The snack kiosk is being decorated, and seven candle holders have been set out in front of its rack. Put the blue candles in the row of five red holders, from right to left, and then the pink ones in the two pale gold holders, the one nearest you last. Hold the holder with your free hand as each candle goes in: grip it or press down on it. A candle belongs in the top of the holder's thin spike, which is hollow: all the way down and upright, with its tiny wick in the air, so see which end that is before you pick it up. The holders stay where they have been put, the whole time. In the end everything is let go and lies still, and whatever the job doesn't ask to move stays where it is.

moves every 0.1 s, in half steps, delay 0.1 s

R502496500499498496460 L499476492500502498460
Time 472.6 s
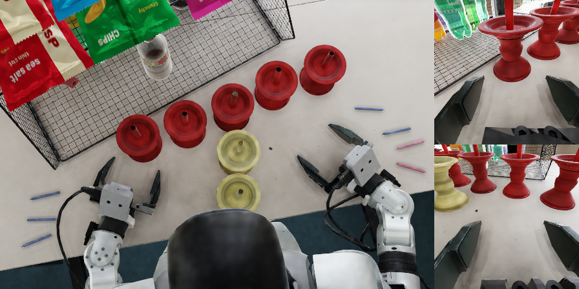C577 R543728301432524569572501570082e567705224 L461727291528527592595507470082e456706204

R506492501497494492460 L498450486503504494460
R513488508494488483460 L506410485509512483475
R522484517491484478473 L504384488516514476494
R529484526488478474486 L521374497515522464500
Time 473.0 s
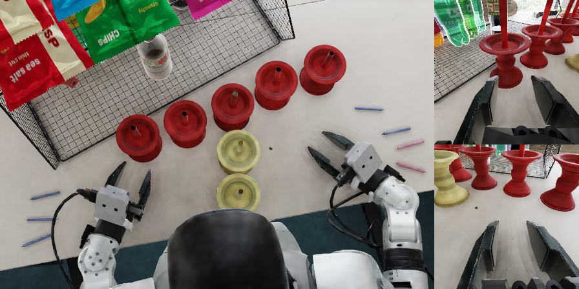C577 R544727302430531565567497574031e570702227 L463718289534523591594501465043e454704202

R534486531486478472500 L534374505514528458500
R540492534484480467500 L556386518508534457500
R542496534483480465500 L569402524500538460500
R540502530481482465500 L582428532490538468500e438508606
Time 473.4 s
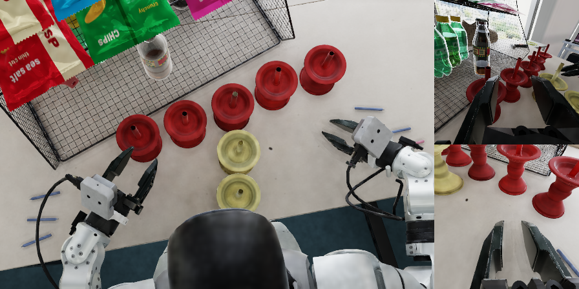C577 R549724308429548551554491584022e577696237 L471696291554504584583482448042e447704209

R539508524479486465500 L590450535483536477500e446502622
R536510517481490467500 L597474540476534486500
R536508517482492469500 L599492543473530494500
R536508515484492467500 L602506547471524508500
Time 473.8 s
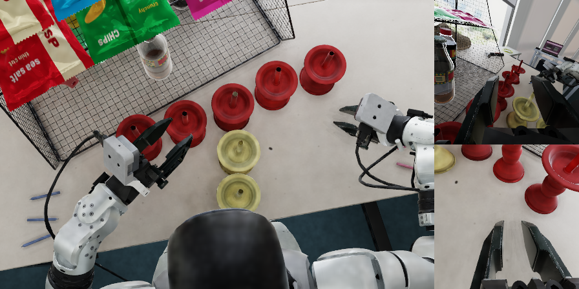C577 R554724312436567537542491590022e581690248 L487685299571500570567470432042e439705232

R538506514485492465500 L606514550470520514500
R543506510485492463500 L615522555472514524500
R547504511485492462500 L621530560473510532500
R551502509486488460500 L626536565480500542500
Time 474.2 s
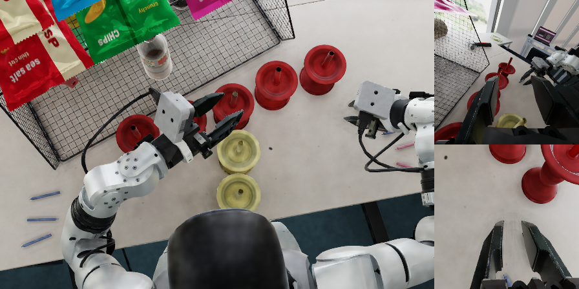C577 R559725314448581526533491594022e581685255 L508684308579515560561466428042e446701258

R555500508484486457500 L624542568485492548500
R560500505486484456500 L615552569497482550500
R564500503486484456500 L603558573507476551500
R558500504488484460500e492468529 L581568570512474542500
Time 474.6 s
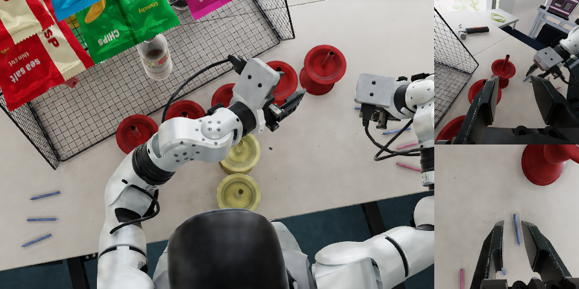C577 R567725315467594514521493598022e579681262 L532690317571538559569479431042e465692274

R552498505489484464500e490470527 L563572568517474535500
R538502499492490475500 L537568554515480522500
R528506500493494481500 L522556544514486514500
R518500503498496488500 L509538534511492508500
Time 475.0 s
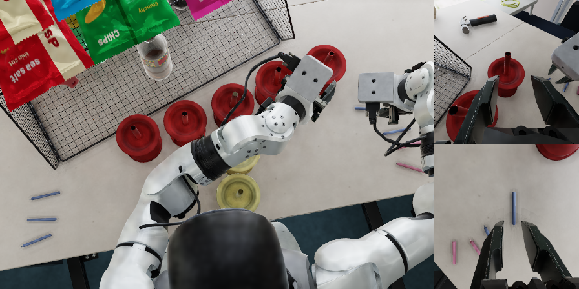C577 R574726315484599505510497599022e578677266 L544704325556547568578496438042e480688274

R511496506501498492500 L508530525508498503500
R507494505 L504510517506498501500
R507492507e500486502 L500498512
R507492507e499486504 L503488507
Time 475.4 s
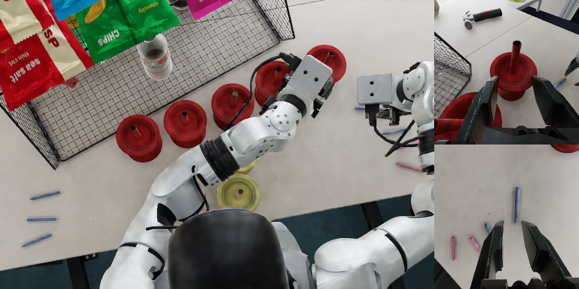C577 R575727315489599502507498600022e577677267 L545710328553547570580499440042e483688273

R503492507 L503486507
R503492507 L501486506
R505488509 L501486504
R505488509 L503486505
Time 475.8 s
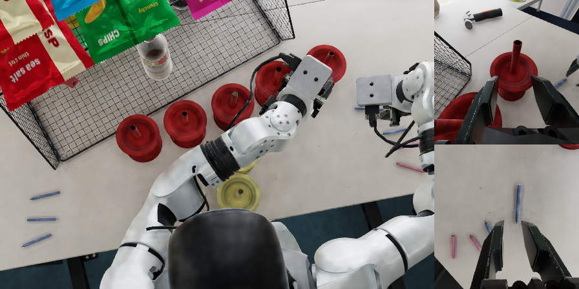C577 R575728315490599502506499600022e577676267 L545711328553547570580499440042e483689273

R505488509 L503484505
R505488509 L503484505
R505488509 L503484505
R505488509 L503484505
R503490508 L503484505
R501494506 L503484505
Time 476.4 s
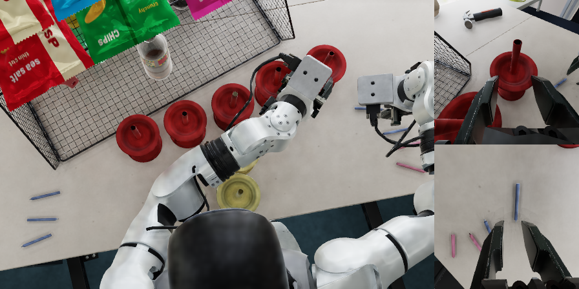C577 R576727315490599503507498600022e577676267 L545711328553547570580499440042e483689273

R501494506 L503486505
R501494506 L501490504
R501494506 L500494502
R501496504 L500496502
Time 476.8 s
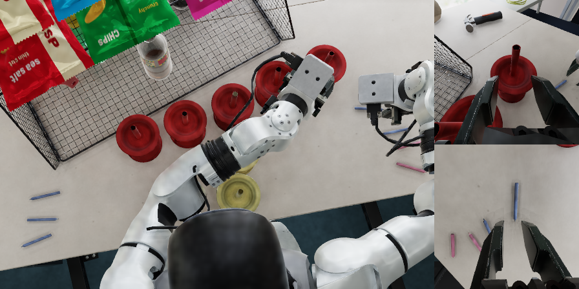C577 R576727315490599503507498600022e577676267 L545709329553546571580500440042e483688273

R499496504 L500496502
R499496504 L500496502
R499496504 L500496502
R499496504 L500496502
R499496504 L500496502
R499496504 L500496502
R499496504
R500496502
hold
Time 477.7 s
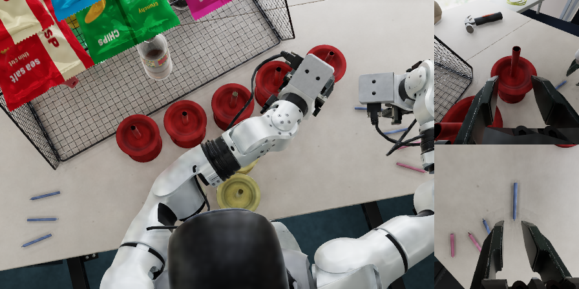C577 R576726316490599503507497600022e577676267 L545709329553546571580500440042e483688273

hold
hold
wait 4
R495510505
R488520510
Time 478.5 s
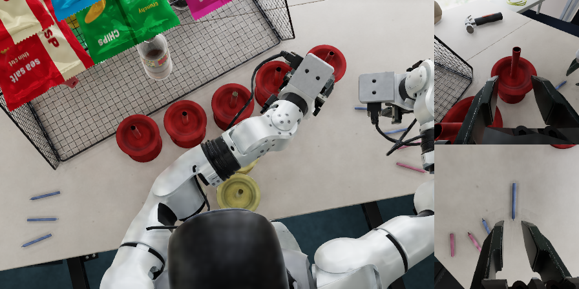C577 R575726316489599504508497600022e577676267 L545709329553545571580500440042e483688273

R493528509
R500532502
R504526499
R503522496
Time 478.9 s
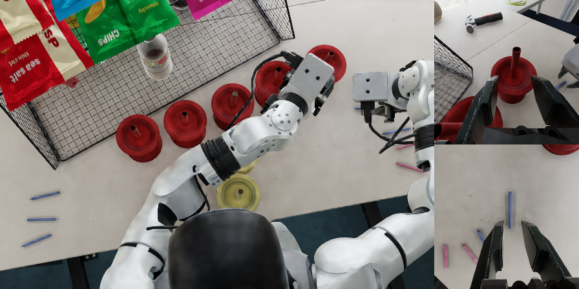C577 R574730317488599505509496600022e576678269 L545709329553545571580500440042e483688273

R503520496
R503520494
R503514494e500494502
R503510496e499492504
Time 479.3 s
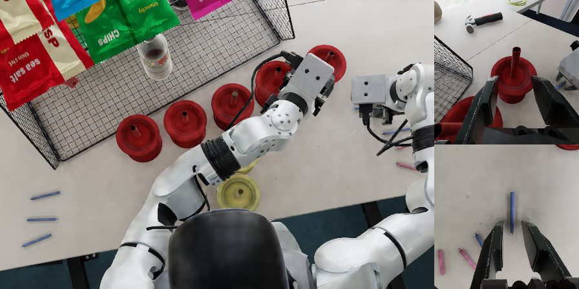C577 R574732317489599505508496600022e576679269 L545709329553545571580500440042e483688273

R499510494496500499478
R497510493496500499478
R499508496498498500491
R499508496
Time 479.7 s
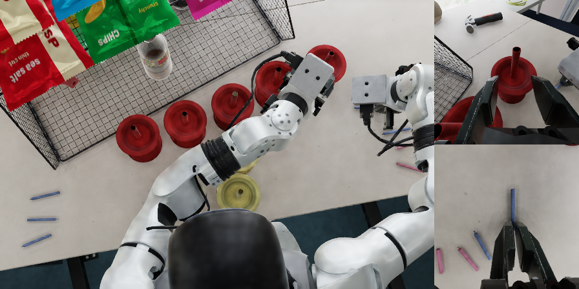C577 R575732317490599505508496600003e576677269 L545709329553545571580500440042e483688273

R499508496
R499508496
R497508495
R497508495
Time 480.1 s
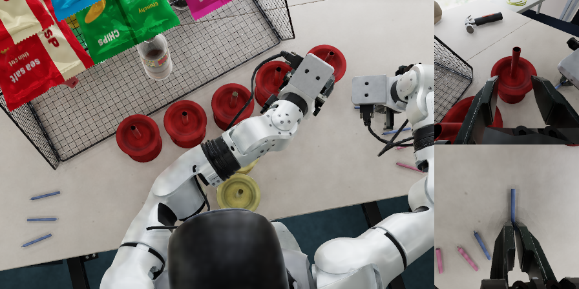C577 R575732317489599505508495600003e576677269 L545709329553545571580500440042e483688273

R497508495
R499508496
R499508496
R499508496
R497508495
R497508495
R498496498503492494497 L500504500
R498484500510486489497 L500510500
R497468508521472481497 L500512500
R497454518532464474497 L500516500
R494446529539454467497 L500516498
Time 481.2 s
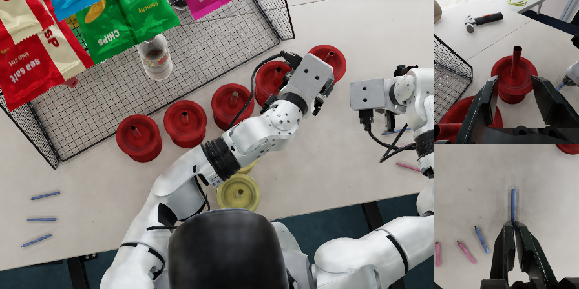C577 R575729317495599512497488599003e578675266 L545709329553545571580499440042e483688273

R491442535544450464497 L502516498
R488440539546448462497 L503516496
R488438539546450460497 L500516498
R486434542548450458497 L498516498
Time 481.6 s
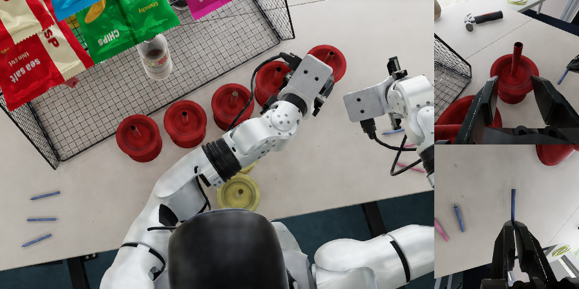C577 R574720323509592537465468588004e581668261 L545711329553545572580499441042e483689273

R486430542549452456497 L499514496
R482428538549452456497 L499514496
R479424535551452457497 L501512496
R471424532550452459497 L500508498
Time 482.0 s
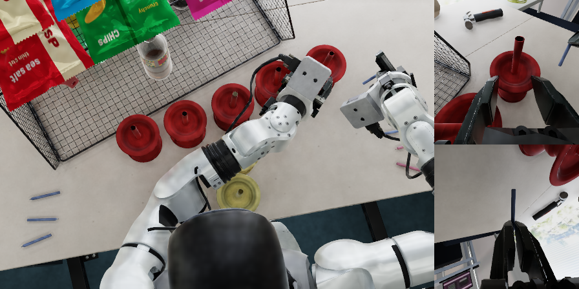C577 R572709329514575564434459563004e582663257 L545712329553545571580499441042e483689273

R465424529550452461497 L500508498
R458426522550450463497 L501508496
R454430514550448463497 L501506496
R447442506548444464497 L501506496
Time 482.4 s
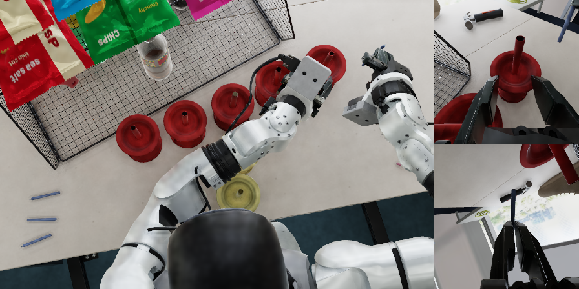C577 R566697333505550586411463527004e582659254 L545713329553545572581499441042e483690272

R441448504546442464497 L501506496
R437462499543442466497 L501506496
R438470495541444468497 L501506496
R450486495536452473497 L501506496
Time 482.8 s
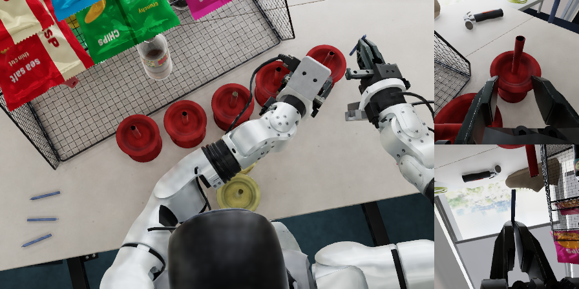C577 R555689334481527594403478487004e582657252 L545713329553545572581499441042e483690272

R462496499530460476497 L501506496
R478504501523470481497 L501506496
R485508504519478482497 L501506496
R495506503512488488497 L500504498
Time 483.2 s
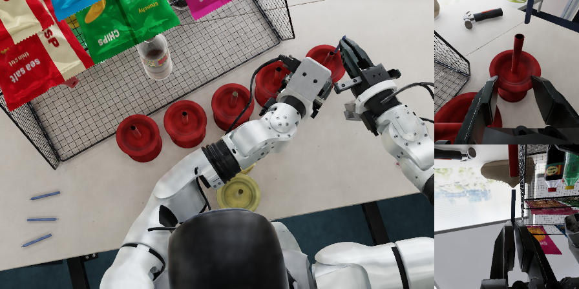C577 R548688334461515591408493462004e583661254 L545713329553545571580500440042e483690272

R500504502507496493497
hold
hold
hold
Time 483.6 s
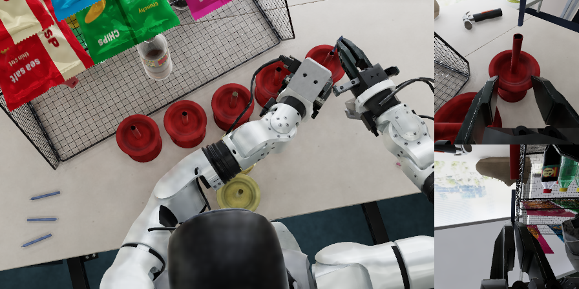C577 R548688334458513590409497458004e583663254 L545713329554545571580500440042e483690272

hold
hold
hold
hold
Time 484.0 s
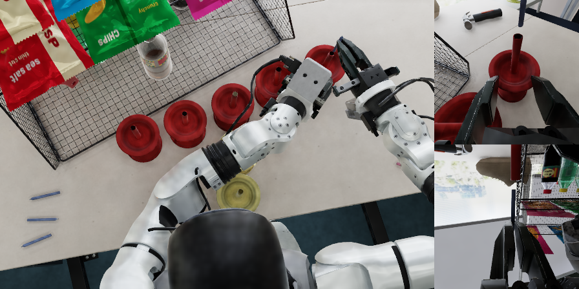C577 R548689334458513590409498458004e583663254 L545713329554545572580500440042e483690272

hold
R498502500 L498506500
R494506499 L498510500
R494508499 L498510500
R494508497498502500497 L496508499
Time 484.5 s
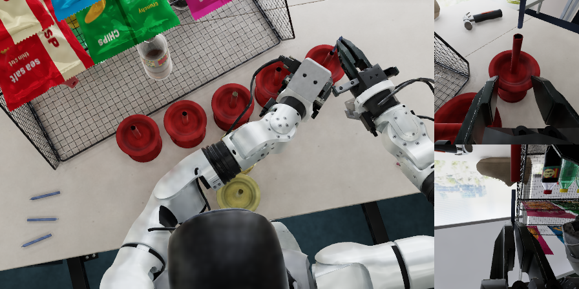C577 R548689334459512590409499458004e583664254 L545713329554544572580499440042e483690272

R496506497 L496508499
R496504497 L496506499
L496506499
L496508497
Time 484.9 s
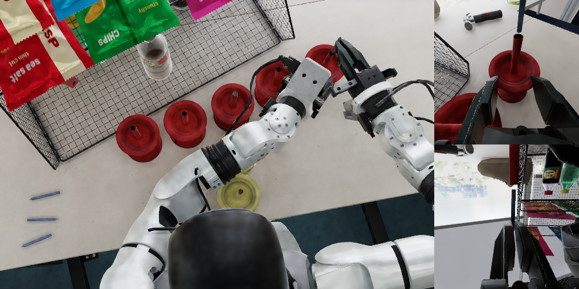C577 R547690334460513591409498460004e583664255 L545713329554544572580499440042e483690272

L498508498
L498508498
L498506498
L498508500
L498508498
L498508498
L496506499
L498506498
L498508498
L498508498
L498508498
L498508498
L496508497
L496506499
L498506498
L498506498
L498506498
L498506498
L498506498
L498506498
R500500502500502500497 L498504498
L498504498
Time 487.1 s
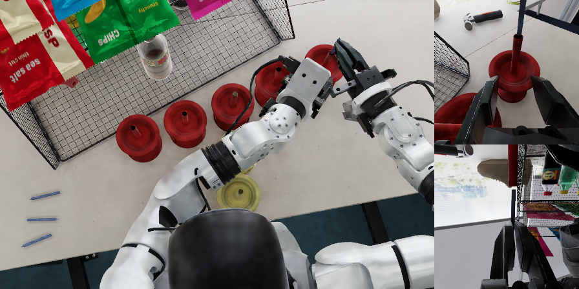C577 R547690334460513591409498460004e583664255 L545713329554544572580499440042e483690272

R500502502500502500497 L498506500
R498504502500502500497 L498504500
R498506502 L498504500
R498506500500504500497 L498504500
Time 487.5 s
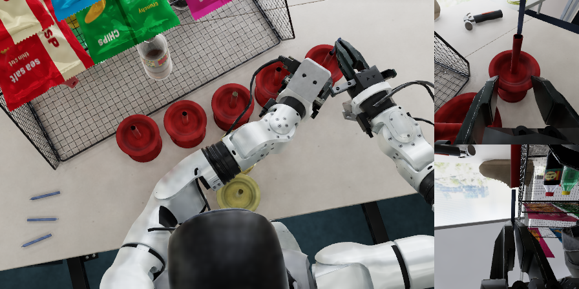C577 R547690334461514591408499461004e583664255 L545713329554544572580499440042e483690272

R498506498 L498506500
R496508497 L498506500
R498508500 L498506500
R500508502 L498504500
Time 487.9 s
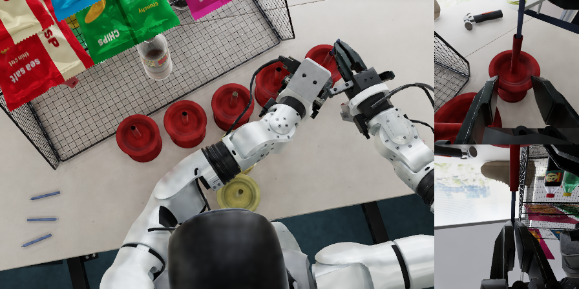C577 R547692334463514592407499462004e583665255 L545713329554544572580499440042e483690272

R502506500 L498504500
L498504500
L498506500
L498506500
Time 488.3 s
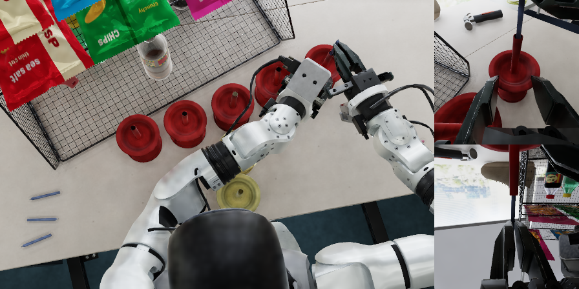C577 R547692334463514592407499463004e583666255 L545713329554544572580499440042e483690272

L498506500
L498504500
L498506500
L498506500
R500512500 L498504500
R500522502 L498506500
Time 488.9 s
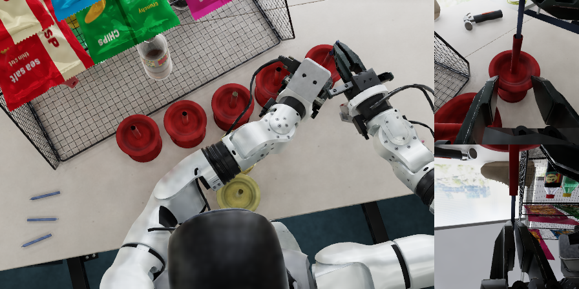C577 R547693334463514592407499463004e583666255 L545713329554544572580499440042e483690272

R500528502 L498506500
R502528500 L498506500
R502522500 L498504500
R502516500 L498504500
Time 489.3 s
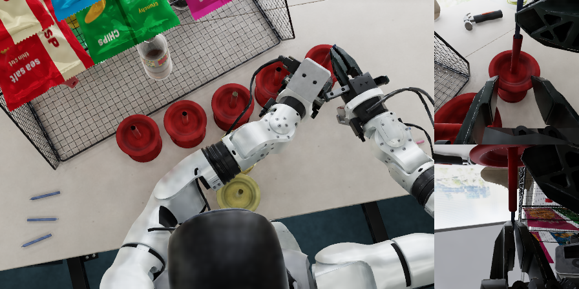C577 R547697334463514592407498462004e583670256 L545713329554544572580499440042e483690272

R502506500502502500519 L498506500
R500502500500502500519 L498506500
R500502500500500500513 L498506500
L498506500
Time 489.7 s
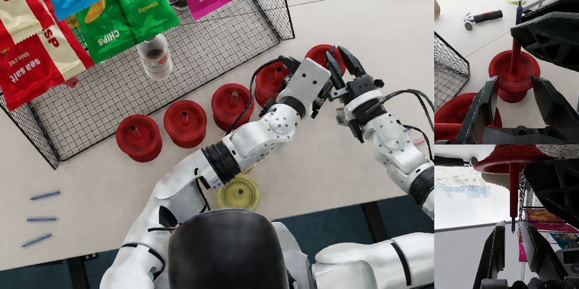C577 R547699334463513592407499463020e583671256 L545713329554544572580499440042e483690272

L498506500
L498506500
L498506500
R501492496 L502494500
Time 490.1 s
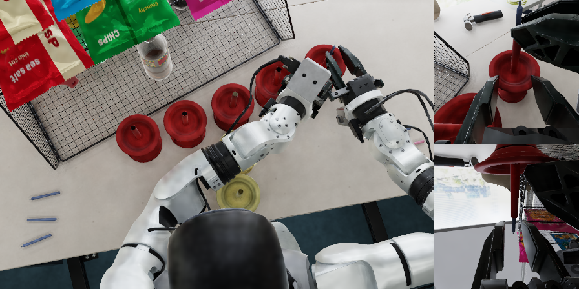C577 R547699334463513592407499463021e583671256 L545713329554544572580499440042e483690272

R503486494 L506484503
R504478486 L506476503
R507474483 L504468503
R506474487492510515500 L496450497502510502500
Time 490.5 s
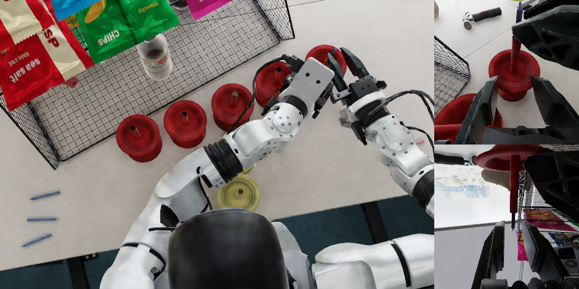C577 R548697332463514592407501462021e583668255 L545713329552547571580502440042e483688273

R503478492484516526500 L494430489507524507500
R504482499476526539500 L483418479512542512480
R506484501473530545500 L479418467516556512480
R502484500471534548533 L466420459520564515490
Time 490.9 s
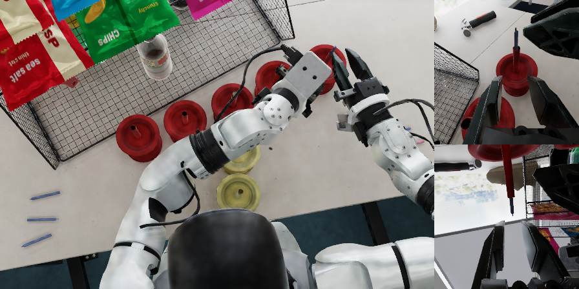C577 R549693331470517594405483473021e583663253 L541705327559550564569511428028e477684277

R500484500469534550533 L459430448521570519500
R496492497466534552519 L444440439517570521500
R494498497464536553500 L430448435517566521500
R491504495460534555500 L413460429511558522500
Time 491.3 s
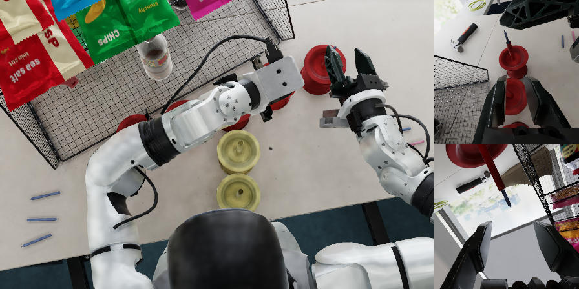C577 R549691331484527595412453499053e583661254 L528696320571556543535525410023e459675279

R487510490458532557500 L404470426507552523500
R484518488456528552500 L393484426501538524500
R480522485456524550500 L391494428498526526500
R480524485459522547500 L389504431496514528500
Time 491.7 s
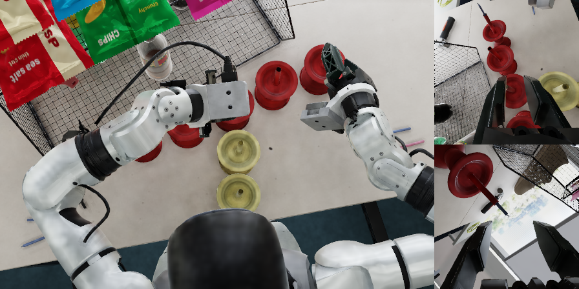C577 R546693330490546588434431529053e582663256 L507695309569568525507527404023e441668271

R480524485459520545500 L388514433492506527500
R476526486461516545500 L386522437490498529500
R478524487461516543500 L385526441489494531500
R478524487459516545500 L385530443491492535500
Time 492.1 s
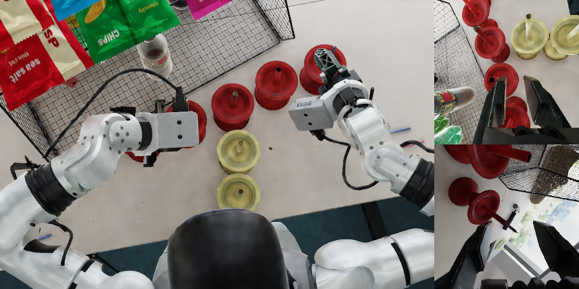C577 R542698327484563576458426553053e582667259 L484700297554583518504519402023e429663257

R475522488459514545500 L385534445491490537500
R473522490459516549500 L383536445490490539500
R473518490459516549500 L380538446490490541500
R473516492458518553500 L380538448489492545500
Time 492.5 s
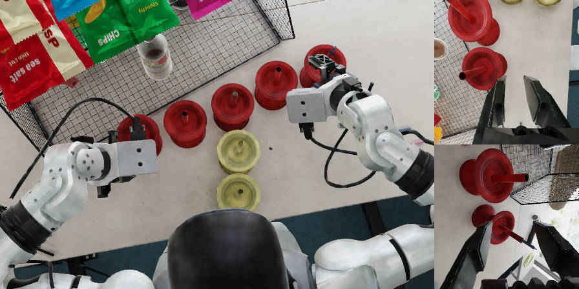C577 R538702325474573563480432571053e581671262 L464707287534593514509512401023e424660244

R471514494456520554500e485538520 L380538448489496547500
R470510498454522556500e483540522 L382538451489500549500
R474510498454524556500 L386538453491504549500
R478506501454526554500 L399534461491510547500
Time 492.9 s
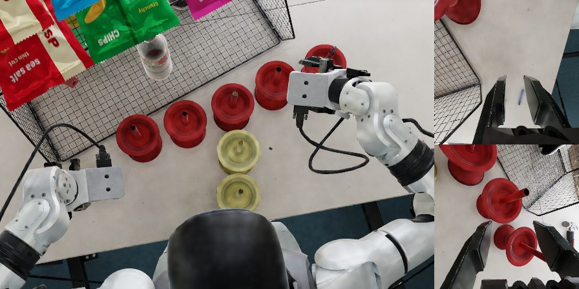C577 R533706324455577544513457589053e578678266 L439716274502600504513504401023e424657233

R477504503456526554500 L408532465491512545500
R481502503463522545500 L430526478493514535500
R483500504470518538500 L444522484496514530500
R486500502478512529500 L464518495497512522500
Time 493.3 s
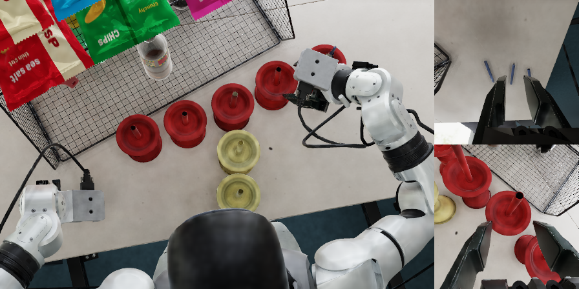C577 R529709324439572533537488592053e575683269 L425723267478598497506499400023e424657230

R488500502482510524500 L478520499497512518500
R490494503492504515500 L489510505501506510500
R492492501497500508500 L491502505501504506500
R494490499 L495496505
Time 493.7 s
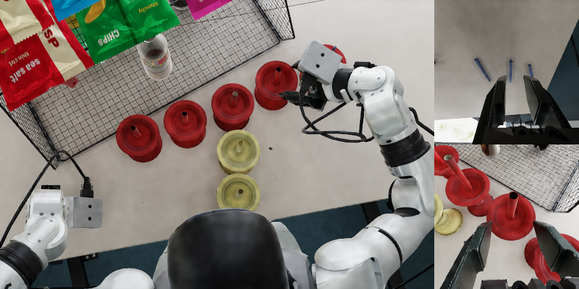C577 R528710325434568531544502590053e573685270 L422726266470595496502497400023e423659232

R492490499 L497496506
R492490499 L497496504
R492490499 L497498504
R492490499 L497498504
R492490499 L497498504
R492490499 L497496504
R494492499 L497496504
R494492499 L497498504
R494492499 L497496504
R494492499 L497496504
R494492499 L497496504
R494492499 L497496504
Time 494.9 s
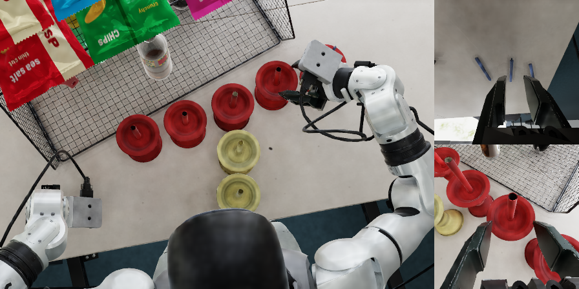C577 R528710325433568530544503590053e573685270 L421726266469595497502497400023e423659232

R494494499 L497496504
R496496499 L497498504
R498496500 L497498506
R498496500 L497498506
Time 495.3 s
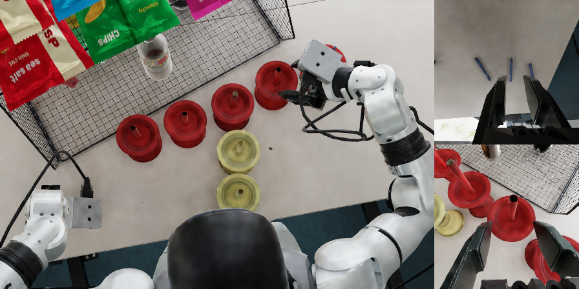C577 R528709325433567530543503590053e573685270 L421726266469595496501497400023e423659232

R498496500 L499498504
R498496500 L499498504
R498496500 L499498506
L499496506
L499496506
L499496506
L495506509
L492516511504498501500
L493524509
L493526505
L495522503
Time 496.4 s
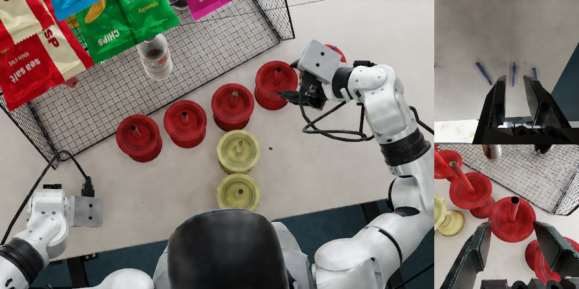C577 R528709325432567530543503590053e573685270 L421729267470595497501497400023e423660233

L495518503
L498514500
L501512496
L500508498
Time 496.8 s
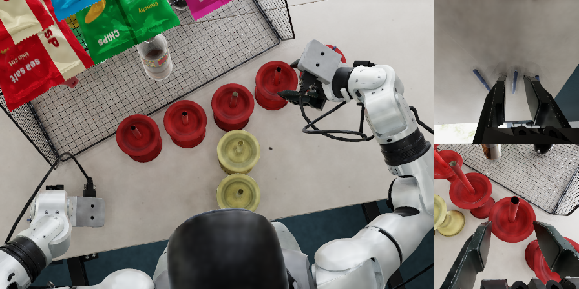C577 R528709325432567530543502590053e573685270 L421732267469595498502498400023e423662234

L501506496
L502506498498502498478
L502506498498502498478
L504506503500502498491
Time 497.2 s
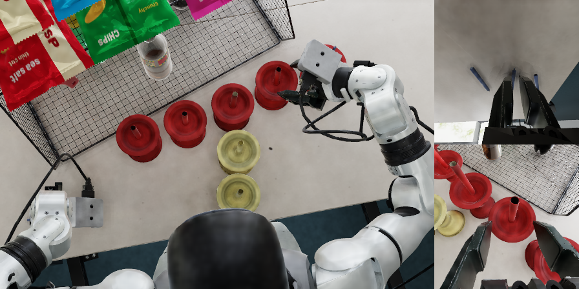C577 R528709325432567530543502590053e573685270 L420732266468595496503497400007e423662234

L506506503
L506506503
L506508503
L506508503
L506506503
L506506503
L506508503
L506508503
L506506503
L506506503
L506508503
R500506500 L517484510502502488498
R500510502 L528462518505500480498
R500514502 L556440534507498467498
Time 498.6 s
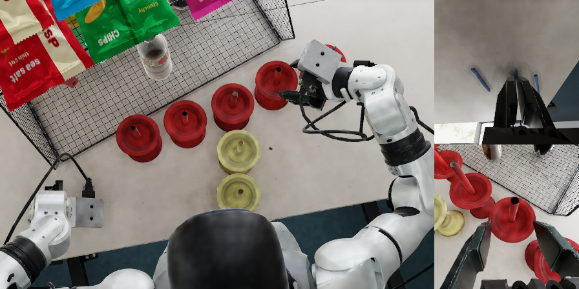C577 R528709325432567530542502591053e573685270 L421731267471596497503497400003e423662234

R500518500 L575432551510496461498
R500520500 L602428561511498453498
R500520500 L614424565511498451498
R502520500 L622422564509502449498
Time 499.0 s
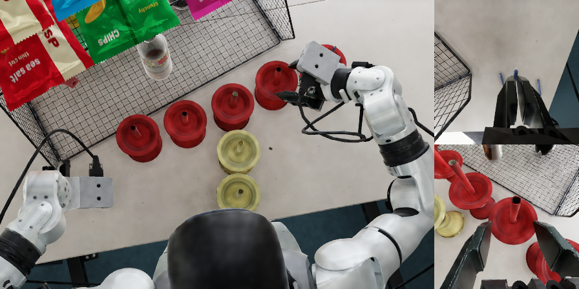C577 R527710325431566530542503591053e573686269 L435720275493600501505501400003e423659235

R504520499 L623420560509504449498
R504518499 L621418558510504447498
R502516498 L621418556510506445498
R502514498 L624416554510508445498
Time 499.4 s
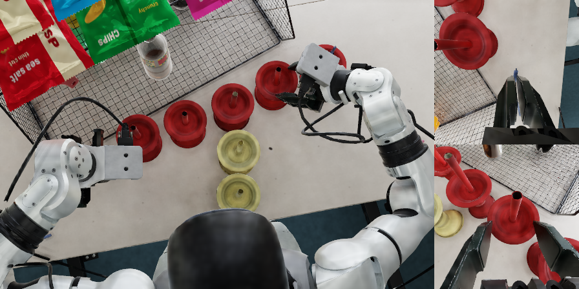C577 R527712325431566530542503591053e573687269 L456708285523597504502504400003e424662244

R502514498 L624414554510508445498
R502512498 L624416554510506445498
R502510500 L623418558510504443498
R502510500 L624424564508498445498
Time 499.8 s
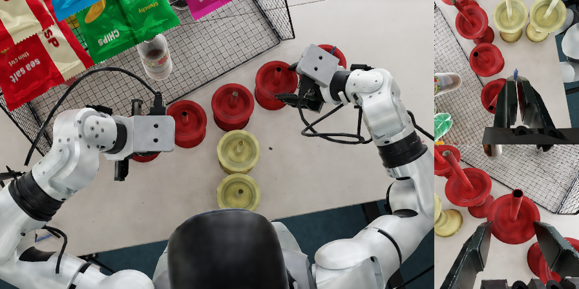C577 R527713325431566530542503591053e573687269 L479696293553585504497507400003e429666258

R502510498 L623428570508494445498
R500508498 L620438578505486448498
R500508498 L617446586503482448498
R500508498 L612460593499476451498
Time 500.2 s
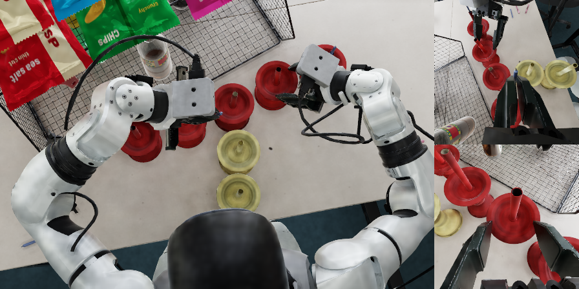C577 R527713325431566530542503591053e573687269 L502688305576565507502508400003e440671270

R500508498 L605468598499472453498
R500508498 L584482589498472459498
R500508500 L566490578499474465498
R500506500 L544496557502480472498
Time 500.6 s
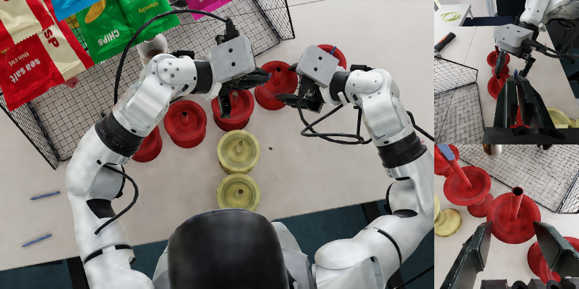C577 R527713325431566530542503591053e573687269 L520688319587546516518500402003e454677277

R502504498 L534496541506486475498
R502504498 L519488523507492483498
R502504498 L512478512508498489498
R502504498 L505472505507500493498
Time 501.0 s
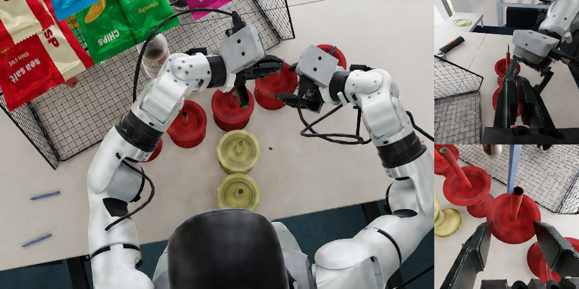C577 R527713325431566530542502591053e573687269 L525691325590537523526497404003e460682278

R502504498 L506474503505502495498
R502504498 L508474501505502495498
R502504498 L506474501505502495498
R502504500 L508472499507502495498
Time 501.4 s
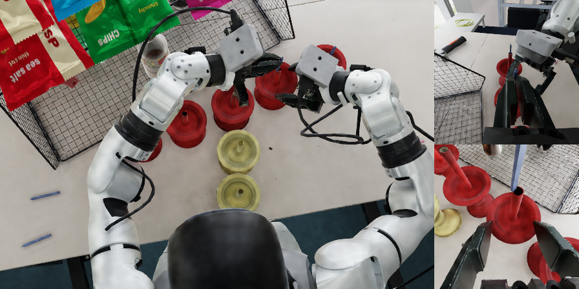C577 R527713325431566530542502591053e573687269 L525691326590537524527497404003e460682278

R502504500 L508472499507502495498
R502504500 L508472499507502495498
R502504500 L508472499507502495498
L508472499505502495498
L506478499505502495498
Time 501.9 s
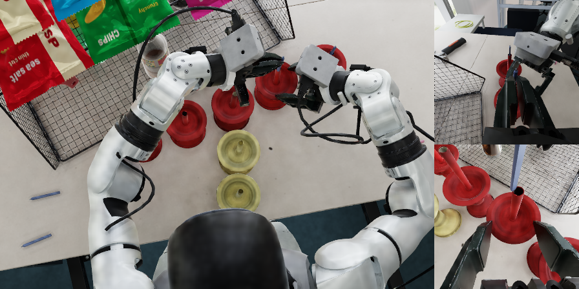C577 R527713325431566530542502591053e573687269 L525690326590537524527498404003e460681278

L506480499505502495498
L506482499505502495498
L506482499
L504482499
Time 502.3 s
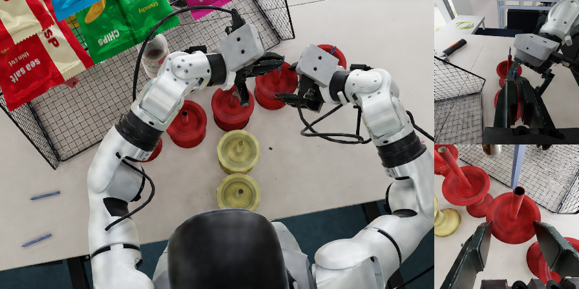C577 R527713325432566530542502591053e573687269 L525690326590536524527498404003e460681278

L504482499
L504482499
L504484501
L504484501
L504484501
L504484501
L504484501
L504486501
L504488499
L504488499
L503490505502496498498
L505492509502494498498
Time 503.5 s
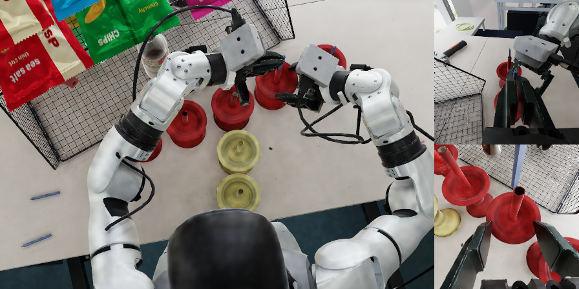C577 R527713325432566530542502591053e573687269 L526689326590535525527499404003e460681278

L505494505500494498498
L504498503
hold
L504492499
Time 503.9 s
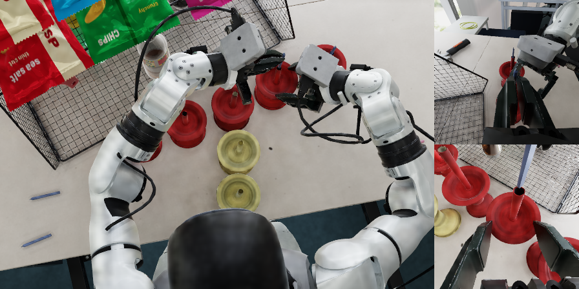C577 R527713325432566530542502591053e573687269 L526690327589536528530498405003e460682278

L504490499
L504492499
L504492499
L504490499
L504490499
L504490499
L504490499
L504490499
L504490499
L504492499
L502494498
L502494500
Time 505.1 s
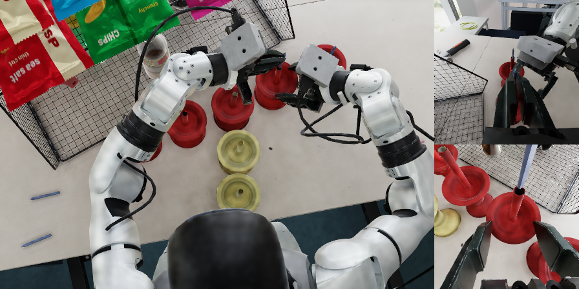C577 R527713325432566530542502591053e573687269 L526690327590535528530498405003e460682278

L500496500
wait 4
L500498500
L498502500
L498504500502498500498
L498506500
L498508500500496500498
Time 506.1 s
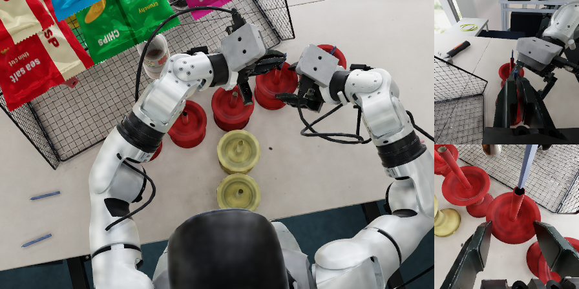C577 R527713325432566530542502591053e573687269 L526689326590534528530499405003e460682278

L498508502
L498508502
L498510502498496500498
L500510500
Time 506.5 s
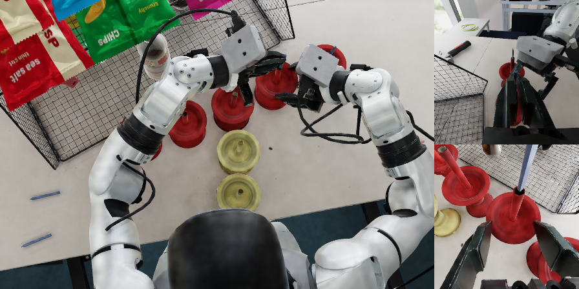C577 R527713325432566530542502591053e573687269 L526690326590534529531500405003e460683277

L502510498
L502508498
L502512500
L500510500
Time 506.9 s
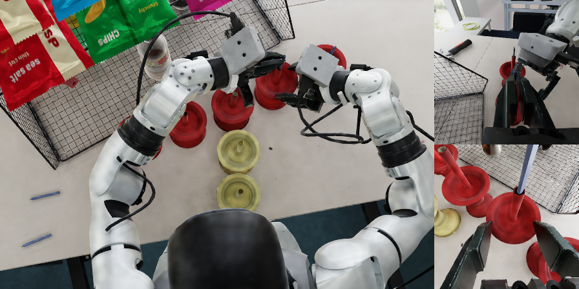C577 R527713325432566530542502591053e573687269 L526691327589534531533499405003e460684277

L500508500
L500508500
L498508500
L498508500
L500508500
L500508500
L498508500
L498508500
L500508500
L500508500
L498508500
L498508500
L500508500
L500508500
L498508500
L500508500
L500508500
L498508500
L498508500
L500508500
L500508500
L500508500
L498508500
L500508500
L502500500
L506490501
L502482500498508502498
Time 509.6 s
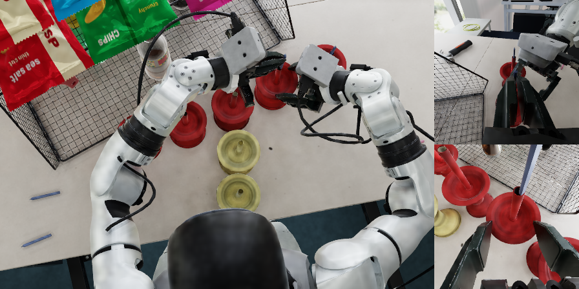C577 R527713325432566530542502591053e573687269 L527691327589533531533500405003e460684277

L498478500500516502498
L496486501500512500498
L496500501
L496508499
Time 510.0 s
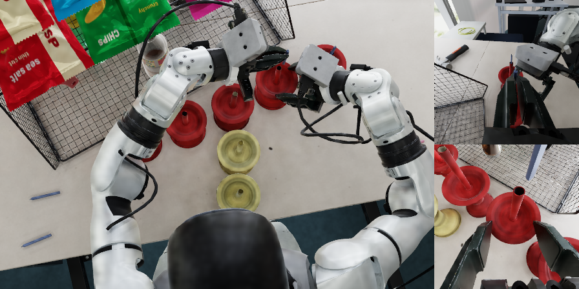C577 R527713325432566530542502591053e573687269 L527687327591533525527500404003e461680279

L496508499
L498508500
L498506500
L498506500
L500506500
L500506500
L498506500
L500506500
L500506500
L500506500
L500506500
L500506498
L500506498
L500506498
L500506498
L500506498
L500506498
L500506498
L500506498
L500506498
L500504498
hold
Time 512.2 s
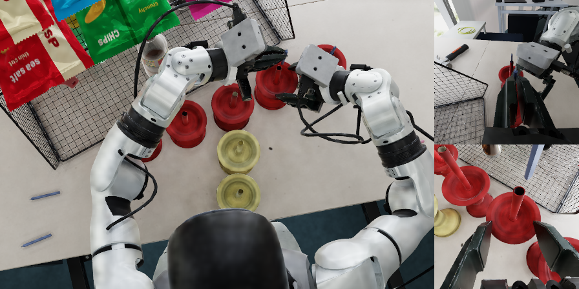C577 R527713325432566530542502591053e573687269 L526687327591533525527500404003e461680278

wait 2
L498508500
L496512497
L496514497500498500498
L498514500500496500498
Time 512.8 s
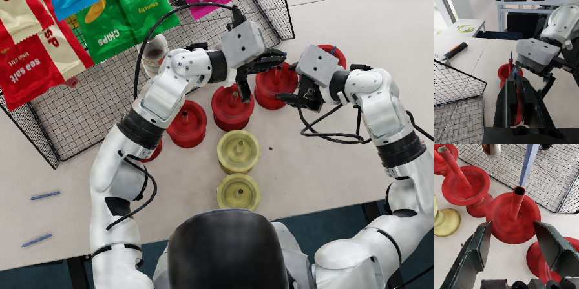C577 R527713325432566530542502591053e573687269 L526689327591534524526499404003e461681278

L500508500
L500504502
hold
hold
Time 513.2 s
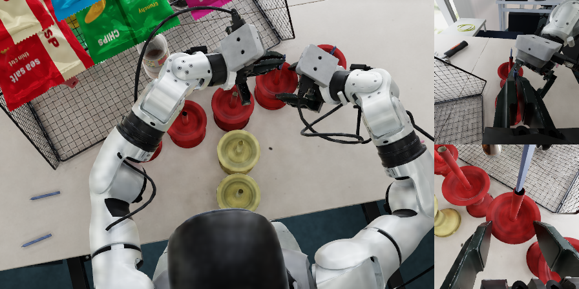C577 R527713325432566530542502591053e573687269 L526690326591534526528499404003e460682278

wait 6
L502502498
L502504498
L500506500500498500498
L502506500
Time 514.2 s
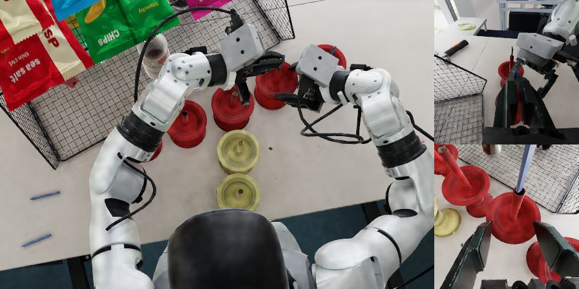C577 R527713325432566530542502591053e573687269 L526691327590534526528499404003e460683278

L503506496
L505504497
L503504496
L500504498
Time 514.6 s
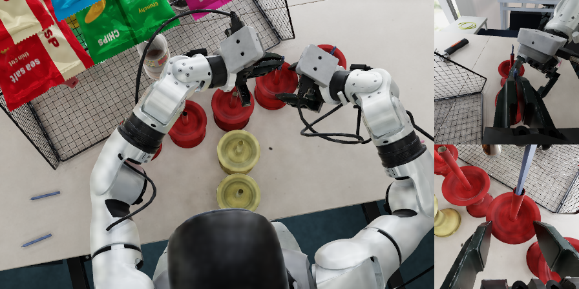C577 R527713325432566530542502591053e573687269 L526692327590534527529498404003e460684277

hold
hold
hold
hold
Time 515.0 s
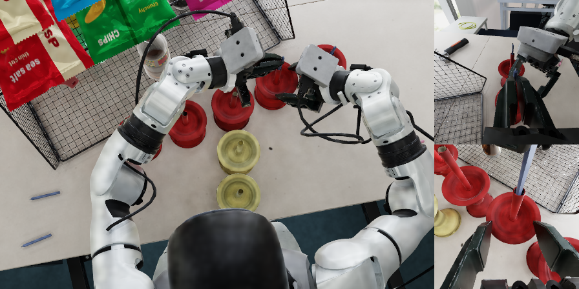C577 R527713325432566530542502591053e573687269 L526693327590534527529499404003e460684277

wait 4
L500510500
L500522500
L500528502
L502528502
L502522502
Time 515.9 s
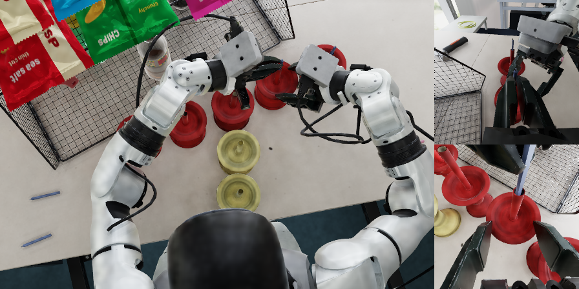C577 R527713325432566530542502591053e573687269 L526696326590534527529499404003e460686276

L500516502
L500510502500498500520
L500506500500498500520
L502502500500498500513
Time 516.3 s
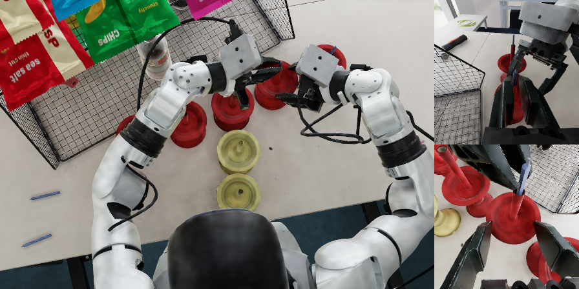C577 R527713325432566530542502591053e573687269 L526699327590534527529499404009e460687276

L502498498
hold
hold
hold
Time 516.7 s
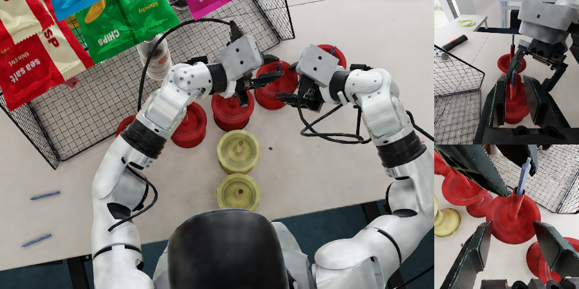C577 R527713325432566530542502591053e572687269 L526699326590533528529500404022e460687276

R496490501 L498494500
R491480505 L494488499
R491472505 L486480498
R493464503 L482470495
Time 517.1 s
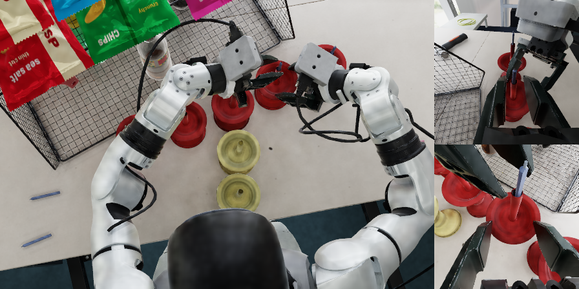C577 R527713325433568529543504590053e572687270 L525699326590535528530500405022e459687276

R498462500506500501500 L466468483503504505500
R503464496508502499500 L451470473509506509500
R506464489508506497500 L430476452516512518500
R509468483509508495500 L421482432519520523500
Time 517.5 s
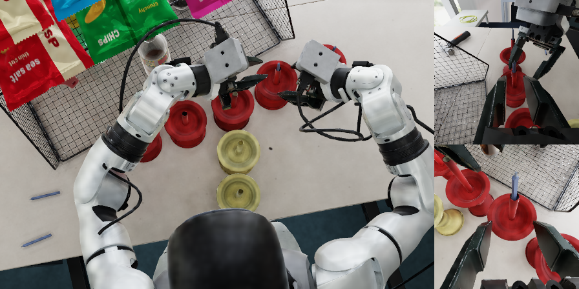C577 R528710324436570531545502589053e573685270 L517696323587540528528505404022e452685274

R506472475509506493500 L407488418520526529500
R502472472509504493500 L404492409519530533500
R496474469507500495500 L398498409513530534500
R493476467507498497500 L398500411509528536500
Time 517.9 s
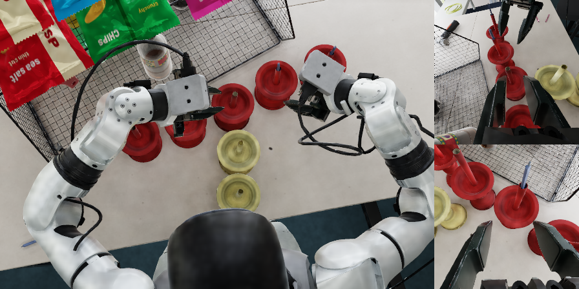C577 R531708319442573535550498587053e575684267 L498697309581556520512518402022e436681265

R487478466504492499500 L393506416503524537500
R481478467504488501500 L390508422499522538500
R472480472502484502500 L385512431493516535500
R466484471499482506500 L382514438491512535500
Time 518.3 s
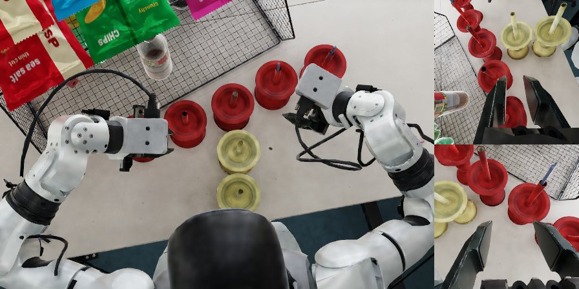C577 R529707313442575532547498588053e576684266 L478700293567574507493516402022e425673251

R461486478499480508500 L376518446487504533500
R454490479499480510500 L371518455488496529500
R449490489501480510500 L365522466490486525500
R446492494500482512500 L362522474493482523500
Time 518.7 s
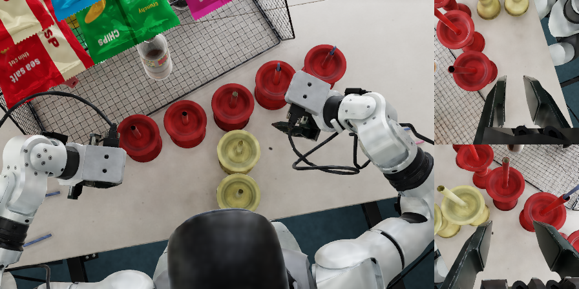C577 R523706310437574525538501592053e575684267 L456705281551586497489503401022e422665238

R447494504502486512500 L363526484495476518500
R448496513502490512500 L358530490500470516500
R452498521506494511500 L364544492502466512500
R458500528507498509500 L370552491502464512500
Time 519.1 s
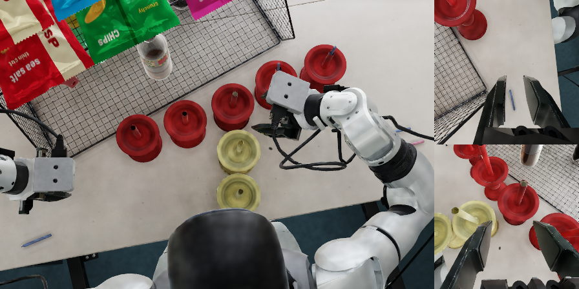C577 R514706309430569518530506595053e571687271 L433711278542591500502499400022e423663234

R466502525509500507500 L398556495505470511500
R475500523509502505500 L418556494505476511500
R484498516508500503500 L447550492503484508500
R488496512506500503500 L463546493499488508500
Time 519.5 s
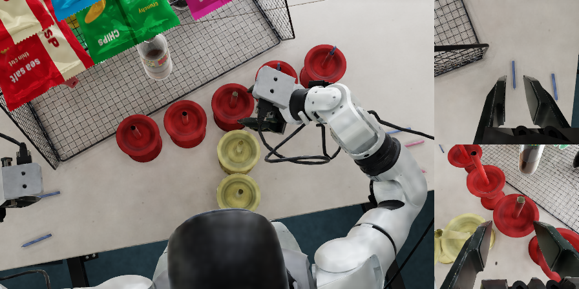C577 R509709313429567520531505595053e567689273 L419721278538592508516502401022e422669235

R491492509506498503500 L475528490497492508500
R491488507508498503500 L481512491497494506500
R493486505508498503500 L485502492499494504500
R493484505508498503500 L487500492497494504500
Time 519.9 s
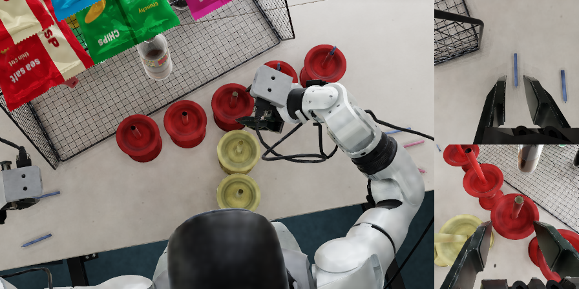C577 R508710313429567520532505595053e567690274 L417726278536593509518503402022e422672236

R492484503507496505500 L487498492497496504500
R492486503505496505500 L487498494
R492486503505498505500 L487498494
R493486505506498503500 L487498494
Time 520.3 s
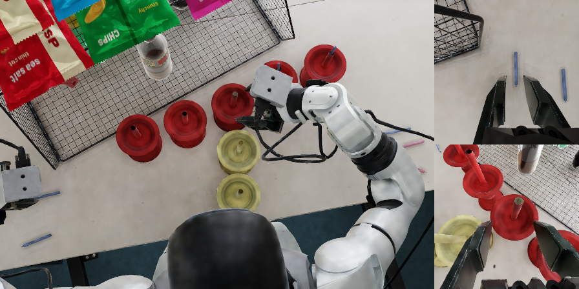C577 R508710313429567520531505595053e567690274 L416726278535593509519503402022e422672236

R493486503506498503500 L489500494
R495486503506498503500 L489500494
R495486503506498503500 L489500492
R495486503506498503500 L489500492498494502500
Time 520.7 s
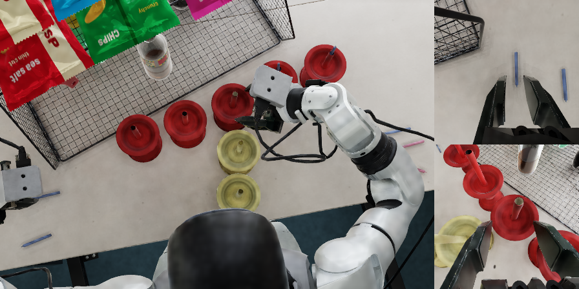C577 R508710313429567520531505595053e567690274 L416726278535593509518503402022e422672236

R495486503506498503500 L489500492
R495486503506498503500 L489498494
R495486503506498503500 L489498494
R495486503506498503500 L489498494
R495490503 L489500494
R498494502 L489500494
L489500494
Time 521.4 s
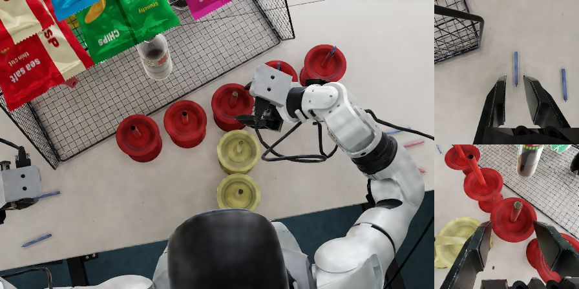C577 R508708314428566521531503595053e567690274 L416726278535593509518503402022e422672236

L489500494
L489500494
L491500495
L489500494
L491498495
L491498495
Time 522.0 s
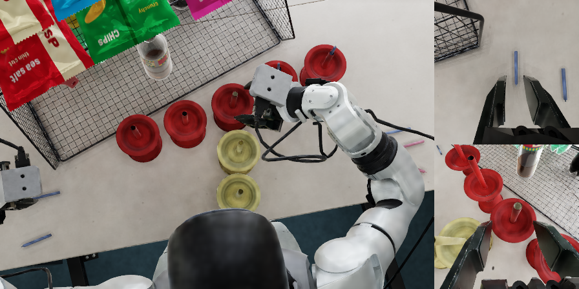C577 R508708314428566521531503595053e567690274 L416726278535593509519502402022e422672236

L493498495
L493500495
L491508493
L489518490500494500500
L489526492500494502500
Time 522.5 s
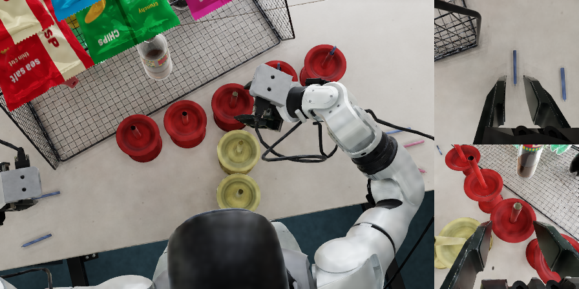C577 R508708314428566521531503595053e567690274 L416727277535593509519502402022e422672236

L491530493
L491524495
L491518493
L489512492
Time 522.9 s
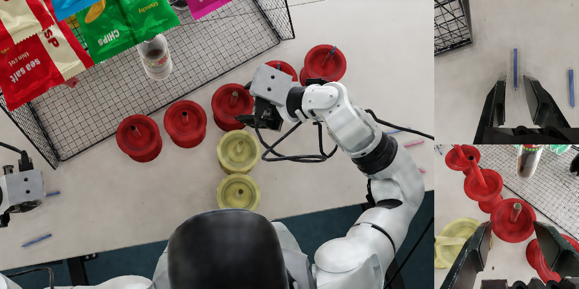C577 R508708314428566521531503595053e567690274 L416731277535593510520502402022e422675236

L491510493
L491508493
L493506493
L493506493498496502478
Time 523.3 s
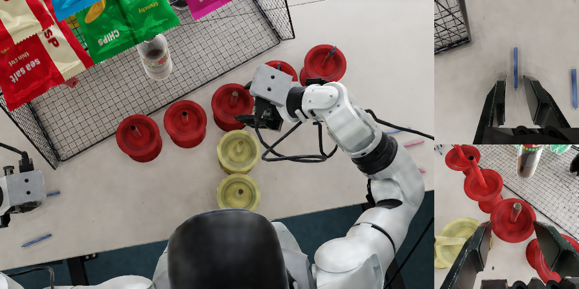C577 R508708314428566521531503595053e567690274 L416732277535593510519503402022e422675236

L493506493498496502478
L493506493498496500491
L495506493
L495506493
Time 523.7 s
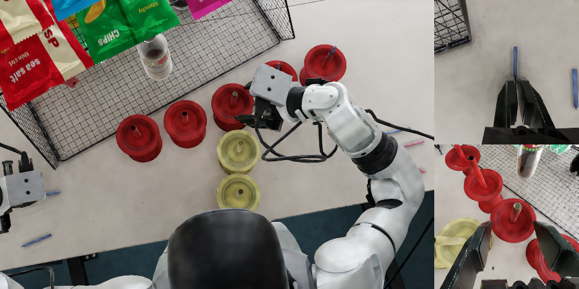C577 R508708314428566521531503595053e567690274 L415732277535593510520504402003e422675236

L493506491
L495506491
L495506493
L493506491
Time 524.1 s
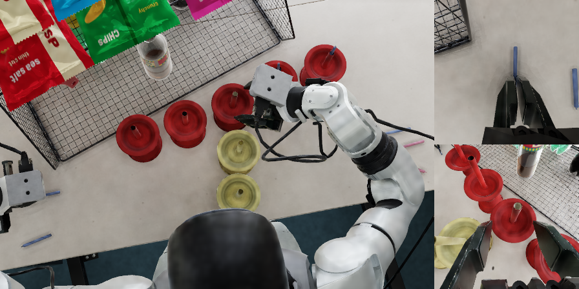C577 R508708314428566521531503595053e567690274 L415732277535593510519504402003e422675236

L493506491
L495506491
L495506491
L493506491
L493506491
R500506502 L497480492501504506498
R500510502 L503456492505514509498
R499516504 L526430500511534510498
R502522502 L544414514517546509498
R502520502 L566416518521560509498
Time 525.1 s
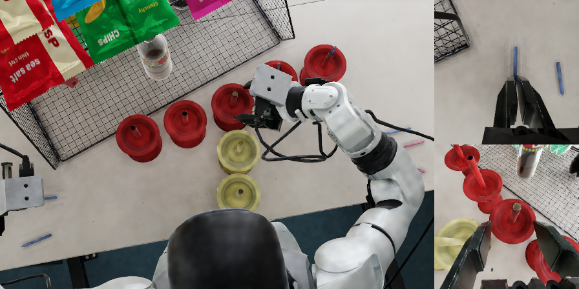C577 R507709314427565522530502595053e567690274 L417725275531595508507506400003e422668234

R502520502 L578422519521568509498
R500518500 L590432523525570510498
R500518500 L589438527527570510498
R500516498 L590446531533568511498
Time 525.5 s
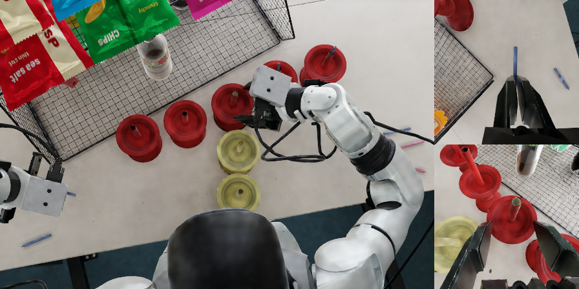C577 R507711315427565521530503595053e567691273 L430712278529595508467517407003e423660232

R502516498 L594448536537568509498
R502514498 L595454540541564508498
R502512498 L597456544546560507498
R502510500 L594458548551554509498
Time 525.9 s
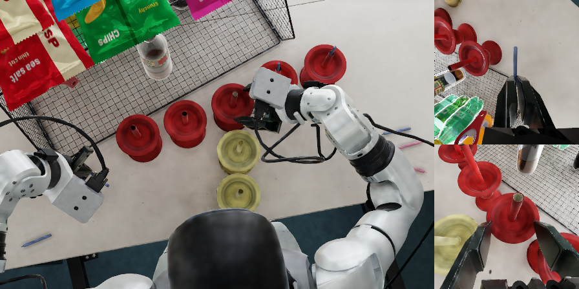C577 R508712314427565521530503595053e567692272 L448704285531594517432534435003e423662235

R502508498 L592460550555548510498
R500506500 L591462554559544509498
R500506498 L591464558561540509498
R500506498 L590464560565534509498
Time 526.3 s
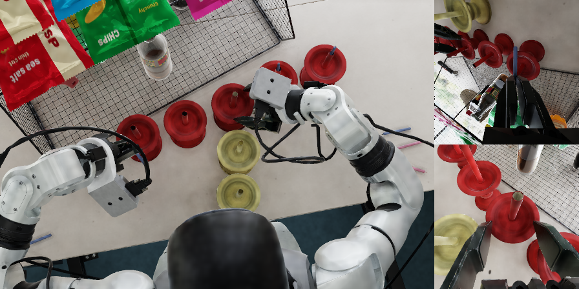C577 R508713315427565521530503595053e567692272 L466697294537585537415547475003e423671244

R502506498 L589470557565530511498
R502506498 L587474555564526515498
R500506498 L585474555566526520498
R500506498 L581476554563524523498
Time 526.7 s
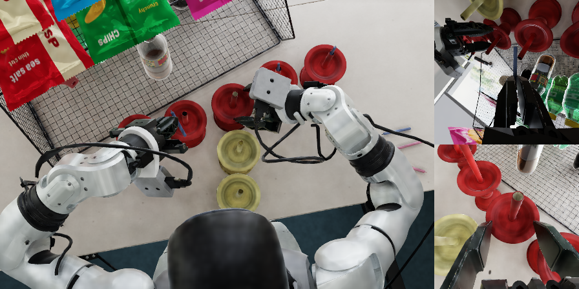C577 R508713315427565521530503595053e567692272 L484690303543567560411544514003e429679256

R502506498 L577480552563522525498
R500506498 L570488546559520529498
R500506498 L562496543556518530498
R502506498 L545504535543516526498
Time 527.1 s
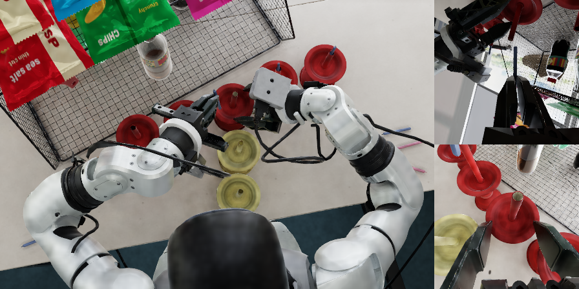C577 R508713315427565521530502595053e567692272 L500687311547548574412521542003e438682266

R500506498 L530510531533512521498
R500506498 L515512522522510515498
R500506498 L510512518517508510498
R500506498 L505510511507504505498
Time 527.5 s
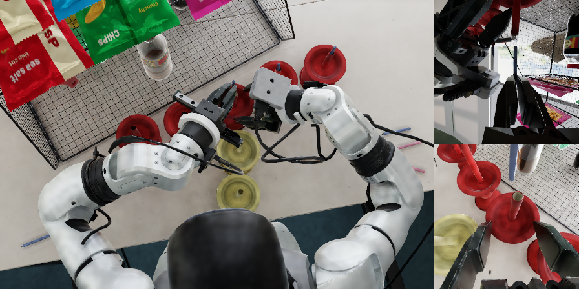C577 R508713315427565521530502595053e567692272 L505688315549539578415502552003e442684269

R500506498 L501504506
R502506498
R502504500
hold
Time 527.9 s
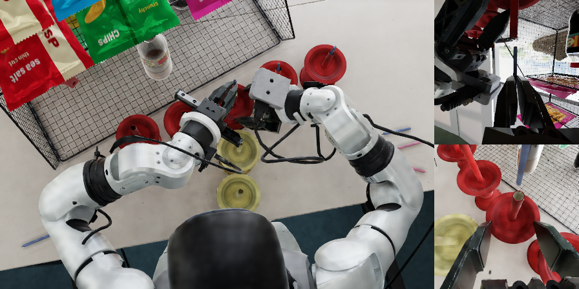C577 R508713314427565521530502595053e567692272 L506689316549538578416500554003e442684269

R502504498
R502504498
R502504498
R502504500
R502504500
R502504500
R502504498
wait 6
L500504500
L504508503500502500498
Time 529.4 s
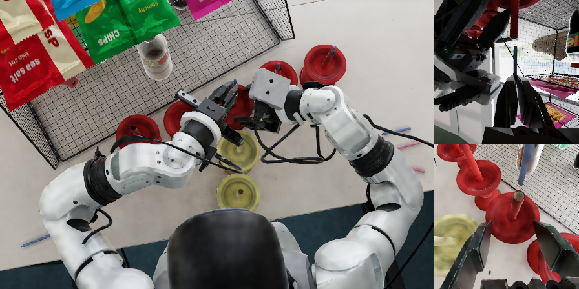C577 R507713314427565522530502595053e567692272 L506689316549538578415500553003e442685269

L504512501500506500498
L502514500500508500498
L500512500
L500506500
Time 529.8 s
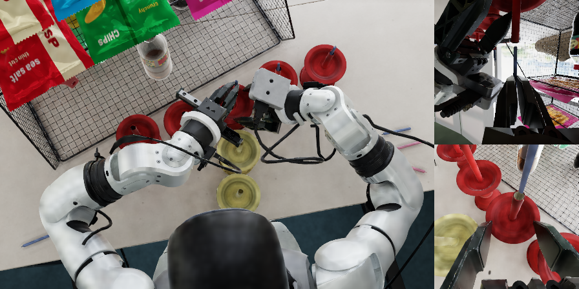C577 R507713315427565522530502595053e567692272 L506691316552538577417500556003e442685268

hold
hold
hold
hold
hold
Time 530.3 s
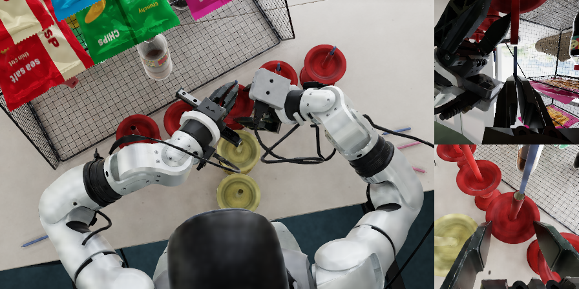C577 R508713315427565522530502595053e567692272 L506691316552538577417500556003e442686268

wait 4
L500500498500504500498
L500502498
L500504498
hold
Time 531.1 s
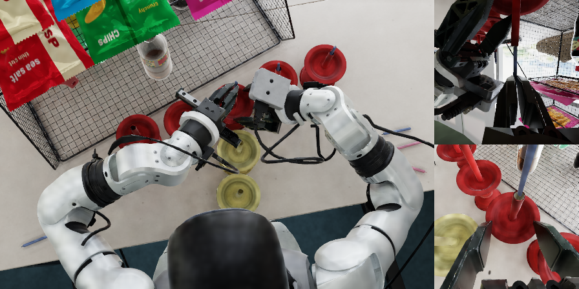C577 R508713315427565522530502595053e567692272 L506692316553538576418500557003e441686268

L500502500
L500502500
L500504502
L500506500
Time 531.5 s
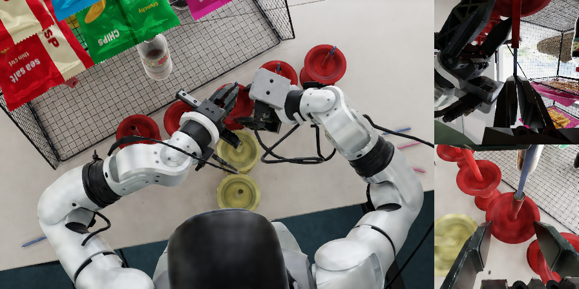C577 R508713315427565522530502595053e567692272 L506692316553538576418500558003e441686268

L500506500
hold
hold
hold
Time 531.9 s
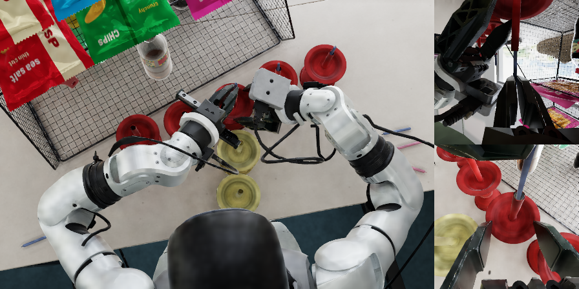C577 R508713315427565522530502595053e567692272 L506693316553538576418500558003e441687267

hold
L500512500
L500524500
L500530500
L502528500
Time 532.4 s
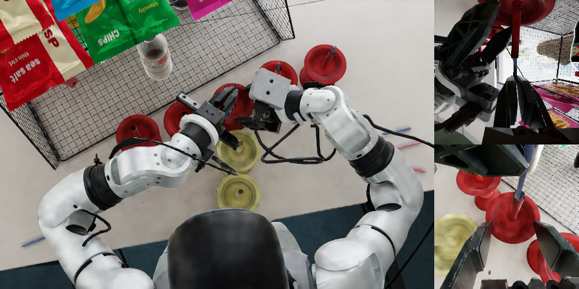C577 R508713315427565522530502595053e567692272 L506696316553538575418500558003e441688266

L502520500
L502516500
L500516498497502504520
L498516498497502504520e496494499
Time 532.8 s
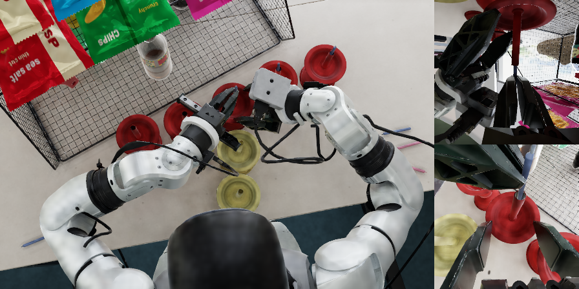C577 R508713315427565522530502595054e567692272 L506698316554536576418500558006e441690265

L498512498498502502513
hold
hold
hold
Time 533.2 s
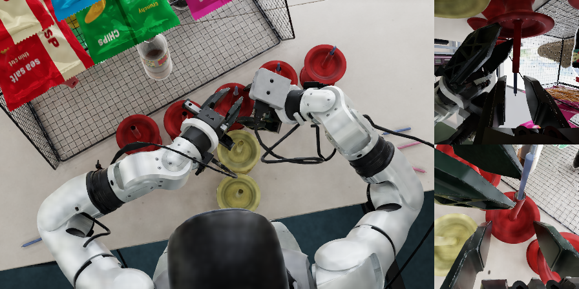C577 R508713315427565522530502595054e567692272 L506700315554538575419500559022e440689265

hold
R493490503 L498492500
R489478506 L496484497
R491470507 L494478489
R491464505 L490472482
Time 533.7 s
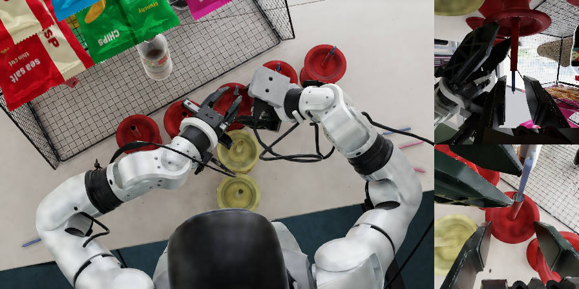C577 R508713315429567521532503595054e566691273 L506699315554538575419499558022e440689265

R494460501507494497500 L485468478492494485500
R498458500511492492500 L484470473484490469500
R503462496514486484468 L484470471474486454500
R503468490515484478468 L481464475470486445500
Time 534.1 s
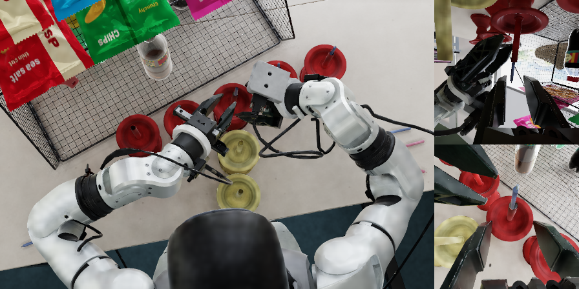C577 R508708315432570521530501595047e566687276 L503696311554539575417511554022e437688262

R507472491518482474481 L481462479464484438532
R512478488518482472500 L481462481461484434532
R520486491516482472500 L482464483459484433518
R523488493516484470500 L482468487459484433500
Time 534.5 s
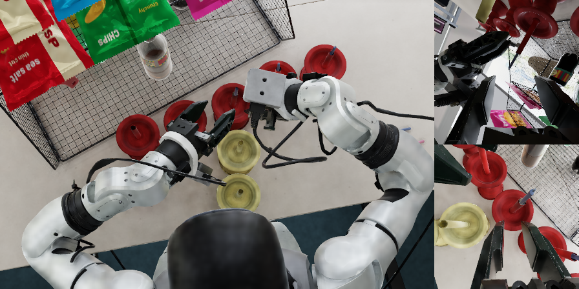C577 R511705312443580519520491598022e567679278 L499692307559536572423551538052e434692255

R531492494514484470500 L481474491457482437500
R535496495512486469500 L481480493455482437500
R545502498511488469500 L483484493452482439500
R549506499508488471500 L482492495450482440500
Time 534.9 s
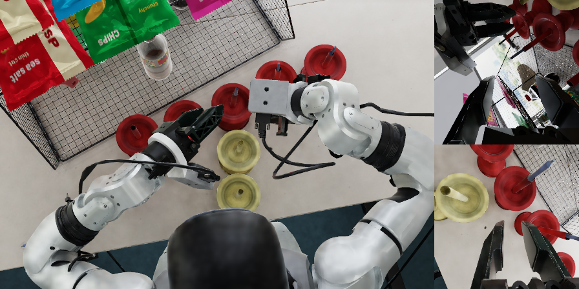C577 R519706310458589519510484598022e570672277 L496690306564533570445583511053e434695250

R559510500506490471500 L482498495450480442500
R564512501502490470500 L480504497447478444500
R572514502500490470500 L480510497449476446500
R578516503498492469500 L480516499449476446500
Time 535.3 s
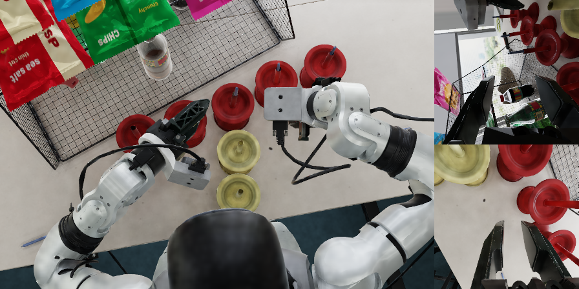C577 R529709309473595517504483598022e573668274 L494690306565532569473594481053e435700247

R586518504498494469500 L480522497449472448500
R590522505496494471500 L480524497449470450500
R592522503496492471500 L480528497449468450500
R592520503496492473500 L480532497448466452500
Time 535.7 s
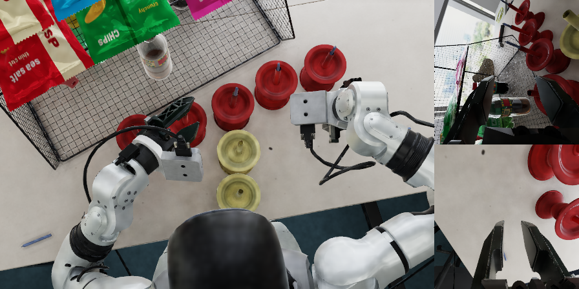C577 R548714307494599511499489599022e577664268 L490694306563534570513584447053e441706243

R591518503496490473500 L482534495450462452500e548532489
R589516503496490473500 L483534491452460453500e552530491
R585514502496488473500 L481534493454458455500
R583514500496486475500 L481536491454458455500
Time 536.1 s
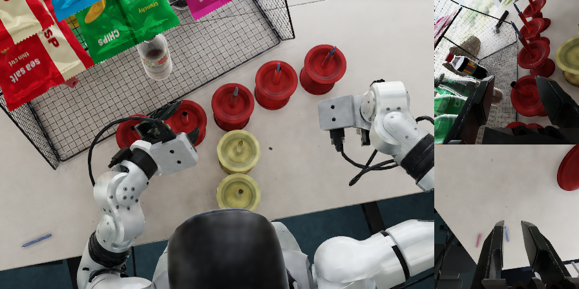C577 R564719306510599506495495600022e579663263 L487700306556538573549556433053e449711242

R575514499497484475500 L490534488456460453500
R567516500499484478500 L494532487458462454500
R548514503501484480500 L500526488465470461500
R536514505502486484500 L501522490470476467500
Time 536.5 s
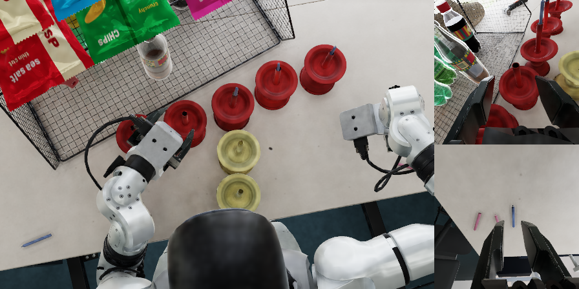C577 R577723303523597502488501599022e581663261 L482705306547543577577521440053e456713243

R521514507504488486500 L507516491479484475500
R513514508503490490500 L509512493483490479500e536506503
R505506509503492494500 L509506495492496487500e528504500
R501500510502494498500 L502506498497498495500
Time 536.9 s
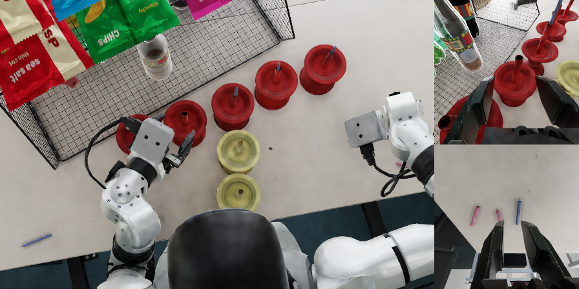C577 R581726303530595503484502599022e581664261 L482707305546545576585501448053e461714245

R499496510 L507504495
R499496510 L509502495
R499494510 L509500495
R499494510 L509500495
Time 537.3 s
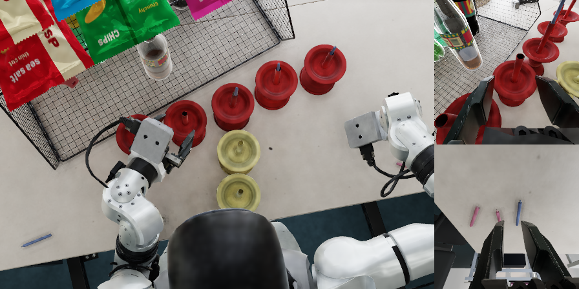C577 R581726303531595503483503598022e581664261 L482708305545546576586500449053e462714245

R499494510 L509500495
R499494510 L509500495
R499494510 L509500495
R499494508 L509500495
R499496506 L508500497
R499498504 L509500495
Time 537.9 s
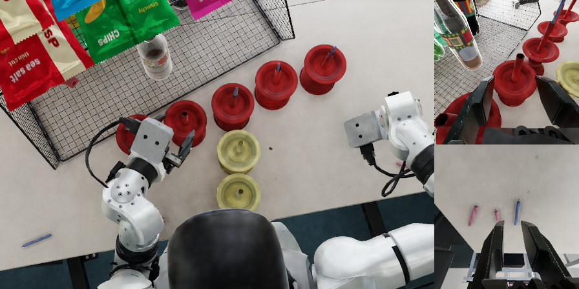C577 R581726303531595504481502598022e581664261 L482708305545546576586500449053e462714245

R499496504 L509500495
R499496504 L509500495
R499498504 L509500495
R499498504 L509500495
R499498504 L508500497
L508498497
L504500499
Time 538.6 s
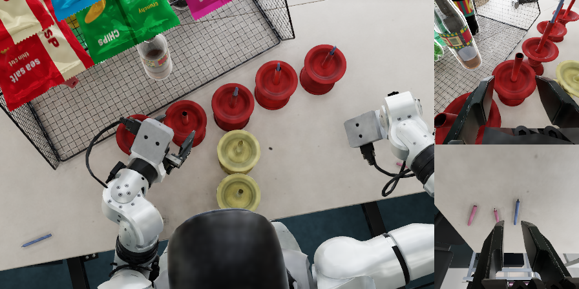C577 R581726303531595504481502598022e581664261 L482708305546546576586500449053e462714244

L504500499
L504500499
L504500499
L504500499
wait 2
R497508506 L504500499
R492518511
R495526509
R502528502
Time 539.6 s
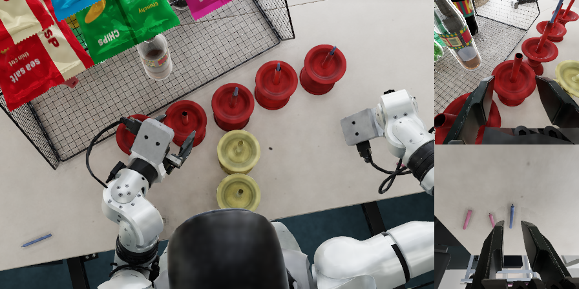C577 R579728305530595505480501598022e580665263 L483708305546546576586500448053e462714244

R507526495
R507520495
R505516495
R503514492
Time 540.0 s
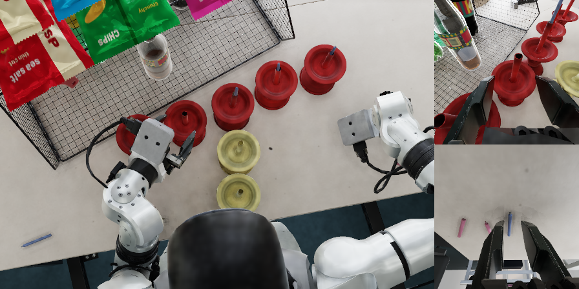C577 R579731306530595506481500598022e580668264 L483708305546546576586500448053e462714244

R503510492
R503506492
R503504492498502498478
R503504492498502498478
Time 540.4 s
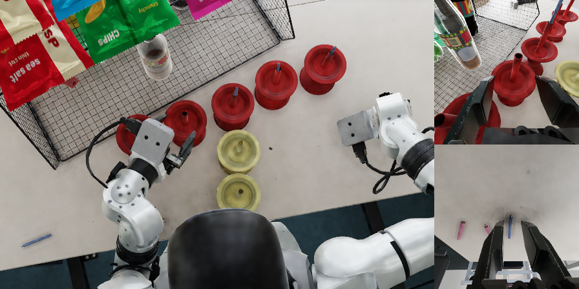C577 R580732306530595506481500598015e580668264 L483708305546546576586500448053e462714244

R503504494498500498491
R503504492
R501504492
R501504492
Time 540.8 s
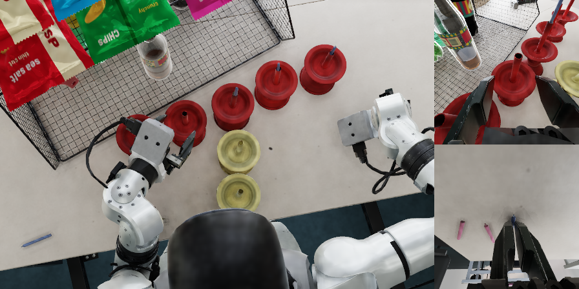C577 R580732306531595506481500598004e580668264 L483708305546546576586500448053e462714244

R503504492
R503504492
R503504494
R503504492
R503504492
R503504492
R503504492
R503504492
R503504492
R503504492
R503504492
R503504494
R503504494
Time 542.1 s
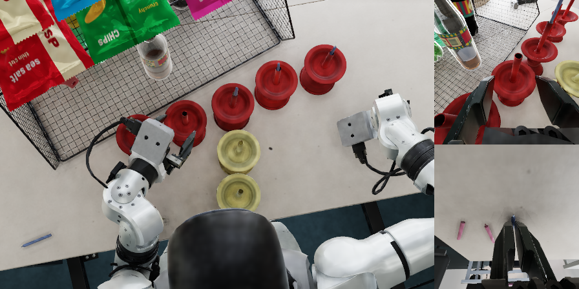C577 R580732306531595506481500598004e580668264 L483708305546546576586500448053e463714244

R503504494
R501504494
R501504494
R503504494
R503504494
R503504494
R501504494
R501504494
R501504494
R503504496
R503504496
R501504496
R484482496500504514497 L500506500
R468458497504508527497 L500510500
R425438501512510546497 L500514502
R392430509518510557497 L497516504
R364430507518510569497 L495514505e528504486
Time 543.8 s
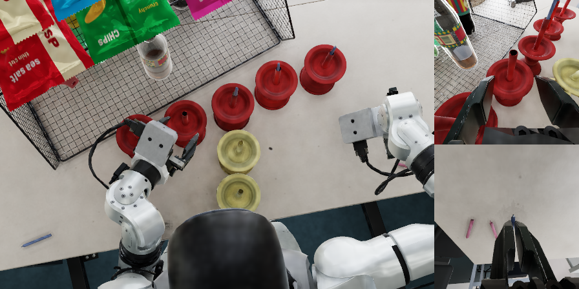C577 R574726305517598508487494599003e581664261 L484710304547546575585500447053e464715242

R350430505517512575497 L495512503e530504488
R340430499515510577497 L491514505
R393452499509506550497e501494496 L490510503e501502494
R393452497507506550497 L492508503
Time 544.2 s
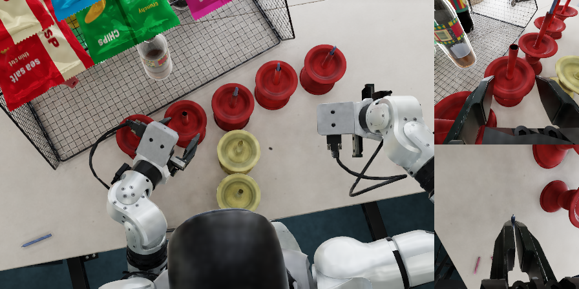C577 R551715305478596517499482598003e581659258 L484712305547545575585499447053e468716239

R431466502505504533497e500500502 L496506501e494500497
R401454498505504547497 L498506500
R433466500503504533497e499502506 L498506500e496500497
R404454494501506547497 L496508499
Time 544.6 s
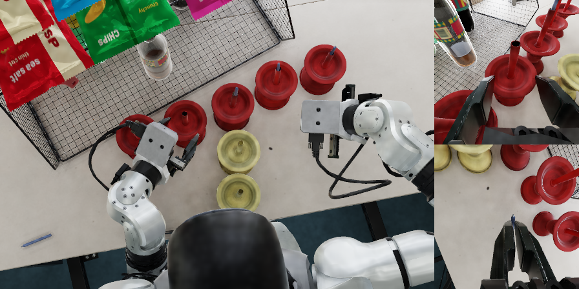C577 R537710305458588521507480598003e581660258 L484713305547545576585500447053e468716238

R383440497501510553497 L498506502
R406452496500506542497e495514523 L496506501e500500498
R404448496498508542497 L496506501
R393442503497514546497 L496506501
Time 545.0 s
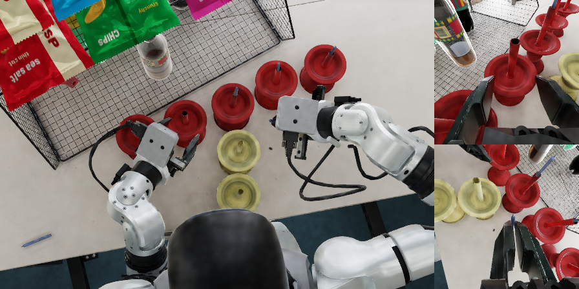C577 R520702304437574523516483597003e580663262 L484713305547545576585500447053e468716238

R366428501496518554497 L494506501
R380434505495522550497 L494506499
R390440508493522546497 L494506499
R409454513495520538497 L496506499
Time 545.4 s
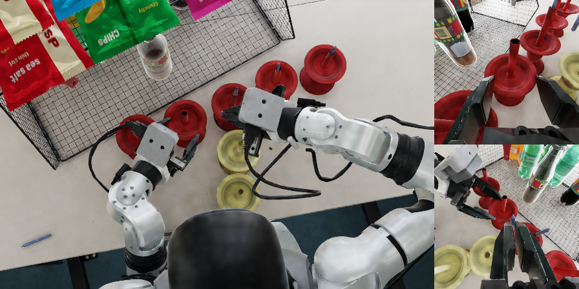C577 R498692305421554530530491595004e574669272 L484713305547545576585501447053e468716238

R423464517497520534497 L496506499
R445484516498518528497 L496506499
R458492514500514526497 L494506499
R478494511502510516497 L496506499
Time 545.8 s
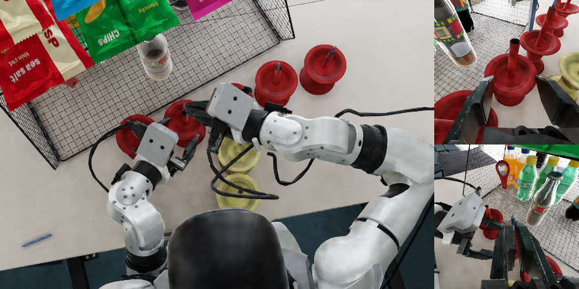C577 R485689307416539537540500592004e566676279 L484713305547545576585501447053e468716238

R491488509505504509497 L496506499
R495488503 L496506499
R496488499 L496506499
R496490499 L496506499
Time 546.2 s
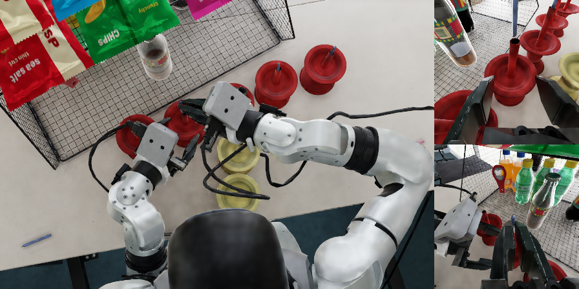C577 R483689308416536540544502590004e565679280 L484713305547545576585501447053e468716238

R496490499 L496506499
R496490499 L496506499
R496490499 L494506499
R496490499 L496506499
R496490499 L496506499
R496490499 L496506499
R496492499 L496506499
R498492500 L496506499
R498494500 L496506499
R498494500 L496506499
R498494500 L496506499
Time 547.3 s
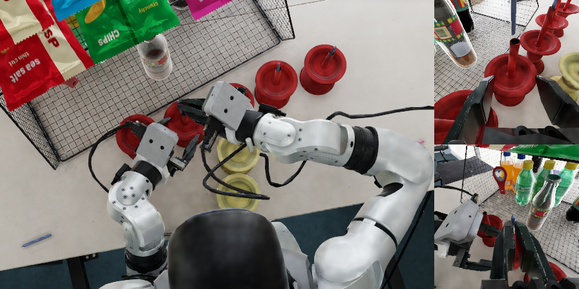C577 R483689308415535540543502590004e565679280 L484713305548545576585501447054e468716237

R498494500 L496504499
R498494500 L498504500
R498494500 L498504500
R500496500 L498504500
L498504500
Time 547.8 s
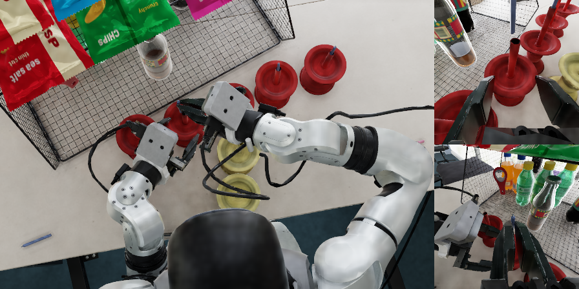C577 R483688308415535540543502590004e565678280 L484713305548545576585500447054e468716237

L498504500
L498504500
L498504500
R506504501 L498504500
R510508503 L498504500
R508512503500496500497 L498504500
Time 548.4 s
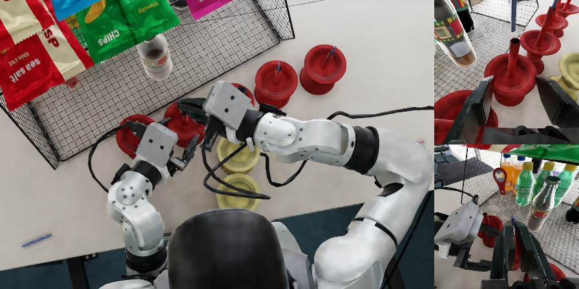C577 R483688308415534540543502590004e565679280 L484713305548545576585500447054e468716237

R502512500 L498504500
R502508502 L498504500
R502506502 L498504500
R500506500 L498504500
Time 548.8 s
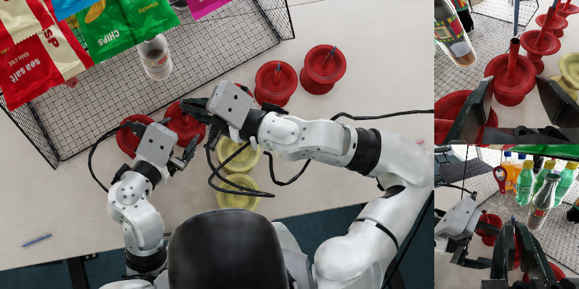C577 R484689308414534538541502591004e566679279 L484713305548545576585500447054e468716237

R500506500 L498504500
R500506500 L498504500
R500506500 L498504500
R500506500 L498504500
R500506500 L498504500
R500506498 L498504500
R500504498 L498504500
L498504500
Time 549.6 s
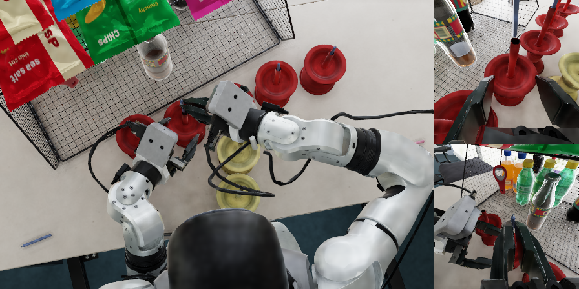C577 R484690308414534538541502591004e566679279 L484713305548545576585500447054e468716237

L498504500
L498504500
R500502498 L498504500
R500504500 L498504500
R500506500 L498504500
R500508500 L498504500
R500508500500498500497 L498504500
R500508500 L498504500
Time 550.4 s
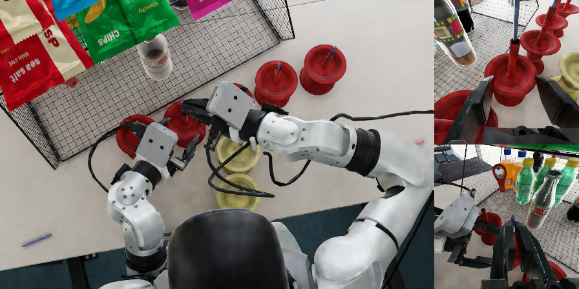C577 R484691308414534539542502591004e566680279 L484713305548545576585500447054e468716237

R502508500 L498504500
R502510502 L498504498
R502512500 L500504498
R500514498 L500504498
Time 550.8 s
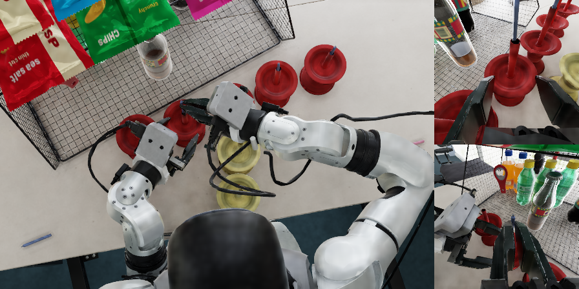C577 R484691308413533538540502591004e566680278 L484713305547545576585500447054e468716237

R500514498 L500504498
R502514498 L500504498
R502514498 L500504498
R502514498 L500504498
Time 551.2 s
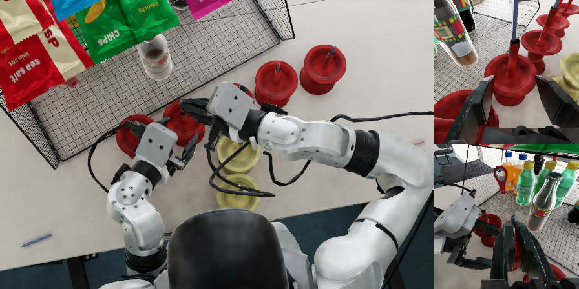C577 R483691309413532538541502591004e566680278 L484713305547545576585501447054e468716237

R502514498 L500504498
R502514498 L500504498
R502514498 L500504498
R503514496 L500504498
R502514498 L500504498
R503514496 L500504498
R502514498 L500504498
R502514498 L500504498
R502514498 L500504498
R502514498 L500504498
R502514498 L500504498
R502512498 L500504498
R500504500 L500504498
R498494502 L500504498
R500484500497502495497 L500504498
R504474499498508500497 L500504498
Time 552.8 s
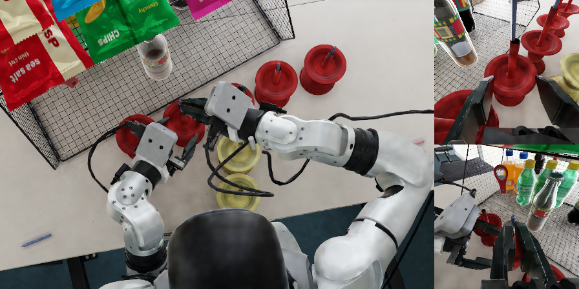C577 R483691309414534538540501591004e566680279 L484713305547545576585501447054e468716237

R504476499500506502497 L500504498
R500478498 L500504498
R498484502
R498484502 L500504498
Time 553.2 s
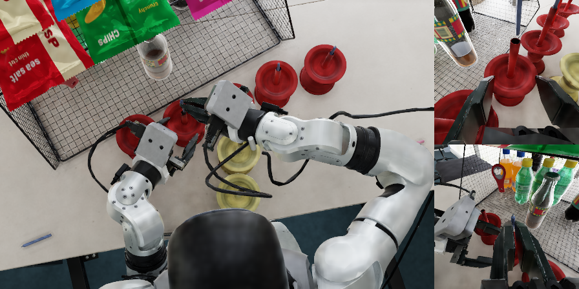C577 R484689309416536540543501590004e566678279 L484713305547545576585500447054e468716237

R498484502
R498486502
R498486502
R498486502
R498486502 L500504498
R498486502
R498488500
R500492500 L500504498
R500496500
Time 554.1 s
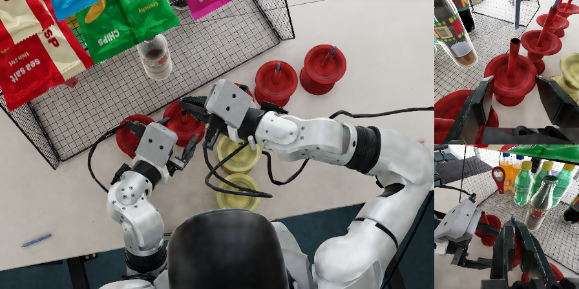C577 R484688309415535540543501590004e566678280 L484713305547545576585500447054e468716237

hold
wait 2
R500502500
R500508500 L500504498
R500512500
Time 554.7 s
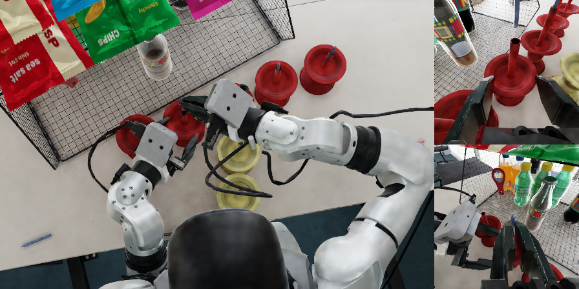C577 R484688309415534540543502590004e566678279 L484713305547545576585500447054e468716237

R500516500500496500497
R498512498
R500508500 L500504498
R500504500
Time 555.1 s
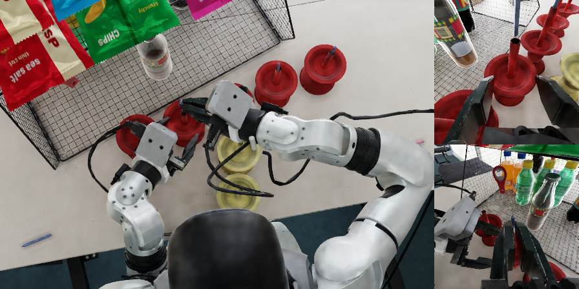C577 R484689308414534539542502591004e566679279 L484713305547545576585500447054e468716237

R500504500
R500506500 L500504498
R500504500
R500504500
R500504500
R500504500 L500504498
R500504500
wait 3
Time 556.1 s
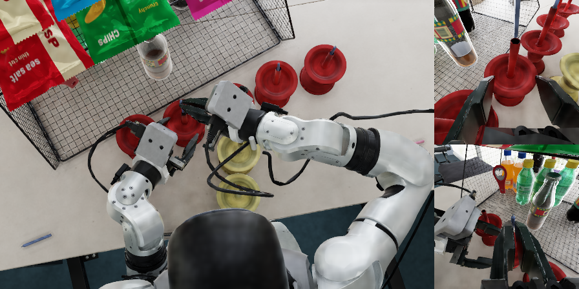C577 R484690308414534539542502591004e566679279 L484713305547545576585500447054e468716237

L500504498
R500502500
R500504502
R500506502 L500504498
R500506502
R500506500
R500508500
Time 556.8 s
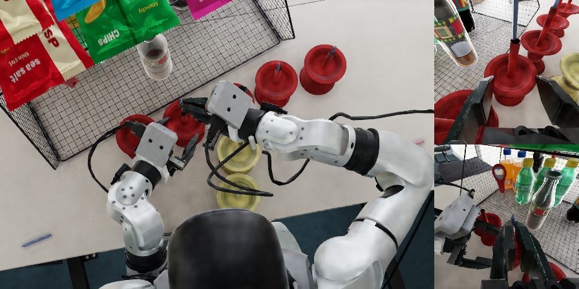C577 R483691309414534539542502591004e566680279 L484713305547545576585500447054e468716237

R502510500
R502514500
R502514498
R500516498
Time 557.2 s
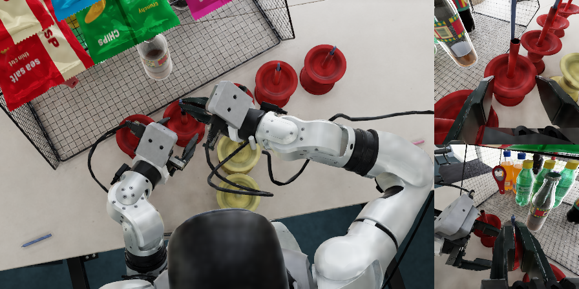C577 R483691309414532539542502591004e566680279 L484713305547545576585500447054e468716237

R503516496
R503516496
R503516496
R503516496497500495497
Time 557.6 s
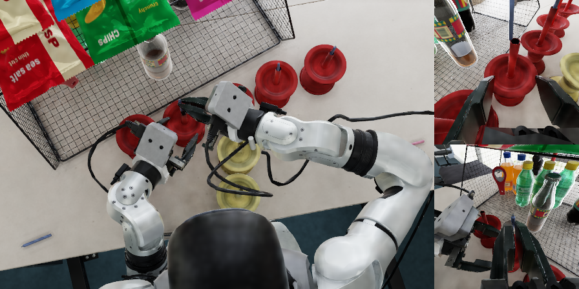C577 R483691309414531539542502591004e566681279 L484713305547545576585501447054e468716237

R503516496497500495497 L500504498
R503516496497500495497
R503516496497500493497
R505516497497500493497
R500506498497500495497
R498496500 L500504498
R500486500
R504476499498504498497
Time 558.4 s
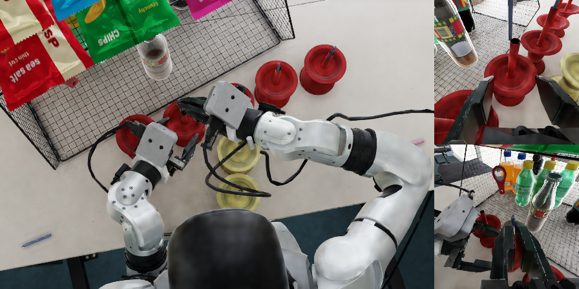C577 R483691309414533539542501591004e565680279 L484713305547545576585501447054e468716237

R504478499 L500504498
R500482498
R500488500
R500488500
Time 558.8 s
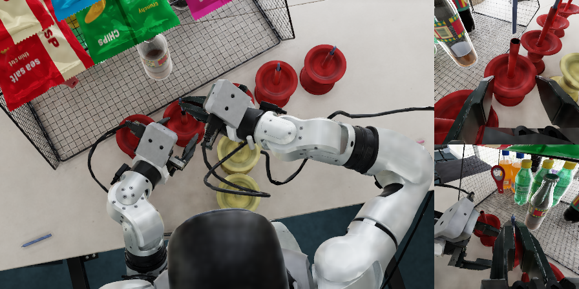C577 R483689309416535540543501590004e565679280 L484713305547545576585500447054e468716237

R498488500 L500504498
R498488500
R500488500
R500490500
R498490500
R498490500 L500504498
R498490500
R498490500
R498490500
R500490500
R500490500
R498492500 L500504498
R498492500
R500492500
R500492500
R498492500
R500494500
R500494500
R500494500
R500494500
R500494500
R500498498500498502497
R501502496500496502497
R501506496500494502497
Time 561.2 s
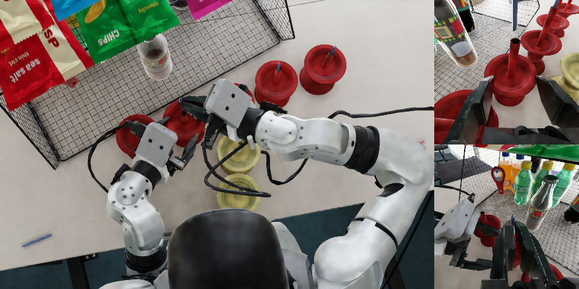C577 R483689309415535540543501590004e565679280 L484713305547545576585500447054e468716237

R502508500
R502506502
R502502502
hold
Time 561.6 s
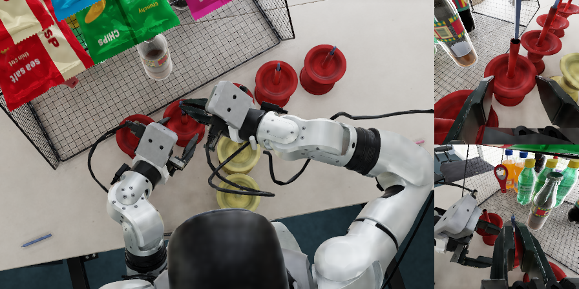C577 R483690308414534537541502591004e566679279 L484713305547545576585500447054e468716237

L500504498
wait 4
R500502502
R499504504
R500506502
R500506502
R498506500
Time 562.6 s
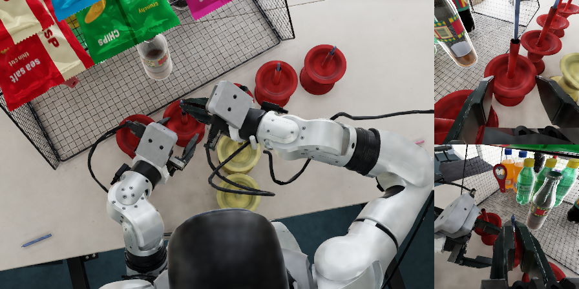C577 R484691309414534538541502591004e566680279 L484713305547545576585500447054e468716237

R498508500
R500510500
R502512502
R502514502
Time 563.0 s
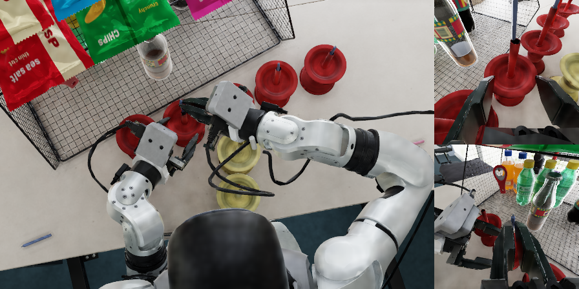C577 R483691309413533538541501591004e566680279 L484713305547545576585500447054e468716237

R502516500
R502516500
R502516500 L500504498
R502516498497498495497 L500504498
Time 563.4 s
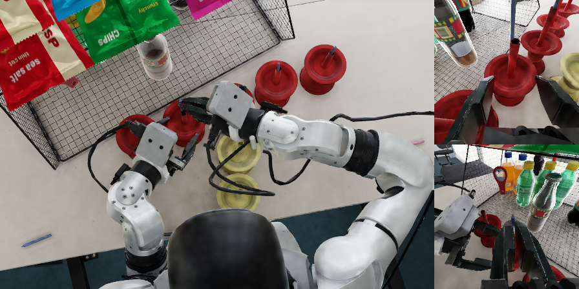C577 R483691309413531538540501591004e566681278 L484713305547545576585501447054e468716237

R502516498497498495497
R502516498497500495497
R504516499497500495497
R504516499497500495497
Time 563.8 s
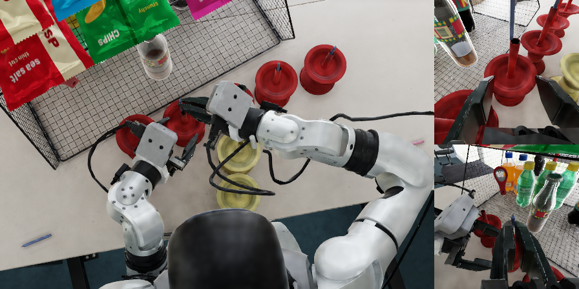C577 R483691309413531538540501592004e566681278 L484713305547545576585501447054e468716237

R504514499497500495497
R504516499497500493497
R504516499497500493497
R504516499497500495497
R504516499497500495497
R504514499497500495497
R504514499497500493497
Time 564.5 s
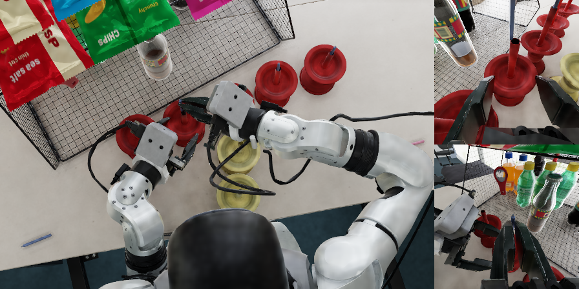C577 R483691309413531538540501592004e566681278 L484713305547545576585500447054e468716237

R504516499497500493497
R504516499495500493497
R504516499495500495497 L500504498
R504516499495502495497 L500504498
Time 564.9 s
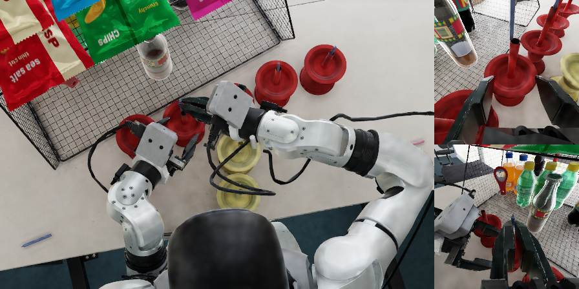C577 R483691309413531537540501592004e566681278 L484713305547545576585500447054e468716237

R504514501497502495497
R504514501497500495497 L500504498
R504514501497500495497
R504516499497500495497
R502516498495502495497
R504514499495502495497
R502516498495500495497
R504516499497500495497
R504514499497500493497
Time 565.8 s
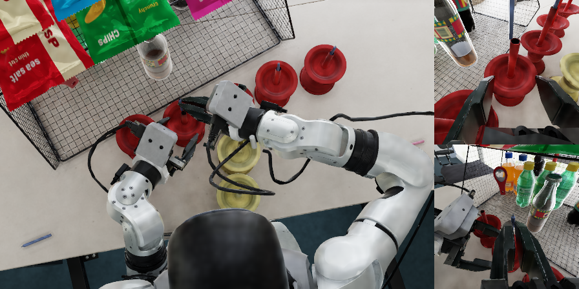C577 R483691309413531538540501592004e566681278 L484713305547545576585500447054e468716237

R500506500497500495497
R498498502497500495497
R500488502497504495497
R504478499496508497497
R503480496496506499497
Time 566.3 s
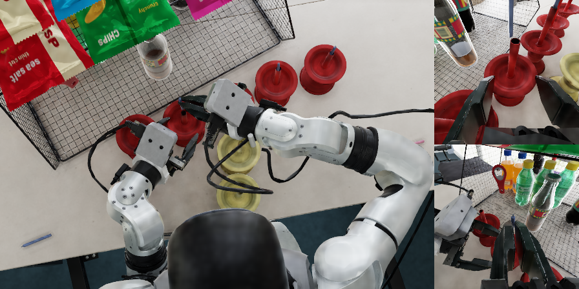C577 R483690310414534539541500591004e566679279 L484713305547545576585500447054e468716237

R501488496
R500496498
R500496498
R498496500
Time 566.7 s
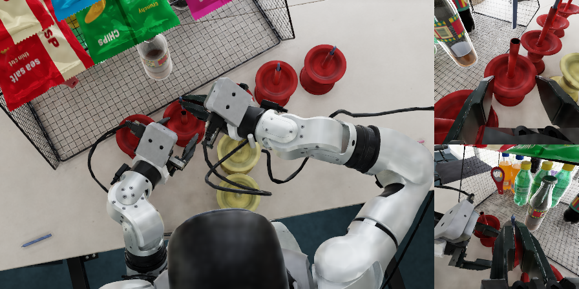C577 R484688309415535540543501590004e565678280 L484713305547545576585500447054e468716237

hold
hold
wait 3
R500502498
R501508494500496502497
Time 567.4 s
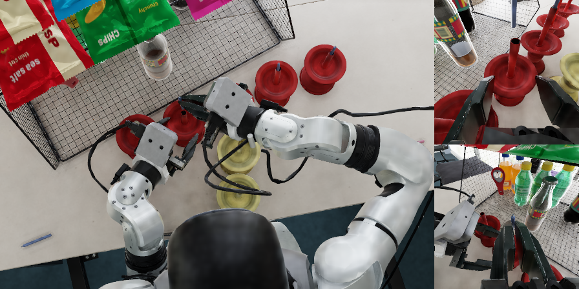C577 R483688309415535540543501590004e565678280 L484713305547545576585500447054e468716237

R501512494
R500510498502494500497
R500506500
R502506502
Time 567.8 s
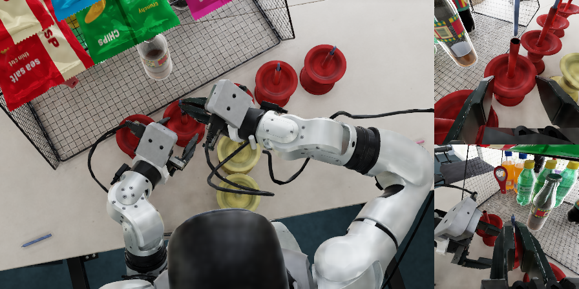C577 R483689308414534537541502591004e566679279 L484713305547545576585500447054e468716237

R502506500
R502506500
R502506500
R502504500
R502504500
R502504500
R502504500
R502504500
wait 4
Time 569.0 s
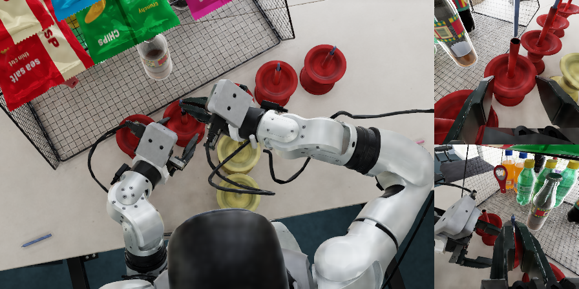C577 R483690309414534537540502591004e566679279 L484713305547545576585500447054e468716237

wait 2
R500502500
hold
R500504500
R498506500
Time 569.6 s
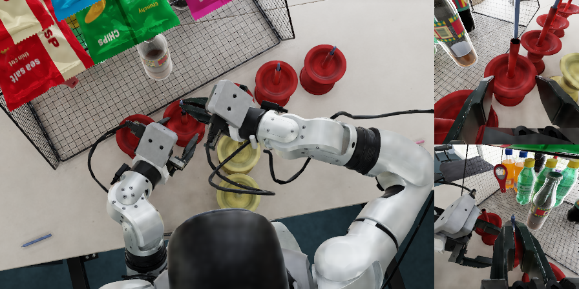C577 R484690309414534537540502591004e566679279 L484713305547545576585500447054e468716237

R498508500
R498508500500498500497 L500504498
R500510500
R502510500
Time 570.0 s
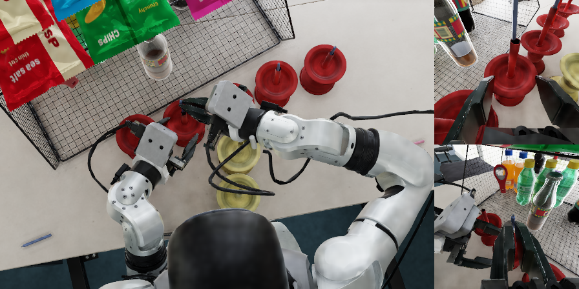C577 R483691309414533538540501592004e566680279 L484713305547545576585500447054e468716237

R502512500
R500514498
R500514498
R502514498
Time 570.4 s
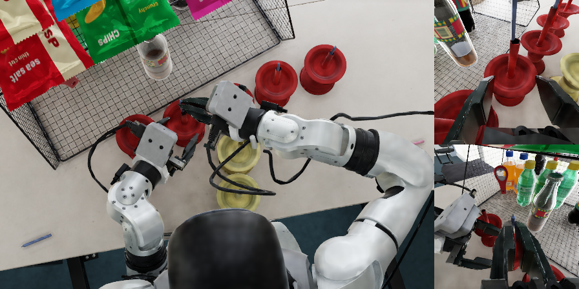C577 R483691309413532537540501592004e566680278 L484713305547545576585500447054e468716237

R502514498
R502514498
R502514498
R502514498
R502514498
R502514498
R502514498
R502512498
R502512498
R502512498
R502512498
R502512498
R502512498
R502510498
R500508498
R500506498
R503504496
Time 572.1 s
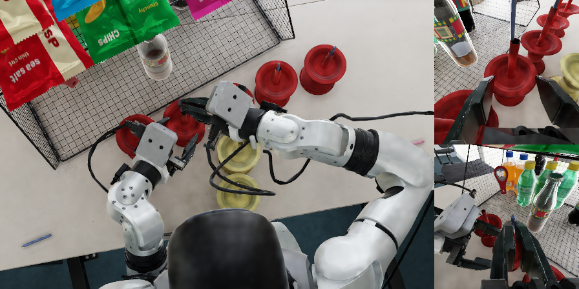C577 R483691309413532537540501592004e566680278 L484713305547545576585500447054e468716237

R505504497
R505504495
R505504495
R503506494
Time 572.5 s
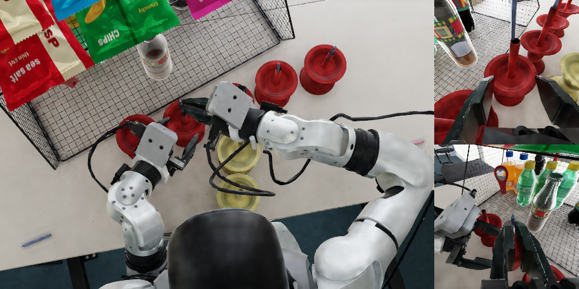C577 R483691309413532537540501592004e566680278 L484713305547545576585500447054e468716237

R503506496
R502508498
R502510498
R502512498
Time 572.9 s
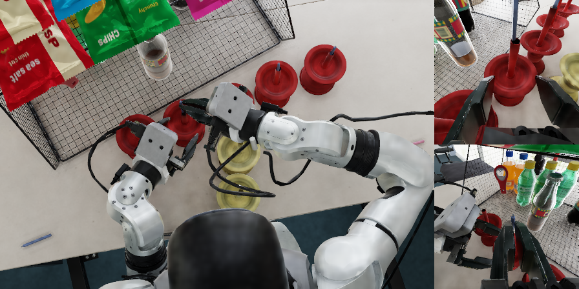C577 R483691308413532538540500592004e566680278 L484713305547545576585500447054e468716237

R502514498
R502514498
R502514498
R503514496
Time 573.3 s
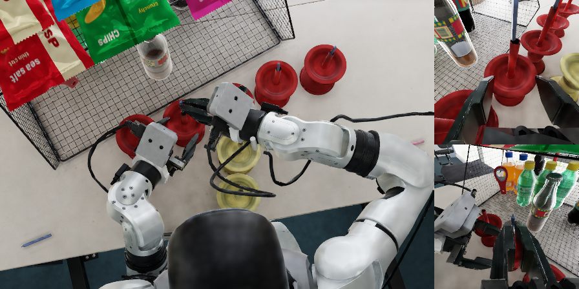C577 R483691309413531538540501592004e566681278 L484713305547545576585500447054e468716237

R501512496
R501512496
R503514496
R503514496
R503514496
R501510496
R501506496
R501506496
R501506496
R501506494
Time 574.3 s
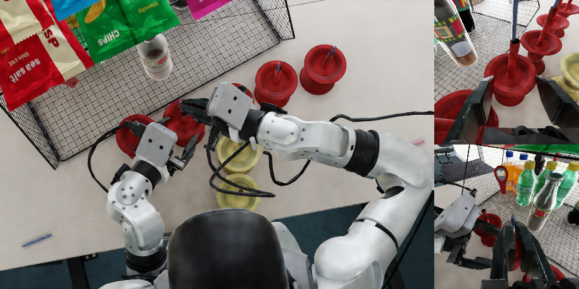C577 R483691309413532538540500592004e566680278 L484713305547545576585500447054e468716237

R501506494
R501506494
R501506492
R501506492
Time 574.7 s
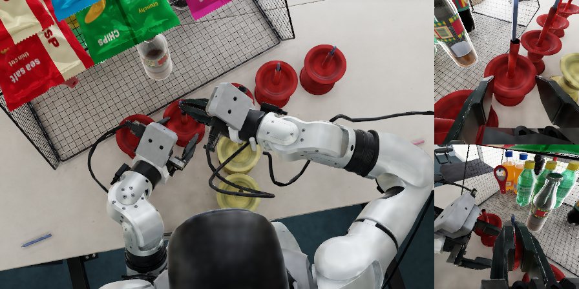C577 R483691308413532538540500591003e566680278 L484713305547545576585500447054e468716237

R501506492
R503508492
R503508494
R501510494
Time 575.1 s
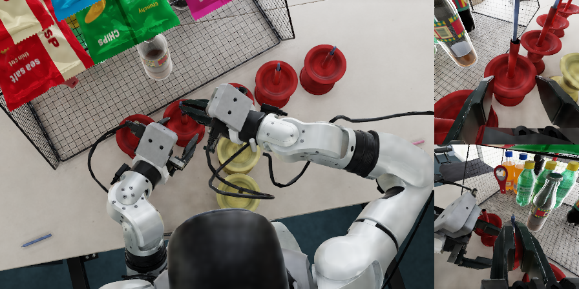C577 R484691308414533538540500591004e566681278 L484713305547545576585500447054e468716237

R500506498
R496496501
R496496501
R496494499
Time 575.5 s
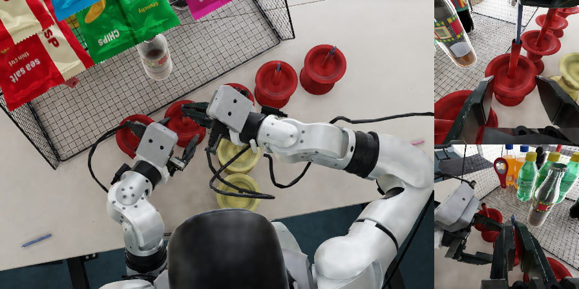C577 R484694308414536537540502591003e567681278 L484713305548544576585500447054e468716237

R496492499
R496490499
R496490499
R496490499
R496490499
R496488497
R498488500
R496488497
R496488497
R496488499
R496488499
R496488499
R496488497
R496488499
R496488499
R498490500
R498490500
R496488499
R496488499
R498488500
R496488499
R496488499
R498490500
R498490500
R498500500
R498510500
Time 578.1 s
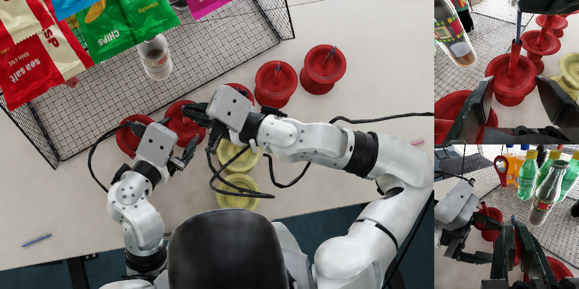C577 R484694308414536537540502592003e566682278 L484713305548545576585500447054e468716237

R498518500
R498520500
R498514502
R498510502
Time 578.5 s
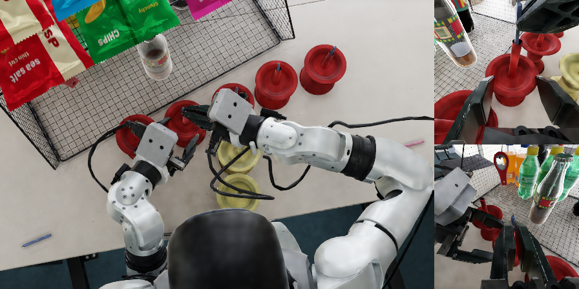C577 R484698308414535537540502592003e567684277 L484713305548544576585500447054e468716237

R500506500502498500519
R500504500500500502519
R500498500502500502513
R497486504
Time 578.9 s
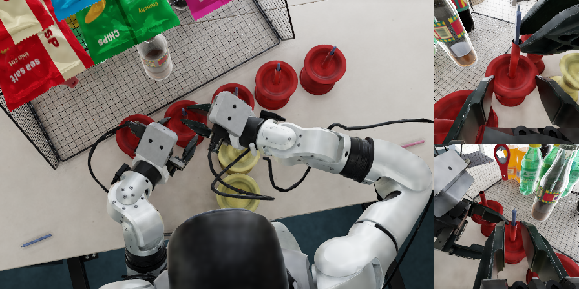C577 R484701307414536536539503592020e567685276 L484713305547544576585500447054e468716238

R497484504
R497486504
R497486504
R500478502 L504492503
R502472500 L505482505
R508464497 L505474505
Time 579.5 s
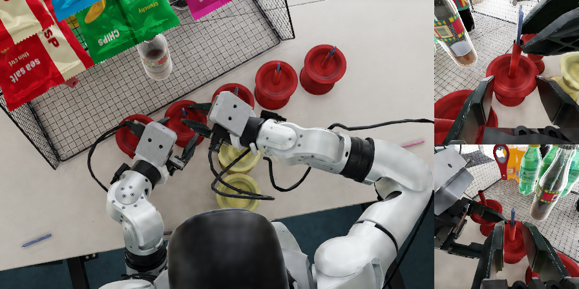C577 R485701307414537536539502592021e567684276 L483713305546546576586499449054e468716239

R513458494503500507500 L512466500
R509456495503500505500 L507454497509514507500e478490537
R500456498 L505446495514526512500e464486537
R490454501506500503500 L495440491523540520468
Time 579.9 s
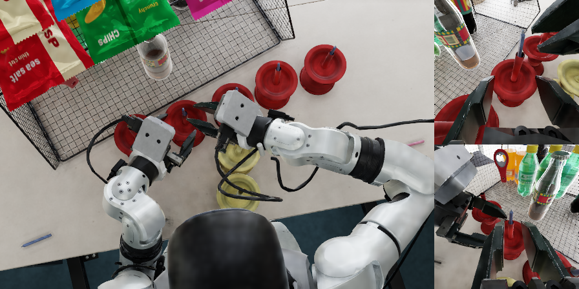C577 R487697307414537536540501592021e569682275 L483709306547547575585499448054e465715244

R484452502508502503500 L490436488529550520468
R474452500508502503532 L477438478530558518482
R468454497508502503532 L464442473525560520500
R468462495506502503519 L454456467516552516500e408462491
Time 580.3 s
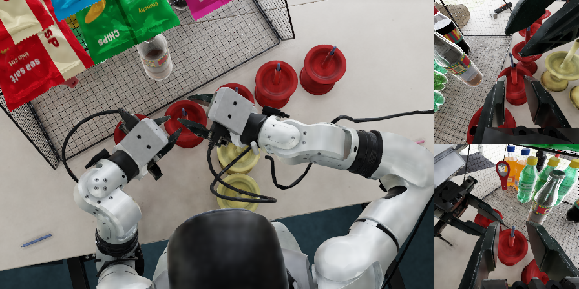C577 R483690306414536538539497592042e566679279 L480700303563545564563518425023e454711247

R472472496 L455464463508546511500
R471484492502500502500 L448476456501538508500
R469488489502500500500 L436484450495534509500
R466496487502500498500 L418494438484528512500
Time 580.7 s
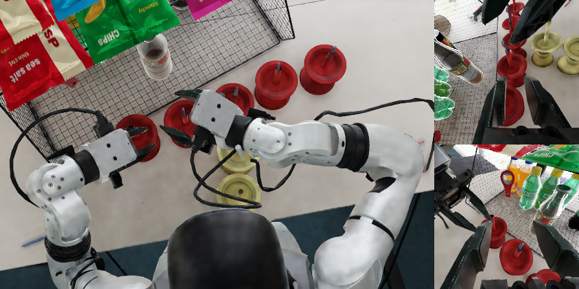C577 R479687305414535538539496592053e562678282 L472697297572550548542523412023e440705244

R462502482501500496500 L407500430478524513500
R464510483497502495500 L401508427474516512500
R468516483495504495500 L401510431474510512500
R476522486493504493500e462518509 L404512438478502513500
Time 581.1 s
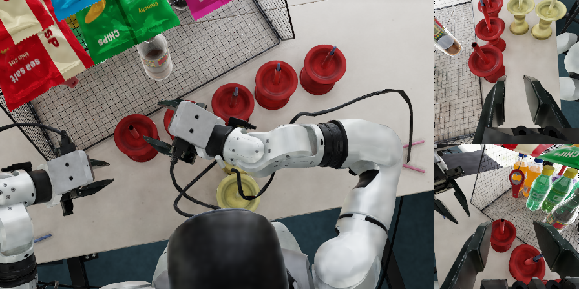C577 R471689301415539537538495592053e554678286 L452703281570567524528504404023e426688228

R477524489493504493500 L407512444484500516500
R481528493493506491500 L402520448487496520500
R482528497491508491500 L394526448488494527500
R486540498488508486500 L392534452495490532500
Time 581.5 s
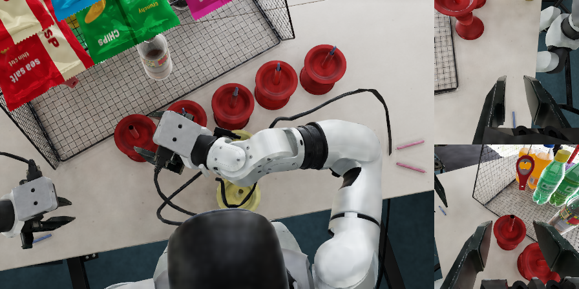C577 R468694298418545536539496592053e548681287 L438710268564576510530488405023e423674220

R490542503486510484500 L393540454499490536500
R495542509486512484500 L406542464506496539500
R496540514488512486500e474514498 L419542470511500538500e504490486
R495534518492512489500e477518495 L446540482512506530500e501482492
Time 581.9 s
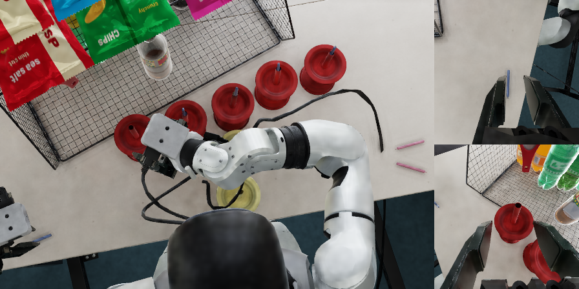C577 R466704298427558536544500590053e542683287 L418720258545589510539490408023e424672216

R495528520493510491500 L465536493513510524500
R497508518498508498500 L483518506512508514500
R498498512 L491506505505506507500
R495492505 L497496506
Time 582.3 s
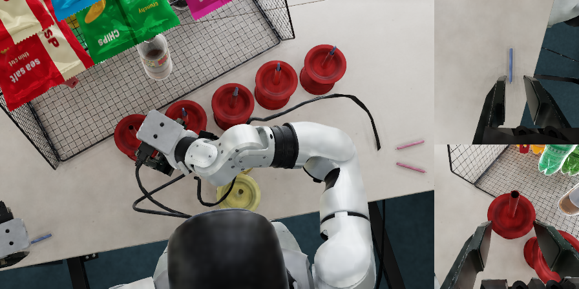C577 R466710300432564536547501588053e540685287 L413726255535593513537499407023e424670215

R495490503 L497494506
R495490503 L497494506
R493490503 L497492508
R493490503 L497492508
R495488503 L497492508
R496488501 L497492508
R496488501 L497492508
R494488501 L497494508
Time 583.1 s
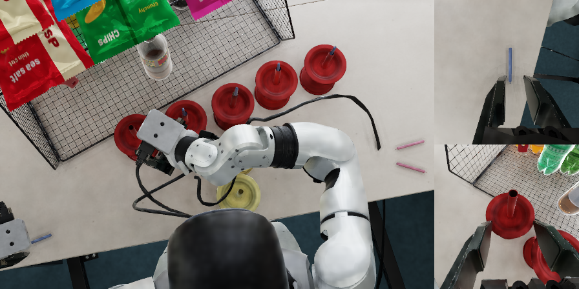C577 R466710300432564536548501588053e540685287 L413726255535593512536499407023e424670215

R494488501 L497494508
R494488501 L497494508
R494488501 L499494506
R494488501 L499496506
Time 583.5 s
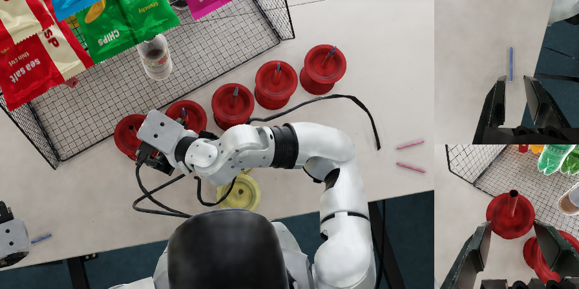C577 R466710300432564536548501588053e540685287 L413726255534593512536499407023e424670215

R494488501 L499496506
R496488501 L499494506
R496490501 L499496506
R496492501 L499496506
R498492502 L499494506
R498494502 L499496504
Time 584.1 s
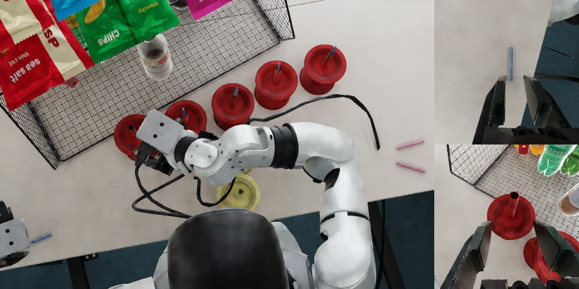C577 R466709300432564536548501588053e539685287 L413726255534593512536499407023e424670215

R498492502 L499496506
R498492502 L499494508
R498494502 L499494506
R498494502 L499496506
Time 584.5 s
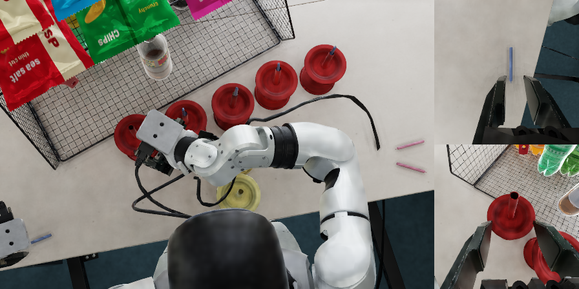C577 R466709300432564536548501588053e539685287 L413726255534593512536499407023e424670215

R498494502 L499496506
R498494502 L499504510
R498494502 L498514512
R498494502 L497526506
R498494502 L498530498
R500496502 L499526496
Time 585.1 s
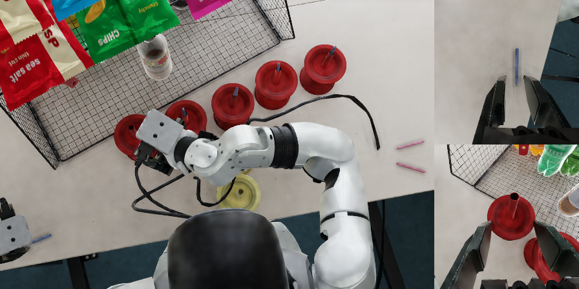C577 R466709300432563536548501588053e539685287 L412728257534593514535501406023e424672217

R500496502 L501522494
L499516494e499496504
L501510496e499492504
hold
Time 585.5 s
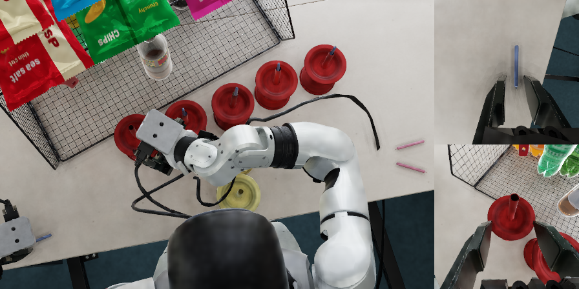C577 R466709300432563536548501588053e539685287 L412732256534593513535501406023e424673218

hold
L502502500502498500478
L502502500502498500478
L497502506504496501491
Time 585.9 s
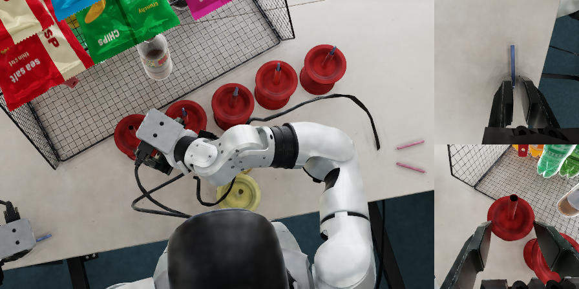C577 R466709300431563537548501588053e539685287 L413732255534593511534499406007e424672218

L495502509506494501500
L497502506
hold
hold
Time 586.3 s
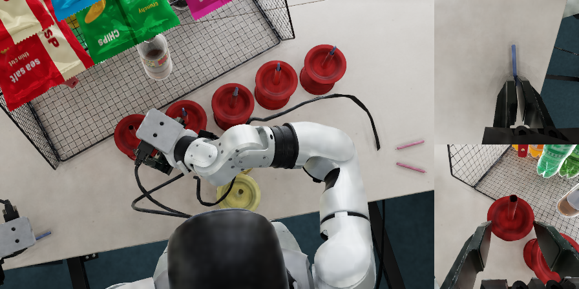C577 R466709300431563537548501588053e539685287 L412732257534593514535501406004e424672218

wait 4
R498504500 L504492503505506505498
R496508501 L507480505511514508498
R494512501 L517462525522528517498
R494518499 L529444555535542523498
R496520497 L543434579546554529498
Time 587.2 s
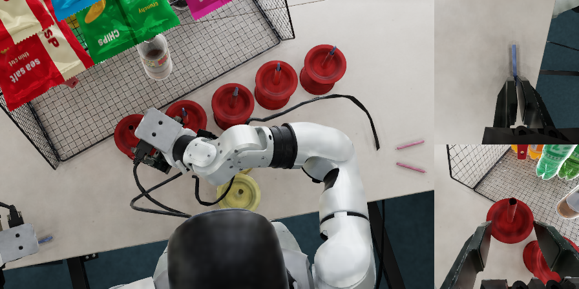C577 R465709301431562537548501588053e539685287 L414730256530594515526507404003e424669215

R498518498 L550430590550558533498
R500516498e493520491 L554432589551558538498
R500516498e493522491 L554434587551556540498
R502512498 L555434583551556540498
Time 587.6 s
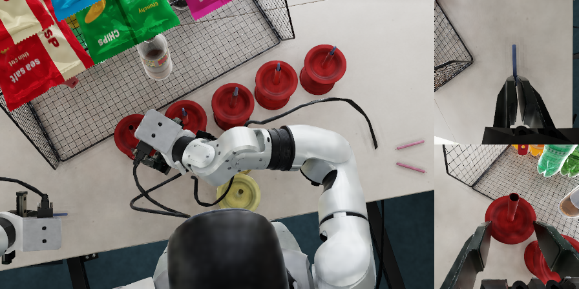C577 R464711300431562537548501588053e539687286 L423720269520592532490535407003e425668212

R502508500 L555434579551554540498
R501510496 L554436572551552542498
R501510496 L555436567551552542498
R501508494 L554438560550552544498
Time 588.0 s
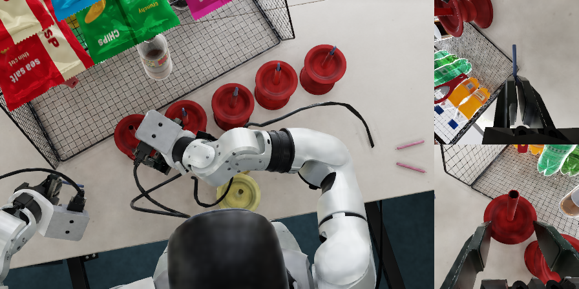C577 R465712301431562538549501587053e538689285 L432710283514583553453553430003e425670213

R501506494 L555438554551552542498
R499506494 L554440548549552541498
R501506494 L555442542549552541498
R501506496 L558446535547554541498
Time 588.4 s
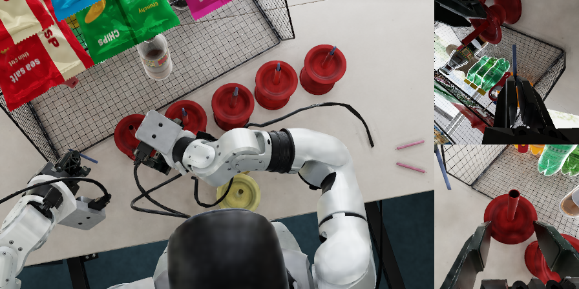C577 R465712301431562538548501587053e538689285 L442699292515568572423554466003e424671216

R501506494 L559452529545554541498
R501506496 L559462523542556542498
R501506496 L560466521541556540498
R501506496e495512495 L558474518539556540498
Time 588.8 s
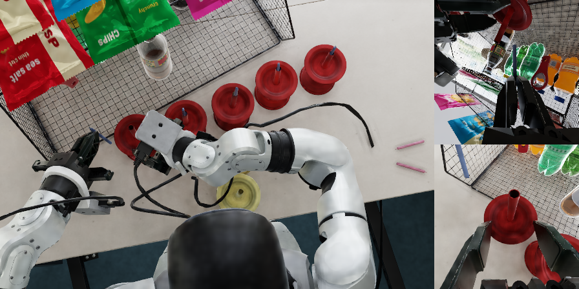C577 R465712301431562538548501587053e538689285 L452691298527550582407537508003e423671219

R501506496e495512495 L556480516537554540498
R500506498 L546490515534546533498
R500504498 L537498511529538526498
R501506496 L523506509519528519498
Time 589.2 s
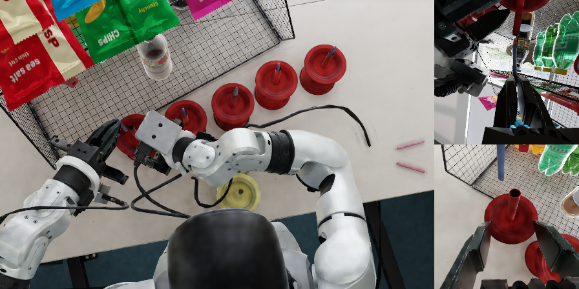C577 R464712301431562537548501588053e538690284 L461687301543541581410512542003e422669223

R501506496 L515508508516520514498
R501506496 L507506505509510507498
R501504496 L501500504506504503498
R501504496 L502496502
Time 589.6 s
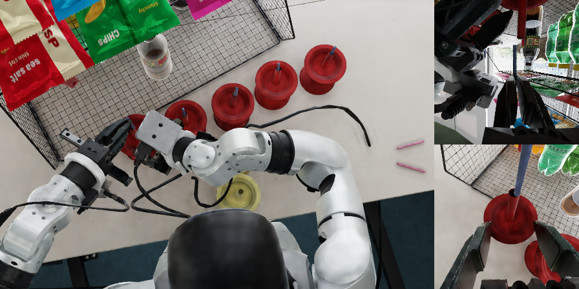C577 R465712301431562537548501588053e538690284 L464689301550538578415503553003e422668225

R499506494 L500496502
R499506494 L500496502
R501506494 L500496502
R501506496 L500496502
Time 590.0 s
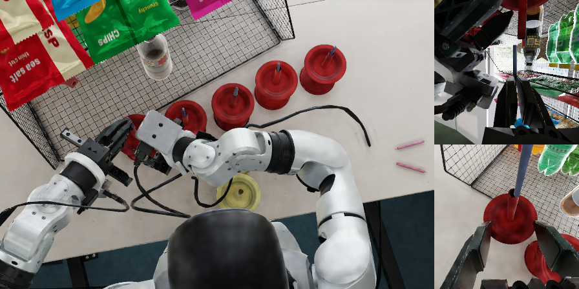C577 R465712301431562537548501588053e538690284 L464689301550538578416502553003e422668225

R499506494 L500494502
R499504494 L500494502
R501504496 L500496502
R501504496 L500496502
R499504494 L500496502
R499504494 L500496502
R499504494 L500496502
R499506494
R499506494
R501504496
R501504496
R501504496
R501504496
R501504496
R501504496
R499504496
R499504496
R501504496
R501508494 L494502501
R503514494 L486506502
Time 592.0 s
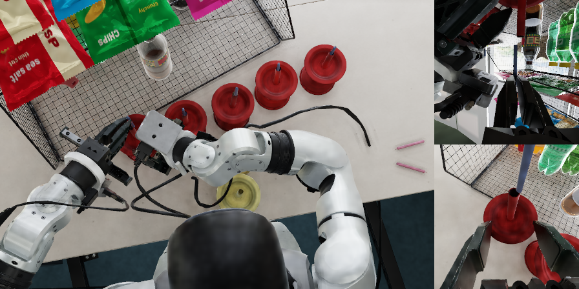C577 R465713301431562537548501587053e538691284 L464689302550537578416501554003e422668225

R503512494 L488510502
R503512494 L492512501500502500498
R503512494 L498508500
R503512494 L498504500
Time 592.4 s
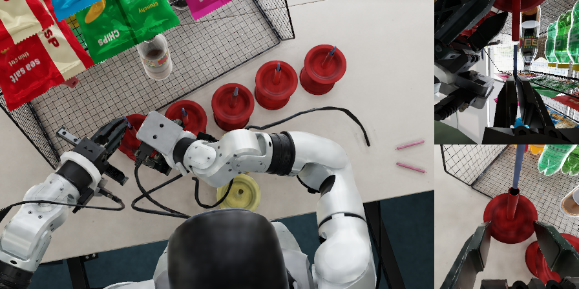C577 R465713301431561538549501587053e538691284 L462690302551537578416501554003e422668225

R503512494
R503512494
R503512494
R503510494
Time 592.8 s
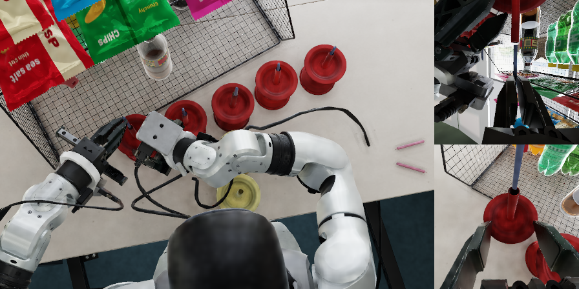C577 R464713301431561538549501587053e538691284 L462690302551537577416501555003e422668225

R503510494
R503510494
R503510494 L500502498
R503510494 L500504498
R503510494 L502506500
R503510494 L502506500
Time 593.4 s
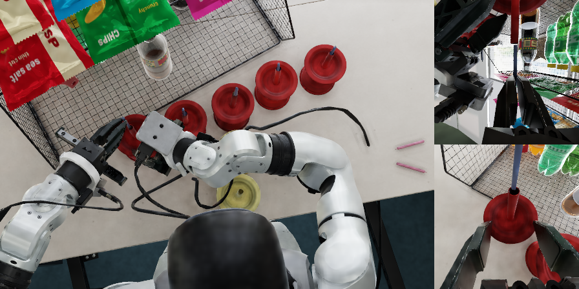C577 R464713301431561538549501587053e538691284 L462691302551537578416501554003e422669224

R503510494 L500508500
R503510494 L500506500
R503510494 L500506500
R503510494 L502506500
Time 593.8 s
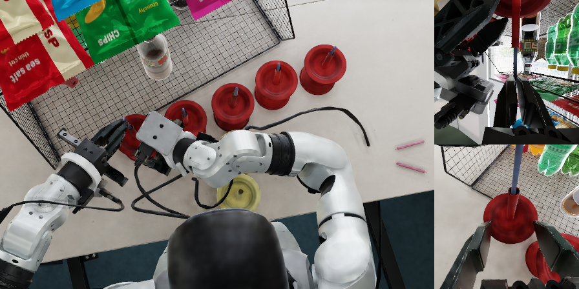C577 R464713301431561538549501587053e538691284 L462692302551537577416502555003e422669224

R503510494
R503510496
R503510494
R503510494
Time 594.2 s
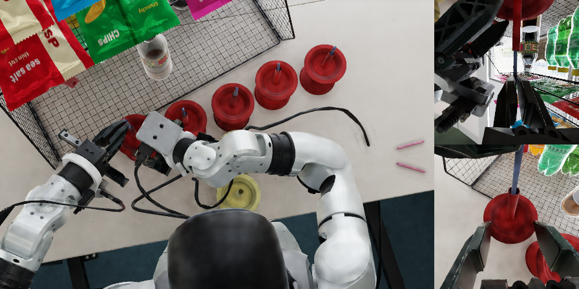C577 R464713301431561538549501587053e538691284 L462693302551537577416502555003e422669225

R503510496
R503510494
R503510494
R503510494
R503510494 L500512500
R503510494 L500522500
R503510494 L500530500
R503510494 L500532498
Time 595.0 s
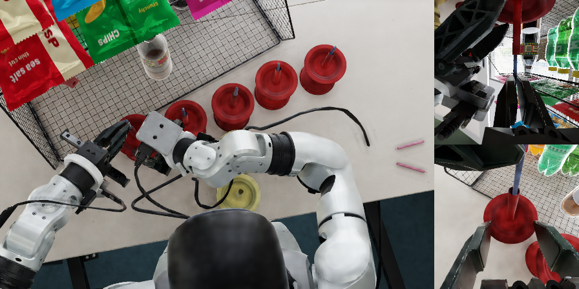C577 R464713301431561538549501587053e538691284 L463695302551537577416501555003e422669225

R503508496 L500526498
R503508496 L500518498e499488506
R503508496 L500510500498500500520e499486506
R503508496 L500506500500500498520
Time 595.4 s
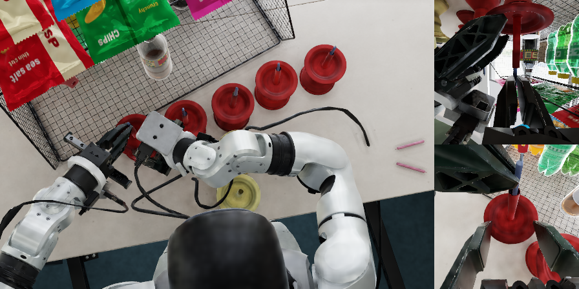C577 R464713301431561538549501587053e538691284 L463698302551537577417500555006e422669226

R503508496 L498502500501500496513
R503508496
R503508496
R503508496
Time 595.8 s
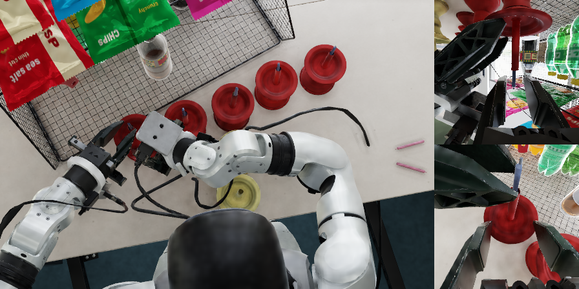C577 R464713301431561538549501587053e538691284 L462699302552537577417501555022e422668226

R503508496
R498498500 L498492498
R494486501 L497484495
R495478503 L493472491
R497470504 L491462491
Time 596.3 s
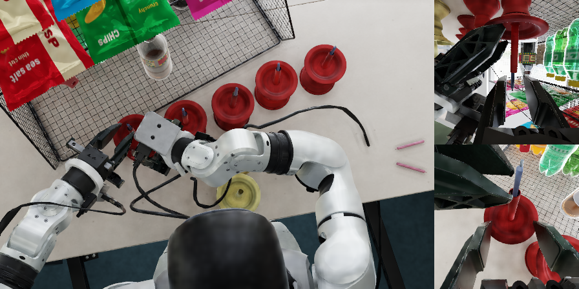C577 R464713301432563537548500588053e538690284 L461699301551538577416502554022e422668225

R501456492499498508500 L499456492500494486500
R507446479500492516500 L507452497496486473500
R518440462502484527468 L518448503495482453500
R525440453505480535468e552532479 L527444506494480441500
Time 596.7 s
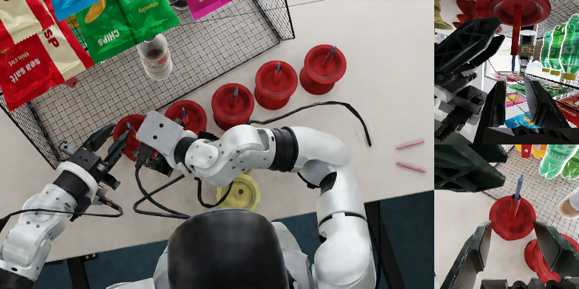C577 R465709299430562535546501589053e538689285 L460694300550535579414508551022e423670221

R537440453506476539482e569536470 L537442511494480428532
R548438464510476542500 L543448510489482424532
R561442485513478534500 L544464506481486424518
R562444491512478530500 L542478504474488430500
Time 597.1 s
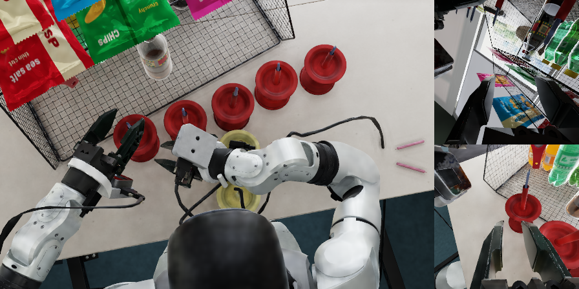C577 R475702291415547524531510594023e553694279 L466682302550515585420546539052e423672223

R572450506511484522500 L540492502469492437500e496494530
R577456515510486516500 L540502500462496442500e498498530
R585462524509488507500 L539516496455498447500
R590466533510490503500 L540524492451502450500
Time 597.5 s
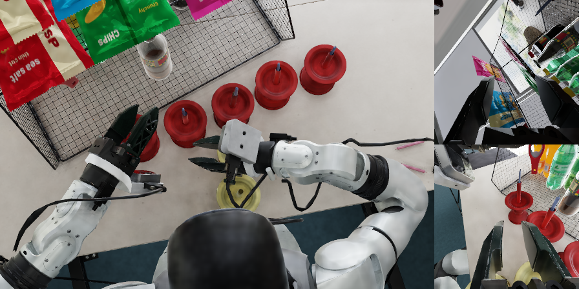C577 R489698291409539515521511597023e570691269 L473677303550509586441576526053e422672228

R605474543509496495500 L542536488442504455500
R614478547510498489500 L544540486437506459500
R628484549509500481500 L547550481431508462500
R636490550507500477500 L548558479426510465500
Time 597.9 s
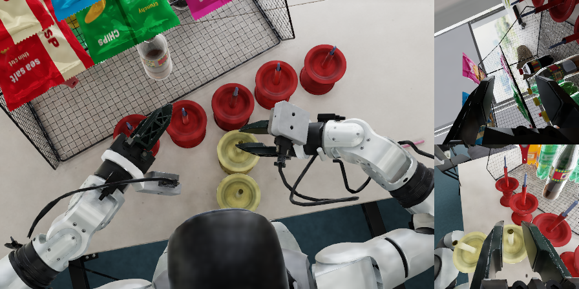C577 R506697296411544513519510598023e580683260 L479679303554518582462592505053e422676233

R643498547508504473500 L548562475421512470500e514540546
R645506543507506469500 L546564474419510474500e517538551
R649514532507506465500 L544566474418508478500
R650518524505506462500 L540568475416506482500
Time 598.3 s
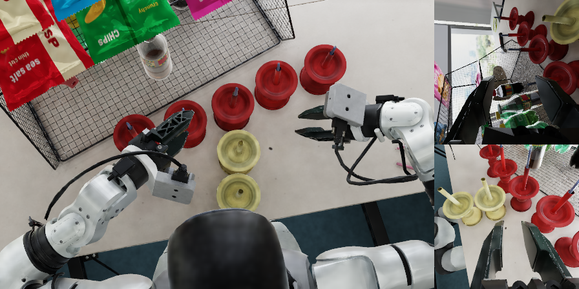C577 R534701302422561513522508597023e584673253 L489687299566540564481591462053e425683242

R650526510505506462500 L540568473415504484500
R649528501505506462500 L540566473415502488500
R646536485503506462500 L538562475417498490500
R641538474503506462500 L538560477418494492500
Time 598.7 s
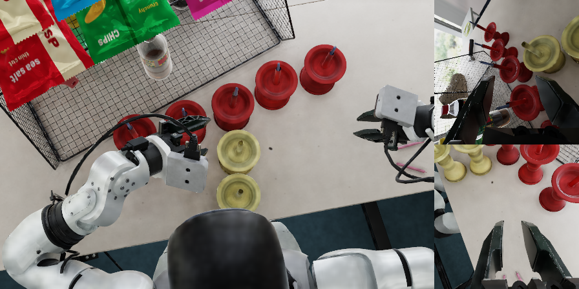C577 R560709302437577514528505596023e585670249 L496697296571558539489564424053e430687253

R631544460503506466500 L535554479420490495500
R622546455502504472500e503498480 L533550481424488495500
R597542455501502478500e502498488 L526540486436486497500
R577540459501500482500 L522532489446486496500
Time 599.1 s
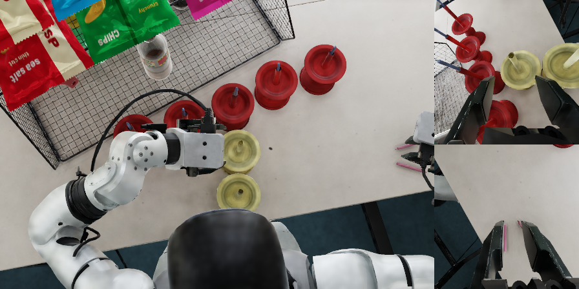C577 R580718294452587514532503595023e585670245 L502704294573566517496529404053e437689261

R546534472501500490500 L515522492460488496500
R533530481501500490500 L513516494471492494500
R517516492501500494500 L509508495484496496500
R510504497 L507500497
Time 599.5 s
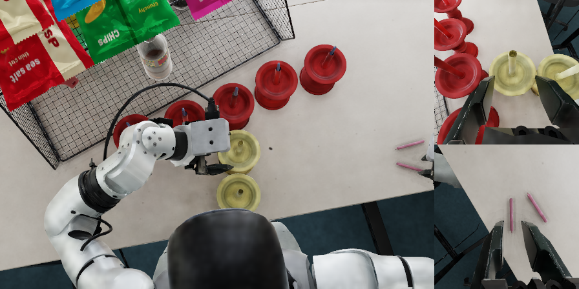C577 R590725287459590512533502595023e585673243 L505710293574567504505500400053e442692264

R508498501 L504494499
R506496503 L504492499
R506496503 L504492499
R504494503 L504492501
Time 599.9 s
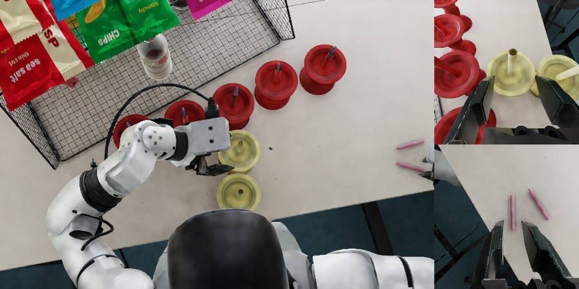C577 R591726287460591512533502594023e585673243 L505711292574567503506498400053e442692264

R504494503 L504492501
R504494503 L504494501
R503492507 L504494501
R503492507 L504492501
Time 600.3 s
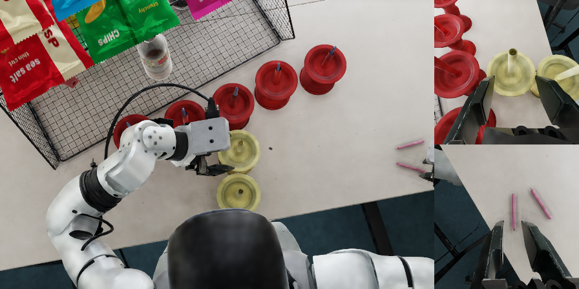C577 R591727286460591512533502594023e585673243 L505711292574567503506497400053e442692264

R503492507 L504492501
R505492507 L504492501
R505492507 L504492501
R503494505 L504492501
R504496503 L504494501
R502496502 L502496500
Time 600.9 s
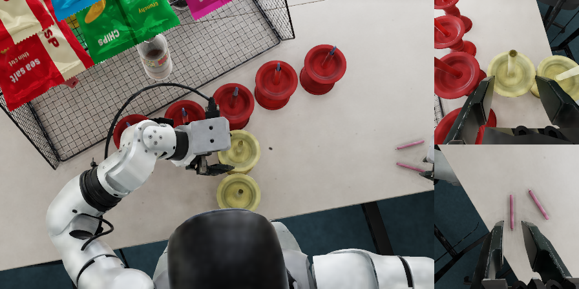C577 R591726287460591512533501594023e585673243 L505710292574567503506498400053e442692264

R502494502
R502496500
R503494505
R503492505
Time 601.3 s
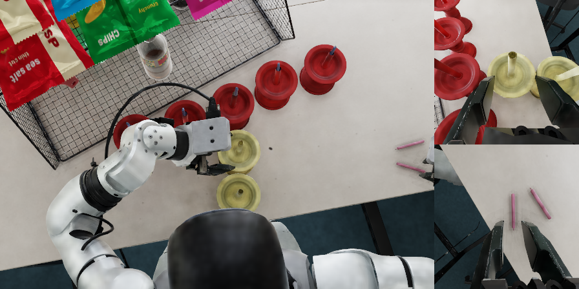C577 R591726286460591512533502594023e585673243 L505710292574567503505498400053e442692264

R503494505
R504494503
R501494504
R503494505
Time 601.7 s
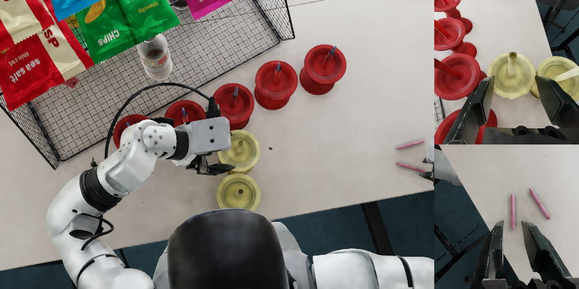C577 R591726287460591512533502594023e585673243 L505710292575567503505498400053e442692264

R503494505
R503494505
R504496503
R502494502
R504504503502498498500
R504514503
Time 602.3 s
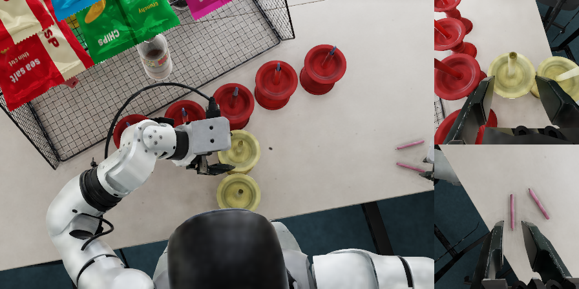C577 R591726287460591512533502595023e585673244 L505710292575567503505498400053e442692264

R506522503
R507528497
R507524497
R507518497
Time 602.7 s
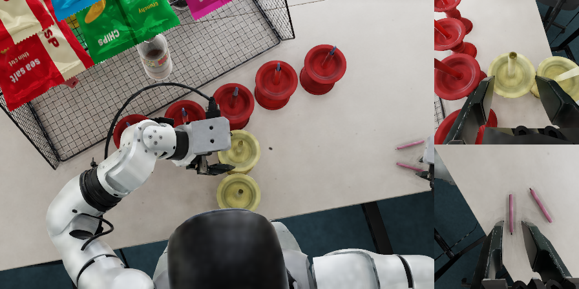C577 R591730288460591513532501595023e585676245 L505710292575567503505499400053e442692264

R507512497e499496508
R505508497e501492508
R502502498
hold
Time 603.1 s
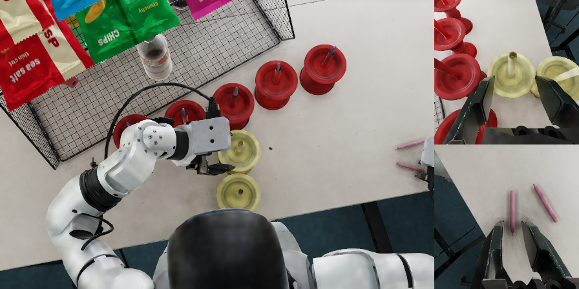C577 R591732287461591512531501595023e585676245 L505710292575567503505499400053e442692264

R502502498500500500477
R502502498500500500477
R503502494500500502491
R503502494
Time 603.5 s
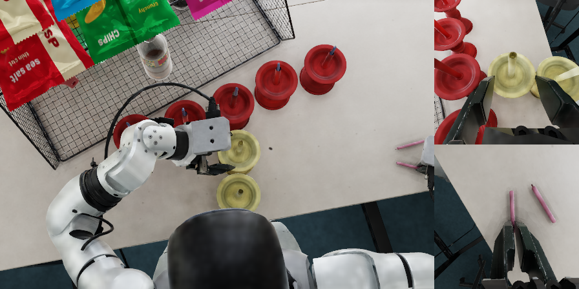C577 R591732288461591513531499595004e585676246 L505710292575567503505499400053e442692264

R503502494
R503502494
R501502494
R503502496
R501502496
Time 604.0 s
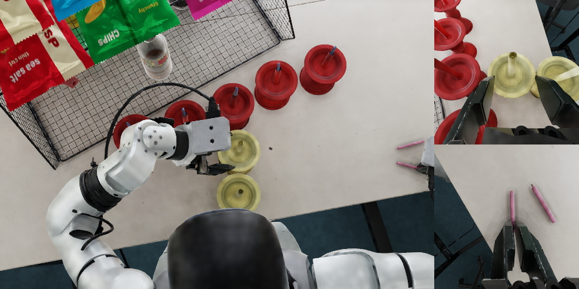C577 R591732288460591514531499595004e585677246 L505710292575567503505499400053e442692264

R503502494
R501502496
R503500496
R503502496
R503502496
R503502496
R501502496
R503502496
R501502496
R496488499505490495497 L500504500
R490474503513478492497 L500508502
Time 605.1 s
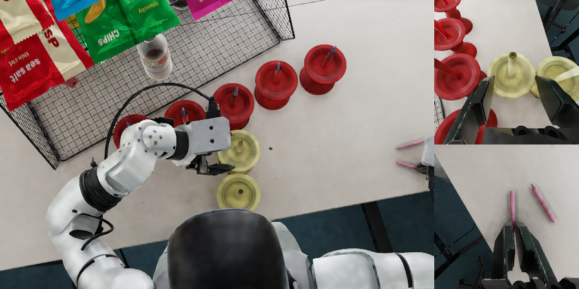C577 R591732288460591514531499595004e585677246 L505710292575567503505499400053e442692264

R471462516524462489497 L499512504
R454452540536450489497 L499516504
R432450549540440488497 L497520504
R422452549538434485497 L498522502
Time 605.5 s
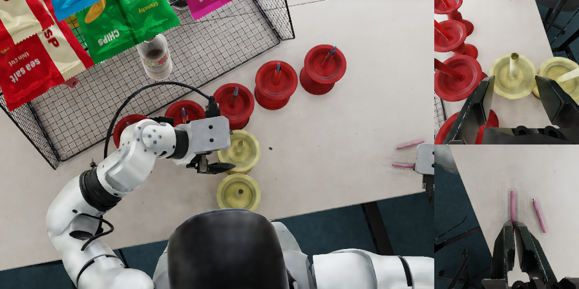C577 R587728288464592515509487599004e585670243 L505710293576565503505499400053e442693264

R414452552541432484497 L498520500
R410454552543432484497 L498520498
R409454545543432484497 L498520498
R407452545545432484497 L496518497
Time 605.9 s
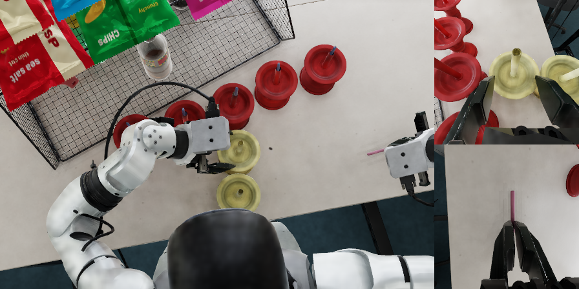C577 R573721296465591521468467589004e585665245 L505712293576565503505499400053e442693263

R407448539547434484497 L496516497
R406448533547436484497 L496516497
R407446527549438485497 L498514498
R408444523551440485497 L498512498
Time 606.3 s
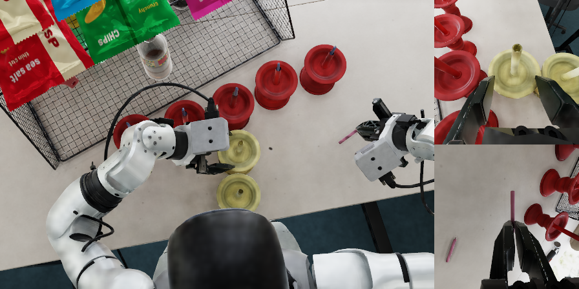C577 R557713303463587532435451558004e585663246 L505713293576565503505499400053e442694263

R411444513552442487497 L498512498
R414444508554442488497 L498512498
R415444502556442490497 L498510498
R418444496556442492497 L499510496
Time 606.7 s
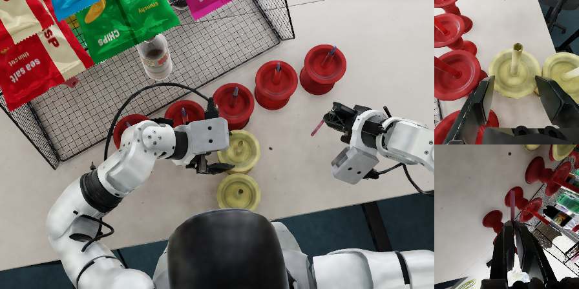C577 R542704306456579543418445515004e584663248 L505713293576565503505499400053e442694263

R421446487556444492497 L499510496
R424450481556444492497 L498510498
R426454477556446492497 L499510496
R429458474556444492497 L499510496
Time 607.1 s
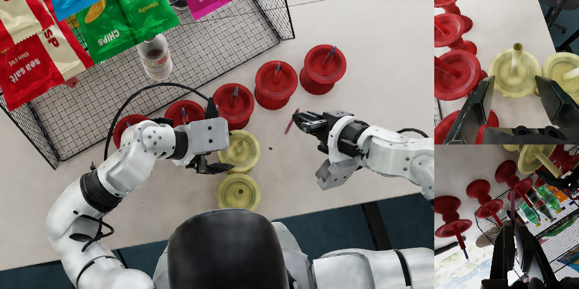C577 R527694304442565550419451469004e584665249 L505713293576565503505499400053e442694263

R434466468554446492497 L501510496
R438472467554446492497 L499510496
R444484468552448489497 L499510496
R450490471550448489497e496506516 L501510496
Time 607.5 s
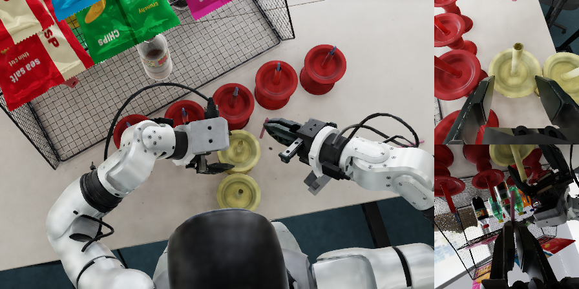C577 R515687298427550547435471430004e584668251 L505713293576565503505499400053e442694263

R461502478540458490497e496504514 L501510496
R472508486532468490497 L499510496
R483510493521478493497 L499510496
R490512499515484494497 L501510496
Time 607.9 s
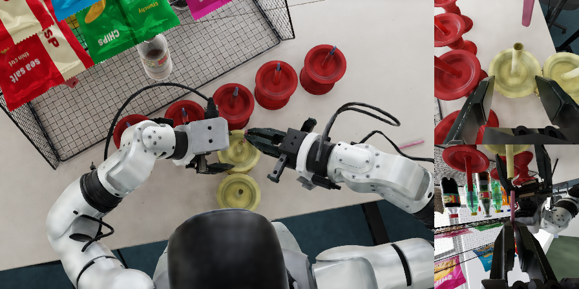C577 R508687295419544539454493412004e584669254 L505713293576565503505499400053e442694263

R496508501508492497497 L501510496
R500504502504496499497 L499510496
L499510496
L501510496
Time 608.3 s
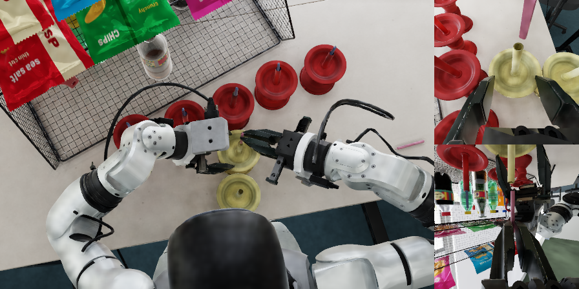C577 R507688294418543536459497409004e583671255 L505713293576565503505499400053e442694263

L501510496
L499510496
L499510496
L501510496
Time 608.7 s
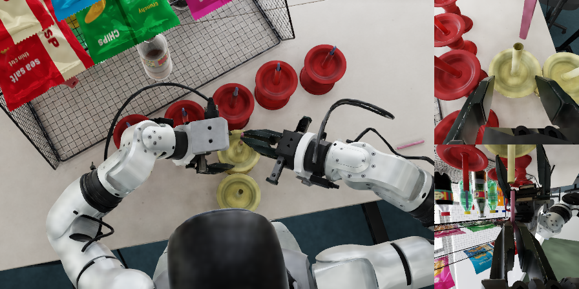C577 R507688294418544536459498409004e583671255 L505713293576565503505499400053e442694263

L501510496
L499510496
L499510496
L501510496
L501510496
L499510496
L499510496
L501510496
L501510496
L499510496
L499510496
L501510496
L501510496
L499510496
L499510496
L501510496
L501510496
R500504502 L499516496
R499508504 L497520495
R500512502500498500497 L497520495
R500514500500494500497 L495520495
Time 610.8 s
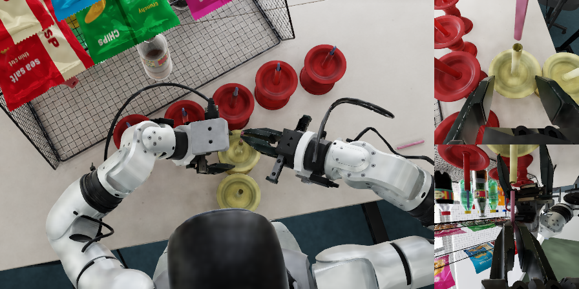C577 R507688295417543537459498409004e583671255 L505713293576565504504500400053e442694262

R500510500 L495520495495498505500
R500506500 L495520495495498505500
L495520495495498505500
L495520495495498505500
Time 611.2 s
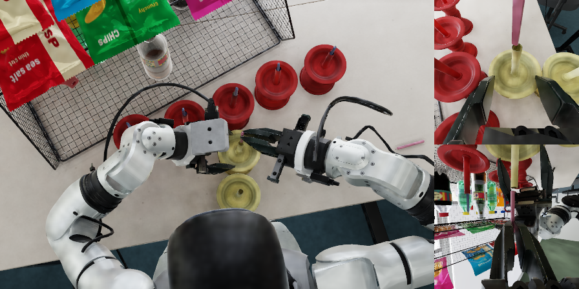C577 R507690295417543535461499408004e583673255 L505713293576564504504501400053e441694262

L495520495495498505500
L495520495495498505500
L495520495495498505500
L495520495495498505500
L495520495495498505500
R498500498 L495520495495498505500
R499500496500496500497 L495520495495498505500
R501502496 L495520495495498505500
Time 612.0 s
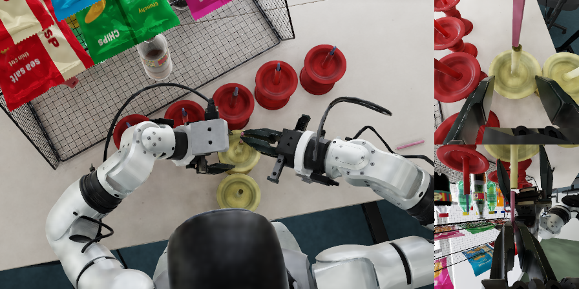C577 R507690295416543534461498408004e583673255 L505713293577564504504501400053e441694262

R500502498 L495520495495498507500
R500504500500498500497 L495520495495498507500
R500506500500496498497 L495520495495498505500
R502508502 L495520495495498505500
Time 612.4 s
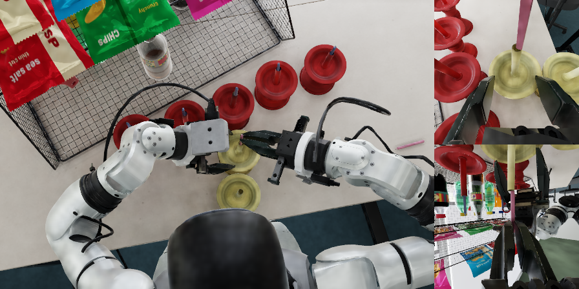C577 R507691294416543532463498407004e583673255 L505713293576564504504501400053e441694262

R503508505 L495520495495498505500
R504512503 L495520495493498505500
R502518500 L495520495493498505500
R502518498 L493520495493498505500
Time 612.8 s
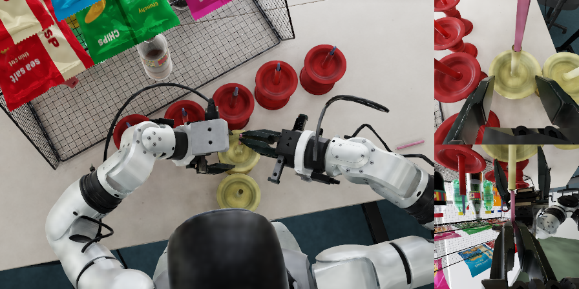C577 R507691295415541531465499406004e583674256 L505713293577564504504501400053e441694262

R504516499 L495520495493498505500
R506516499497502495497 L495520495493496505500
R506516499497502495497 L495520495493496507500
R506516499497502495497 L495520495495498507500
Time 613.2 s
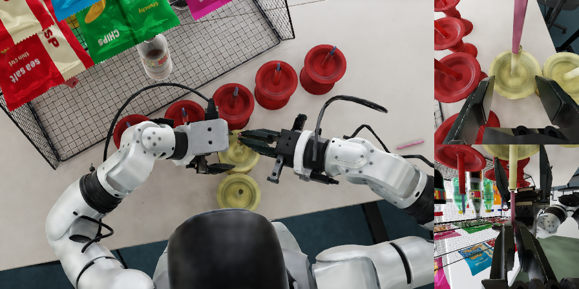C577 R506691295414540532465499406004e583675255 L505713293577564504504501400053e441694262

R507514497497500493497 L495520495495498505500
R507514497497500493497 L495518495495498505500
R506514499497502493497 L495518495495498505500
R506514499495502493497 L495520495493498505500
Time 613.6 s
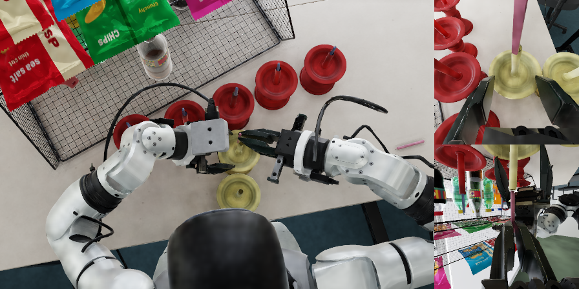C577 R506691295414539532465499406004e583675255 L505713293576564504504501400053e441694262

R507514497495502493497 L495520495495498505500
R507516497495502493497 L495520495495498505500
R506516499497502493497 L495520495495498505500
R502506500497502493497 L493520495493498505500
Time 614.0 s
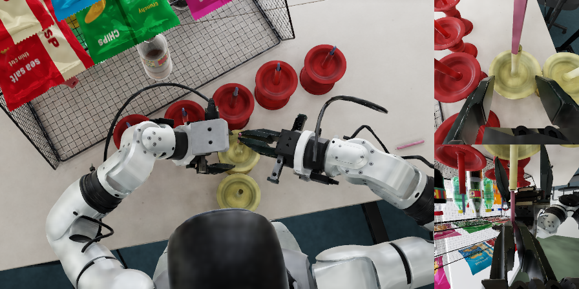C577 R506691295414539532465499406004e583675255 L505713293577564504504501400053e441694262

R498496502495502493497 L495520495493498505500
R502486500495508493497 L495520495493498505500
R505476497494514497497 L493520495493496505500
R505482497496512499497 L493520495493496505500
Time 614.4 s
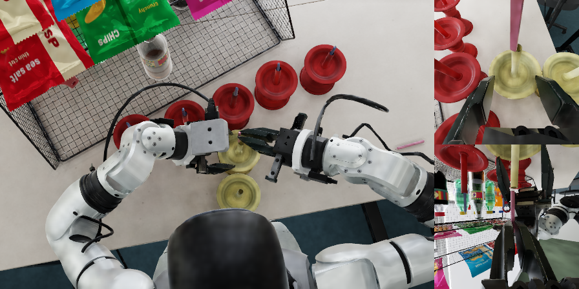C577 R506690295416543533463500407004e583673257 L505713293577564504504501400053e441694262

R501488496 L495520495493498505500
R500496498 L495520495495498505500
L495520495493496505500
L495520495493496507500
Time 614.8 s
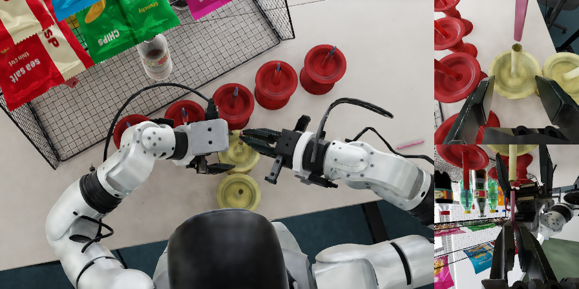C577 R507688295418543537459499409004e583671256 L505713293577564504503501400053e441694262

L493520495493498507500
L495520495495498505500
L495518495495498505500
L495520495495498505500
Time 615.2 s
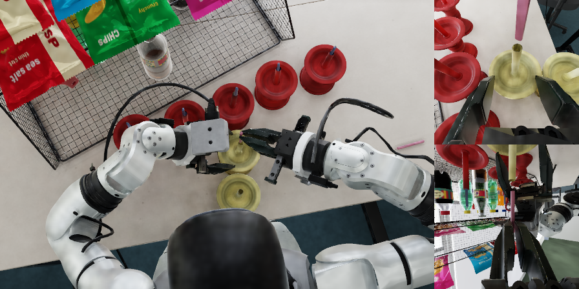C577 R507688295418543537459499409004e583671256 L505713293576564504504501400053e441694262

L495520495493498505500
R502504500 L495520495493498505500
R504510501 L495520495493498505500
R504512503502498500497 L493520495495498505500
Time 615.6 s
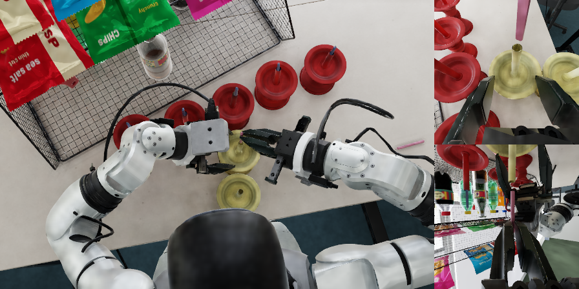C577 R507689294418544537458497409004e583671256 L505713293577564504504501400053e441694262

R502510502504496501497 L495520495495498505500
R500506502 L495520495495498505500
L495520495493496507500
L495520495493496507500
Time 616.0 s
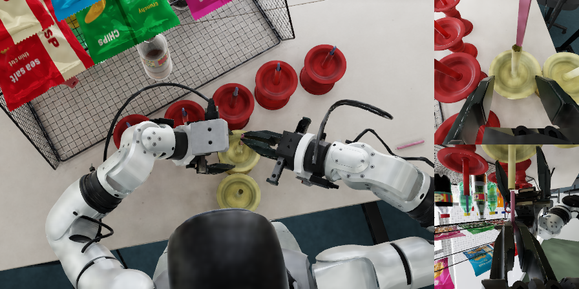C577 R507690294417544536460498409004e583673255 L505713293577564504503502400053e441694262

L495518495493498505500
L495518495495498505500
L495520495495498505500
L495520495495498505500
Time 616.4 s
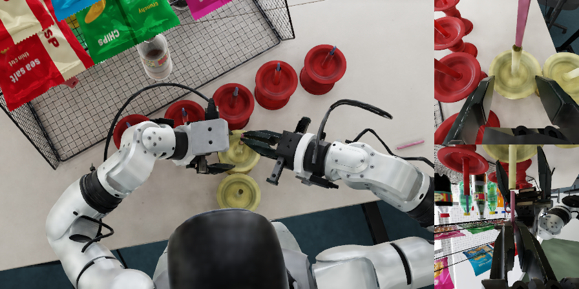C577 R507690294417543536460498408004e583673255 L505713293576564504504501400053e441694262

L495520495495498505500
R500500502 L495520495493498505500
L495520495493498505500
R500500502 L495520495493498505500
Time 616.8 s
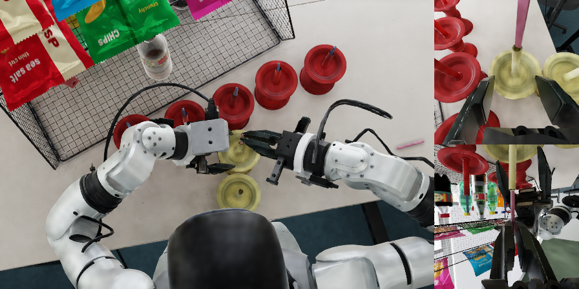C577 R507691294417543536460498408004e583673255 L505713293576564504504501400053e441694262

R500502502500498500497 L493520495495498505500
R500504502 L493520495495498505500
R500504500500496500497 L495520495495498505500
R502504500 L495520495493496507500
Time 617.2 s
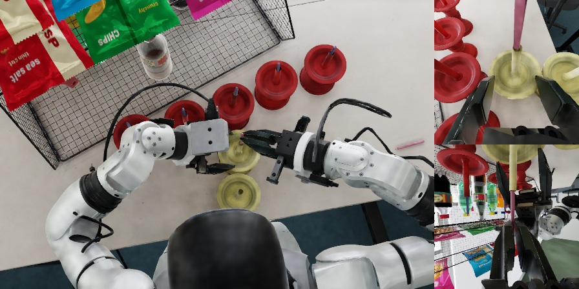C577 R507691295417543535461498408004e583674255 L505713293577564504503502400053e441694262

R502504500 L495520495493496507500
R502510502 L495520495493498505500
R502514502 L495518495495498505500
R502512500 L495520495495498505500
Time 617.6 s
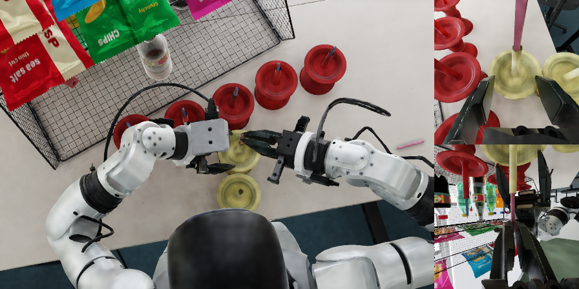C577 R507692295416543534462498408004e583674255 L505713293576564504504501400053e441694262

R502506500 L493520495493498505500
R502506498 L495520495493498505500
R502506498 L495520495493498505500
R502506500 L495520495493498505500
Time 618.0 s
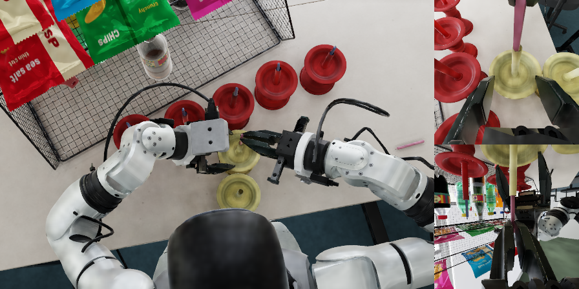C577 R507693295416542533462498407004e583675255 L505713294577564504504501400054e441694262

R502506500 L493520495493498505500
R502506500 L493520495493498505500
R502506498 L495520495495498505500
R502506498 L495520495495498505500
R502506498 L495520495493496505500
R502506500 L495520495493496505500
R502506500 L495520495493498507500
R502504500 L495518495495498505500
R502504500 L495520495495498505500
R502506500 L495520495493498505500
R502504500 L495520495493498505500
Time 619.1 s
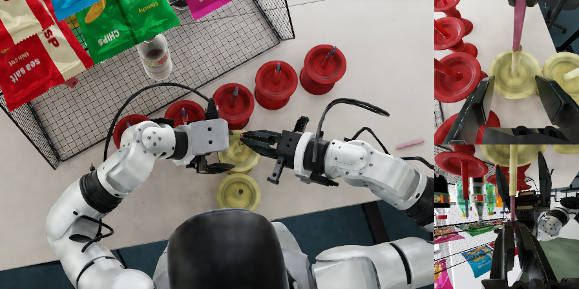C577 R507693295416542534462498407004e583675255 L505713294577564504504501400054e441694262

R502504498 L493520495493498505500
R502504498 L495520495493498505500
R502504498 L495520495495496505500
R502506500 L493520495493496505500
R502506500 L495520495493496505500
R502504500 L495520495493498505500
R502504500 L493518495493498505500
R502506500 L493520495493498505500
R502506498 L493520495493498507500
R502504498 L497512495493496505500
R502504500 L500506498493496505500
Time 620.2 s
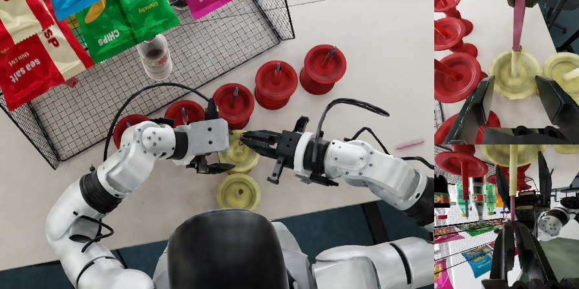C577 R507693295416542534462498407004e583675255 L505713294577564504504502400054e441694262

R502504500 L504500499493498505500
R502506500 L506494499
R502506498500500498519 L505492497
R502504498500500498519 L501492494
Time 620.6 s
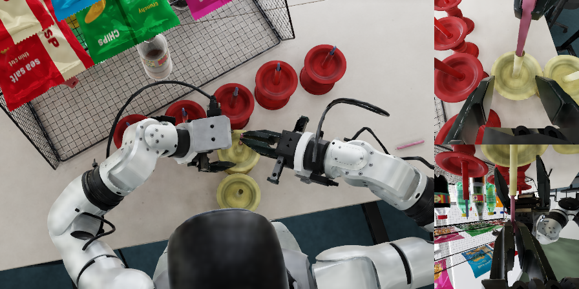C577 R507693295416542534462498408006e583675255 L506712294575566504505500400054e442693264

R500500498500500498513 L501492496
R498492500 L500492498
R502486498 L500496500
R507482495
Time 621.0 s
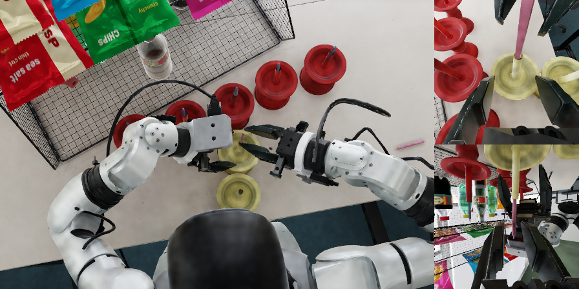C577 R508694295417543534461499408022e583675255 L506711294574567503505499400054e443692265

R515476492
R522472487
R524474489497508506500 L498490498502500500500
R525478494493516507500 L494484497504502501500
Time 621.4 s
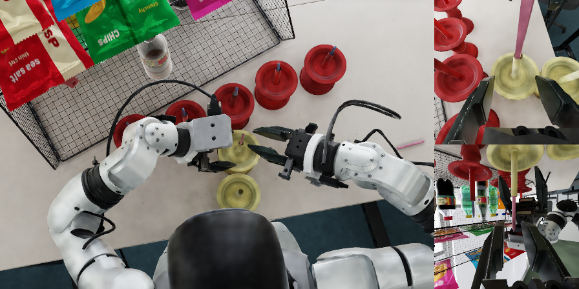C577 R512692294418545535459497409022e584673250 L506710294574567503505499400054e442692265

R535492497480530509500 L491476495508502503500
R546504501470542512500 L489474494511504506500
R556514502460548514500 L487474492513504506500
R562518505456550514500 L485478492515504506500
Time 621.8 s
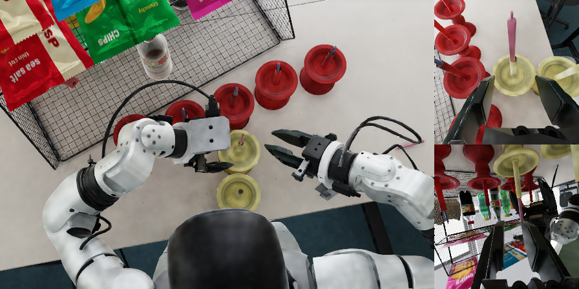C577 R519693294424547545442481421022e585675243 L504706293573568506503505400054e441690265

R565522509454552512500 L483484490513504506500
R567526512452552509500 L485488490511504506500
R569528514450552507500 L486492488505504505500
R571530514451552505500 L486494486504504503500
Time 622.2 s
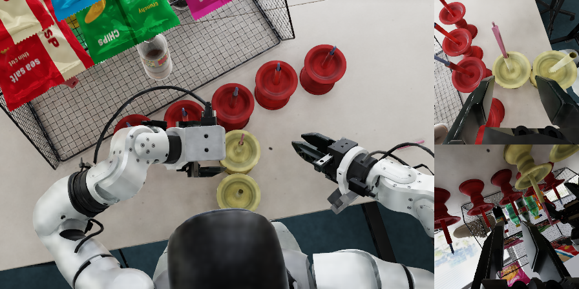C577 R530698295436556552424461448022e585675237 L502703291571570508500512401054e439687265

R571528514451554501500 L486500484500504502500
R572528516454556499500 L488504482498506502500
R574528517456558498500 L493506481494508501500
R578528517458560496500 L495508479492510501500
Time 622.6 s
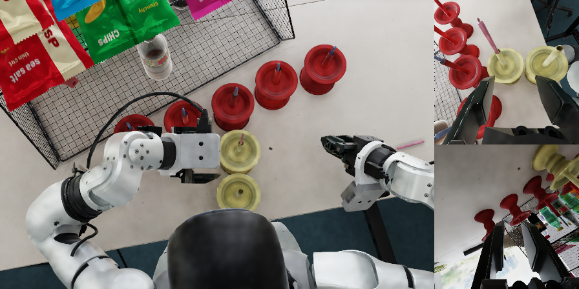C577 R546706297458576550411454495022e586668236 L499703288570571506496512401054e437687263

R581528516460562494500 L497510477488510498500
R583528514463564493500 L499514476486512498500
R584532508465566491500 L504516472486512498500
R586532506469568491500 L506516473486512498500
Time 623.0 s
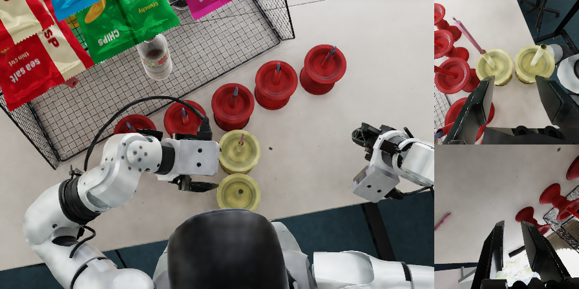C577 R561712299481589541415465538022e585663239 L499704284571570497489507401054e436687262

R584534504473572490500 L511518469486514498500
R583534502475574490500 L515518466486516496500
R577534499479572491500 L517518468488516496500
R573536496481572491500 L519520468490516497500
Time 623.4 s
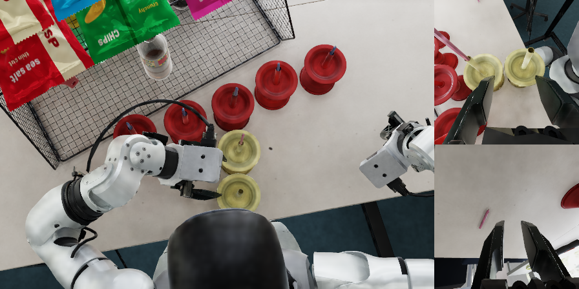C577 R576718299504596528436481574022e584659244 L501705280572568488482503402054e436688261

R557534494483562493500 L516518474492512499500
R545530494486552496500 L513518480494510499500
R529524496492540501500 L508518485496508501500
R516518498494532501500 L508518489496506501500
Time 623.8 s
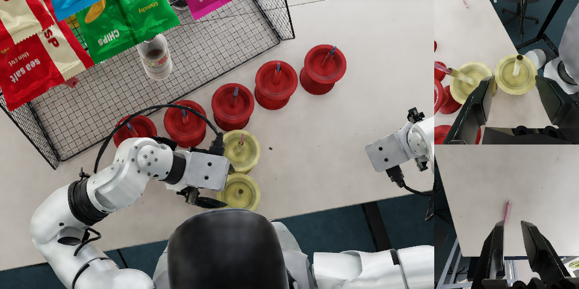C577 R585724298517598514463493593022e581655251 L504706276573566481475500403054e437690261

R508510501498520502500 L503516492
R504504501500510502500 L501512496
L499510496
L498510498
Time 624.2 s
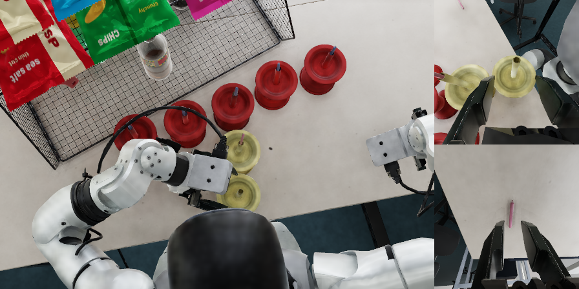C577 R586726298518598510472495596022e580654255 L504707275572566479473500404054e438691261

L500510498
L500510498
L498510498
L498510498
L498510498
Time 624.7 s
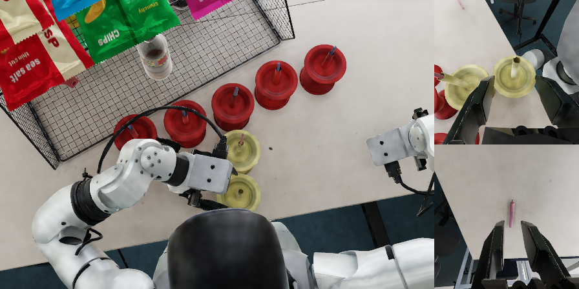C577 R586726298518598510473495596022e580654255 L504707275572566479473500404054e438691261

L498510498
L498510498
L500508498
L500504500
hold
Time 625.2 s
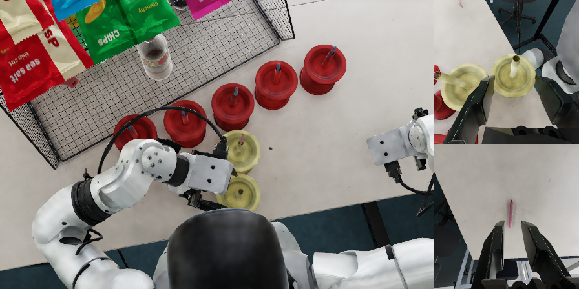C577 R586726298518598511473494596022e580654255 L504708275572566479473499404054e438691261

hold
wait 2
R496508501
R494518501
R496526499
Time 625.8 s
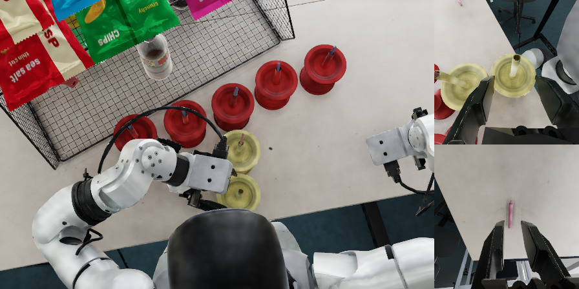C577 R586726298517598511473494596022e579654255 L504708275572566479473498404054e438691261

R500530498
R502524498
R502518500
R502512498
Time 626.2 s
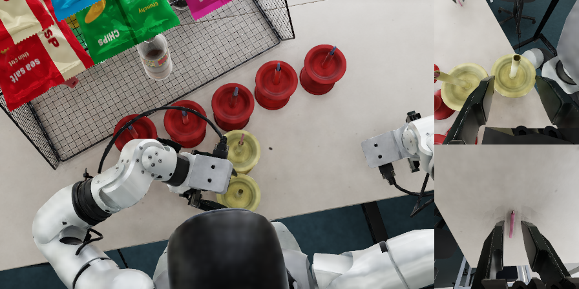C577 R585731298517598511473494596022e577654259 L504708275572566479473499404054e438691261

R503510494
R503506494
R501506494
R501504494498500500478e505506495
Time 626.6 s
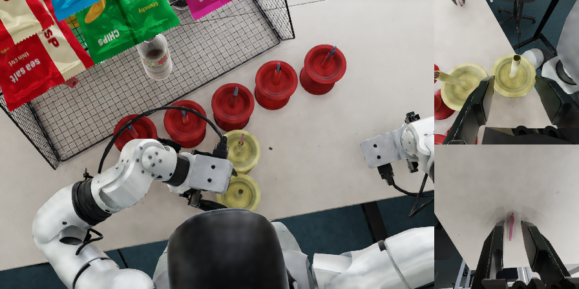C577 R585732298517598511473494596022e577654260 L504708275572566479473499404054e438691261

R501504494498500500478e505506495
R497500504502498500491
R495498509
R497500506
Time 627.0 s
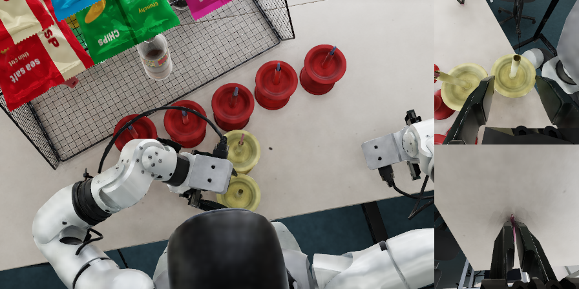C577 R586732297517598510475495597004e578654259 L504708275572566479473499404054e438691261

R498500502
hold
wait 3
R490482497499502508497 L500506500
R482462495498504514497 L500512500
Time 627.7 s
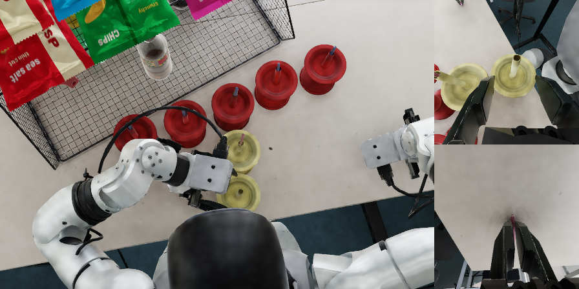C577 R585732298517598510474494597004e578654258 L504709275572566479473498404054e438691261

R447444488496510528497 L500516500
R420440480493514535497 L500516500
R385438473495518550497 L500514500
R367438471497518560497 L500514500
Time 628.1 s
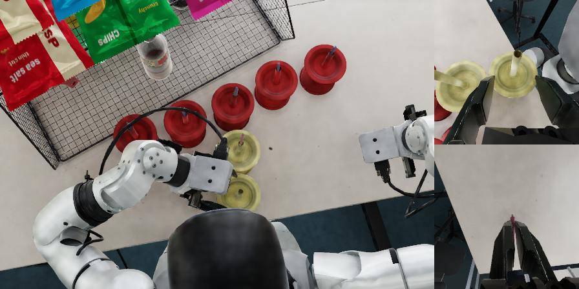C577 R576723296500600509484491598004e582656250 L504711275572566478472498404054e438692260

R359438470500514569497 L500514500
R361438470502512573497 L498514500
R367438467503506577497 L498512500
R374438466503504577497 L496510499
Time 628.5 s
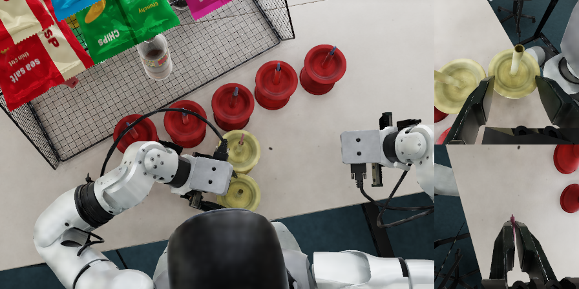C577 R553712291460591512500487599004e585661242 L504713275572566478472498404054e438693259

R376432464503498577497 L496508499
R374426460501496579497 L496508499
R372418451495492576497 L496508499
R371416443487490575497 L496508499
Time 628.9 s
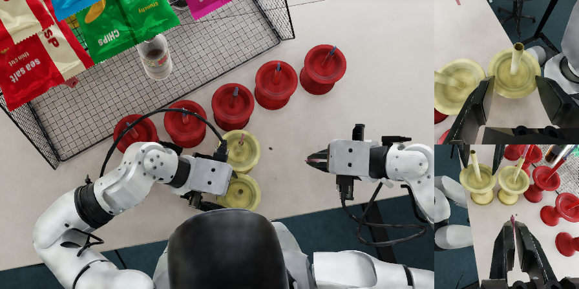C577 R532700286424563516509486599004e586667237 L504713275572566478471500404054e437693259

R377422442482488566497 L496508499
R385430443479488562497 L496508499
R419458458482492544497e500500530 L496508499
R449482473484496530497e499504522 L496508499
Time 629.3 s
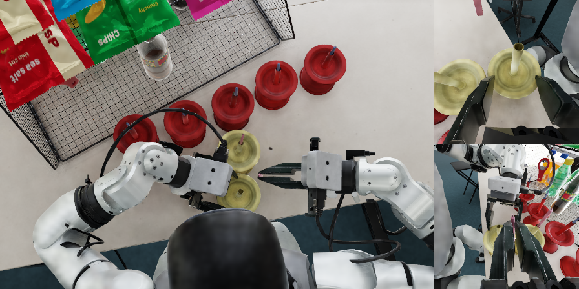C577 R511688278405531507506495600004e586668239 L505713275572566478471500404054e437693259

R476500486487500518497 L496508499
R488506488490500511497 L496508499
R493504491495500505497 L496508499
R495502493 L496508499
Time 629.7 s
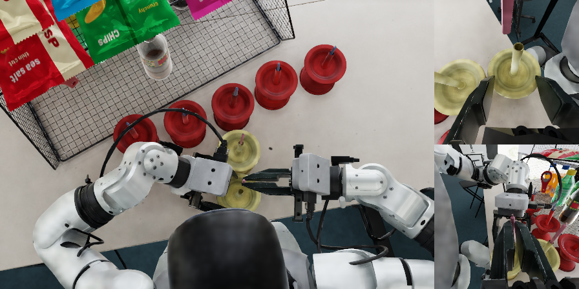C577 R507686276402521506506502600004e586669242 L505713275572566478471500404054e437693259

R497500493 L496508499
R497500493 L496508499
R497500493 L496508499
R497500493 L496508499
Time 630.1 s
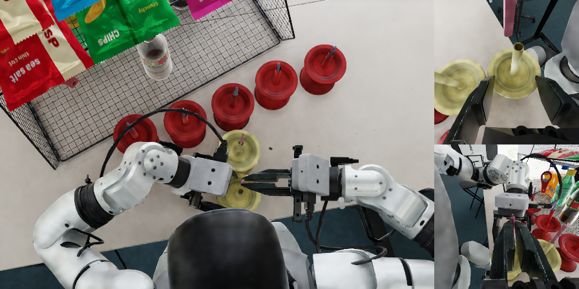C577 R507687276402520506507502600004e586669242 L505713275572566478471500404054e437693259

R497500493 L496508499
R497500493 L496508499
R497500493 L496508499
R497500493 L496508499
R497500493 L496508499
R497498493 L496508499
R497498493 L496508499
R497498493 L496508499
R499500494 L496508499
R499500494 L496508499
R499500496 L496508499
R499498496 L496508499
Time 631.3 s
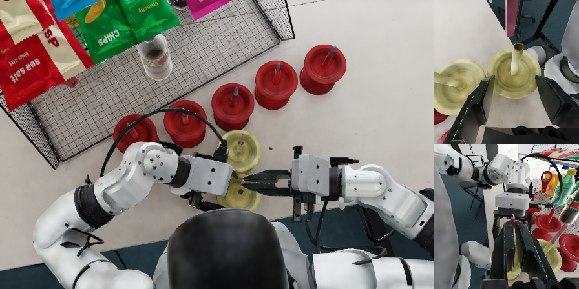C577 R507687276402520506507502600004e586669242 L505713275572566478471500404054e437693259

R499498496 L496508499
R499500496 L496508499
R499500496 L496508499
R499500496 L496508499
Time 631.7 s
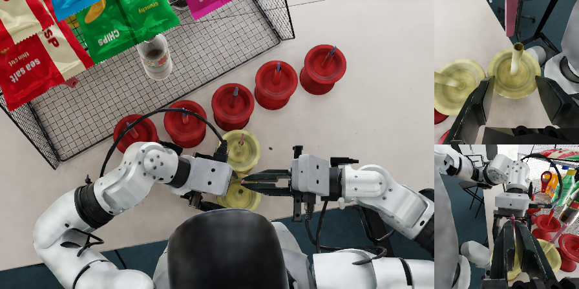C577 R507687276402520506507502600004e586669242 L505713275572566478471500404054e437693259

R497500495 L496508499
R497500495 L496508499
R499500496 L496508499
R499500496 L496508499
R499500496 L496508499
R493502491 L496508499
R488504484 L496508499
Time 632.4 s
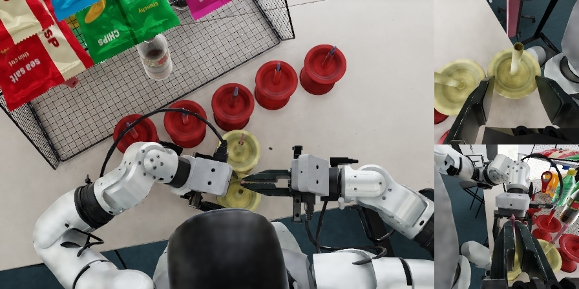C577 R506687276402520506506502600004e586669242 L505713275572566478471500404054e437693259

R488508486 L496508499
R491510491500502502497 L496508499
R497508493 L496508499
R497504493 L496508499
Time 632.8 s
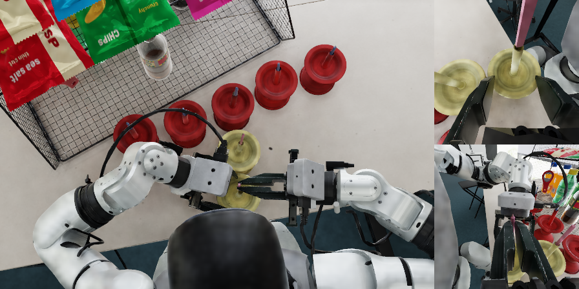C577 R505688275402520507507501600004e586669243 L505713275572566478471500404054e437693259

R497502493e499492504 L496508499
R497500495 L496508499
R499500494 L496508499
L496508499
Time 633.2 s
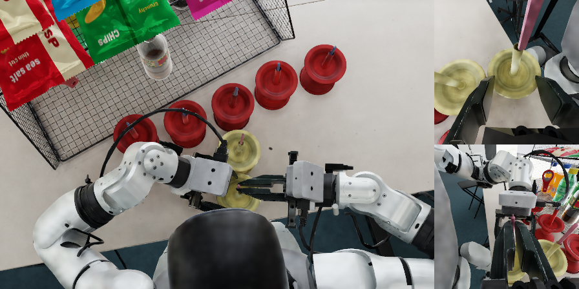C577 R505688275402520507508502600004e586669242 L505713275572566478471500404054e437693259

L496508499
R498498498 L496508499
L496508499
L496508499
L496508499
L496508499
L496508499
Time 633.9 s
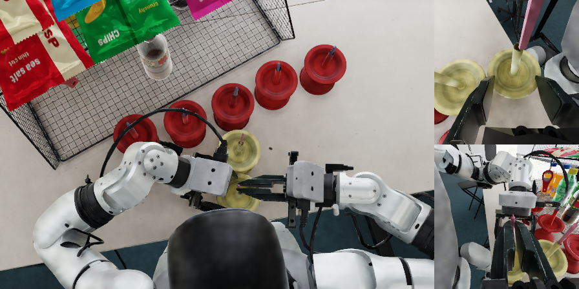C577 R505688275402520508508502600004e586669242 L505713275572566478471500404054e437693259

R502500498498502500497 L496508499
R506502501500504500497 L496508499
R506500503 L496508499
R504502503502504498497 L496508499
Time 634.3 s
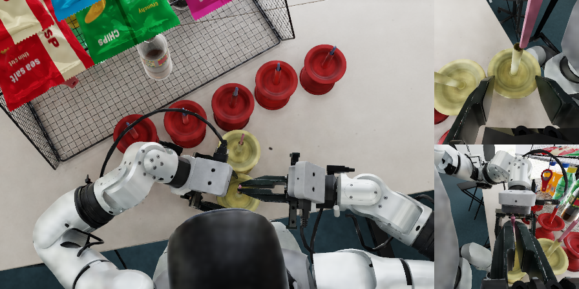C577 R505689275402519509510503599004e586669241 L505713275572566478471500404054e437693259

L496508499
L496508499
L496508499
L496508499
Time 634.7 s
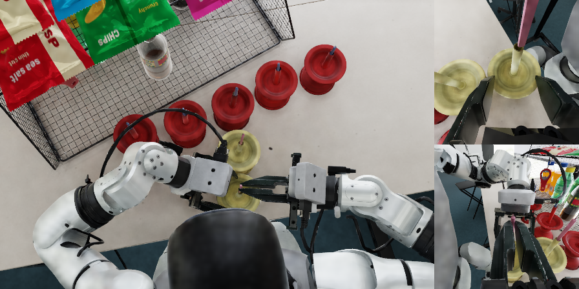C577 R506689275402520510511502599004e586669241 L505713275572566478471500404054e437693259

L496508499
L496508499
L496508499
L496508499
R500500502 L496508499
R499500504 L496508499
R499502504500502500497 L496508499
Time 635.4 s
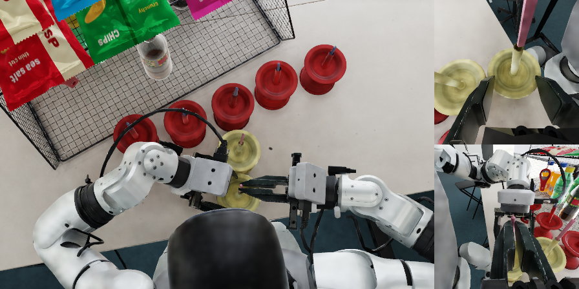C577 R506689275403520510511502599004e586669240 L505713275572566478471500404054e437693259

R502508502 L496508499
R502508498498504502497 L496508499
R505508497 L496508499
R505506497500504500497e499492492 L496508499
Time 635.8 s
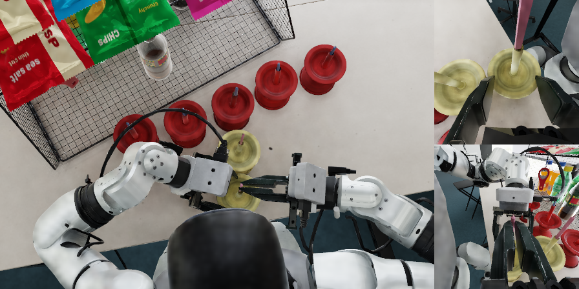C577 R506690275403520512513502599004e586670240 L505713275572566478471500404054e437693259

R503506494500504500497e501488494 L496508499
R501508496 L496508499
R500510498500502498497 L496508499
R498508500 L496508499
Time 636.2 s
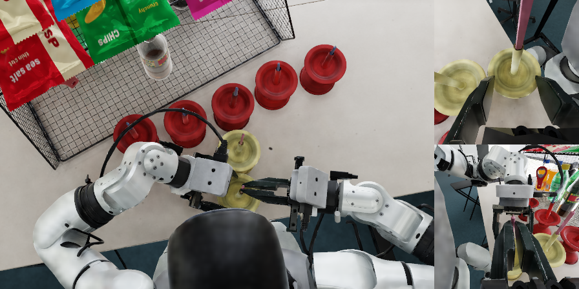C577 R507691275403520514515502599004e586669239 L505713275572566478471500404054e437693259

R500508502 L496508499
R500506500 L496508499
R500506500 L496508499
L496508499
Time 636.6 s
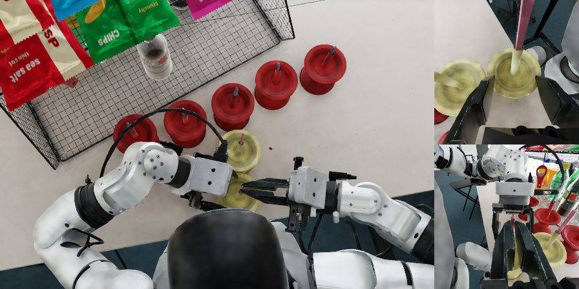C577 R506692275403520515515502599004e586669239 L505713275572566478471500404054e437693259

L496508499
L496508499
L496508499
L496508499
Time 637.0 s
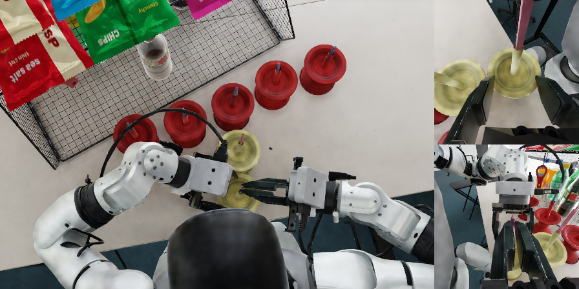C577 R506692275403520515516502599004e586669239 L505713275572566478471500404054e437693259

L496508499
L496508499
R500506500 L496508499
R500506500 L496508499
R502504500 L496508499
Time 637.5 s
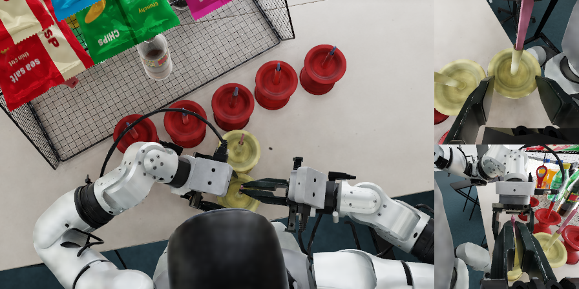C577 R506692275403519515515502599004e586670239 L505713275572566478471500404054e437693259

R502504500 L496508499
R502504500 L496508499
R502504500 L496508499
R502504500 L496508499
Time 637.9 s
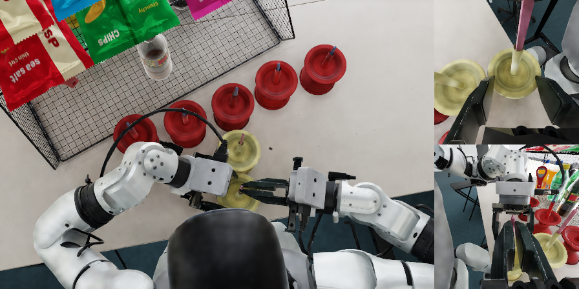C577 R506692275403519515515502599004e586670240 L505713275572566478471500404054e437693259

R502504500 L496508499
R502504500 L496508499
R502504500 L496508499
R502504500 L496508499
R502504500 L496508499
R502504500 L496508499
R500504500 L496508499
R500504500 L496508499
R500504500 L496508499
R500504500 L496508499
R500504500 L496508499
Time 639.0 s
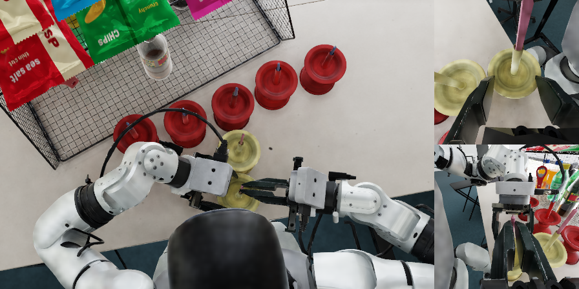C577 R506692275403519515515502599004e586670239 L505713275572565478471500404054e437693259

R502504500 L496508499
R502504500 L496508499
R502504500 L496508499
L496508499
R502504500 L496508499
L496508499
L496508499
L498502500
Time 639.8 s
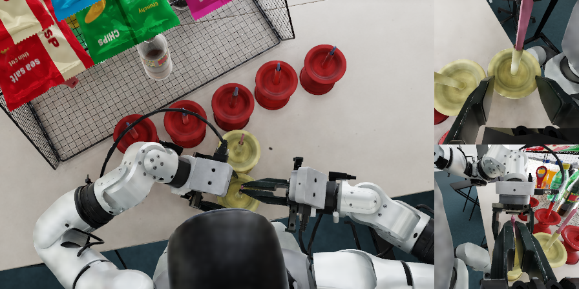C577 R506692275403519515515502599004e586670239 L505713275572565478471500404054e438693259

L502494498
L506488499
L511484495
R500502500500502500519 L507480495
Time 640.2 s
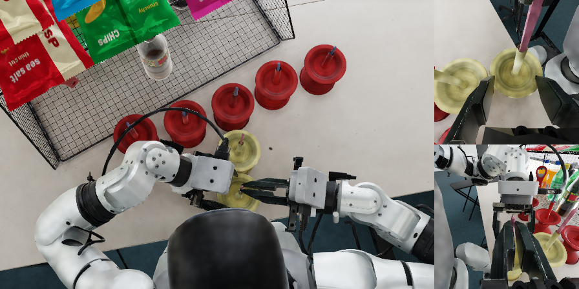C577 R506692275403519515515502599004e586670239 L505713275571567479473499404054e438693260

R500502500500500500519 L501480496
R498494500502500502513e499482510 L498482500
R496484499503498507500e498478512 L500484500
R498474498503500507500 L500488500
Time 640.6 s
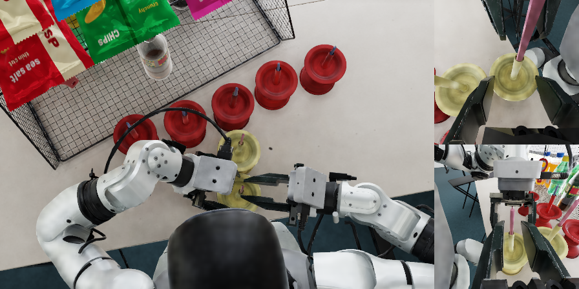C577 R507695275404524515516503599021e586669239 L506711275571567478473498404054e439692262

R502468500505500509500 L500490500
R512462498505498507500 L500492502
R519458497507498507500 L500492502
R529464498505496507500 L489484505
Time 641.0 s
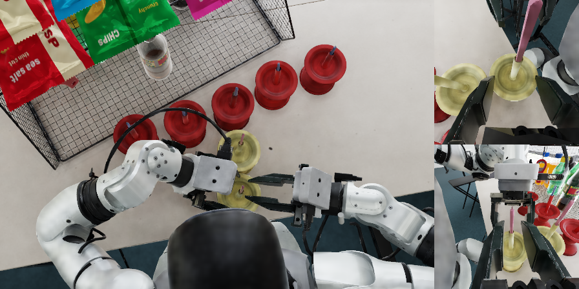C577 R510693274404523516517504598022e585666237 L506710274571567478473498404054e439691262

R533468499507494507500 L478474509
R545472496507494509500 L460466514
R555472494507496509500 L447466521
R554472490507498507528 L441470520502498498500
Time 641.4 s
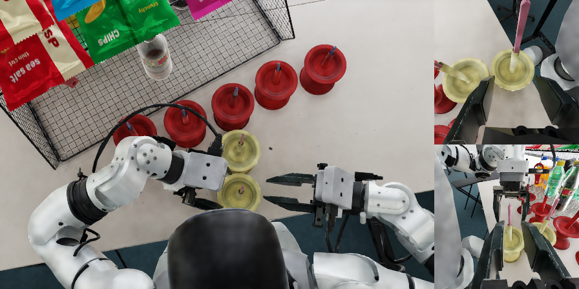C577 R517690274403521514515504599022e585667228 L500707276570568478473497404054e436689260

R550470489507500505528 L445476518
R540472490507498505515 L456480514
R533476495507498505500 L464482513502498498500e475468480
R516480498507498505500 L478486509e482472487
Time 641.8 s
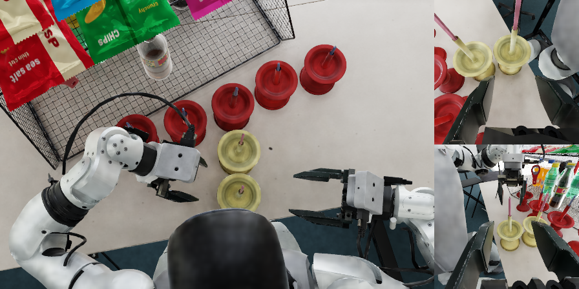C577 R526687272403521514515504599049e582668221 L491705279570568479474497404054e431685256

R506484501507500505500 L492492501
R500486500507500505500 L503498496
R500486500505500505500e500492502
R498488500505498505500e502490502
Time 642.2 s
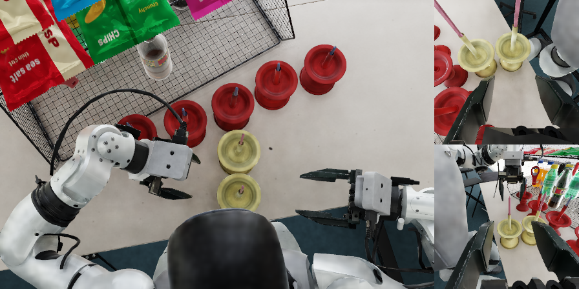C577 R527687271403520514515503599049e582668220 L489703279570568480474499403054e429682255

R498486502505498505500
R497484504507500507500
R497486504505500507500
R498488502505500505500
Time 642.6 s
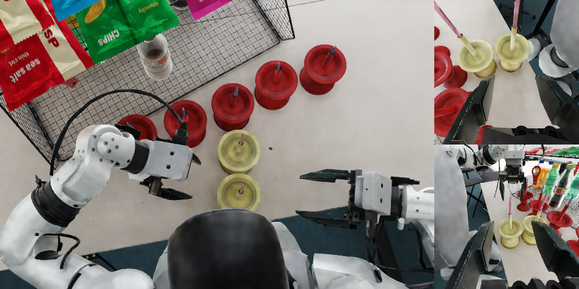C577 R527687271403520514514503599049e582666220 L489703279570568479474498404054e429682255

R498488502505500505500
R498488502505500505500
R498488502505500505500
R498488502505500505500
R498488502505500505500
R498488502505500505500
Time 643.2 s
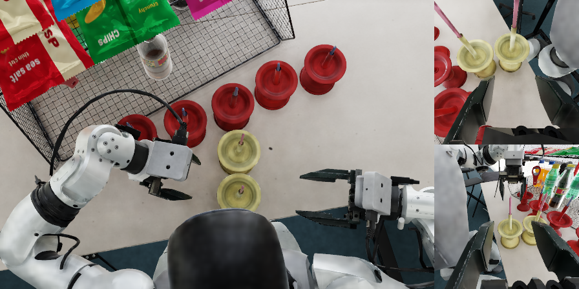C577 R527687271403520513514503599049e582666221 L489703279570568479474498404054e429682255

R500488502505500505500
R500492500
R500496500
hold
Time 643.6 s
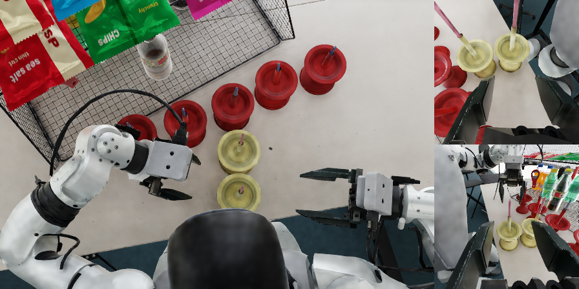C577 R527685271403518514514501599049e582666220 L489703279570568479474498404054e429682255

hold
hold
hold
hold
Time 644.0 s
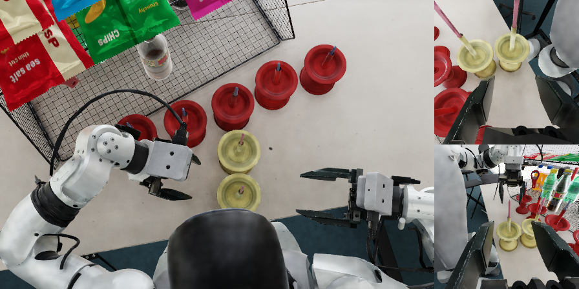C577 R527685271403518514514501599049e582667220 L489703279570568479474498404054e429682255

hold
hold
hold
hold
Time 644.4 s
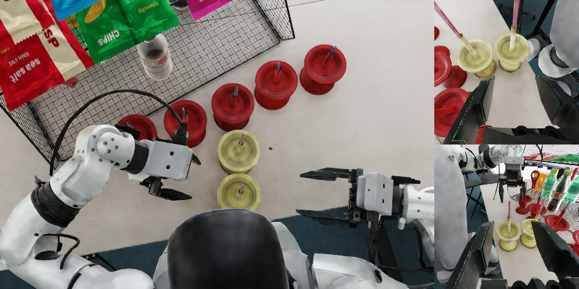C577 R527685271403518514514500599049e582667220 L489703279570568479474498404054e429682255

hold
hold
hold
hold
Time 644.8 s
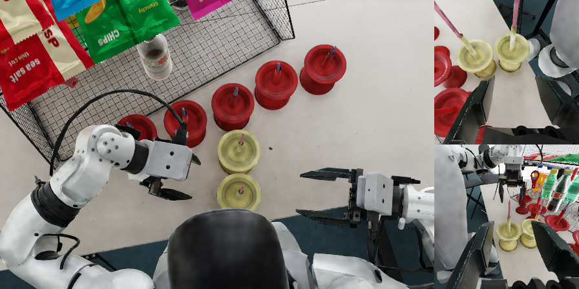C577 R527685272403518514514500599049e582667220 L489703279570568479474498404054e429682255

done
